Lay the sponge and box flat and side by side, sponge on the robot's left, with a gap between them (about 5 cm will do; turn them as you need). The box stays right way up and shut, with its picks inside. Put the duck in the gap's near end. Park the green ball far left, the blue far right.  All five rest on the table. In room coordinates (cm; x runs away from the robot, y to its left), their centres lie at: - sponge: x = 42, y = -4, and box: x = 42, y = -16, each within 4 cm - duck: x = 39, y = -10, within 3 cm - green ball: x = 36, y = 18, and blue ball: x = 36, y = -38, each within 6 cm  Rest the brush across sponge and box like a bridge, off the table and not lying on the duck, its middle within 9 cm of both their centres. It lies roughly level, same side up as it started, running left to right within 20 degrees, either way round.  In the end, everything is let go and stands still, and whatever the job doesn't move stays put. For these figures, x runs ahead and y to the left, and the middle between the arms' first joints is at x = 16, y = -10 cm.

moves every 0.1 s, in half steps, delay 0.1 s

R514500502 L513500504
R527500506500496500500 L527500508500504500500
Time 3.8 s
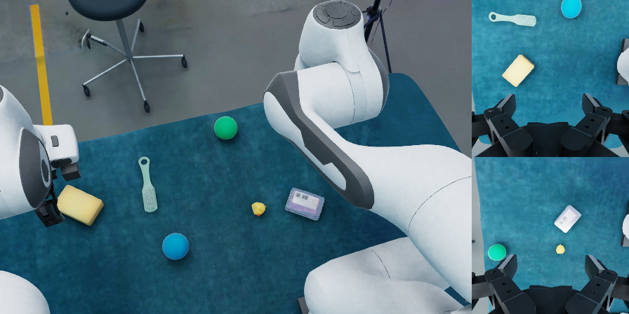C563 R538720376498600501530501405085e573637261 L417720338499600498530499405085e454637226

R569500513500492500500 L566500517500508500500
R606500522501488498500 L603500525500512500500
R648500521501486498500 L646500529501514498500
R672500516501482498500 L670500530500516500500
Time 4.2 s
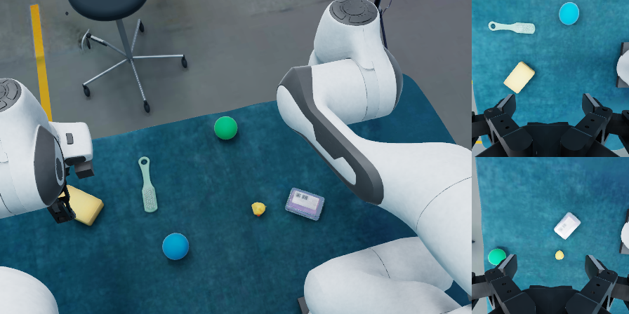C563 R546720378498600501533502405085e574637261 L425720340499600498526499403085e453637226

R684500502499480498500 L682500531500516500500
R686500488499480498500 L684500533500518500500
R681498470499480498500 L683500537499518498500
R676498458497480497500 L682504541499518498500
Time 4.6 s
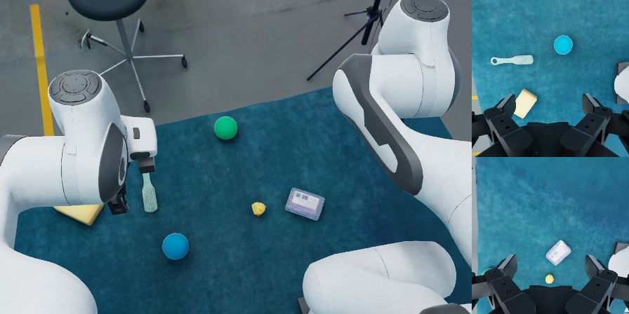C563 R574720379498600502540502408085e574638259 L451720344498600499515500401085e452637226

R658496449497480497500 L684506548497516495500
R641496444497480497500 L685510550497516495500
R612496449497482497500 L687510551495516496500
R592498455497484497500 L690512550495518496500
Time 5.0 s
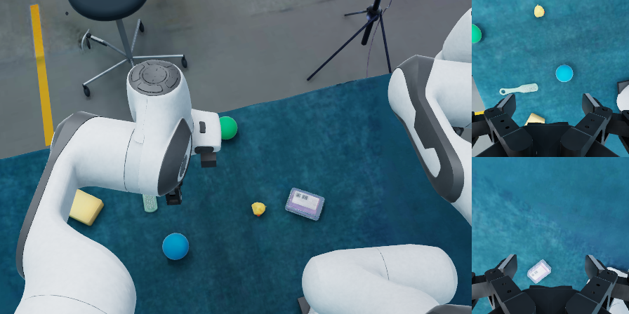C563 R598720373499600502547502412085e574640256 L477719349497600501505501400085e451634233

R565498469496488499500 L694510551495518495500
R546500478496490499500 L695510551495518495500
R527500487496492499500 L695512551495518495500
R517500490495494496500 L693514553495518496500
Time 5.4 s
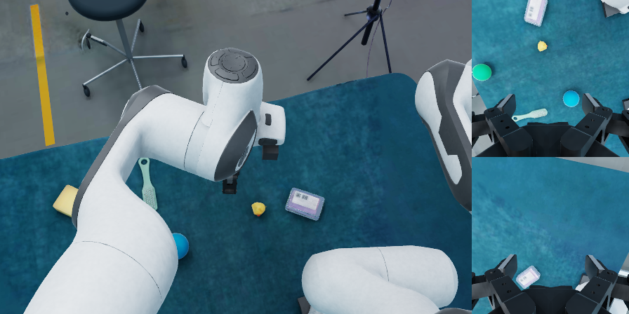C563 R607720369499600502551502414085e574641253 L504719353498600501494501400085e453630247

R511500491495496496500 L684538554494518498500
R509500490494496498500 L678564555494518498500
R508500492494496498500 L654608550494518498500
R508500492 L636642543494518498500
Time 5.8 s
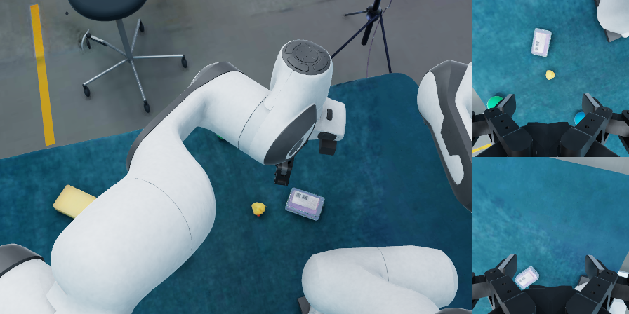C563 R608720369499600502552502414085e574641253 L531724359498600502483501402085e456631270

R508502492 L605672534495518496500
R508502492 L584686528495518496500
R508502492 L563686520497518497500
R508502492 L547678517497516497500
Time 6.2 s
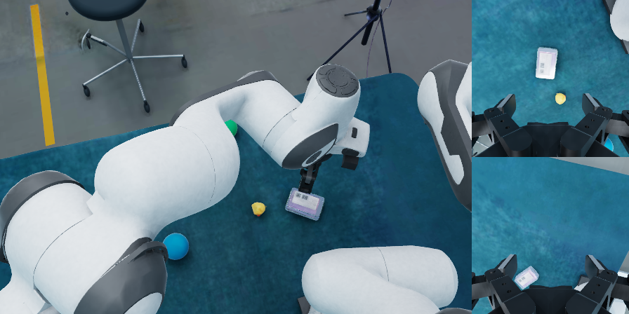C563 R608719369499600502552502414085e574641253 L542745362499600500474500404085e459635289

R508502492 L533658516499514498500
R508502494 L525642513501512498500
R507502496 L520616512501510498500
R504502499 L516594511502506499500
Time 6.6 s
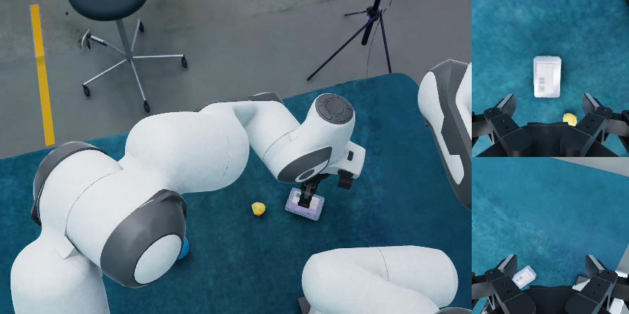C563 R608720368500600500553501415085e574641254 L545768363500600498466498406085e463644304

L516566511
L514548510
L514528510
L512516510
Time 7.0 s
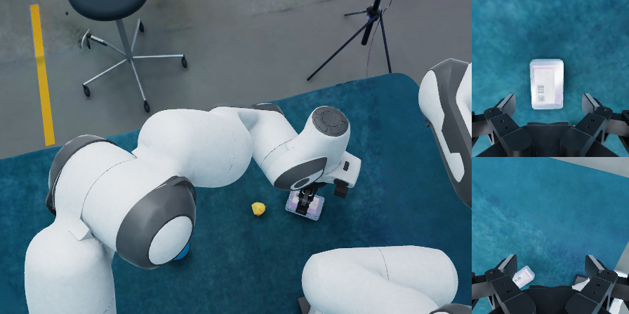C563 R609720368500600500553500415085e574641254 L546778363500600498464498407085e465648309

L510512509
L510510509
L508510508
L508512508
L508512508
L507512506
L507512506
L507512506
L507512506
L507512506
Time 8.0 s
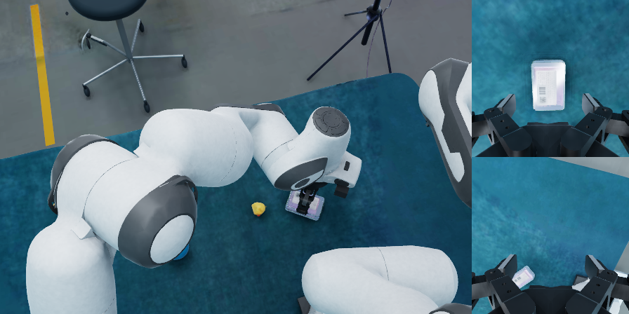C563 R609720368500600500553500415085e574641254 L546778363500600498464499407085e465649310

L507512504
L507510504
L505506504
L503502503
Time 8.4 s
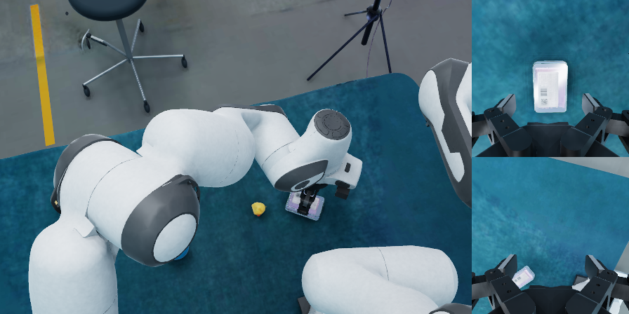C563 R609720368500600500553500415085e574641254 L547779364500600500464500407085e466649310

hold
L499496502
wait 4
L497514497
L493530494
L493554494
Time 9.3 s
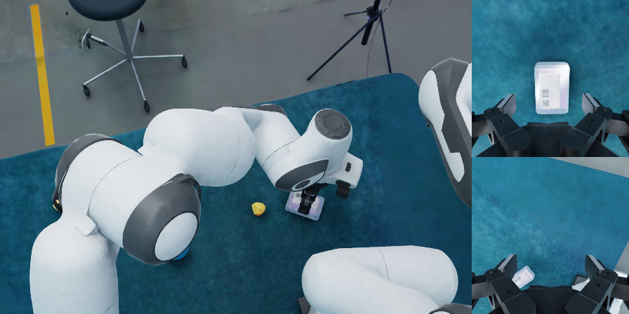C563 R609720368500600500553500415085e574641254 L548780364500600500464500407085e467650311

L496574493
L496578491
L498572491
L502552494
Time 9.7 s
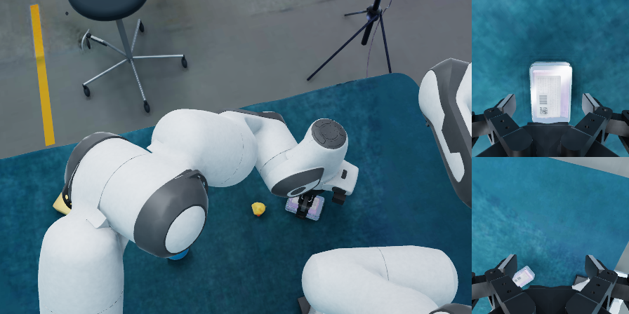C563 R609720368500600500553500415085e574641254 L547789364500600500464500407085e469654314

L502532499
L503514503
L505502505
L505498505
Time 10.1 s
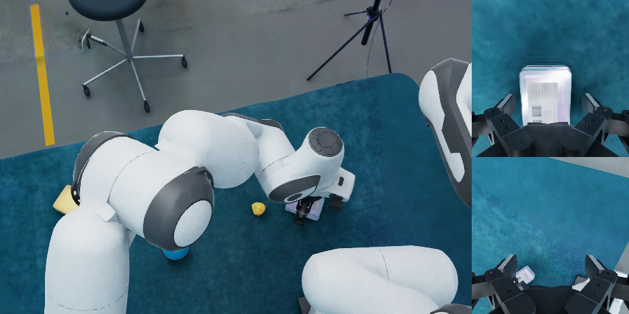C563 R609720368500600500553500415085e574641254 L546795363500600499464499407085e470657317

L503498505
hold
hold
hold
L501500502500500500460
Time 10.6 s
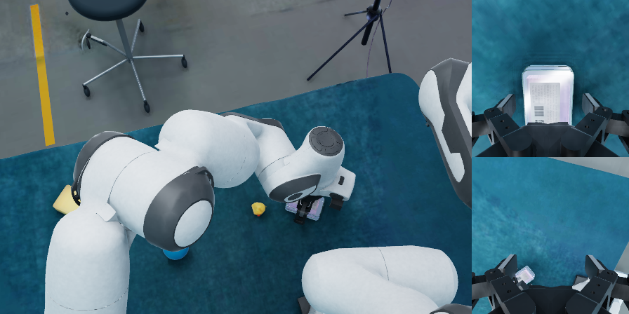C563 R609720368500600500553500415085e574641254 L547795363500600500464500407085e470657317

L502502501500502500460
L502502501500502500460
L500502500500502500460
L500500500500500500460
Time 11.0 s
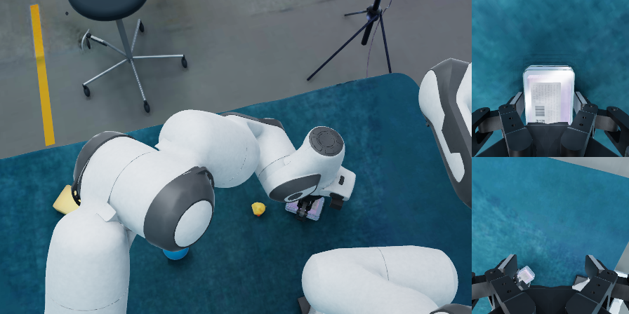C563 R609720368500600500553500415085e574641254 L547794364500600500464500407059e470657317

L500500500500500500460
L497488495500500500460
L494476492500500500460
L492456492
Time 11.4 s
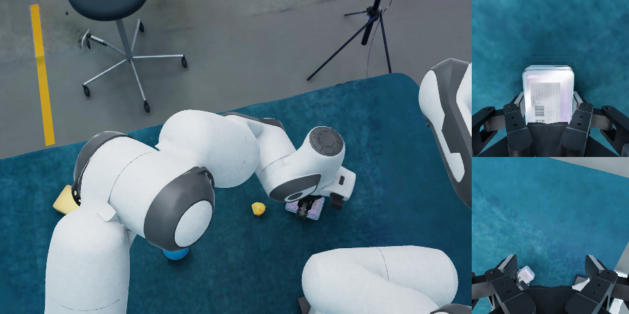C563 R609720368500600500553500415085e574641254 L547794364500600500464500407055e470657316

L491436489
L491428489
L486428484
L484450483495500505490
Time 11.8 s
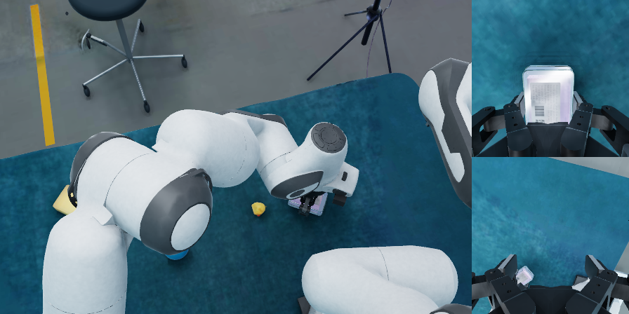C563 R609720368500600500553500415085e574641254 L549789365502600502464503407055e469655315

L484472483493502504490
L485486481491502504490
L485492479491502504490
L487492480491502502490
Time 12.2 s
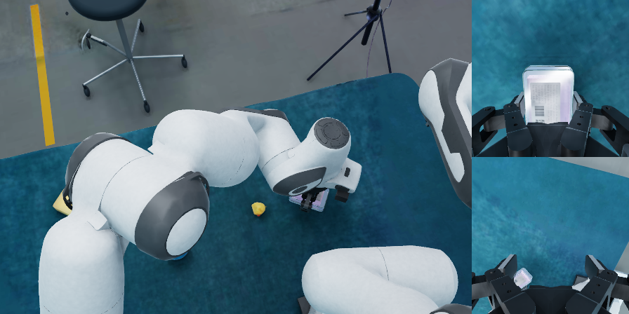C563 R609720368500600500553500415085e574641254 L548786366501600503464503407055e469653313

L487492480491502502490
L489492480491502502490
L489492480491502502490
L489492480491502502490
L489492480491502502490
L489492480491502502490
L488490484493502502490
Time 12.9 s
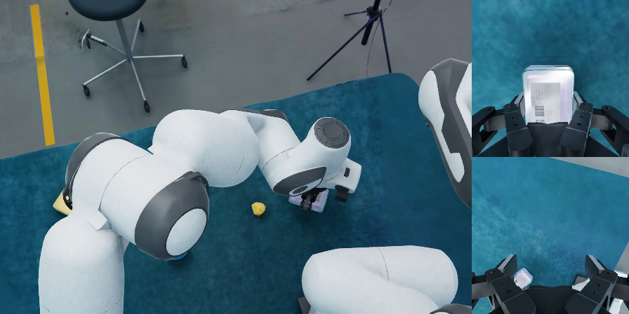C563 R609720368500600500553500415085e574641254 L548786365500600502464502407055e469653313

L491490489
L491492493
L493492494
L493492494
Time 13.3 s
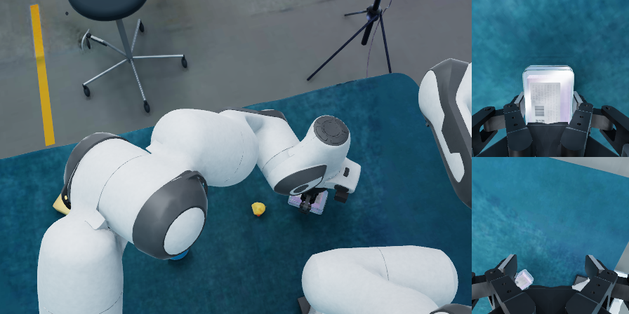C563 R609720368500600500553500415085e574641254 L548786364500600499464499407055e468653313

L493492496
L493492496
L493492496
L493492496
L493492496
L493492496
L495494496
L497496497
hold
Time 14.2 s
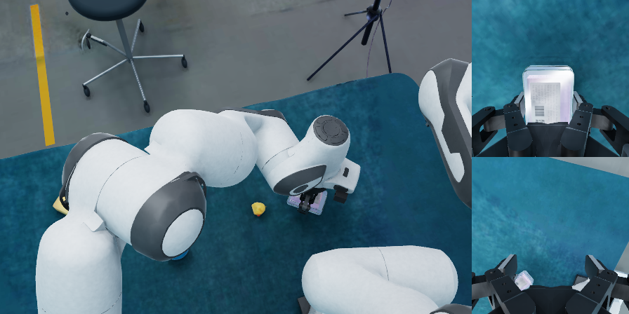C563 R609720368500600500553500415085e574641254 L547785364500600499464499407055e468652312

hold
hold
hold
L500494500501492498490
L498488499501484498490
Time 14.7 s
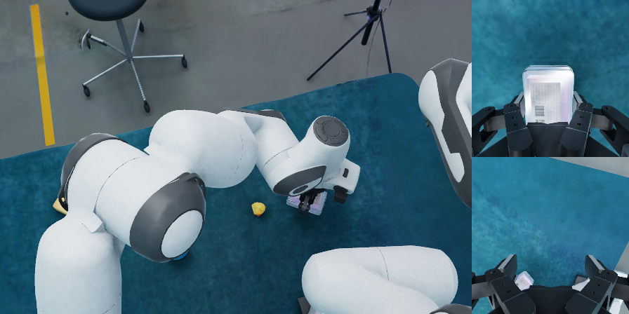C563 R609720368500600500553500415085e574641254 L547784363499600499464499407055e468651312

L479478494500462500490
L463470490502442501490
L439470481502422501490
L420472475504408501490
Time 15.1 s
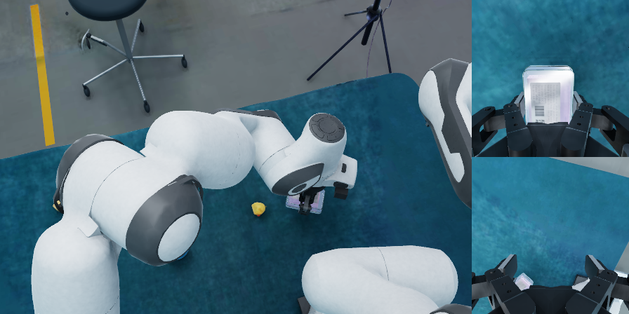C563 R609720368500600500553500415085e574641254 L545782362500600498480498402055e467649310

L408478472506400502490
L406482471506396500490
L407488469506392500490
L409490468508392500490
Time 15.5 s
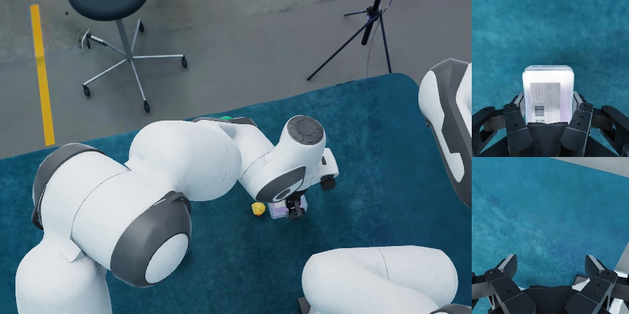C563 R609720368500600500553500415085e574641254 L532780358499600496528497404055e463642302

L411492469508392500490
L415494470509392498490
L417496470509392498490
L419498471509394498490
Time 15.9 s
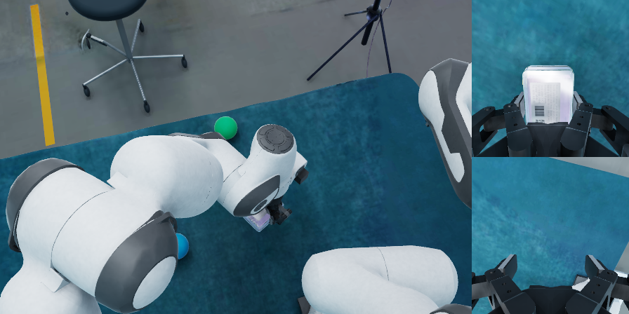C563 R609720368500600500553500415085e574641254 L518780353499600496573498432055e460637294

L421504471509394498490
L425510472509396498490
L438518478509402498490
L448526485509410498490
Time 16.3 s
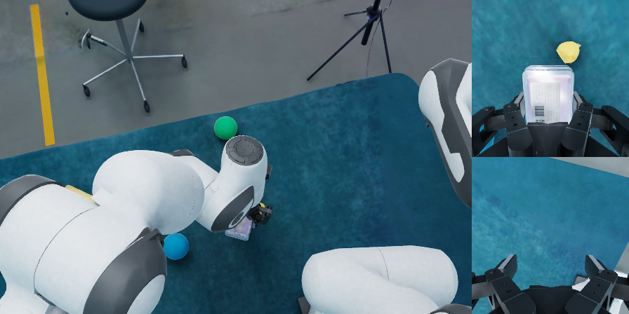C563 R609720368500600500553500415085e574641254 L504781348499600496597500478055e457634288

L469532493509422498490
L484536499507430498490
L498540506507448498490
L510546509507464498490
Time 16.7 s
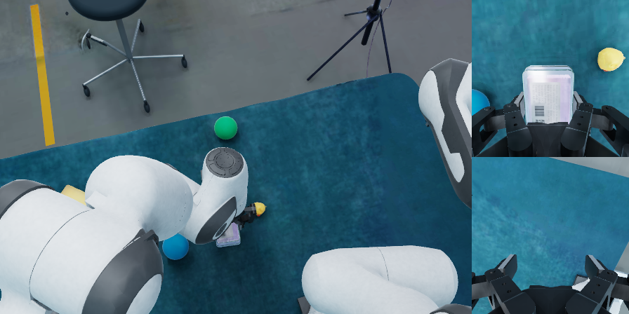C563 R609720368500600500553500415085e574641254 L496785345500600498598501520055e456634287

L513544512504478499490
L515542513504488499490
L517534515504494499490
L517528519507498498490
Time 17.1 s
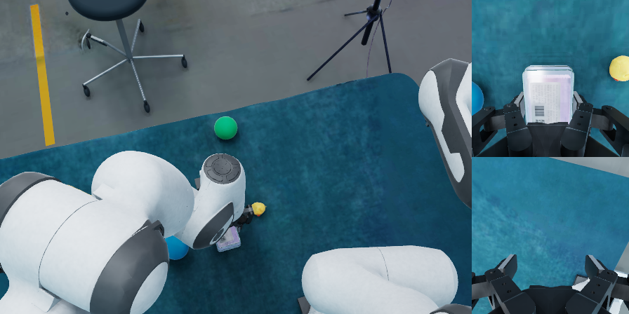C563 R609720368500600500553500415085e574641254 L496789344500600497596501528055e457635290

L517524519507498498490
L517522519507498498490
L516522517
L513522514
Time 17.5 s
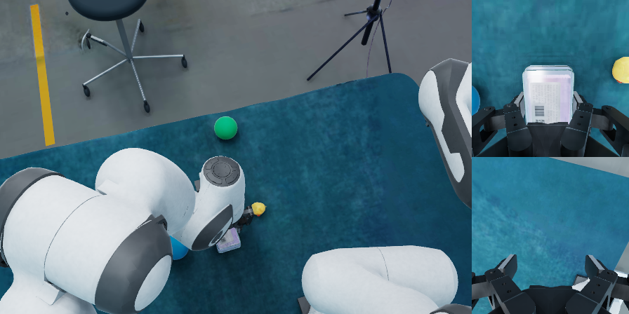C563 R609720368500600500553500415085e574641254 L496791344500600498596501528055e458636292

L511522512
L510522509
L512520510
L512518510
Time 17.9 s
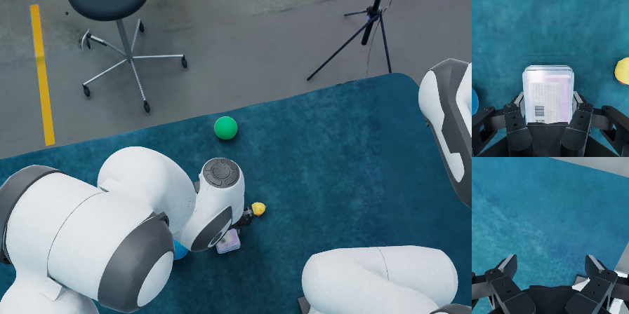C563 R609720368500600500553500415085e574641254 L496792344500600498596501529055e458637293

L512516510
L513514512
L513512512
L513512512
L513512512
L513512512
L511512512
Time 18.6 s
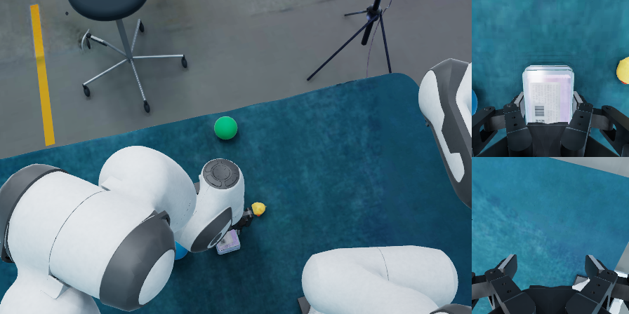C563 R609720368500600500553500415085e574641254 L496793344500600498596500529055e459637294

L510512509
L509510507
L506506508
L506504508
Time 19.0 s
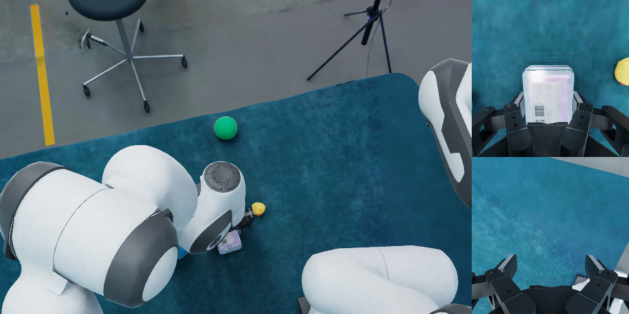C563 R609720368500600500553500415085e574641254 L497794344500600500596500529055e460637295

L506502510
L506502510
L506502510
L506502508
L506502508
L506504508
L504504507
L504504507
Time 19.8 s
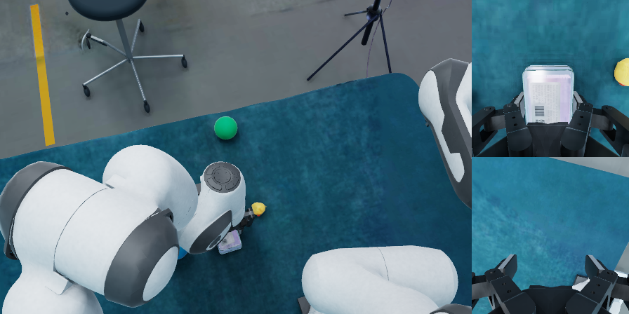C563 R609720368500600500553500415085e574641254 L497794344501600500596499529055e460638295

L504504507
L504502507500500500530
L506502508500500500530
L507502506500500500530
L505502505500500500523
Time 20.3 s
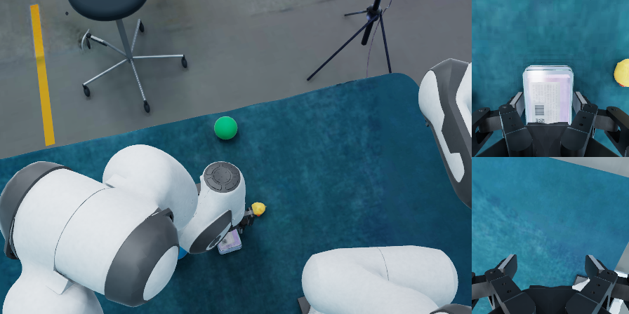C563 R609720368500600500553500415085e574641254 L497794345501600500596499529067e460638295

L505502504500500500514
L503502503500500500505
L503502503
L503502503
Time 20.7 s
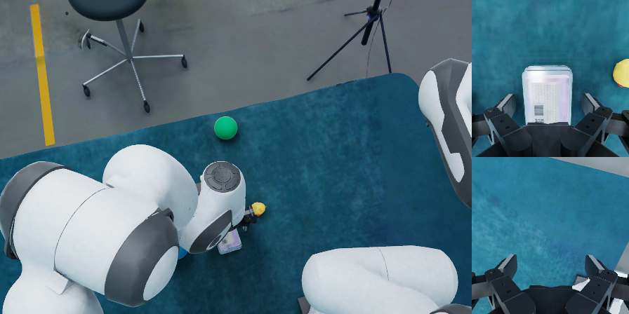C563 R609720368500600500553500415085e574641254 L497794345501600500596499529085e460638295

L503502503
L503502503
L503502503
L503502503
L503502503
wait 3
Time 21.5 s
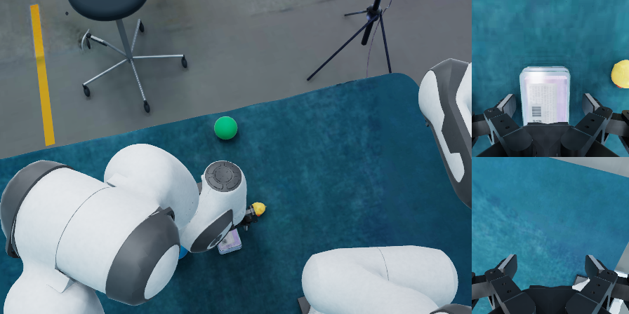C563 R609720368500600500553500415085e574641254 L497794345501600500596499529085e460638295

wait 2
L498492499
L498484499
L495460496
L494436492
L493398496498498501500
L490366499498496501500
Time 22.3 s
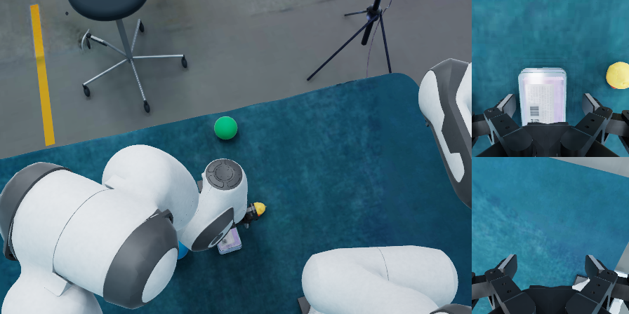C563 R609720368500600500553500415085e574641254 L498791346501600501595499530085e459637293

L487354538498492501500
L487352575500490500500
L488384615498488499500
L491420641496488499500
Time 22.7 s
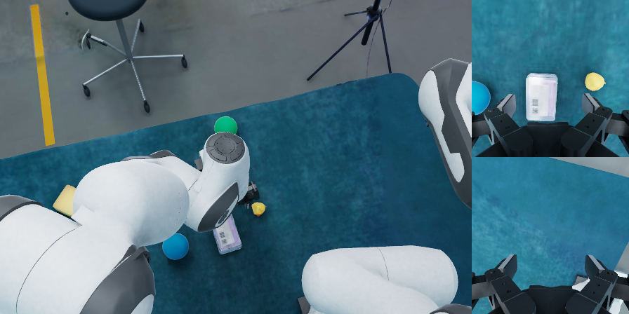C563 R609720368500600500553500415085e574641254 L498770357500600503593499536085e454632282

L493462656492488498500
L497492665490488499500
L501512673489490501500
L505520680489490501500
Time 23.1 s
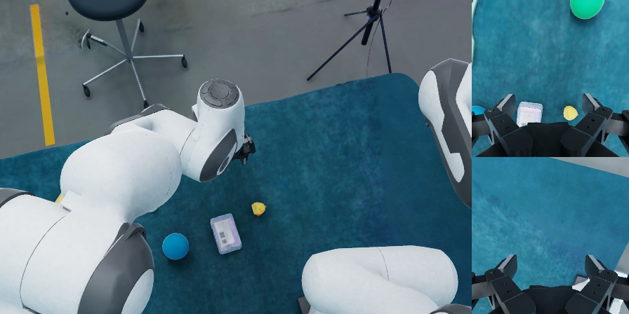C563 R609720368500600500553500415085e574641254 L496763377501600504590497543085e454634287

L508522677491490502500
L509520673492490500500
L509520652494490500500
L509520636494490500500
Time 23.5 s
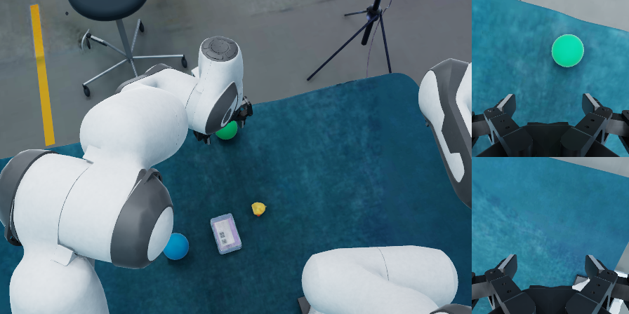C563 R609720368500600500553500415085e574641254 L496766402500600503587498549085e457643305

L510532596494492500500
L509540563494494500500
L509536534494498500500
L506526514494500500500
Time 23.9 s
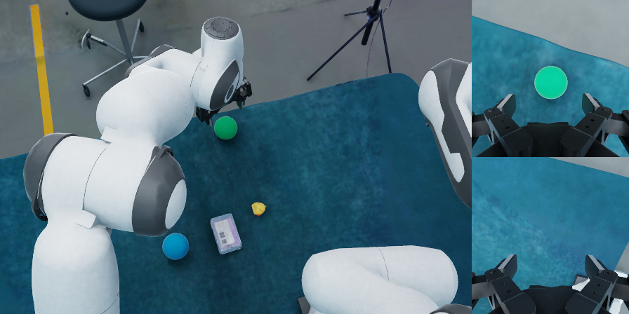C563 R609720368500600500553500415085e574641254 L496772416500600502585499552085e459653317

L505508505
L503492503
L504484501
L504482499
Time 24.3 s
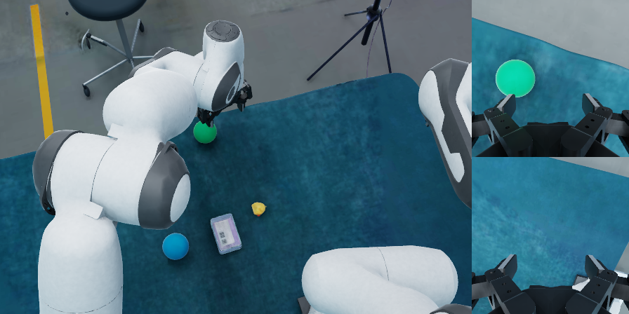C563 R609720368500600500553500415085e574641254 L497776418500600501585499553085e460656320

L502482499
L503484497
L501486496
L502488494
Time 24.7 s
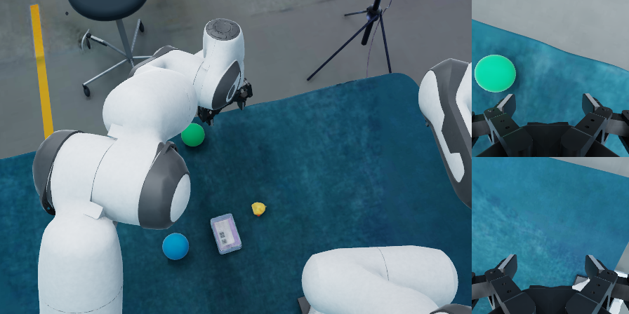C563 R609720368500600500553500415085e574641254 L497776418500600501585499553085e460656320

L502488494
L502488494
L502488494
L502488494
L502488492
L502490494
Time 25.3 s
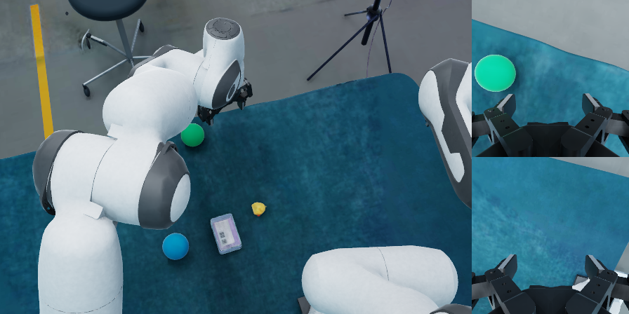C563 R609720368500600500553500415085e574641254 L497775418500600501585500553085e460656320

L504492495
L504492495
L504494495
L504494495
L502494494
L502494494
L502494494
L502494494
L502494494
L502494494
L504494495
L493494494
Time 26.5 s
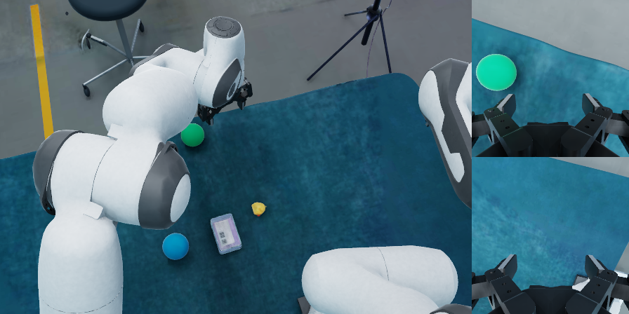C563 R609720368500600500553500415085e574641254 L497775418500600500585500553085e460656320

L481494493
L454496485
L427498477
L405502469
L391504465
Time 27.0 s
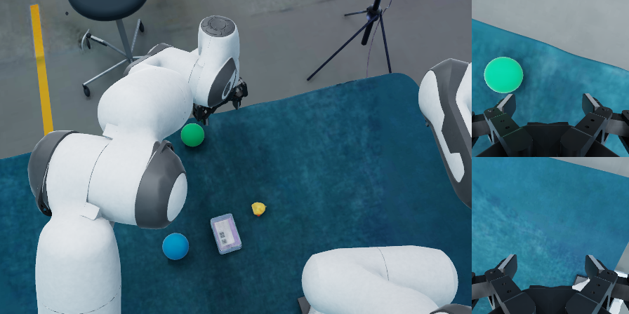C563 R609720368500600500553500415085e574641254 L492775418499600499585501553085e458655319

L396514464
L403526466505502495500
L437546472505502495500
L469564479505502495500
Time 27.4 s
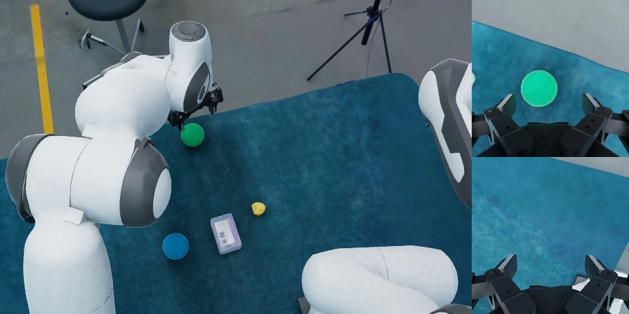C563 R609720368500600500553500415085e574641254 L477777415498600498585503553085e453653318

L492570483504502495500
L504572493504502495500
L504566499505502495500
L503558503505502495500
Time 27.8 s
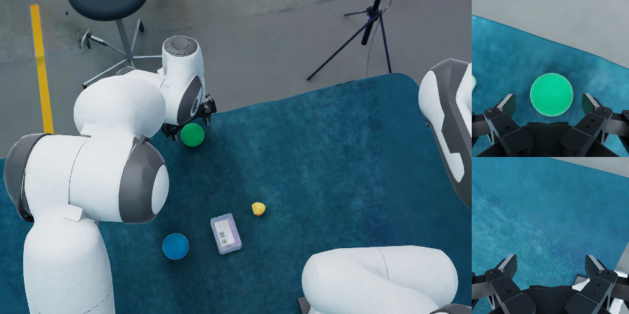C563 R609720368500600500553500415085e574641254 L474785412498600498585503553085e452654319

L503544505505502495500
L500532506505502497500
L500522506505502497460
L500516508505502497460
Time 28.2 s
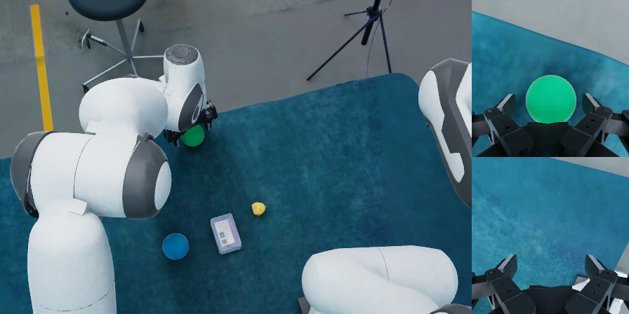C563 R609720368500600500553500415085e574641254 L474790411499600498585502553083e453656321

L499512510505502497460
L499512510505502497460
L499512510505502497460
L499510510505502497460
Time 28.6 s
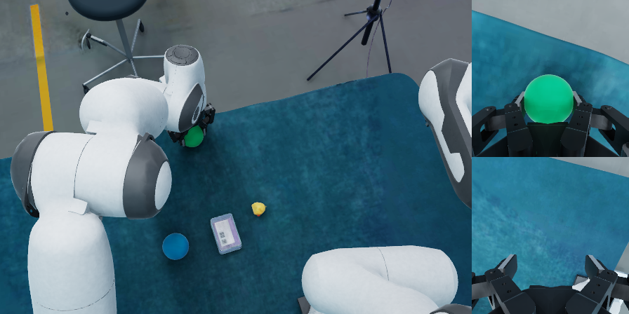C563 R609720368500600500553500415085e574641254 L474791411499600497585502553051e453656322

L498494506505502497460
L498476499505500497460
L499450498505500497460
L498424493
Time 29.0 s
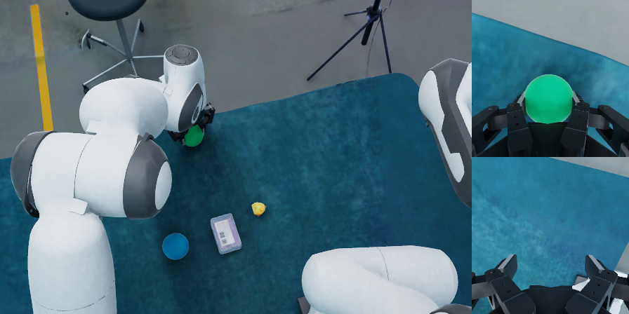C563 R609720368500600500553500415085e574641254 L474790412499600498585502553049e453656321

L497418489
L497422482
L497452482
L497482487
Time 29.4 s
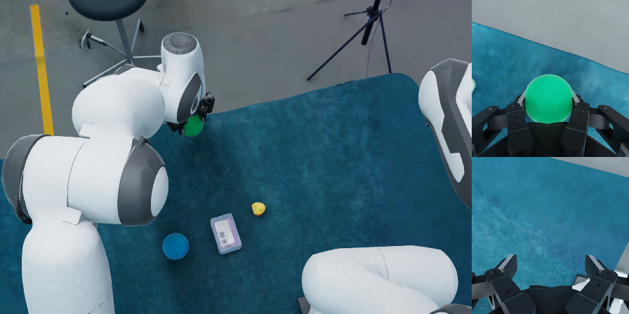C563 R609720368500600500553500415085e574641254 L474780414499600501585500553049e452652318

L498500485
L498508485
L500506485
L499506487
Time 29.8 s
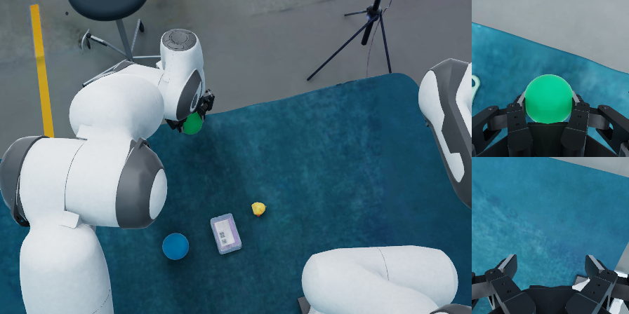C563 R609720368500600500553500415085e574641254 L474778414499600501585500553049e452651316

L499504487
L499504489
L499504489
L499504489
L499504489
L499504489
L499504489
L498502491
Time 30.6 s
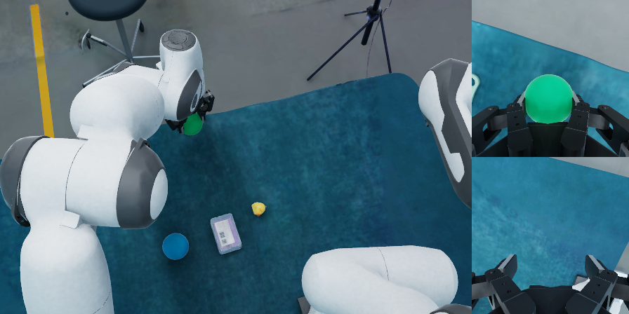C563 R609720368500600500553500415085e574641254 L474778413500600501585500553049e452651316

L500500494
hold
hold
hold
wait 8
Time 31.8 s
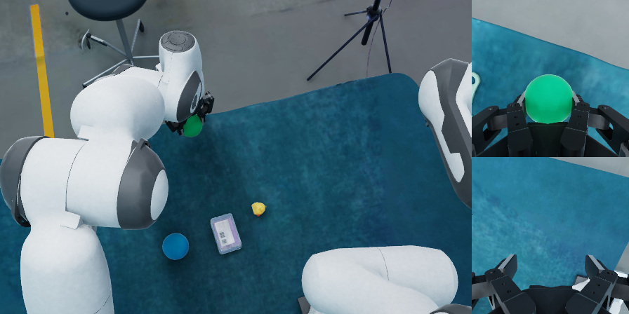C563 R609720368500600500553500415085e574641254 L474779412500600500585500553049e452651316

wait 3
L494496490498500499490
L489492480497500497490
L472488446491500495490
L455484417485500494490
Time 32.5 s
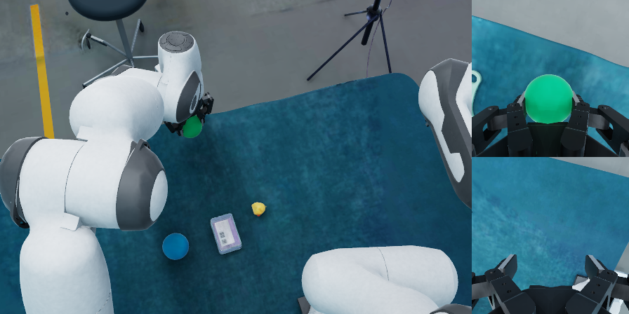C563 R609720368500600500553500415085e574641254 L474778410501600499585500552049e451649314

L436484380482500491490
L424484356478500490490
L421486340479500488490
L421488332479500488490
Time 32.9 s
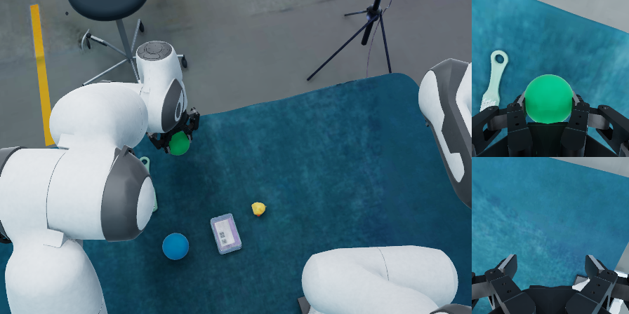C563 R609720368500600500553500415085e574641254 L465777395505599489585501553049e448644308

L425488331480500488490
L427490332482502491490
L428490336484502491490
L427488338484502491490
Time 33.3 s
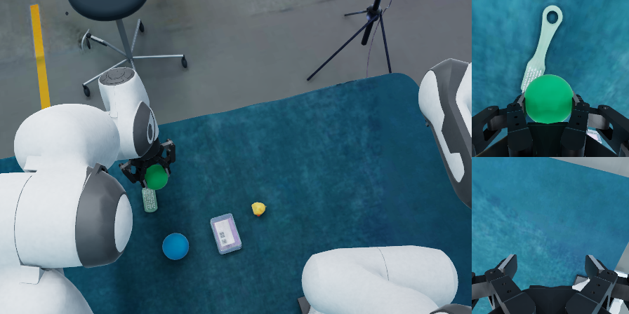C563 R609720368500600500553500415085e574641254 L453777371511597478585503553049e444637297

L425488339486500492490
L422488341488500492490
L422488343490500493490
L424488343490500493490
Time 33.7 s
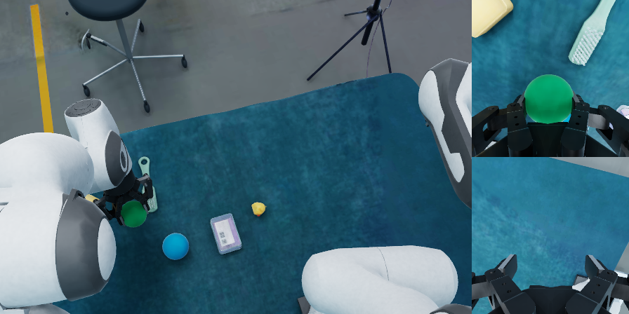C563 R609720368500600500553500415085e574641254 L440777344516594469585503552049e441632283

L423490345491500495490
L420494349492502498490
L421502361494504500490
L423508374496504501490
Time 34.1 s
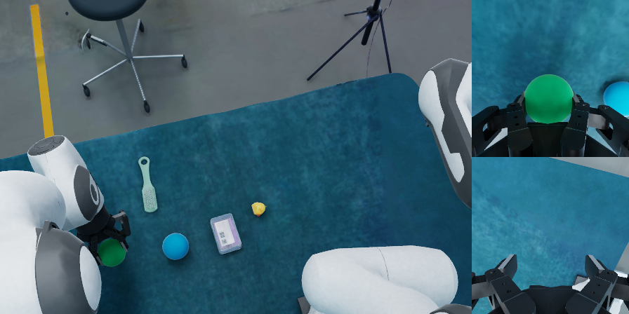C563 R609720368500600500553500415085e574641254 L431777324520591464584502554049e439629272

L434524404497504503490
L441536431499504504490
L456548465500506506490
L466556488500506506490
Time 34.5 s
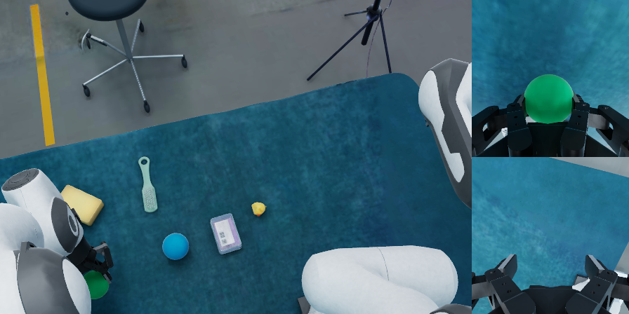C563 R609720368500600500553500415085e574641254 L424780308522590463584501554049e438629266

L475550501500506508490
L476544506498506508490
L477536508498506506490
L478530510498506506490
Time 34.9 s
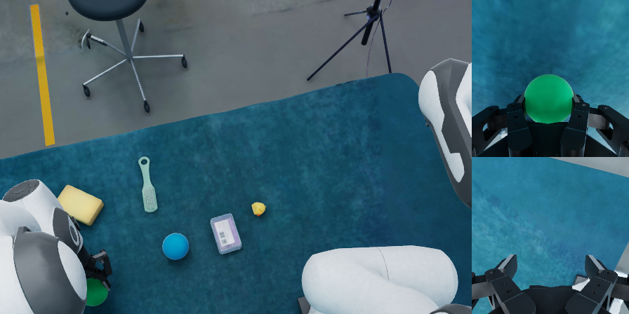C563 R609720368500600500553500415085e574641254 L423785306522590463584502554049e437629270

L481526507500504506490
L484526504500504506490
L486522504501504504490
L486518504501504504490
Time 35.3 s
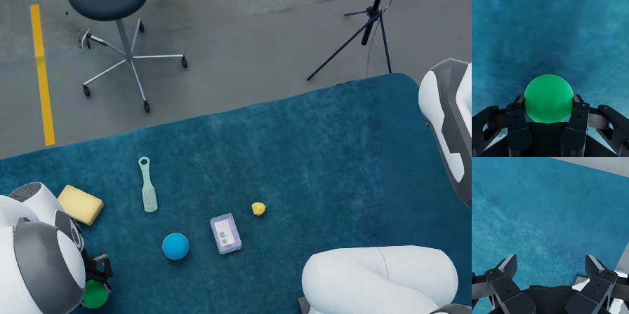C563 R609720368500600500553500415085e574641254 L423787306521590463585502553049e436630273

L485516508501504504490
L485514510501504504490
L485514510501504504490
L485514510501504504490
L485514510501504504490
L485514510501504504490
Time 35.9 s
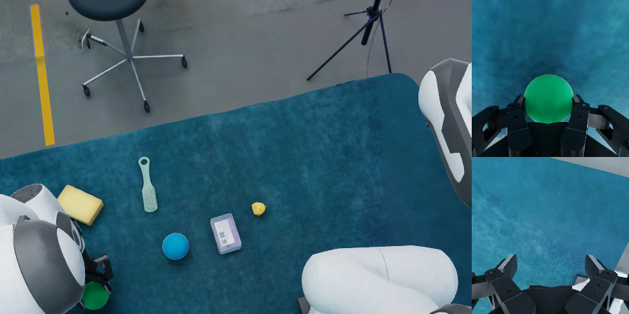C563 R609720368500600500553500415085e574641254 L423788305521590463585502553049e435630274

L485512508
L488508507
L490504506
L492500506
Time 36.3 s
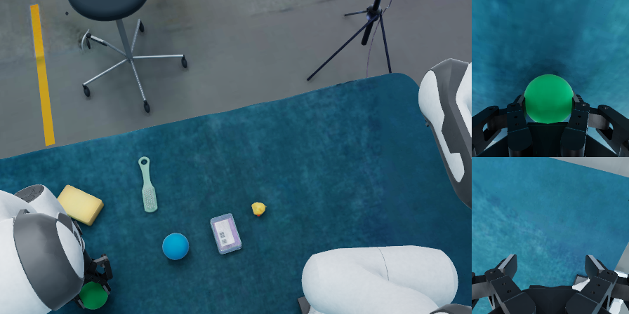C563 R609720368500600500553500415085e574641254 L422789306520591463585503552049e435630276

L495498505
L497498503
hold
hold
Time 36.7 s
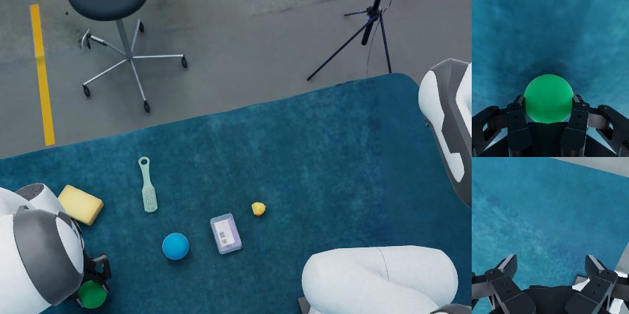C563 R609720368500600500553500415085e574641254 L421790306519591462586503551049e434630277

hold
hold
hold
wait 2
L502498501499498502536
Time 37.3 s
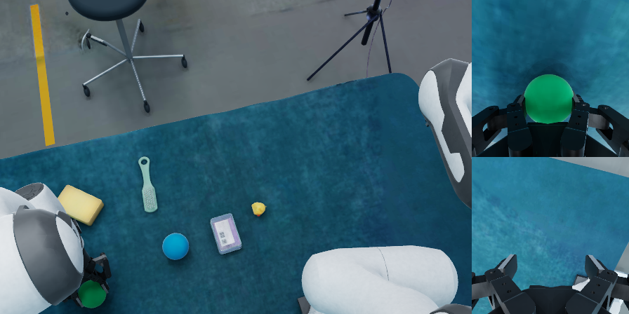C563 R609720368500600500553500415085e574641254 L421790306519591462586503551049e434630277

L502496501499498502536
L502496501499498502536
L502496501499498502528
L501496498500498500519
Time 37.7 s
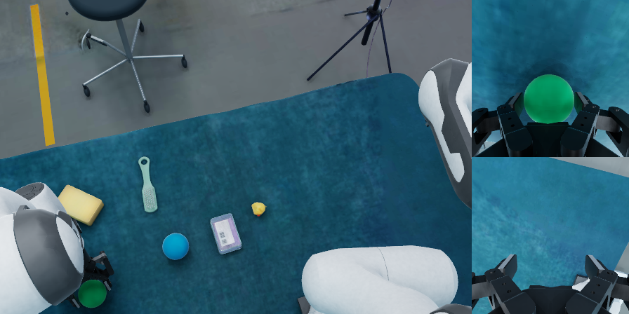C563 R609720368500600500553500415085e574641254 L421790306519591462586504551074e434630277

L501496498500498500511
L502498499
L502498499
hold
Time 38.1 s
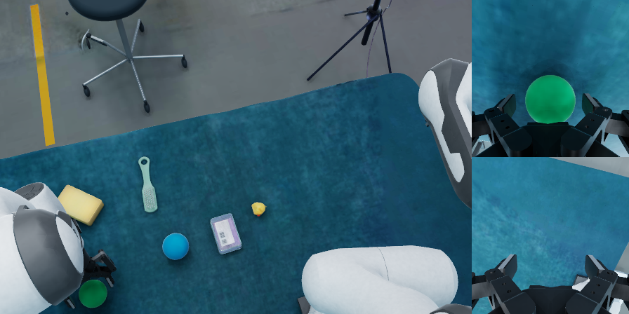C563 R609720368500600500553500415085e574641254 L421790306519591462586504551084e434630277

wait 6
L501488502
L499480504
L497454512
L493432519
L501398525
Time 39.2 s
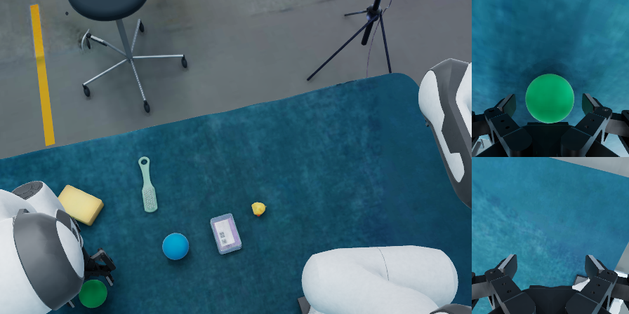C563 R609720368500600500553500415085e574641254 L421788307519591462585504552084e435630274

L513372529501500502500
L559372542505502505500
L605382557510502509500
L648418571514502510500
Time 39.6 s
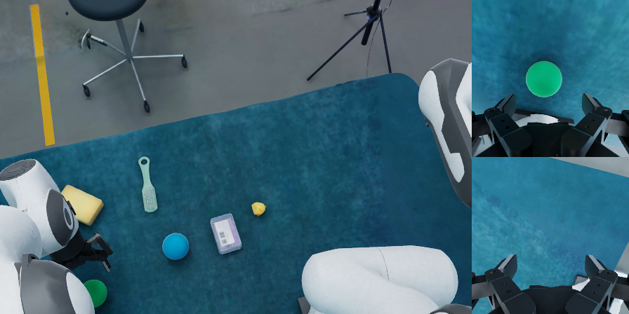C563 R609720368500600500553500415085e574641254 L423773313518591463585505552084e441628261

L675448579514502508500
L676478575514502508500
L668496575514502508500
L646510572515500506500
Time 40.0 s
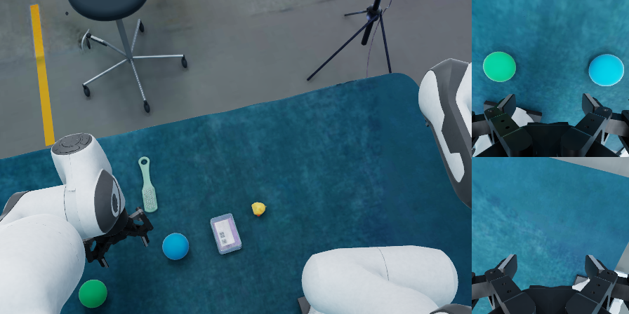C563 R609720368500600500553500415085e574641254 L449764326510595471586506551084e446629251

L630520570515498506500
L595538554510498503500
L566554539506498500500
L539556524
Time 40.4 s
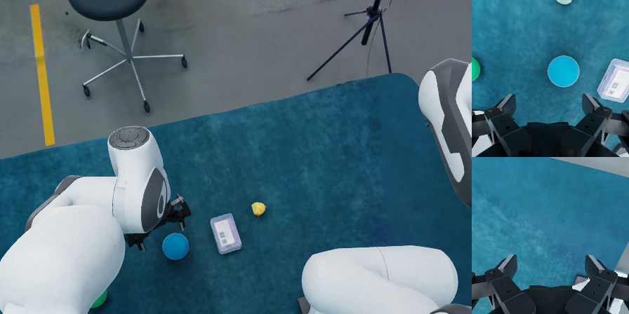C563 R609720368500600500553500415085e574641254 L464766333505598479586507551084e448629256

L523550515
L518534509497496495500
L516520509
L516510511
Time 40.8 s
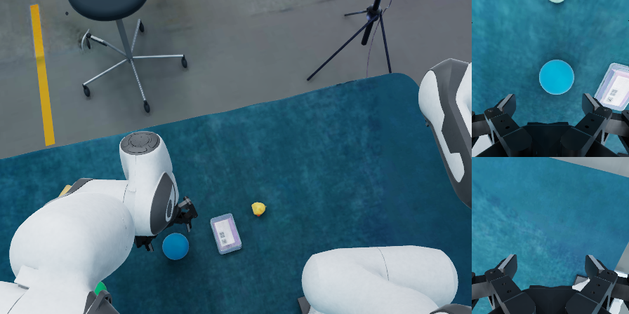C563 R609720368500600500553500415085e574641254 L465772334505598478586507551084e448628263

L516504511
L514504510
L514504508
L514504508
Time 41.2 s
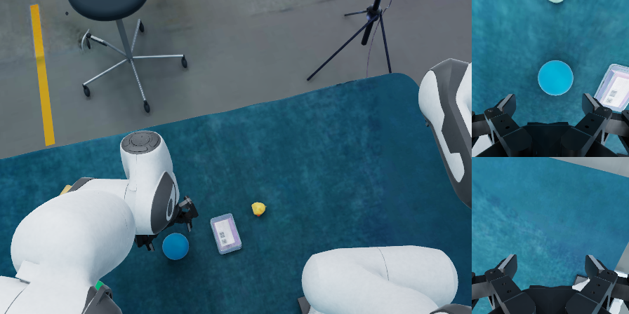C563 R609720368500600500553500415085e574641254 L465772334505598478585507551084e448628264

L512504508
L512504508
L512506508
L512506508
L512506508
L512506508
L512506508
L513504506
L509504505
L508502502
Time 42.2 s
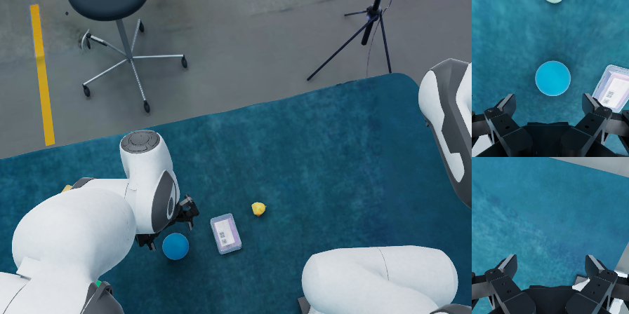C563 R609720368500600500553500415085e574641254 L466773335506597479585506553084e448629265

L506502502
L504500499
L504500499
L504500499
L504500499
L504500499
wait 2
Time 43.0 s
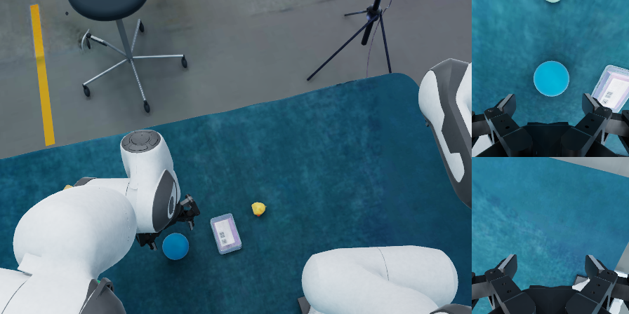C563 R609720368500600500553500415085e574641254 L467773335507597478585506553084e448629266

hold
hold
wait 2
L499518498
L497538497
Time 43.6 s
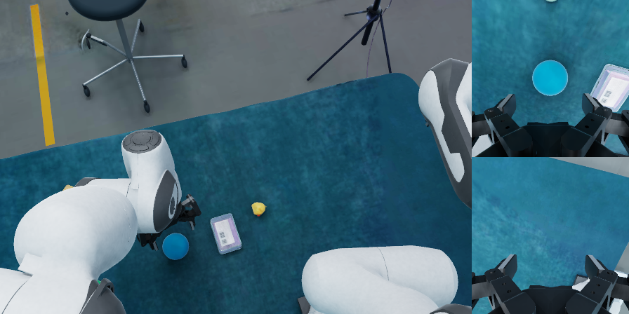C563 R609720368500600500553500415085e574641254 L467773335507597479585506553084e448629267

L497566495
L496588491
L496592491
L496586491
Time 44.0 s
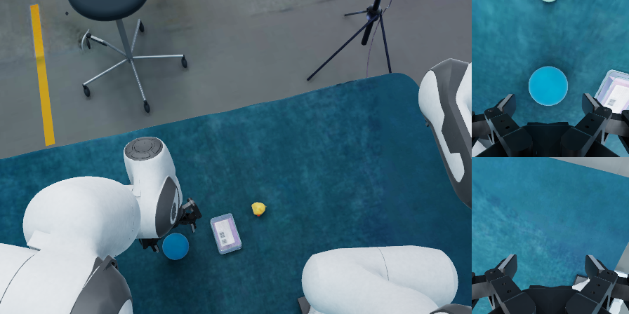C563 R609720368500600500553500415085e574641254 L467782335507598480585505553084e448630275

L497564495
L496544499
L497524503500502500460
L496510507500502500460
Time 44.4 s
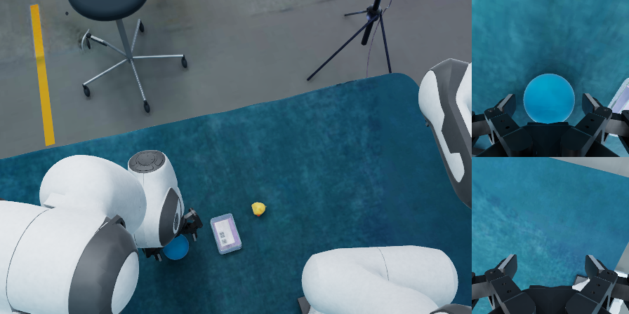C563 R609720368500600500553500415085e574641254 L467790334507597479585505553083e449632285

L496502507500502500460
L496498507500502500460
L494498507500502500460
L494498507499502502460
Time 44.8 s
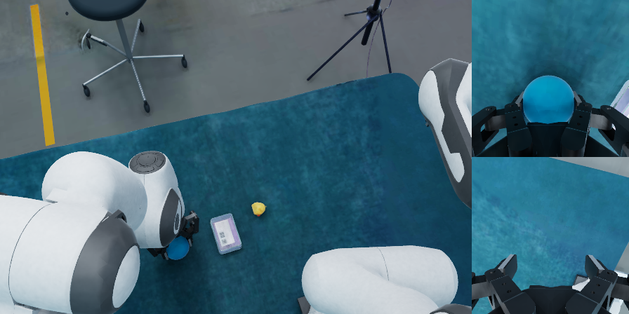C563 R609720368500600500553500415085e574641254 L467791334508597479585505553051e449633287

L493480502499502502460
L492462498499502502460
L491436495499502502460
L490412491
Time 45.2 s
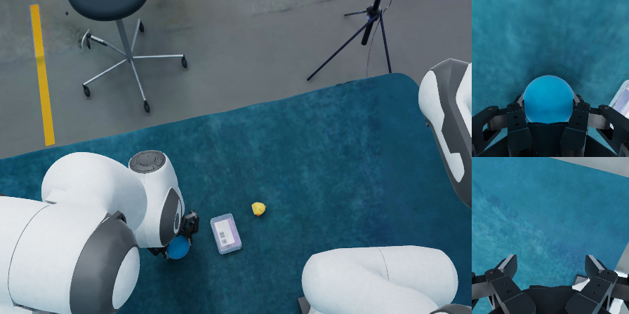C563 R609720368500600500553500415085e574641254 L468790334508597479585505553049e449632285

L490406491
L490410491
L491438493
L495468496
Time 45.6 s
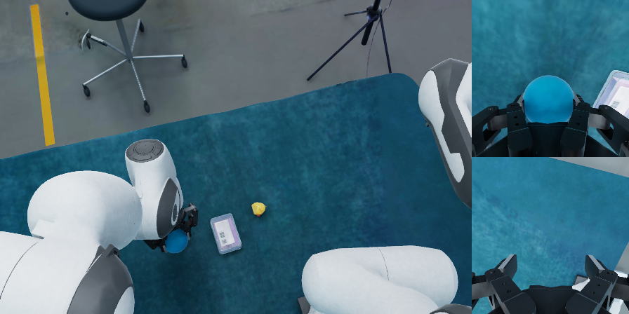C563 R609720368500600500553500415085e574641254 L467780335507598479585505552049e448630275

L494486492
L495496488
L494496486
L494496486
L494496486
L494496486
L494496486
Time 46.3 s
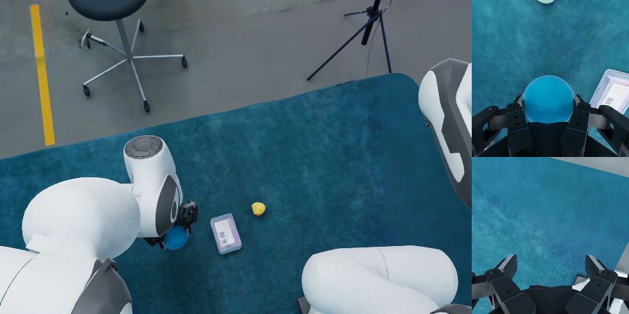C563 R609720368500600500553500415085e574641254 L468778336507598480585504552049e448629272

L494496490
L494496492
L495496496
L494496498
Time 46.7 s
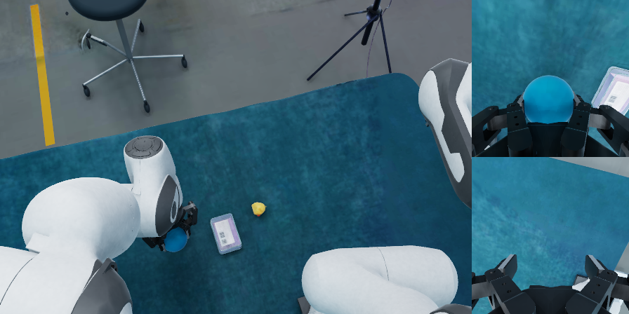C563 R609720368500600500553500415085e574641254 L467778335507597478585505552049e448629272

L494496498
L494496498
L496496499
L496494499
L496494499
L498494499
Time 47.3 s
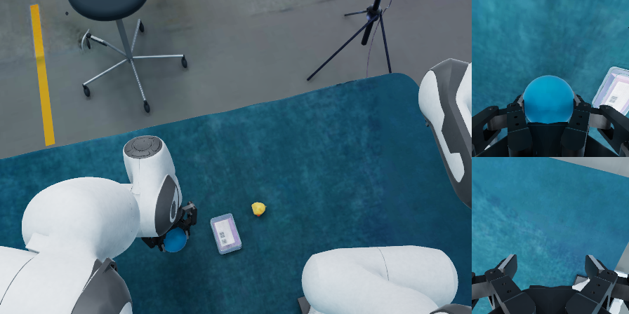C563 R609720368500600500553500415085e574641254 L467778335507597478585505552049e449629271

L498494499
L498496499
L498496499
L512494501502502501490
L526494503502504501490
L568494511504510499490
L605492517505516497490
L652494529507522496490
L684498533510524494490
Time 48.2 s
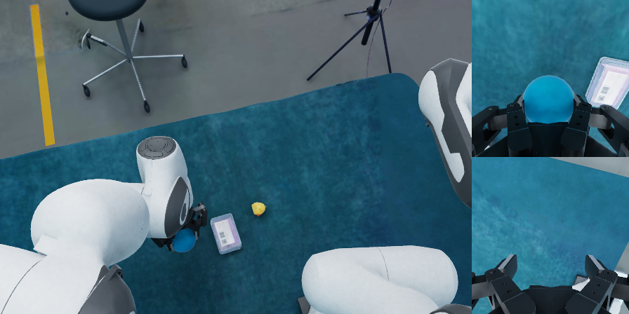C563 R609720368500600500553500415085e574641254 L477776335505598479590504544049e451629272

L701504538512526495490
L706510542512526495490
L704516543513528497490
L700518548513528497490
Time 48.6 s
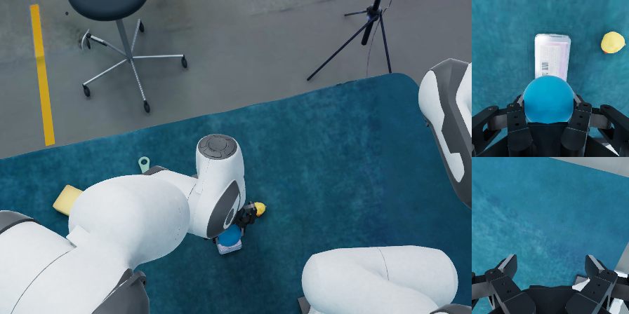C563 R609720368500600500553500415085e574641254 L502775337504599484595501532049e455631276

L700522550515528498490
L702526551515528498490
L690534550516524501490
L678540546515522500490
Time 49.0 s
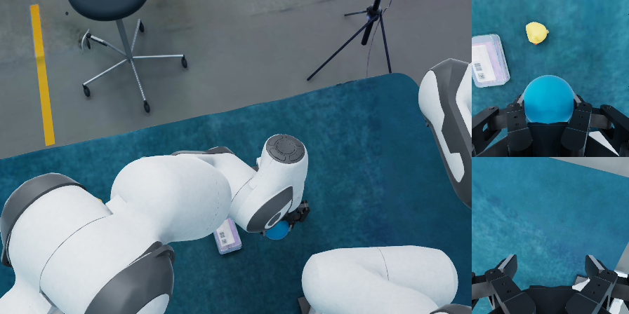C563 R609720368500600500553500415085e574641254 L529774341502600491599499516049e462635288

L649556546514518502490
L626568548512516503490
L581576544510510503490
L549580539508506502490
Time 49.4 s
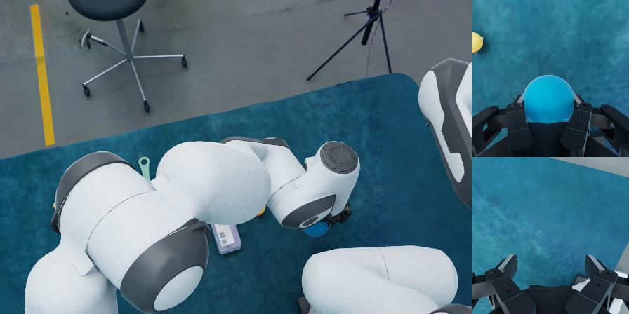C563 R609720368500600500553500415085e574641254 L551779344501600497600499505049e471643298

L526568534506502502490
L517552530506500500490
L515536527506500500490
L516526523507500498490
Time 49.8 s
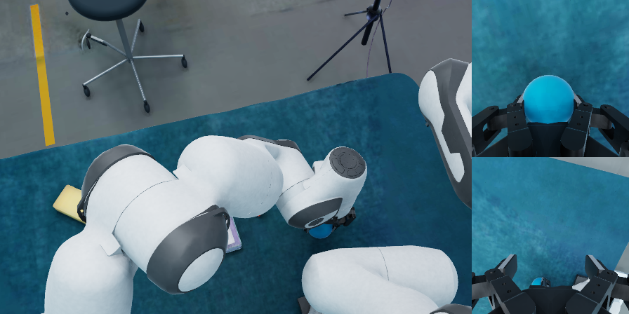C563 R609720368500600500553500415085e574641254 L553787345500600497600500503049e476649304

L512520518509500498490
L505520512509500498490
L505520512506498500490
L503518511506498500490
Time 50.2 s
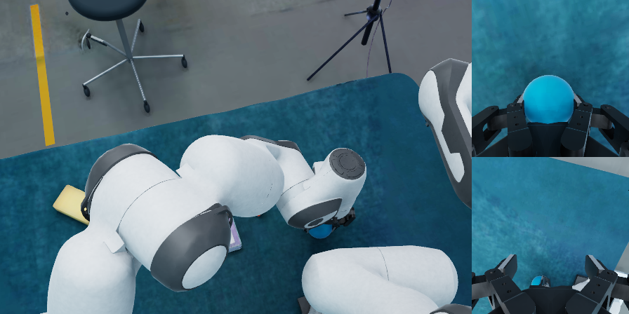C563 R609720368500600500553500415085e574641254 L554789346500600497600500502049e477650304

L504516514507498498490
L504514514507498498490
L504512514507500498490
L505512512507500498490
L505512512507500498490
L505512512507500498490
L505512512507500498490
L505512512507500498490
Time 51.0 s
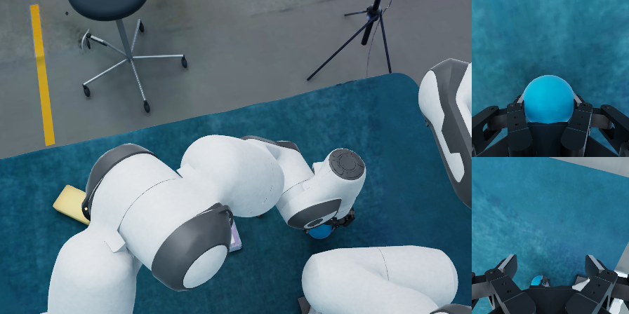C563 R609720368500600500553500415085e574641254 L554789346500600497600500503049e477650305

L504512509
L503510505
L501506502
hold
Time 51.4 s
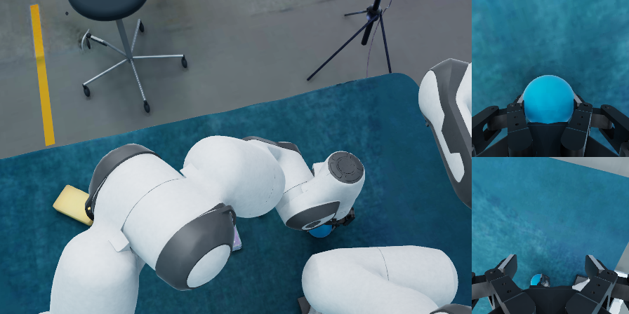C563 R609720368500600500553500415085e574641254 L554791347501600500600499502049e478651305

hold
hold
L499498502499500502536
L499498502499500502536
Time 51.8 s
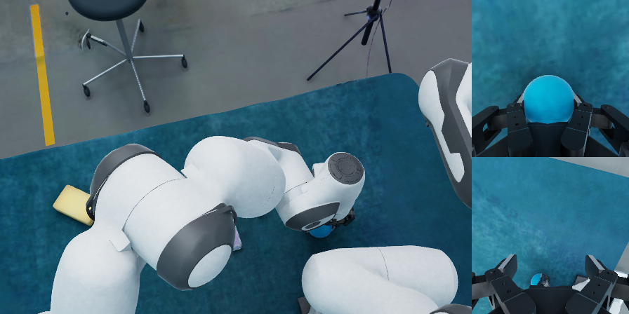C563 R609720368500600500553500415085e574641254 L554791347501600500600499503049e478651305

L499496502499500502536
L500496500499500502528
L500496500499500502519
L500496500499500502510
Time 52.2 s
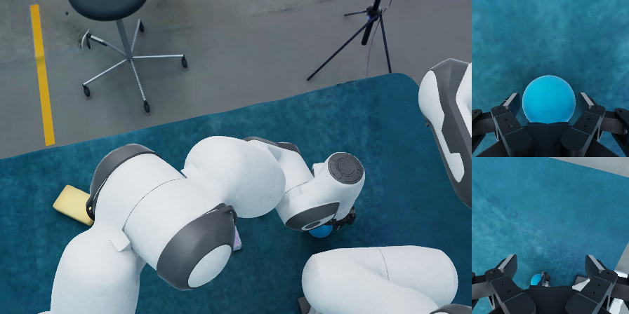C563 R609720368500600500553500415085e574641254 L554791347501600500600499503079e478651305

hold
hold
hold
hold
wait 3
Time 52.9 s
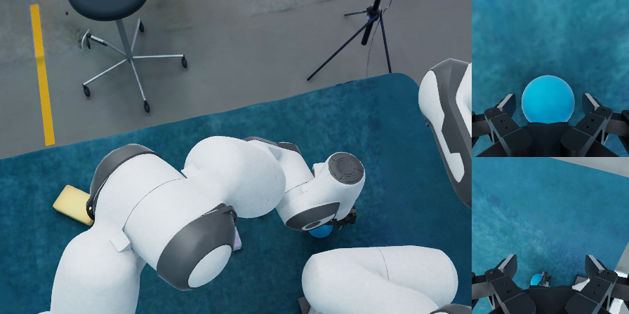C563 R609720368500600500553500415085e574641254 L554791347501600500600499503084e478651305

hold
hold
L498492499
L499484498
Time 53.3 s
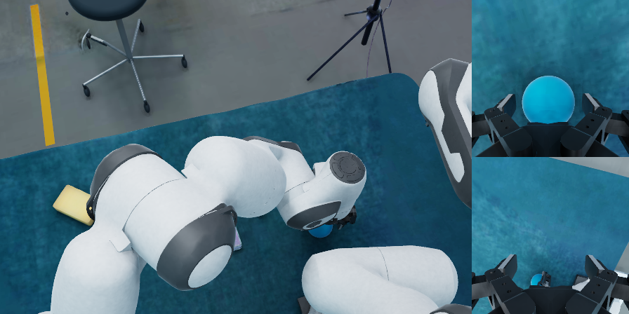C563 R609720368500600500553500415085e574641254 L554791347500600500600500503084e478651305

L495458496
L493436494
L478406498499500498481
L463386500499500498481
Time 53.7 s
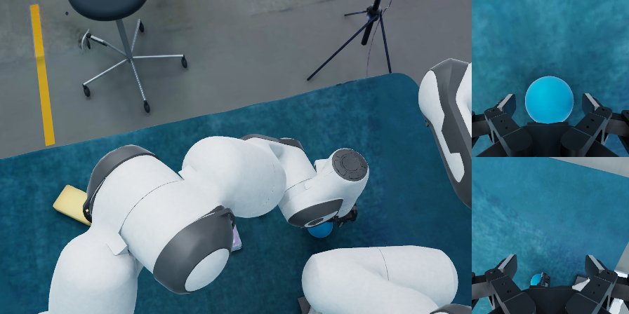C563 R609720368500600500553500415085e574641254 L554787348499600501600501503083e476649303

L410398516497500497485
L363422530497502497494
L334458536
L324486535
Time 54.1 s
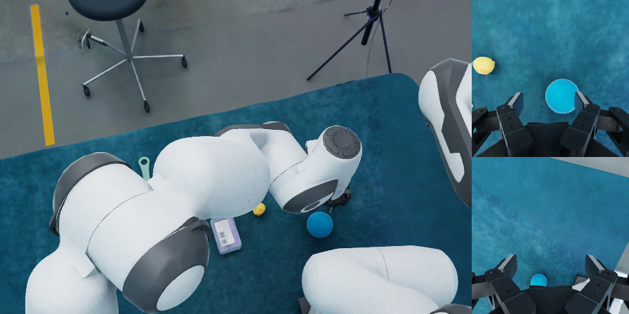C563 R609720368500600500553500415085e574641254 L545772354499600501600501504066e469641296

L343508526
L367518521499504496500
L414534509500504494500
L450548500500504492500
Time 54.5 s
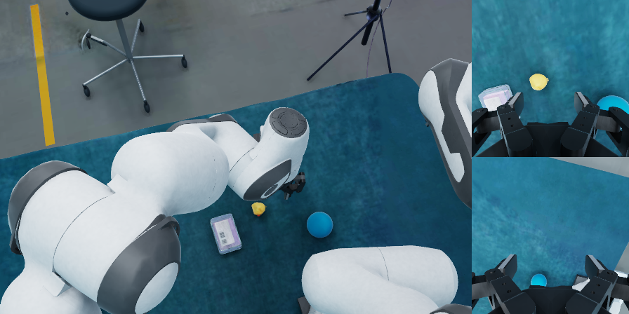C563 R609720368500600500553500415085e574641254 L521773361497600500600503505065e461637293

L479546494500504492500
L496544493500504492500
L502532494502506492500
L502524499502506492500
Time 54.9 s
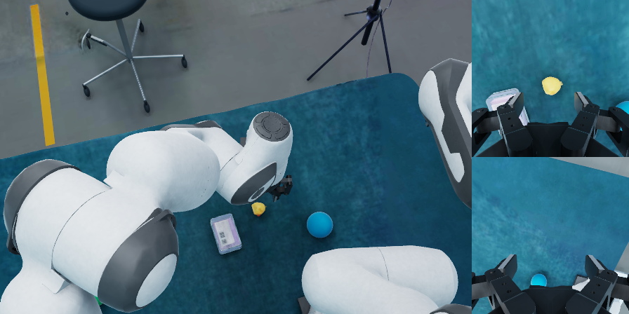C563 R609720368500600500553500415085e574641254 L517777360498600499600502505065e460638295

L500516500502506494500
L500514500504506495500
L499512502504504495500
L499512502504504495500
L498512499504504495500
L498512499504504495500
L498512499504504495500
L498512499502504494500
L498512499502504494500
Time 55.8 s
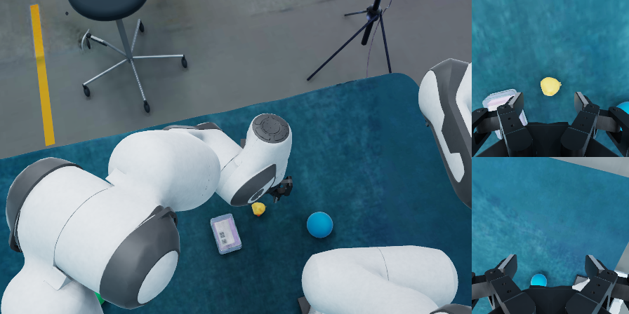C563 R609720368500600500553500415085e574641254 L517778360499600499600502505065e460638295

L498512499501504496500
L500510500501504496500
L500510500501504496500
L500510500501504496500
L500510500501504496500
L500508500501504496500
L499508502501504496500
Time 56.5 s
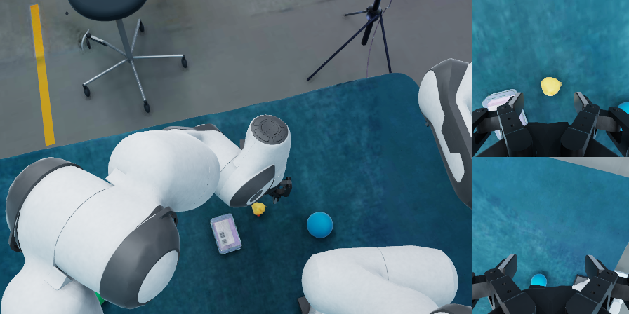C563 R609720368500600500553500415085e574641254 L517779360499600499600501505065e460638295

L500508500
L499506502
L500506500
L500506500
L500506500
L502506501
L501506502
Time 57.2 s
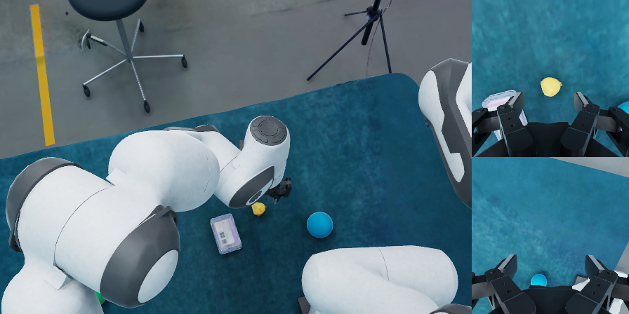C563 R609720368500600500553500415085e574641254 L517779360499600500600501504065e460638296

L500504500
L500504500
hold
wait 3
L501516502
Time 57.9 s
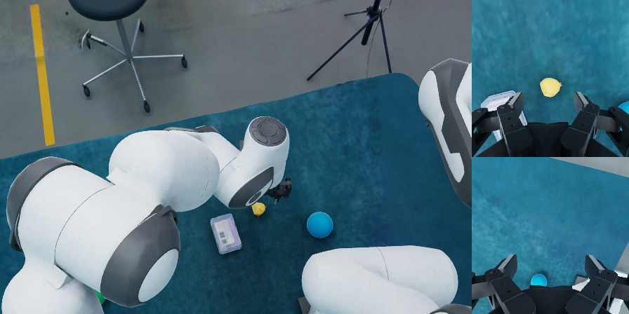C563 R609720368500600500553500415085e574641254 L517779360500600500600500503065e460638296

L501530502
L501550502
L502564501
L502566501
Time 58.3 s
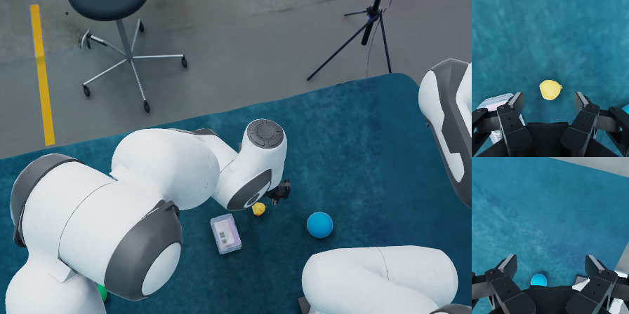C563 R609720368500600500553500415085e574641254 L517783360501600500600499503065e461640298

L504560501
L507542504
L509528507
L510512509504496501460
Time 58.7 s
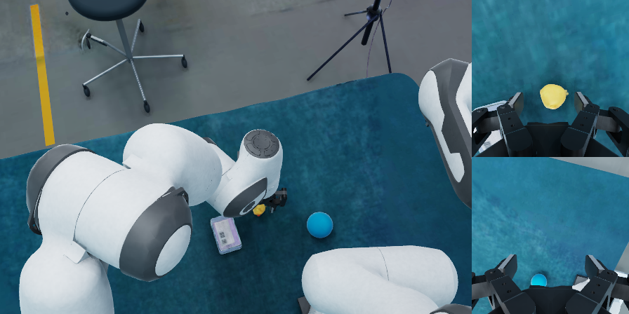C563 R609720368500600500553500415085e574641254 L516792359501600499600499501065e463643304

L511504512504496501460
L511498512504496501460
L509498511501496502460
L507498510501496502460
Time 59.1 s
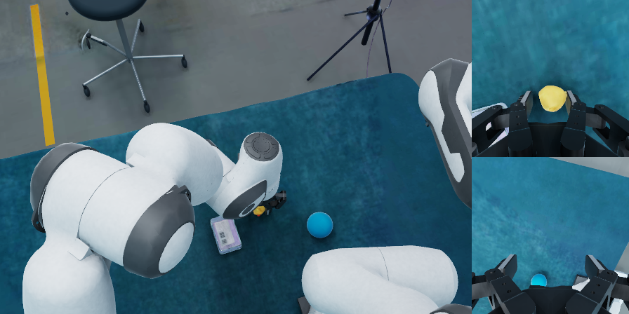C563 R609720368500600500553500415085e574641254 L516793359501600499600499501039e464644304

L507498510501496502466
L505486505501496502475
L501472502501496502474
L501452502501496502474
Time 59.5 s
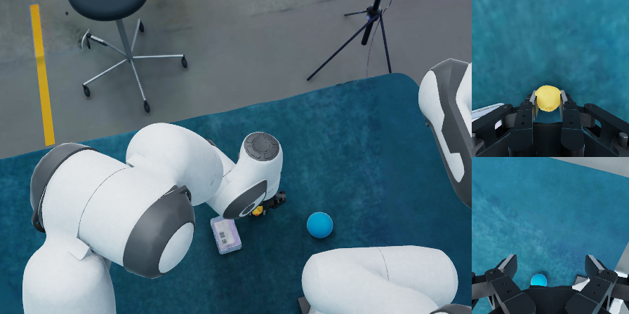C563 R609720368500600500553500415085e574641254 L516793359501600499600499501026e464644304

L500434500
L497428495
L496430491
L498450491
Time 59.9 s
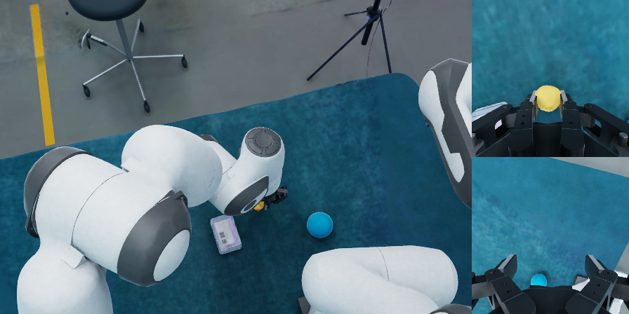C563 R609720368500600500553500415085e574641254 L517786361502600502600498502026e463642301

L500472494
L498486493
L496492491495498503490
L496492491495498503490
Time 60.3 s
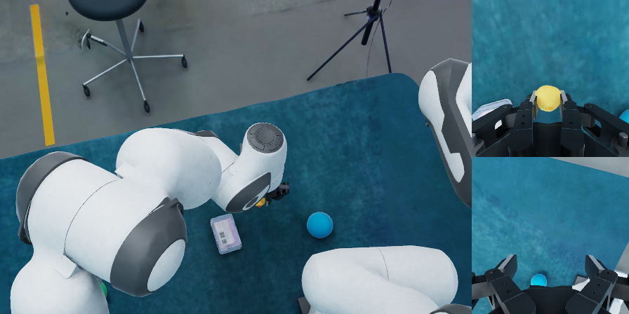C563 R609720368500600500553500415085e574641254 L517784362501600502600498502026e462640299

L496492491495498503490
L496492491495498503490
L496492491495498503490
L500490494
L501490496
L502490501
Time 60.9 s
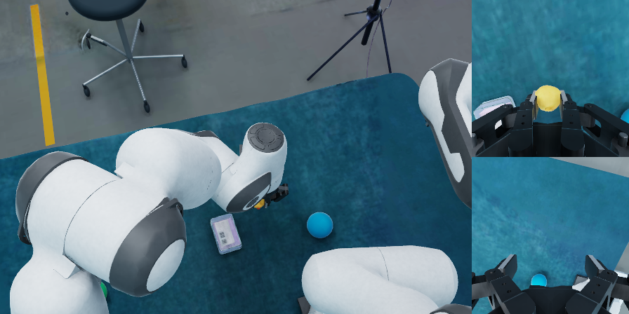C563 R609720368500600500553500415085e574641254 L517784360500600501600500502026e462640299

L501490502
L501492502
L501492502
L501492502
L502492501
L502492501
L503492503
L501494502
L501494502
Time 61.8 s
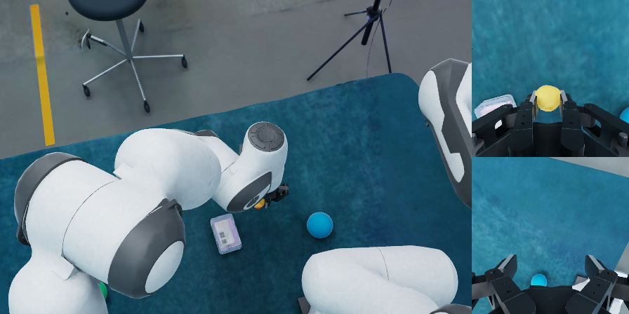C563 R609720368500600500553500415085e574641254 L517783360500600500600500503025e462640298

L501496502
L501496502
L501496502
L501496502
L501496502
L501496502
L501496502
L502496501
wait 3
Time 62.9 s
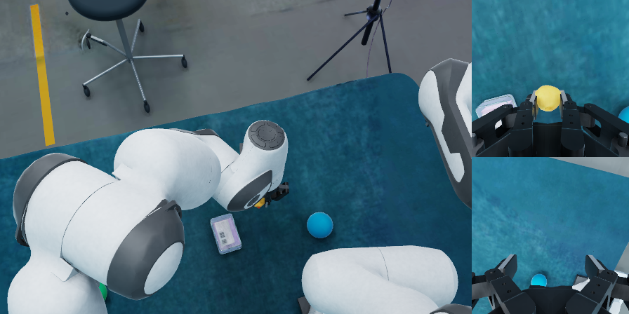C563 R609720368500600500553500415085e574641254 L517783360500600500600500503025e461640298

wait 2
L497494497500508500490
L493488494500514500490
L473480478500534500490
L455474462500552500490
L427476442500572500490
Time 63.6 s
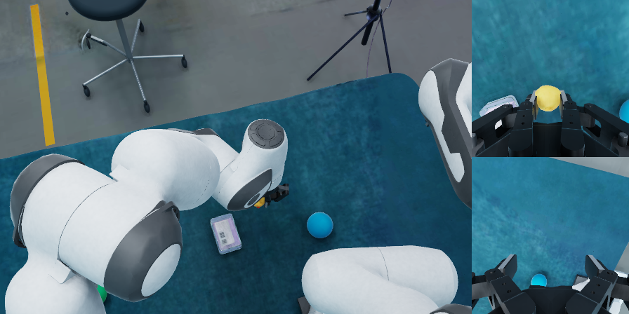C563 R609720368500600500553500415085e574641254 L516781360501600500600499492025e460639296

L407480426502586501490
L395486414504592501490
L392490411504596499490
L394494412507596498490
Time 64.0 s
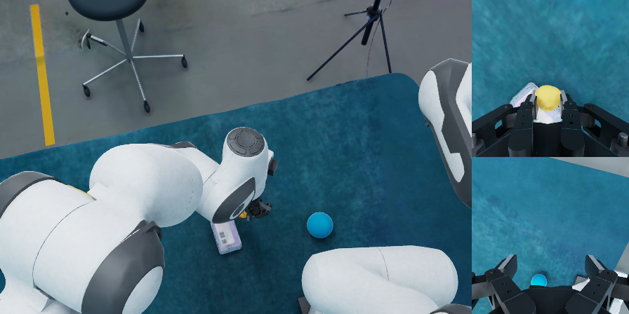C563 R609720368500600500553500415085e574641254 L505779351500600496587498451025e456634288

L397498417509598496490
L407504426509590496490
L415510434509584498490
L437526457511568499490
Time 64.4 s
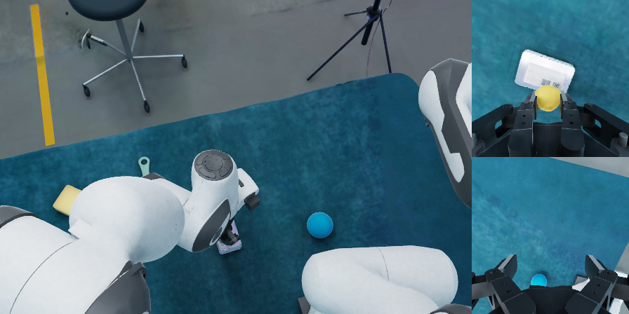C563 R609720368500600500553500415085e574641254 L492780339500600495555496416025e454631277

L457542477509554498490
L476554491509532498490
L487562501507520498490
L497556503503510497490
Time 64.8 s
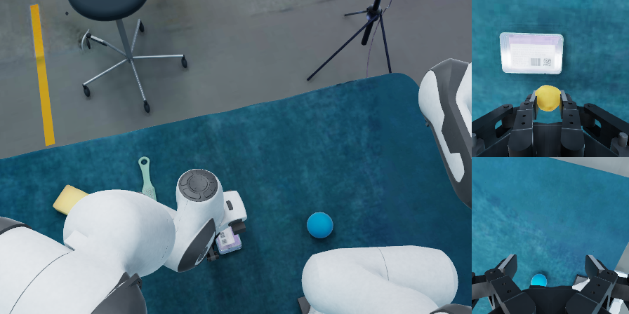C563 R609720368500600500553500415085e574641254 L485783334499600498531499405025e453630275

L503550503
L508540502
L510530507
L510526503503496497490
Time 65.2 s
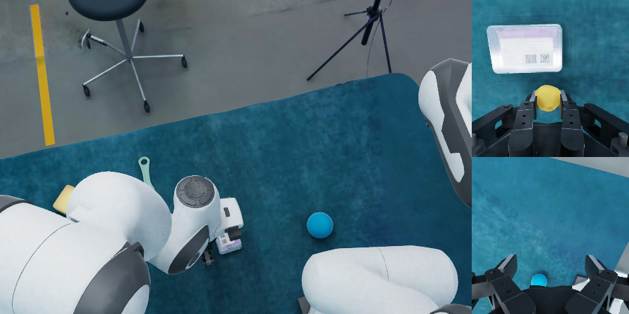C563 R609720368500600500553500415085e574641254 L483789333499600498527498404025e453632282

L507524498505496497490
L507520496504496495490
L509516496504498495490
L511514497
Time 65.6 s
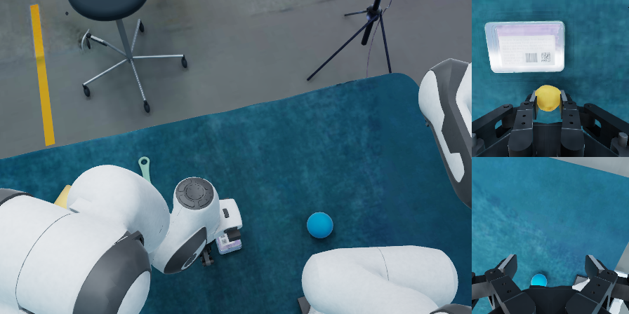C563 R609720368500600500553500415085e574641254 L483791334498600498528499404025e453633285

L509512496
L509512496
L509512496
L509512496
L509512496
L509512496
L507510496
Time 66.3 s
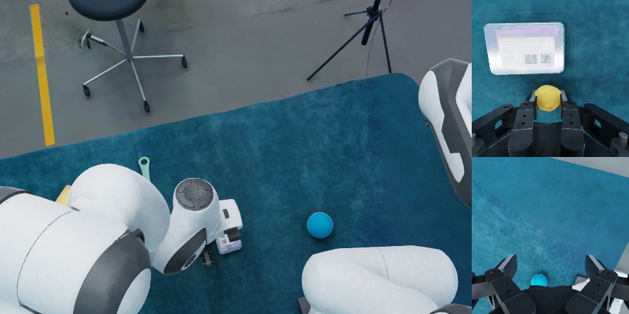C563 R609720368500600500553500415085e574641254 L483791334499600499528499404025e453633286

L505508495
L502504499
hold
hold
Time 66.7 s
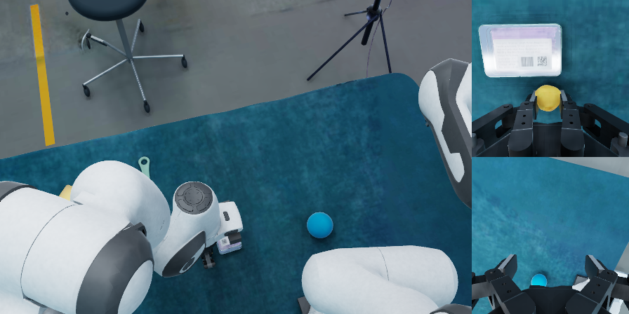C563 R609720368500600500553500415085e574641254 L484793333500600499528499404025e453633288

hold
hold
hold
L502498501502500501537
L500498500500500500537
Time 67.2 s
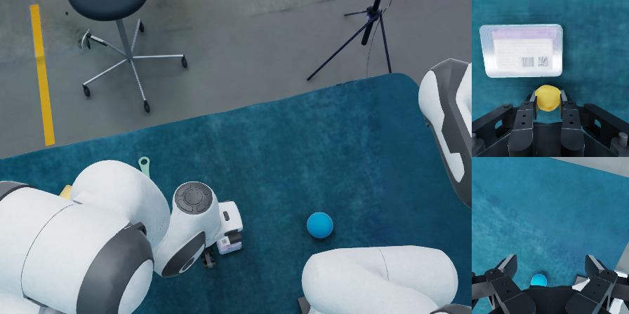C563 R609720368500600500553500415085e574641254 L484793333501600499528499404025e453634288

L500498500500500500537
L500498500500500500528
L500498500500500500519
L500498500500500500510
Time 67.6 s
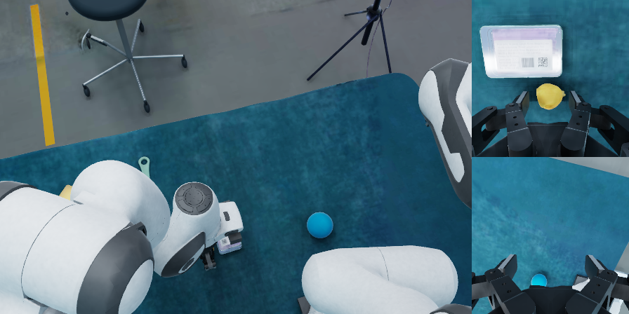C563 R609720368500600500553500415085e574641254 L484793333501600500528499404056e453634288

hold
hold
hold
L498488499
L499480498
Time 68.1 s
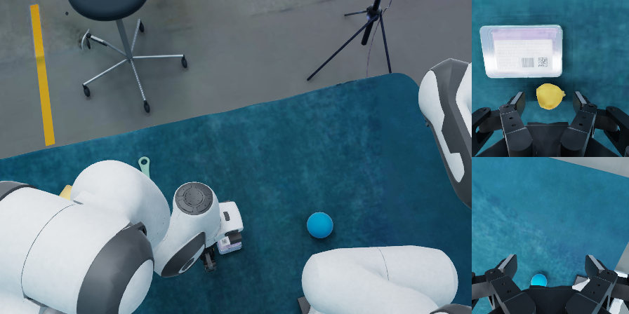C563 R609720368500600500553500415085e574641254 L484792333501600500528499404062e453633287

L495454495
L490430493
L467398499501512504523
L447374510501522504523
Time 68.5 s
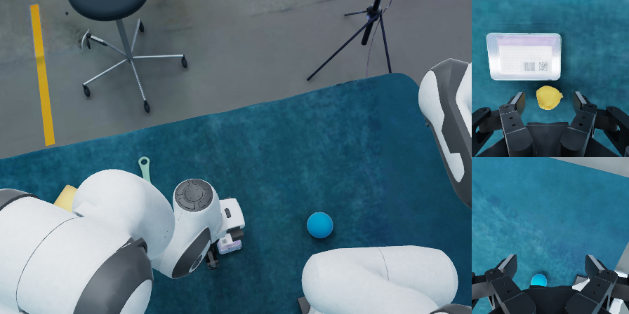C563 R609720368500600500553500415085e574641254 L486788333502600499530498405063e453632281

L401382528503532505520
L361400542503540503511
L329434545500544500500
L311466544498546501500
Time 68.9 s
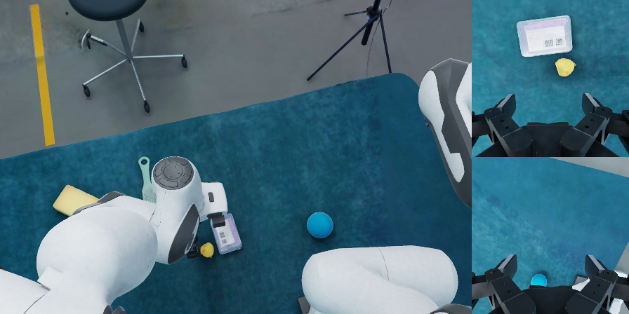C563 R609720368500600500553500415085e574641254 L473773340501600501516501401085e450629263

L308488547496548501500
L314498549495550503500
L320502557493552502500
L325504569493552502500
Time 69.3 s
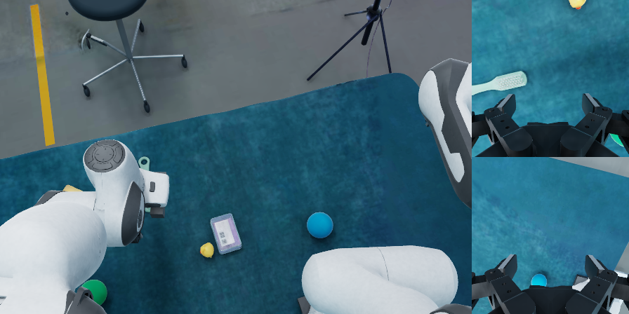C563 R609720368500600500553500415085e574641254 L445770347500600503494503400085e445628261

L332508573491550502500
L336514572491548502500
L353522564489544501500
L367528558490540499500
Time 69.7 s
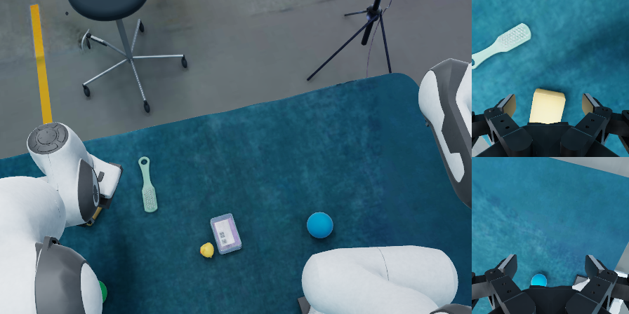C563 R609720368500600500553500415085e574641254 L420769357500600504472504404085e440629270

L404544544490532499500
L437556532492524500500
L471554521492516498500
L489546518497510497500
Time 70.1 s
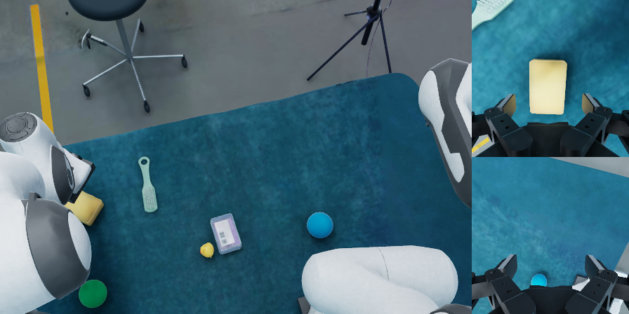C563 R609720368500600500553500415085e574641254 L405774362499600501460500409085e435631282

L494530515499506498500
L496514513
L496504513
L498500514
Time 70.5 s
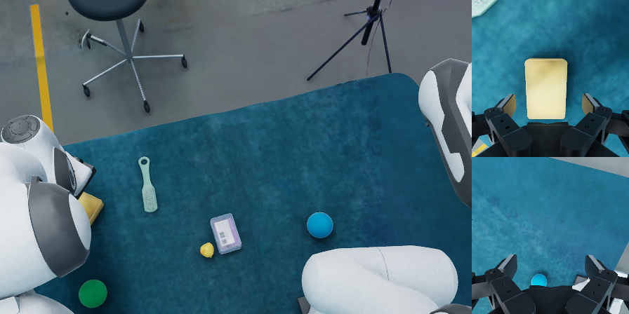C563 R609720368500600500553500415085e574641254 L404779362499600499458499409085e434633287

L499500512
L499500510
L499502510
L499502510
L499502510
L499502510
L499502510
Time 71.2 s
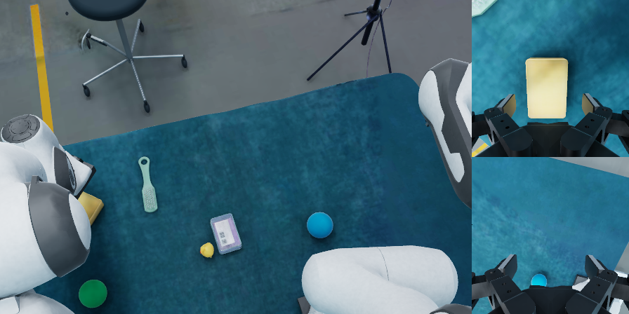C563 R609720368500600500553500415085e574641254 L404779362499600499458499409085e434633288

L499502510
L500502506
L501502504
hold
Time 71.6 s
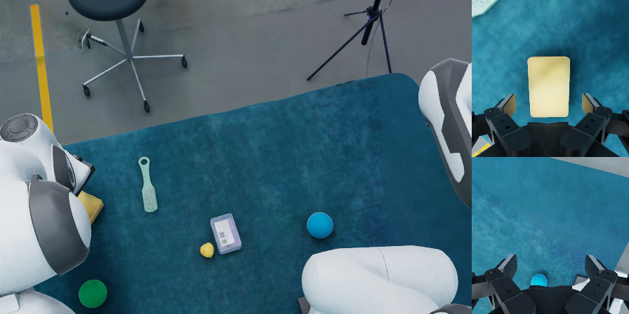C563 R609720368500600500553500415085e574641254 L404779363499600500457500410085e434634288

hold
hold
hold
L500516500
L498532499
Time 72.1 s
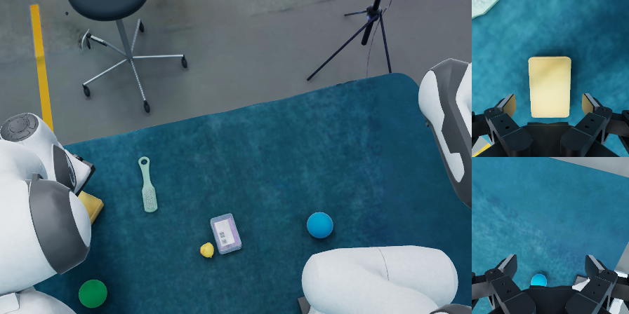C563 R609720368500600500553500415085e574641254 L404779364500600500456500410085e434634289

L496556499
L496574501
L496574501
L497570503
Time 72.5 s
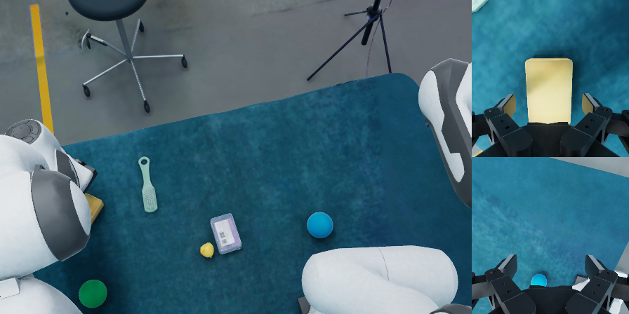C563 R609720368500600500553500415085e574641254 L404785363500600500457500410085e433636294

L496552505
L496534507
L496518507500500500460
L496506505502500501460
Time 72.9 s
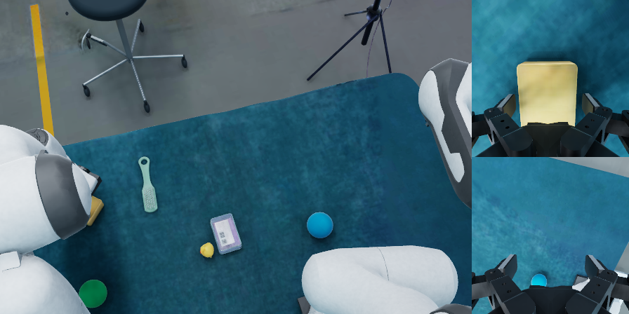C563 R609720368500600500553500415085e574641254 L404794363500600499456499410083e431640301

L496500505502500501460
L497496503502500501460
L498496501502500501460
L498496501502500501460
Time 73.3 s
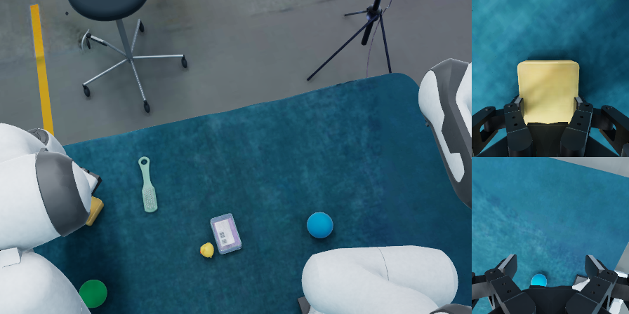C563 R609720368500600500553500415085e574641254 L404794363500600499457499410054e430641302

L501484498502500501460
L502472494502500501460
L502452492
L503432488
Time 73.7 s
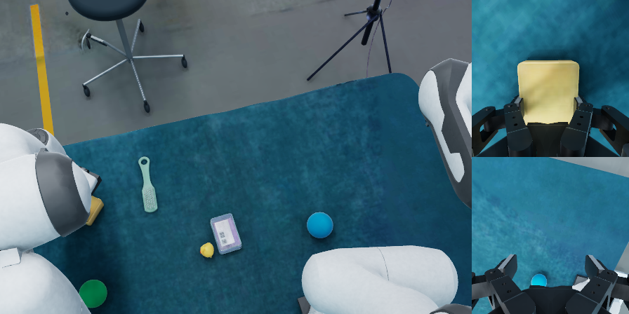C563 R609720368500600500553500415085e574641254 L404794364500600499457499410054e431640301

L504428485
L504428478
L502450480
L499472483
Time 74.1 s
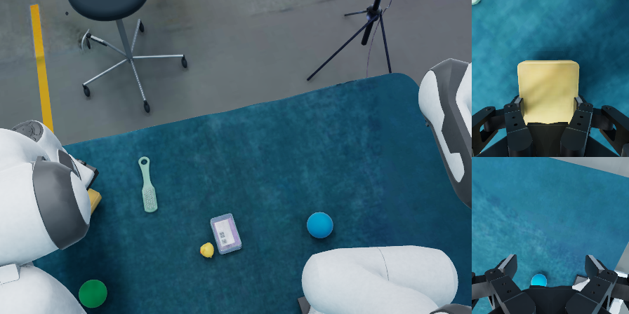C563 R609720368500600500553500415085e574641254 L404787366501600501457502410054e432637297

L499486481
L500492479494502500490
L500492479494502500490
L497492481
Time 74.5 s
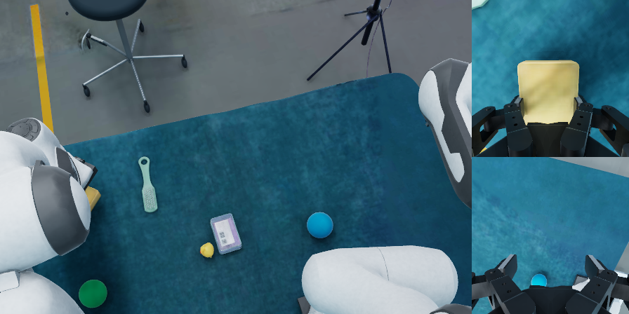C563 R609720368500600500553500415085e574641254 L404785366501600502457502410054e432636295

L497492481
L497492482
L497492482
L497492482
L497492482
L497492482
L496490484
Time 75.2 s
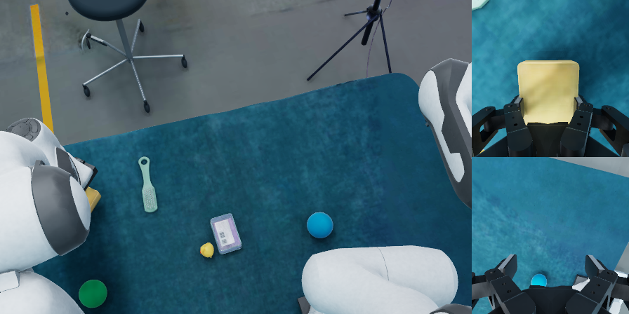C563 R609720368500600500553500415085e574641254 L404785365501600501457501410054e432636295

L497490489
L500490492
L504492495
L504494495
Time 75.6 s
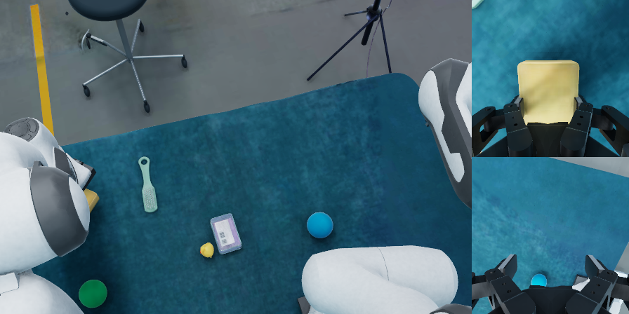C563 R609720368500600500553500415085e574641254 L403785364501600499456500410054e432636294

L504494495
L504494495
L504494495
L504494495
L504494495
L504496495
L503498497
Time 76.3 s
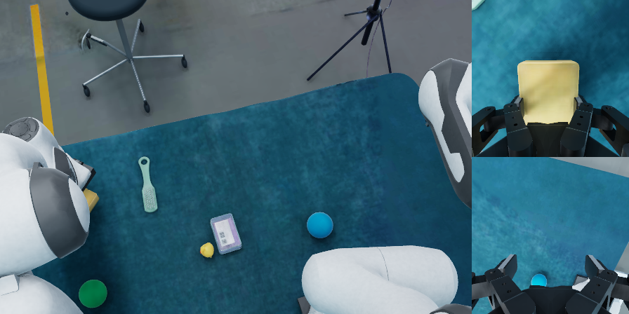C563 R609720368500600500553500415085e574641254 L403784364501600499455500411054e432636293

hold
hold
hold
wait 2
L509490498499502502490
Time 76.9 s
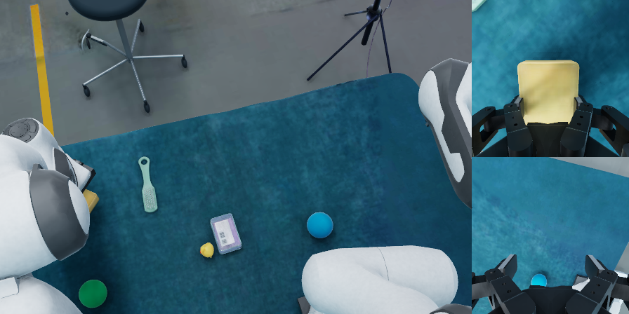C563 R609720368500600500553500415085e574641254 L404784363501600499455500410054e433635292

L516480494499506502490
L554472478500520500490
L588466462502530501490
L630470443502544499490
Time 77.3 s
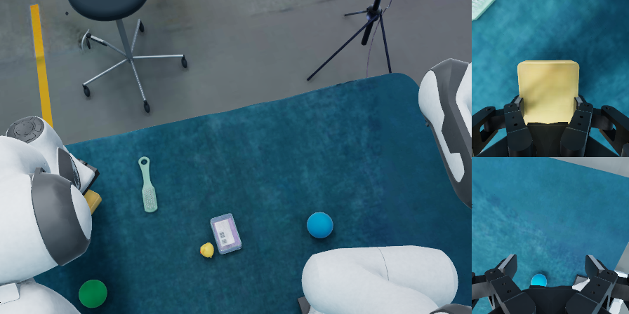C563 R609720368500600500553500415085e574641254 L407782362500600499451499413054e434634290

L659474431502554499490
L672480422502560499490
L672486420504564499490
L667490423506564500490
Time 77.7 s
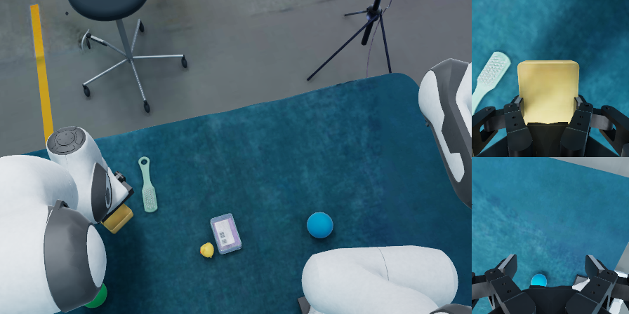C563 R609720368500600500553500415085e574641254 L430780353500600497432498427054e440631280

L662496427506564500490
L648506438507558498490
L638516446507554496490
L612534465507546496490
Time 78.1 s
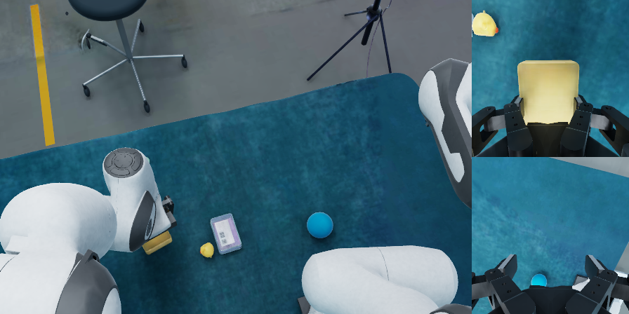C563 R609720368500600500553500415085e574641254 L455780341498600497413497451054e445629271

L591550480505540495490
L557562495504528495490
L531570507501518496490
L516564511501512496490
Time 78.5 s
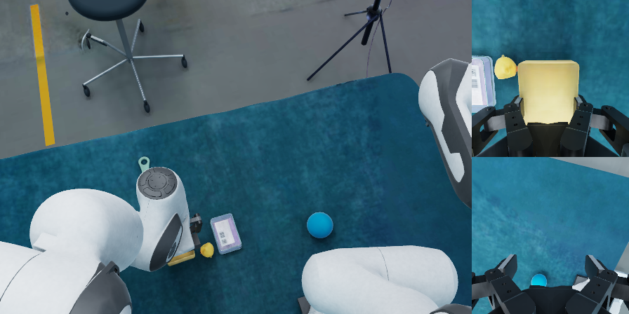C563 R609720368500600500553500415085e574641254 L467784336498600499405498468054e448629273

L508554515501506496490
L507540521
L506530524
L505526518
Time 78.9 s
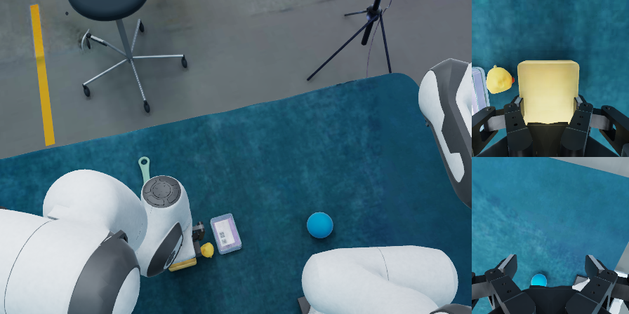C563 R609720368500600500553500415085e574641254 L468790335498600499404498472054e449631282

L505524512
L505520512
L507518512
L507514512
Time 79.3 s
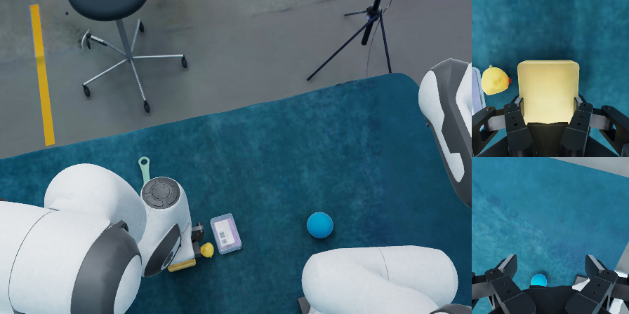C563 R609720368500600500553500415085e574641254 L467792335498600499404498472054e449632285

L509512513
L509512513
L509510513
L509510513
L509512513
L509512513
L509512513
L509510513
L509510513
L507510510
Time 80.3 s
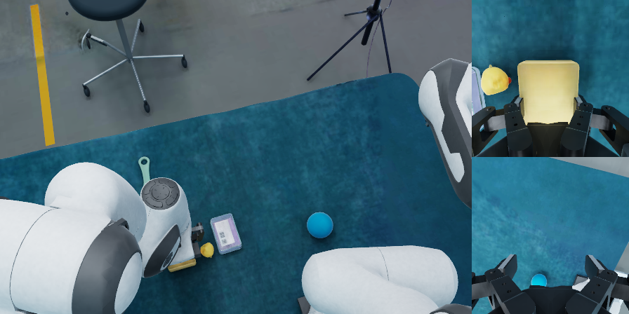C563 R609720368500600500553500415085e574641254 L468792335498600499404498472054e449632285

L506510510
L505508512
L506508510
L504506509
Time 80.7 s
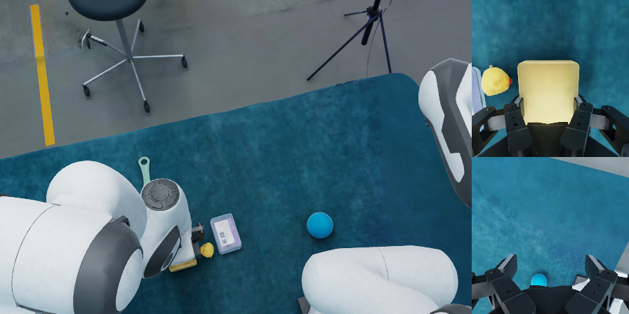C563 R609720368500600500553500415085e574641254 L468793335499600500404499472054e450633286

L503504511
L503504511
L503504511
L503504511
L503504511
L503504511
L504504509
L500504506
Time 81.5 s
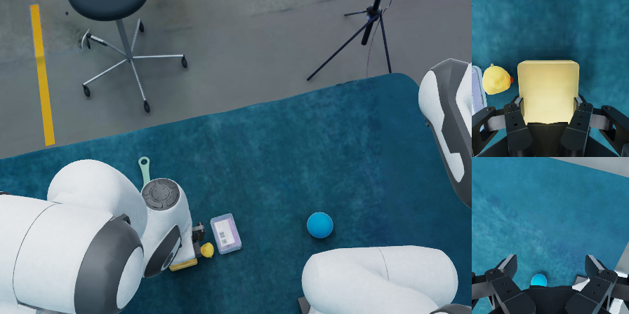C563 R609720368500600500553500415085e574641254 L468793336499600500404499472054e450633287

L499504502
L499502502
hold
L498500501500498500531
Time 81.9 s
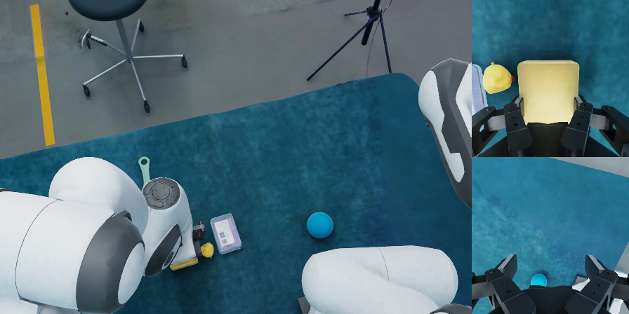C563 R609720368500600500553500415085e574641254 L469794336500600500404500472054e450633288

L498498501500498500531
L498498499500500500531
L498498499500500500523
L498498499500500500514
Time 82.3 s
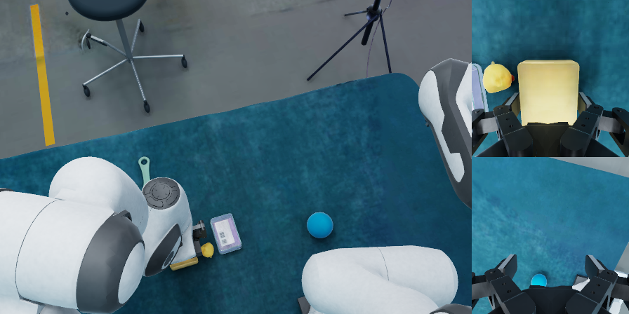C563 R609720368500600500553500415085e574641254 L469794336500600500404500471075e450633288

L498498499500500500505
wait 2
L498492499
L499484498
L499462496
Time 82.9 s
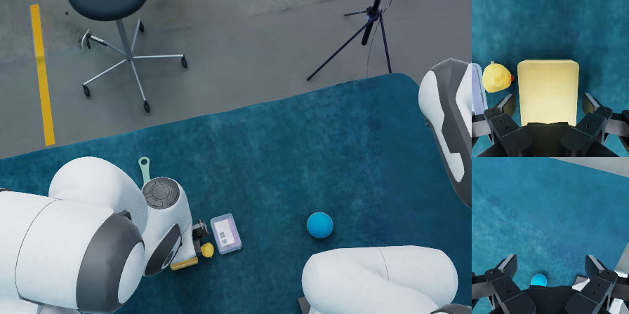C563 R609720368500600500553500415085e574641254 L468794336500600500404500471085e450633288

L498440493
L493406494499504502479
L487380494499506502479
L468370524499508502482
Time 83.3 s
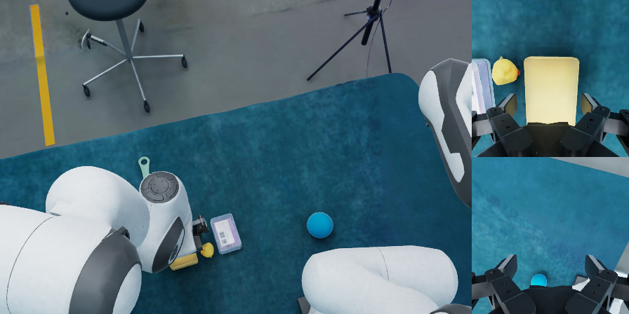C563 R609720368500600500553500415085e574641254 L469788338500600499405500470077e449631281

L454372553502510501492
L438402586501510498500
L426434608499510498500
L422472615496512499500
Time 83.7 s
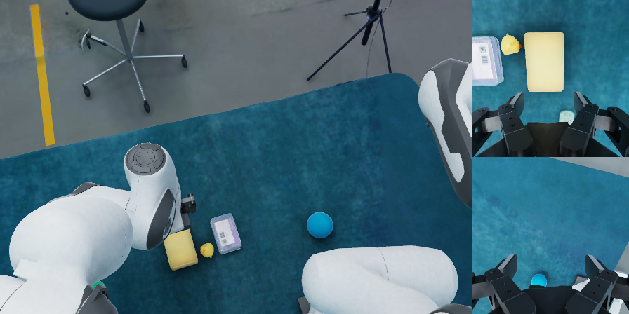C563 R609720368500600500553500415085e574641254 L462771347500600502404500472064e447629265

L424498616494514500500
L437522605491514502500
L448536595489512501500
L469550566489510501500
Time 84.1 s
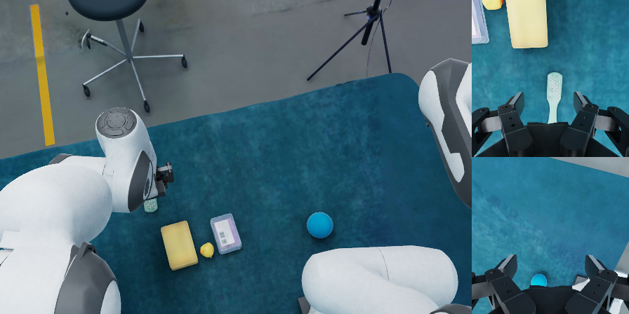C563 R609720368500600500553500415085e574641254 L451768364500600504403501475064e445629274

L484558541492510500500
L496550520494508500500
L501538511496508499500
L502520507498508499500
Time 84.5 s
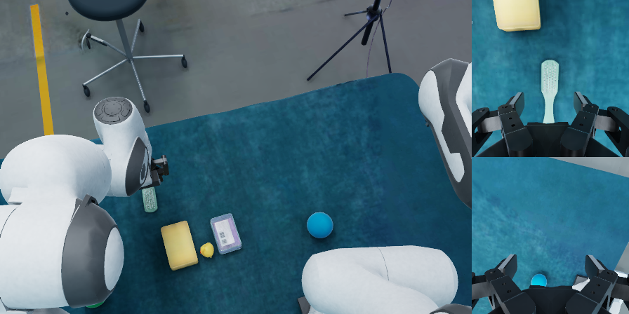C563 R609720368500600500553500415085e574641254 L447776370500600500403500477064e444632286

L500506506500506500500
L500498506500506500500
L500496506502506501500
L499496504
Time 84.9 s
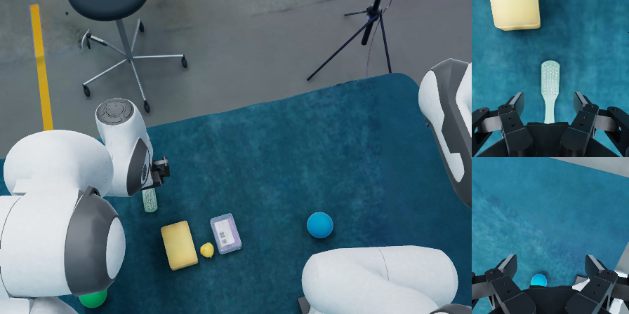C563 R609720368500600500553500415085e574641254 L448778371500600499403500477064e443633289

L499496504
L499496502
L499496502
L499496502
L499496502
L499496502
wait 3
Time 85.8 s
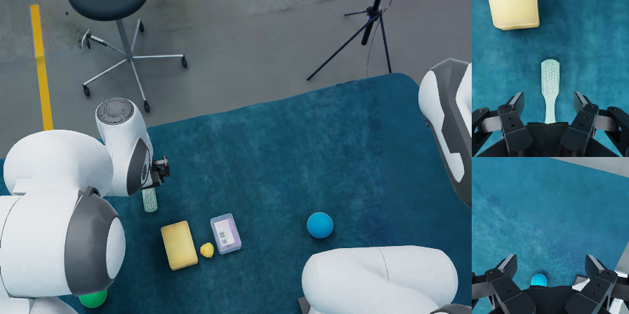C563 R609720368500600500553500415085e574641254 L448778371500600500402500479064e443633289

hold
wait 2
L498516499
L498532499
L498558499
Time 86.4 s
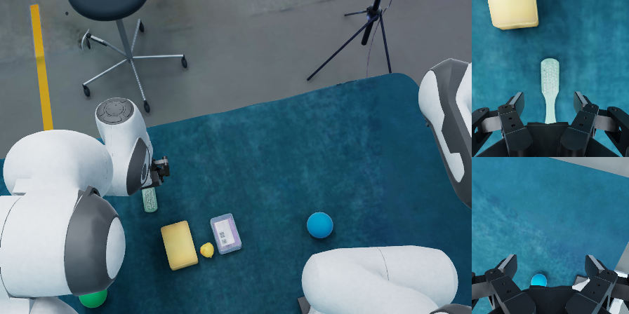C563 R609720368500600500553500415085e574641254 L447778371500600500402500480064e443634290

L499582498
L499588496
L502586494
L503566497
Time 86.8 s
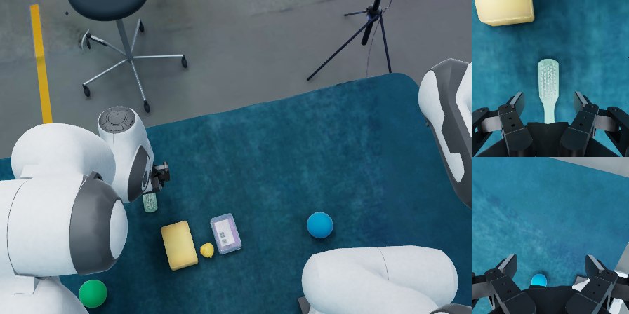C563 R609720368500600500553500415085e574641254 L447788371500600501402500481064e443637297

L504546501
L503526505
L504514507
L504508507
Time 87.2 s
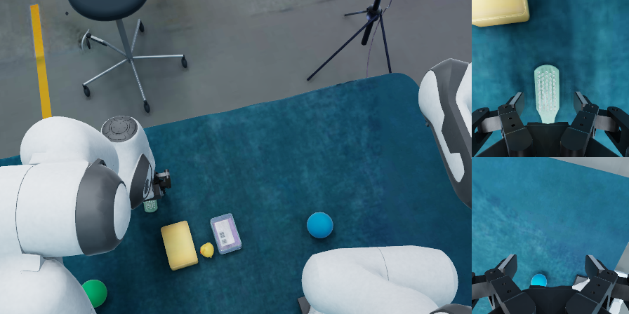C563 R609720368500600500553500415085e574641254 L447793370500600500402500481064e443639302

L503508505
L503508505
L503508503
L503508503
L503510503
L504510501
L504510501
L504510501
L504510501
L504510501
L503508503
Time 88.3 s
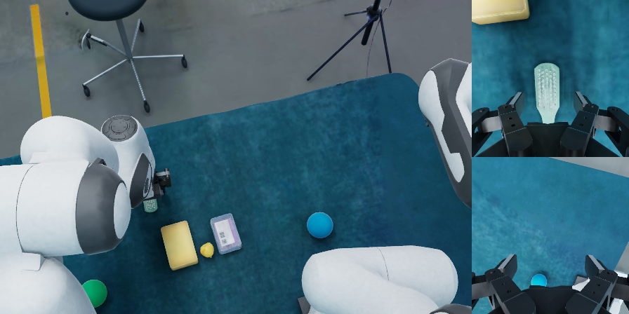C563 R609720368500600500553500415085e574641254 L447793371500600500402500481064e443640302

L505508504
L505508504
L506506502
L504504501
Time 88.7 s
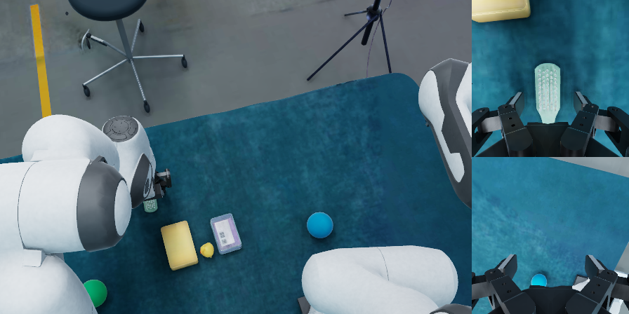C563 R609720368500600500553500415085e574641254 L447794371500600500402500480064e443640303

L504502501
hold
hold
hold
hold
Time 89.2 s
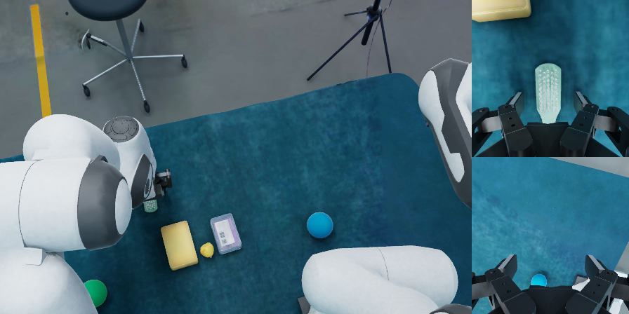C563 R609720368500600500553500415085e574641254 L447794371500600500402500480064e443641304

hold
L500500500500502500460
L500500500500502500460
L498500499500502500460
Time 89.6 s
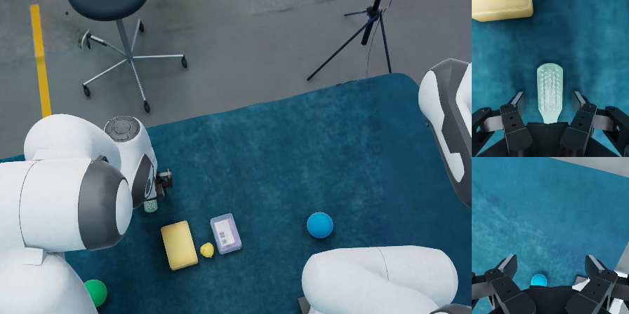C563 R609720368500600500553500415085e574641254 L448794371500600500402500480056e443641304

L498500499500500500460
L498500499500500500460
L498500499500500500468
L499488496500500500470
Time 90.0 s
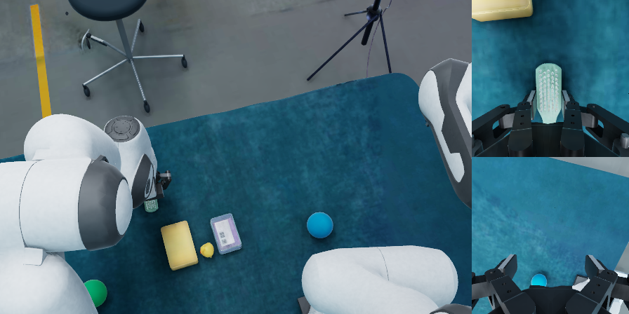C563 R609720368500600500553500415085e574641254 L447794371500600500402500480030e443640304

L498474491500500500470
L499454489500500500470
L499436487
L499428483
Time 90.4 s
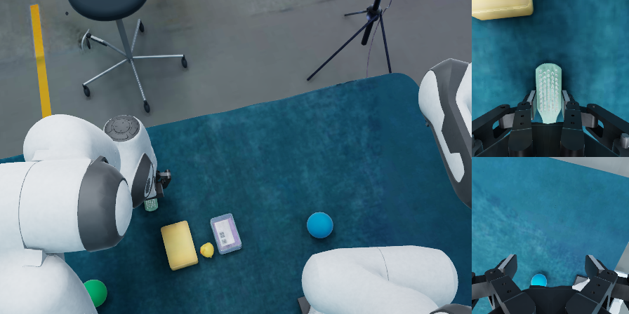C563 R609720368500600500553500415085e574641254 L447793372500600501402500480030e443640303

L500428479
L502450480
L503470482
L504486480494502498490
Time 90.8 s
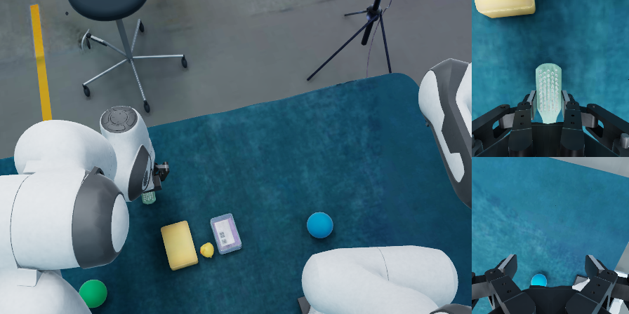C563 R609720368500600500553500415085e574641254 L447786374499600502402499480030e443637297

L504492478494502498490
L504492478494502498490
L504492480494502498490
L504492480494502498490
L504492480494502498490
L504492480494502498490
L504492480494502498490
L502490484
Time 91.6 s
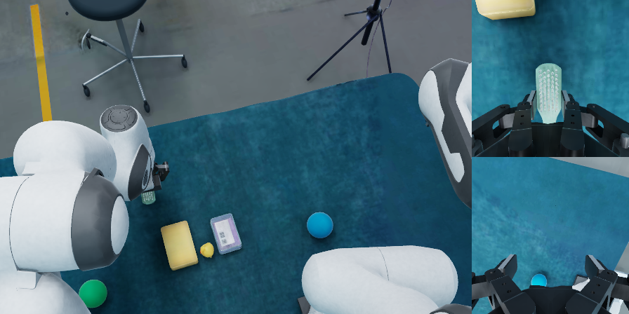C563 R609720368500600500553500415085e574641254 L447785373499600501402499480030e443637297

L501490488
L500490492
L498492493
L498494493
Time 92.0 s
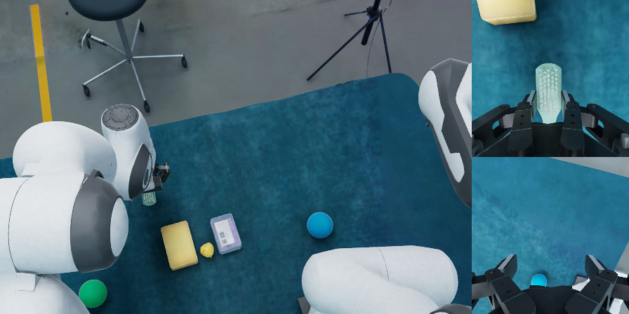C563 R609720368500600500553500415085e574641254 L448785372499600500402499481030e443636296

L498494493
L500494494
L500494494
L500494494
L500496494
L499496496
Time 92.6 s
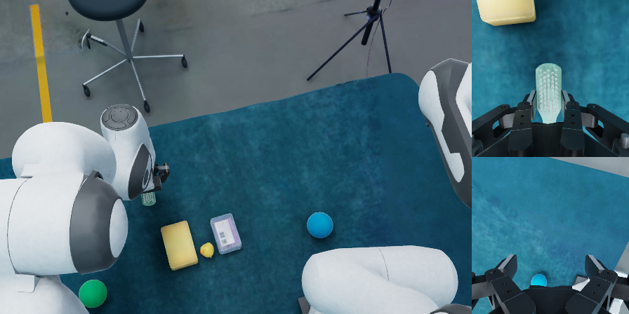C563 R609720368500600500553500415085e574641254 L447785372499600500402499481030e443636296

L499496496
L501496498
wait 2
L503490497501492498490
L503482497501484498490
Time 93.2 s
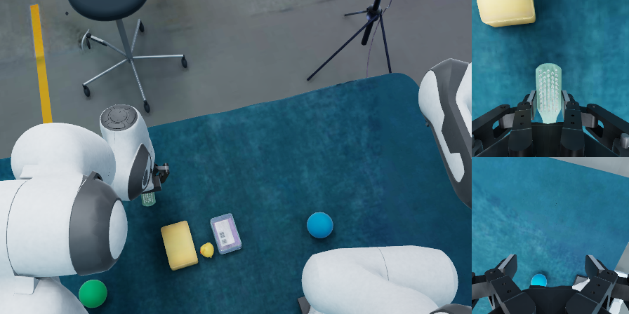C563 R609720368500600500553500415085e574641254 L447784371499600500402499481030e443636295

L516462488501464498490
L530446482500444500490
L557442466500422500490
L581444454502410501490
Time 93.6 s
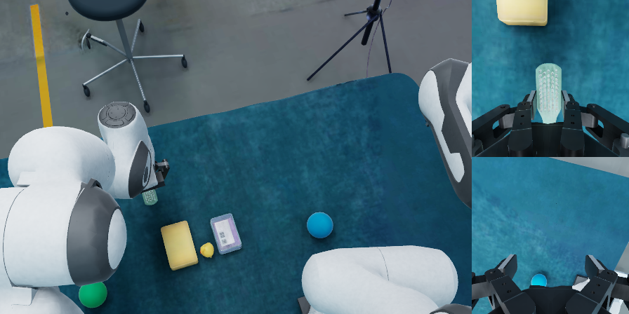C563 R609720368500600500553500415085e574641254 L449780370500600499407500464030e444634291

L599458443502402501490
L605472436500398500490
L606486434500396500490
L603494438500394500490
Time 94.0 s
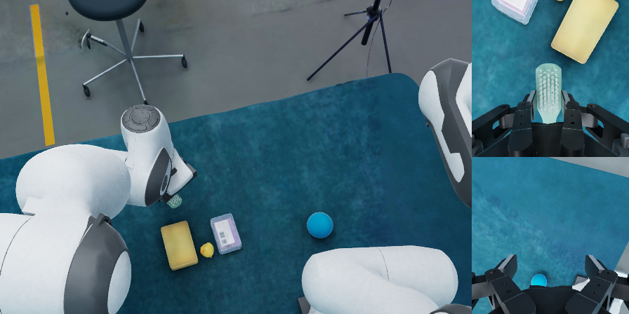C563 R609720368500600500553500415085e574641254 L463774363500600499433500425030e447631282

L600502441500396500490
L599506443502396501490
L593514451502404501490
L588520461502410501490
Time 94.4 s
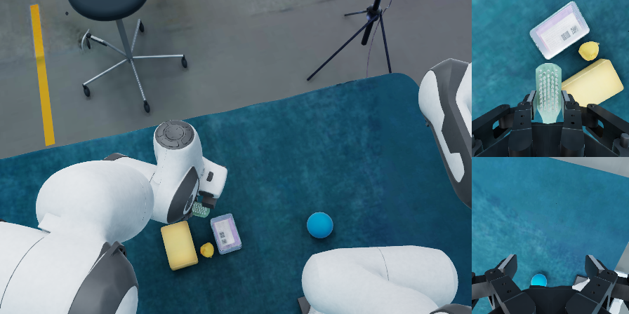C563 R609720368500600500553500415085e574641254 L478774354500600498478498402030e450630277

L571530476504422499490
L559540490504430499490
L540550499504448499490
L526558505504462499490
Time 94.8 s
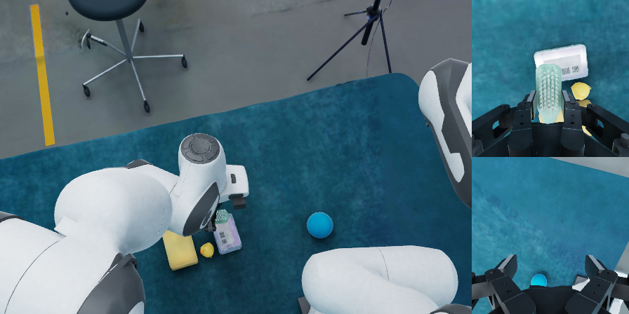C563 R609720368500600500553500415085e574641254 L488777348500600498519498402030e452631278

L516554509504478499490
L514546510502488499490
L511536512502492499490
L510528515504496499490
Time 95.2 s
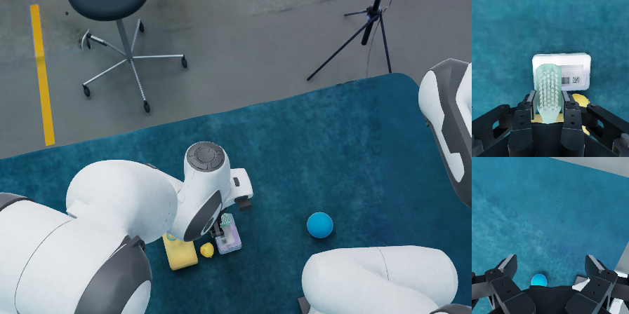C563 R609720368500600500553500415085e574641254 L489782347500600497527498404030e453632283

L509524519504496499490
L509522519505496497490
L508522517505496497490
L507524512
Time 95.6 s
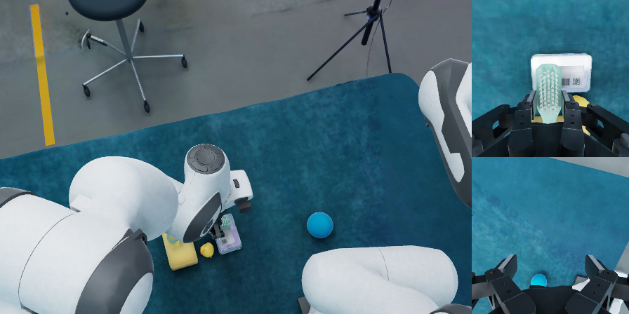C563 R609720368500600500553500415085e574641254 L489784347500600497528498404030e453633285

L506524510
L504524507
L504522507
L504518507
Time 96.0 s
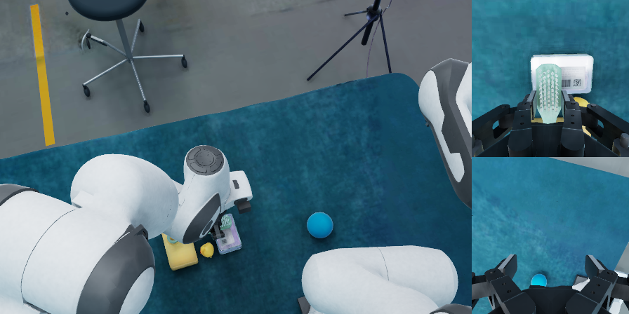C563 R609720368500600500553500415085e574641254 L489785347500600497528497404030e454633286

L504516509
L506514510
L506514510
L506514510
L506514510
L506514510
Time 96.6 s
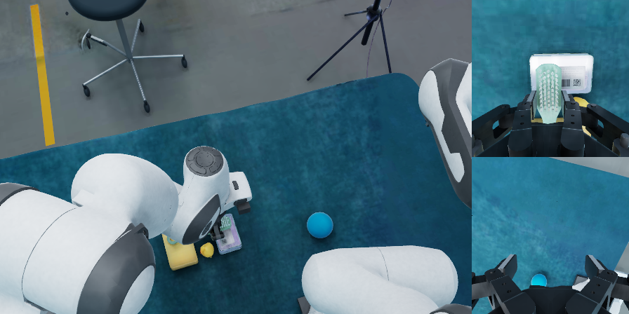C563 R609720368500600500553500415085e574641254 L489785347500600498528498404030e454633287

L504514507
L505510504
L506506502
L503500503
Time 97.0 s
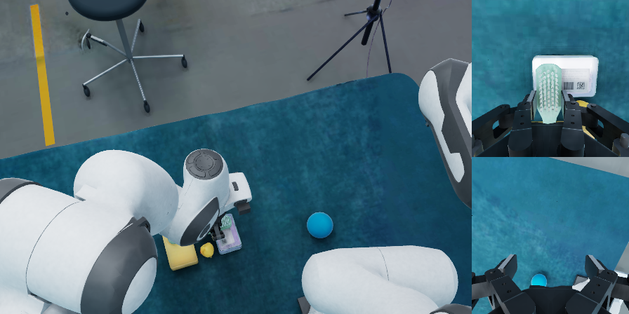C563 R609720368500600500553500415085e574641254 L489787348501600499529499404030e454634289

L503498503
L503498503
L503498503
L503498503
L503498503
L501498502
L501498502
L501498504
L501498504
L501498504500500500532
L501498504500500500532
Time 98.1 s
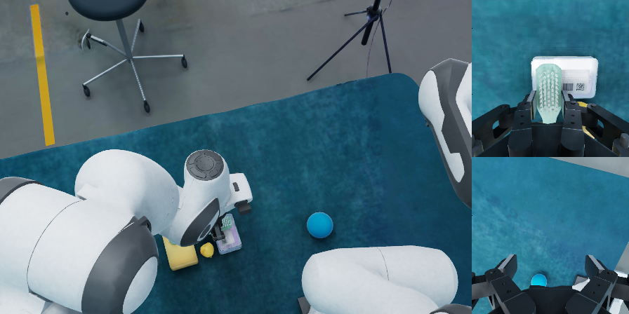C563 R609720368500600500553500415085e574641254 L489787347501600499529499404030e454634289

L501498504500500500531
L501498504500500500523
L501498502500500500515
L499498502499502502505
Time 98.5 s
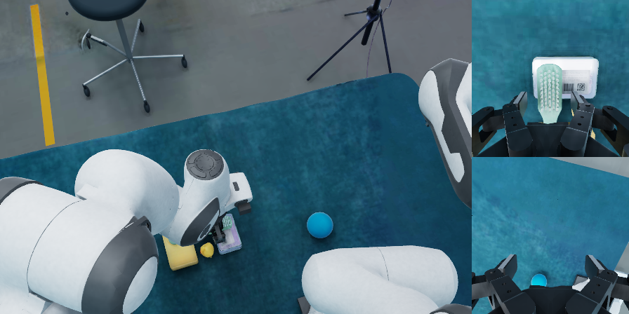C563 R609720368500600500553500415085e574641254 L489787348501600500529499404059e454634289

hold
hold
hold
hold
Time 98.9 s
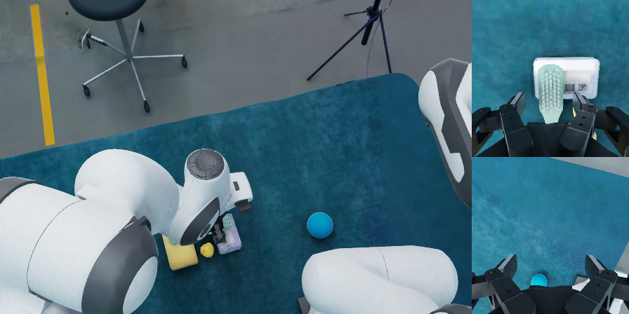C563 R609720368500600500553500415085e574641254 L489787348501600500528500404061e454634289

L499492496
L499484496
L498462493
L494438490
L494402490
L493374490
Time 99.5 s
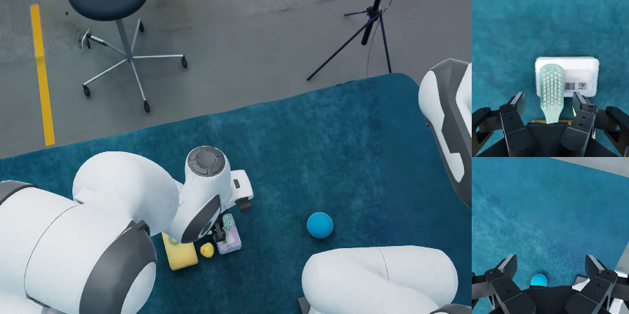C563 R609720368500600500553500415085e574641254 L489783349500600499530499404061e453633283

L472352496
L453340503
L427364508
L408392516
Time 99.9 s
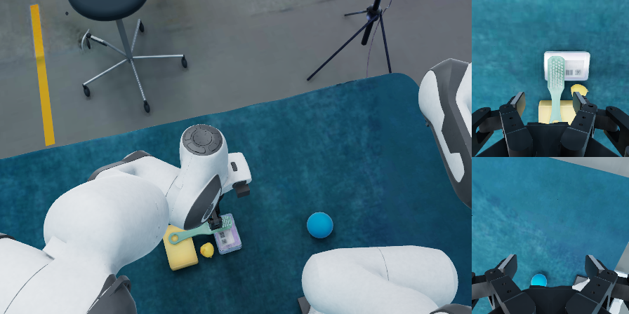C563 R609720368500600500553500415085e574641254 L486766351498600500530500404061e450629270

L407432513
L414464511497502495500
L439486503495502495500
L459496497495504495500
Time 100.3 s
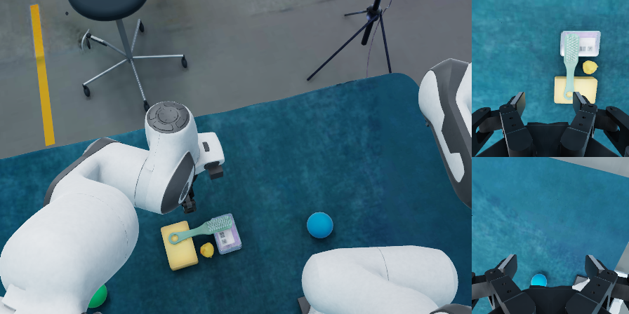C563 R609720368500600500553500415085e574641254 L473755355499600501530502405061e446628259

L480498490497504497500
L493498488497506497500
L498498485497506497500
L500498485497504497500
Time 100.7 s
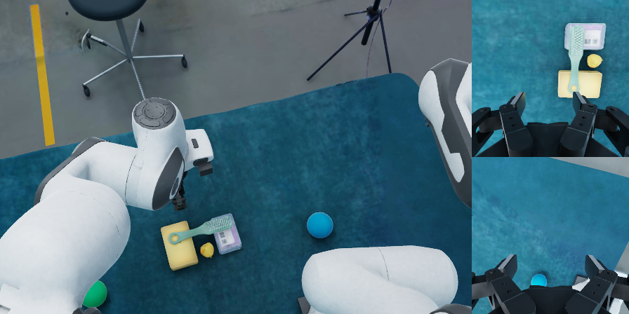C563 R609720368500600500553500415085e574641254 L469755356499600501531501405061e446628259

L500498485497504497500
L500498485497504497500
L500498485497504497500
L500498485497504497500
L500498485497504497500
L499498487
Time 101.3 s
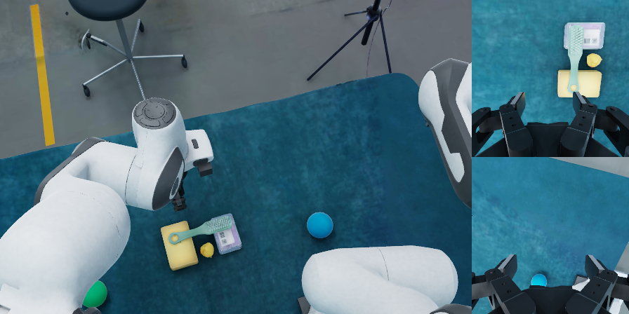C563 R609720368500600500553500415085e574641254 L469755356499600500530500404061e446628259

L499496489
L498496493
L500498494
L500498494
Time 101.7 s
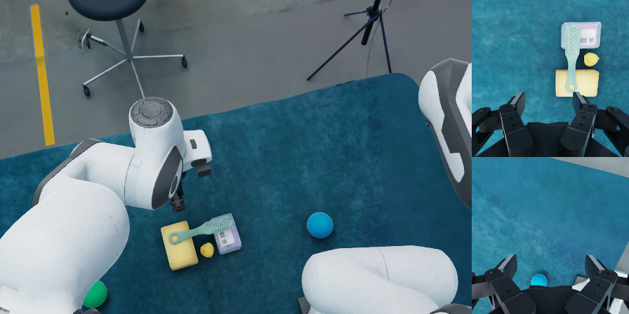C563 R609720368500600500553500415085e574641254 L469755355500600499529499404061e446628258

L502500494
L500500494
L500500494
L500500494
L500500494
L499500496
L501500496
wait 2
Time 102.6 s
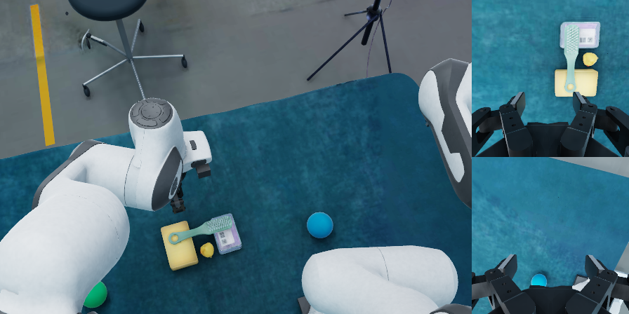C563 R609720368500600500553500415085e574641254 L469754355500600499529499404061e446628258

hold
hold
hold
hold
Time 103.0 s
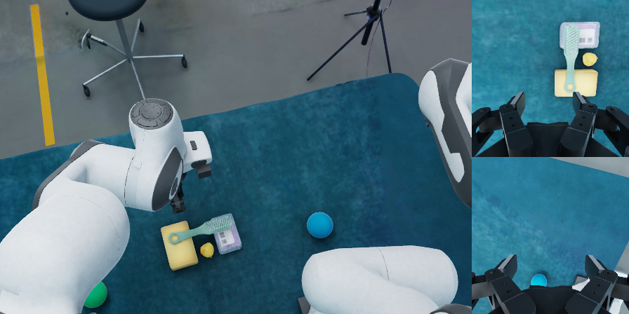C563 R609720368500600500553500415085e574641254 L469754355500600499529499404061e446628257

hold
hold
hold
hold
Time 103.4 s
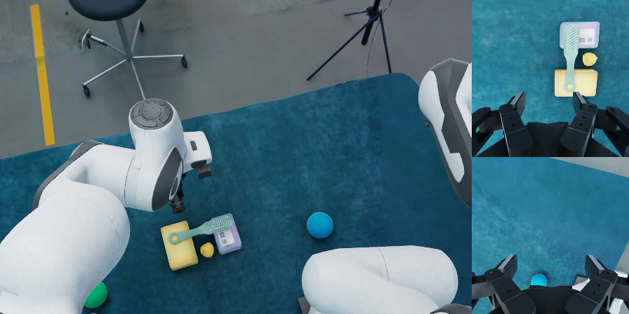C563 R609720368500600500553500415085e574641254 L469754355500600499529499404061e446628257

hold
hold
hold
hold
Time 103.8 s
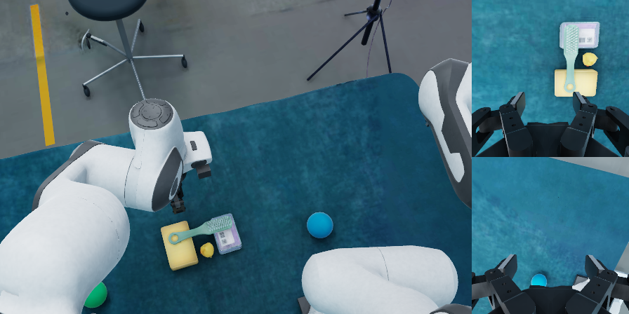C563 R609720368500600500553500415085e574641254 L469754355500600499529499404061e446628257

done
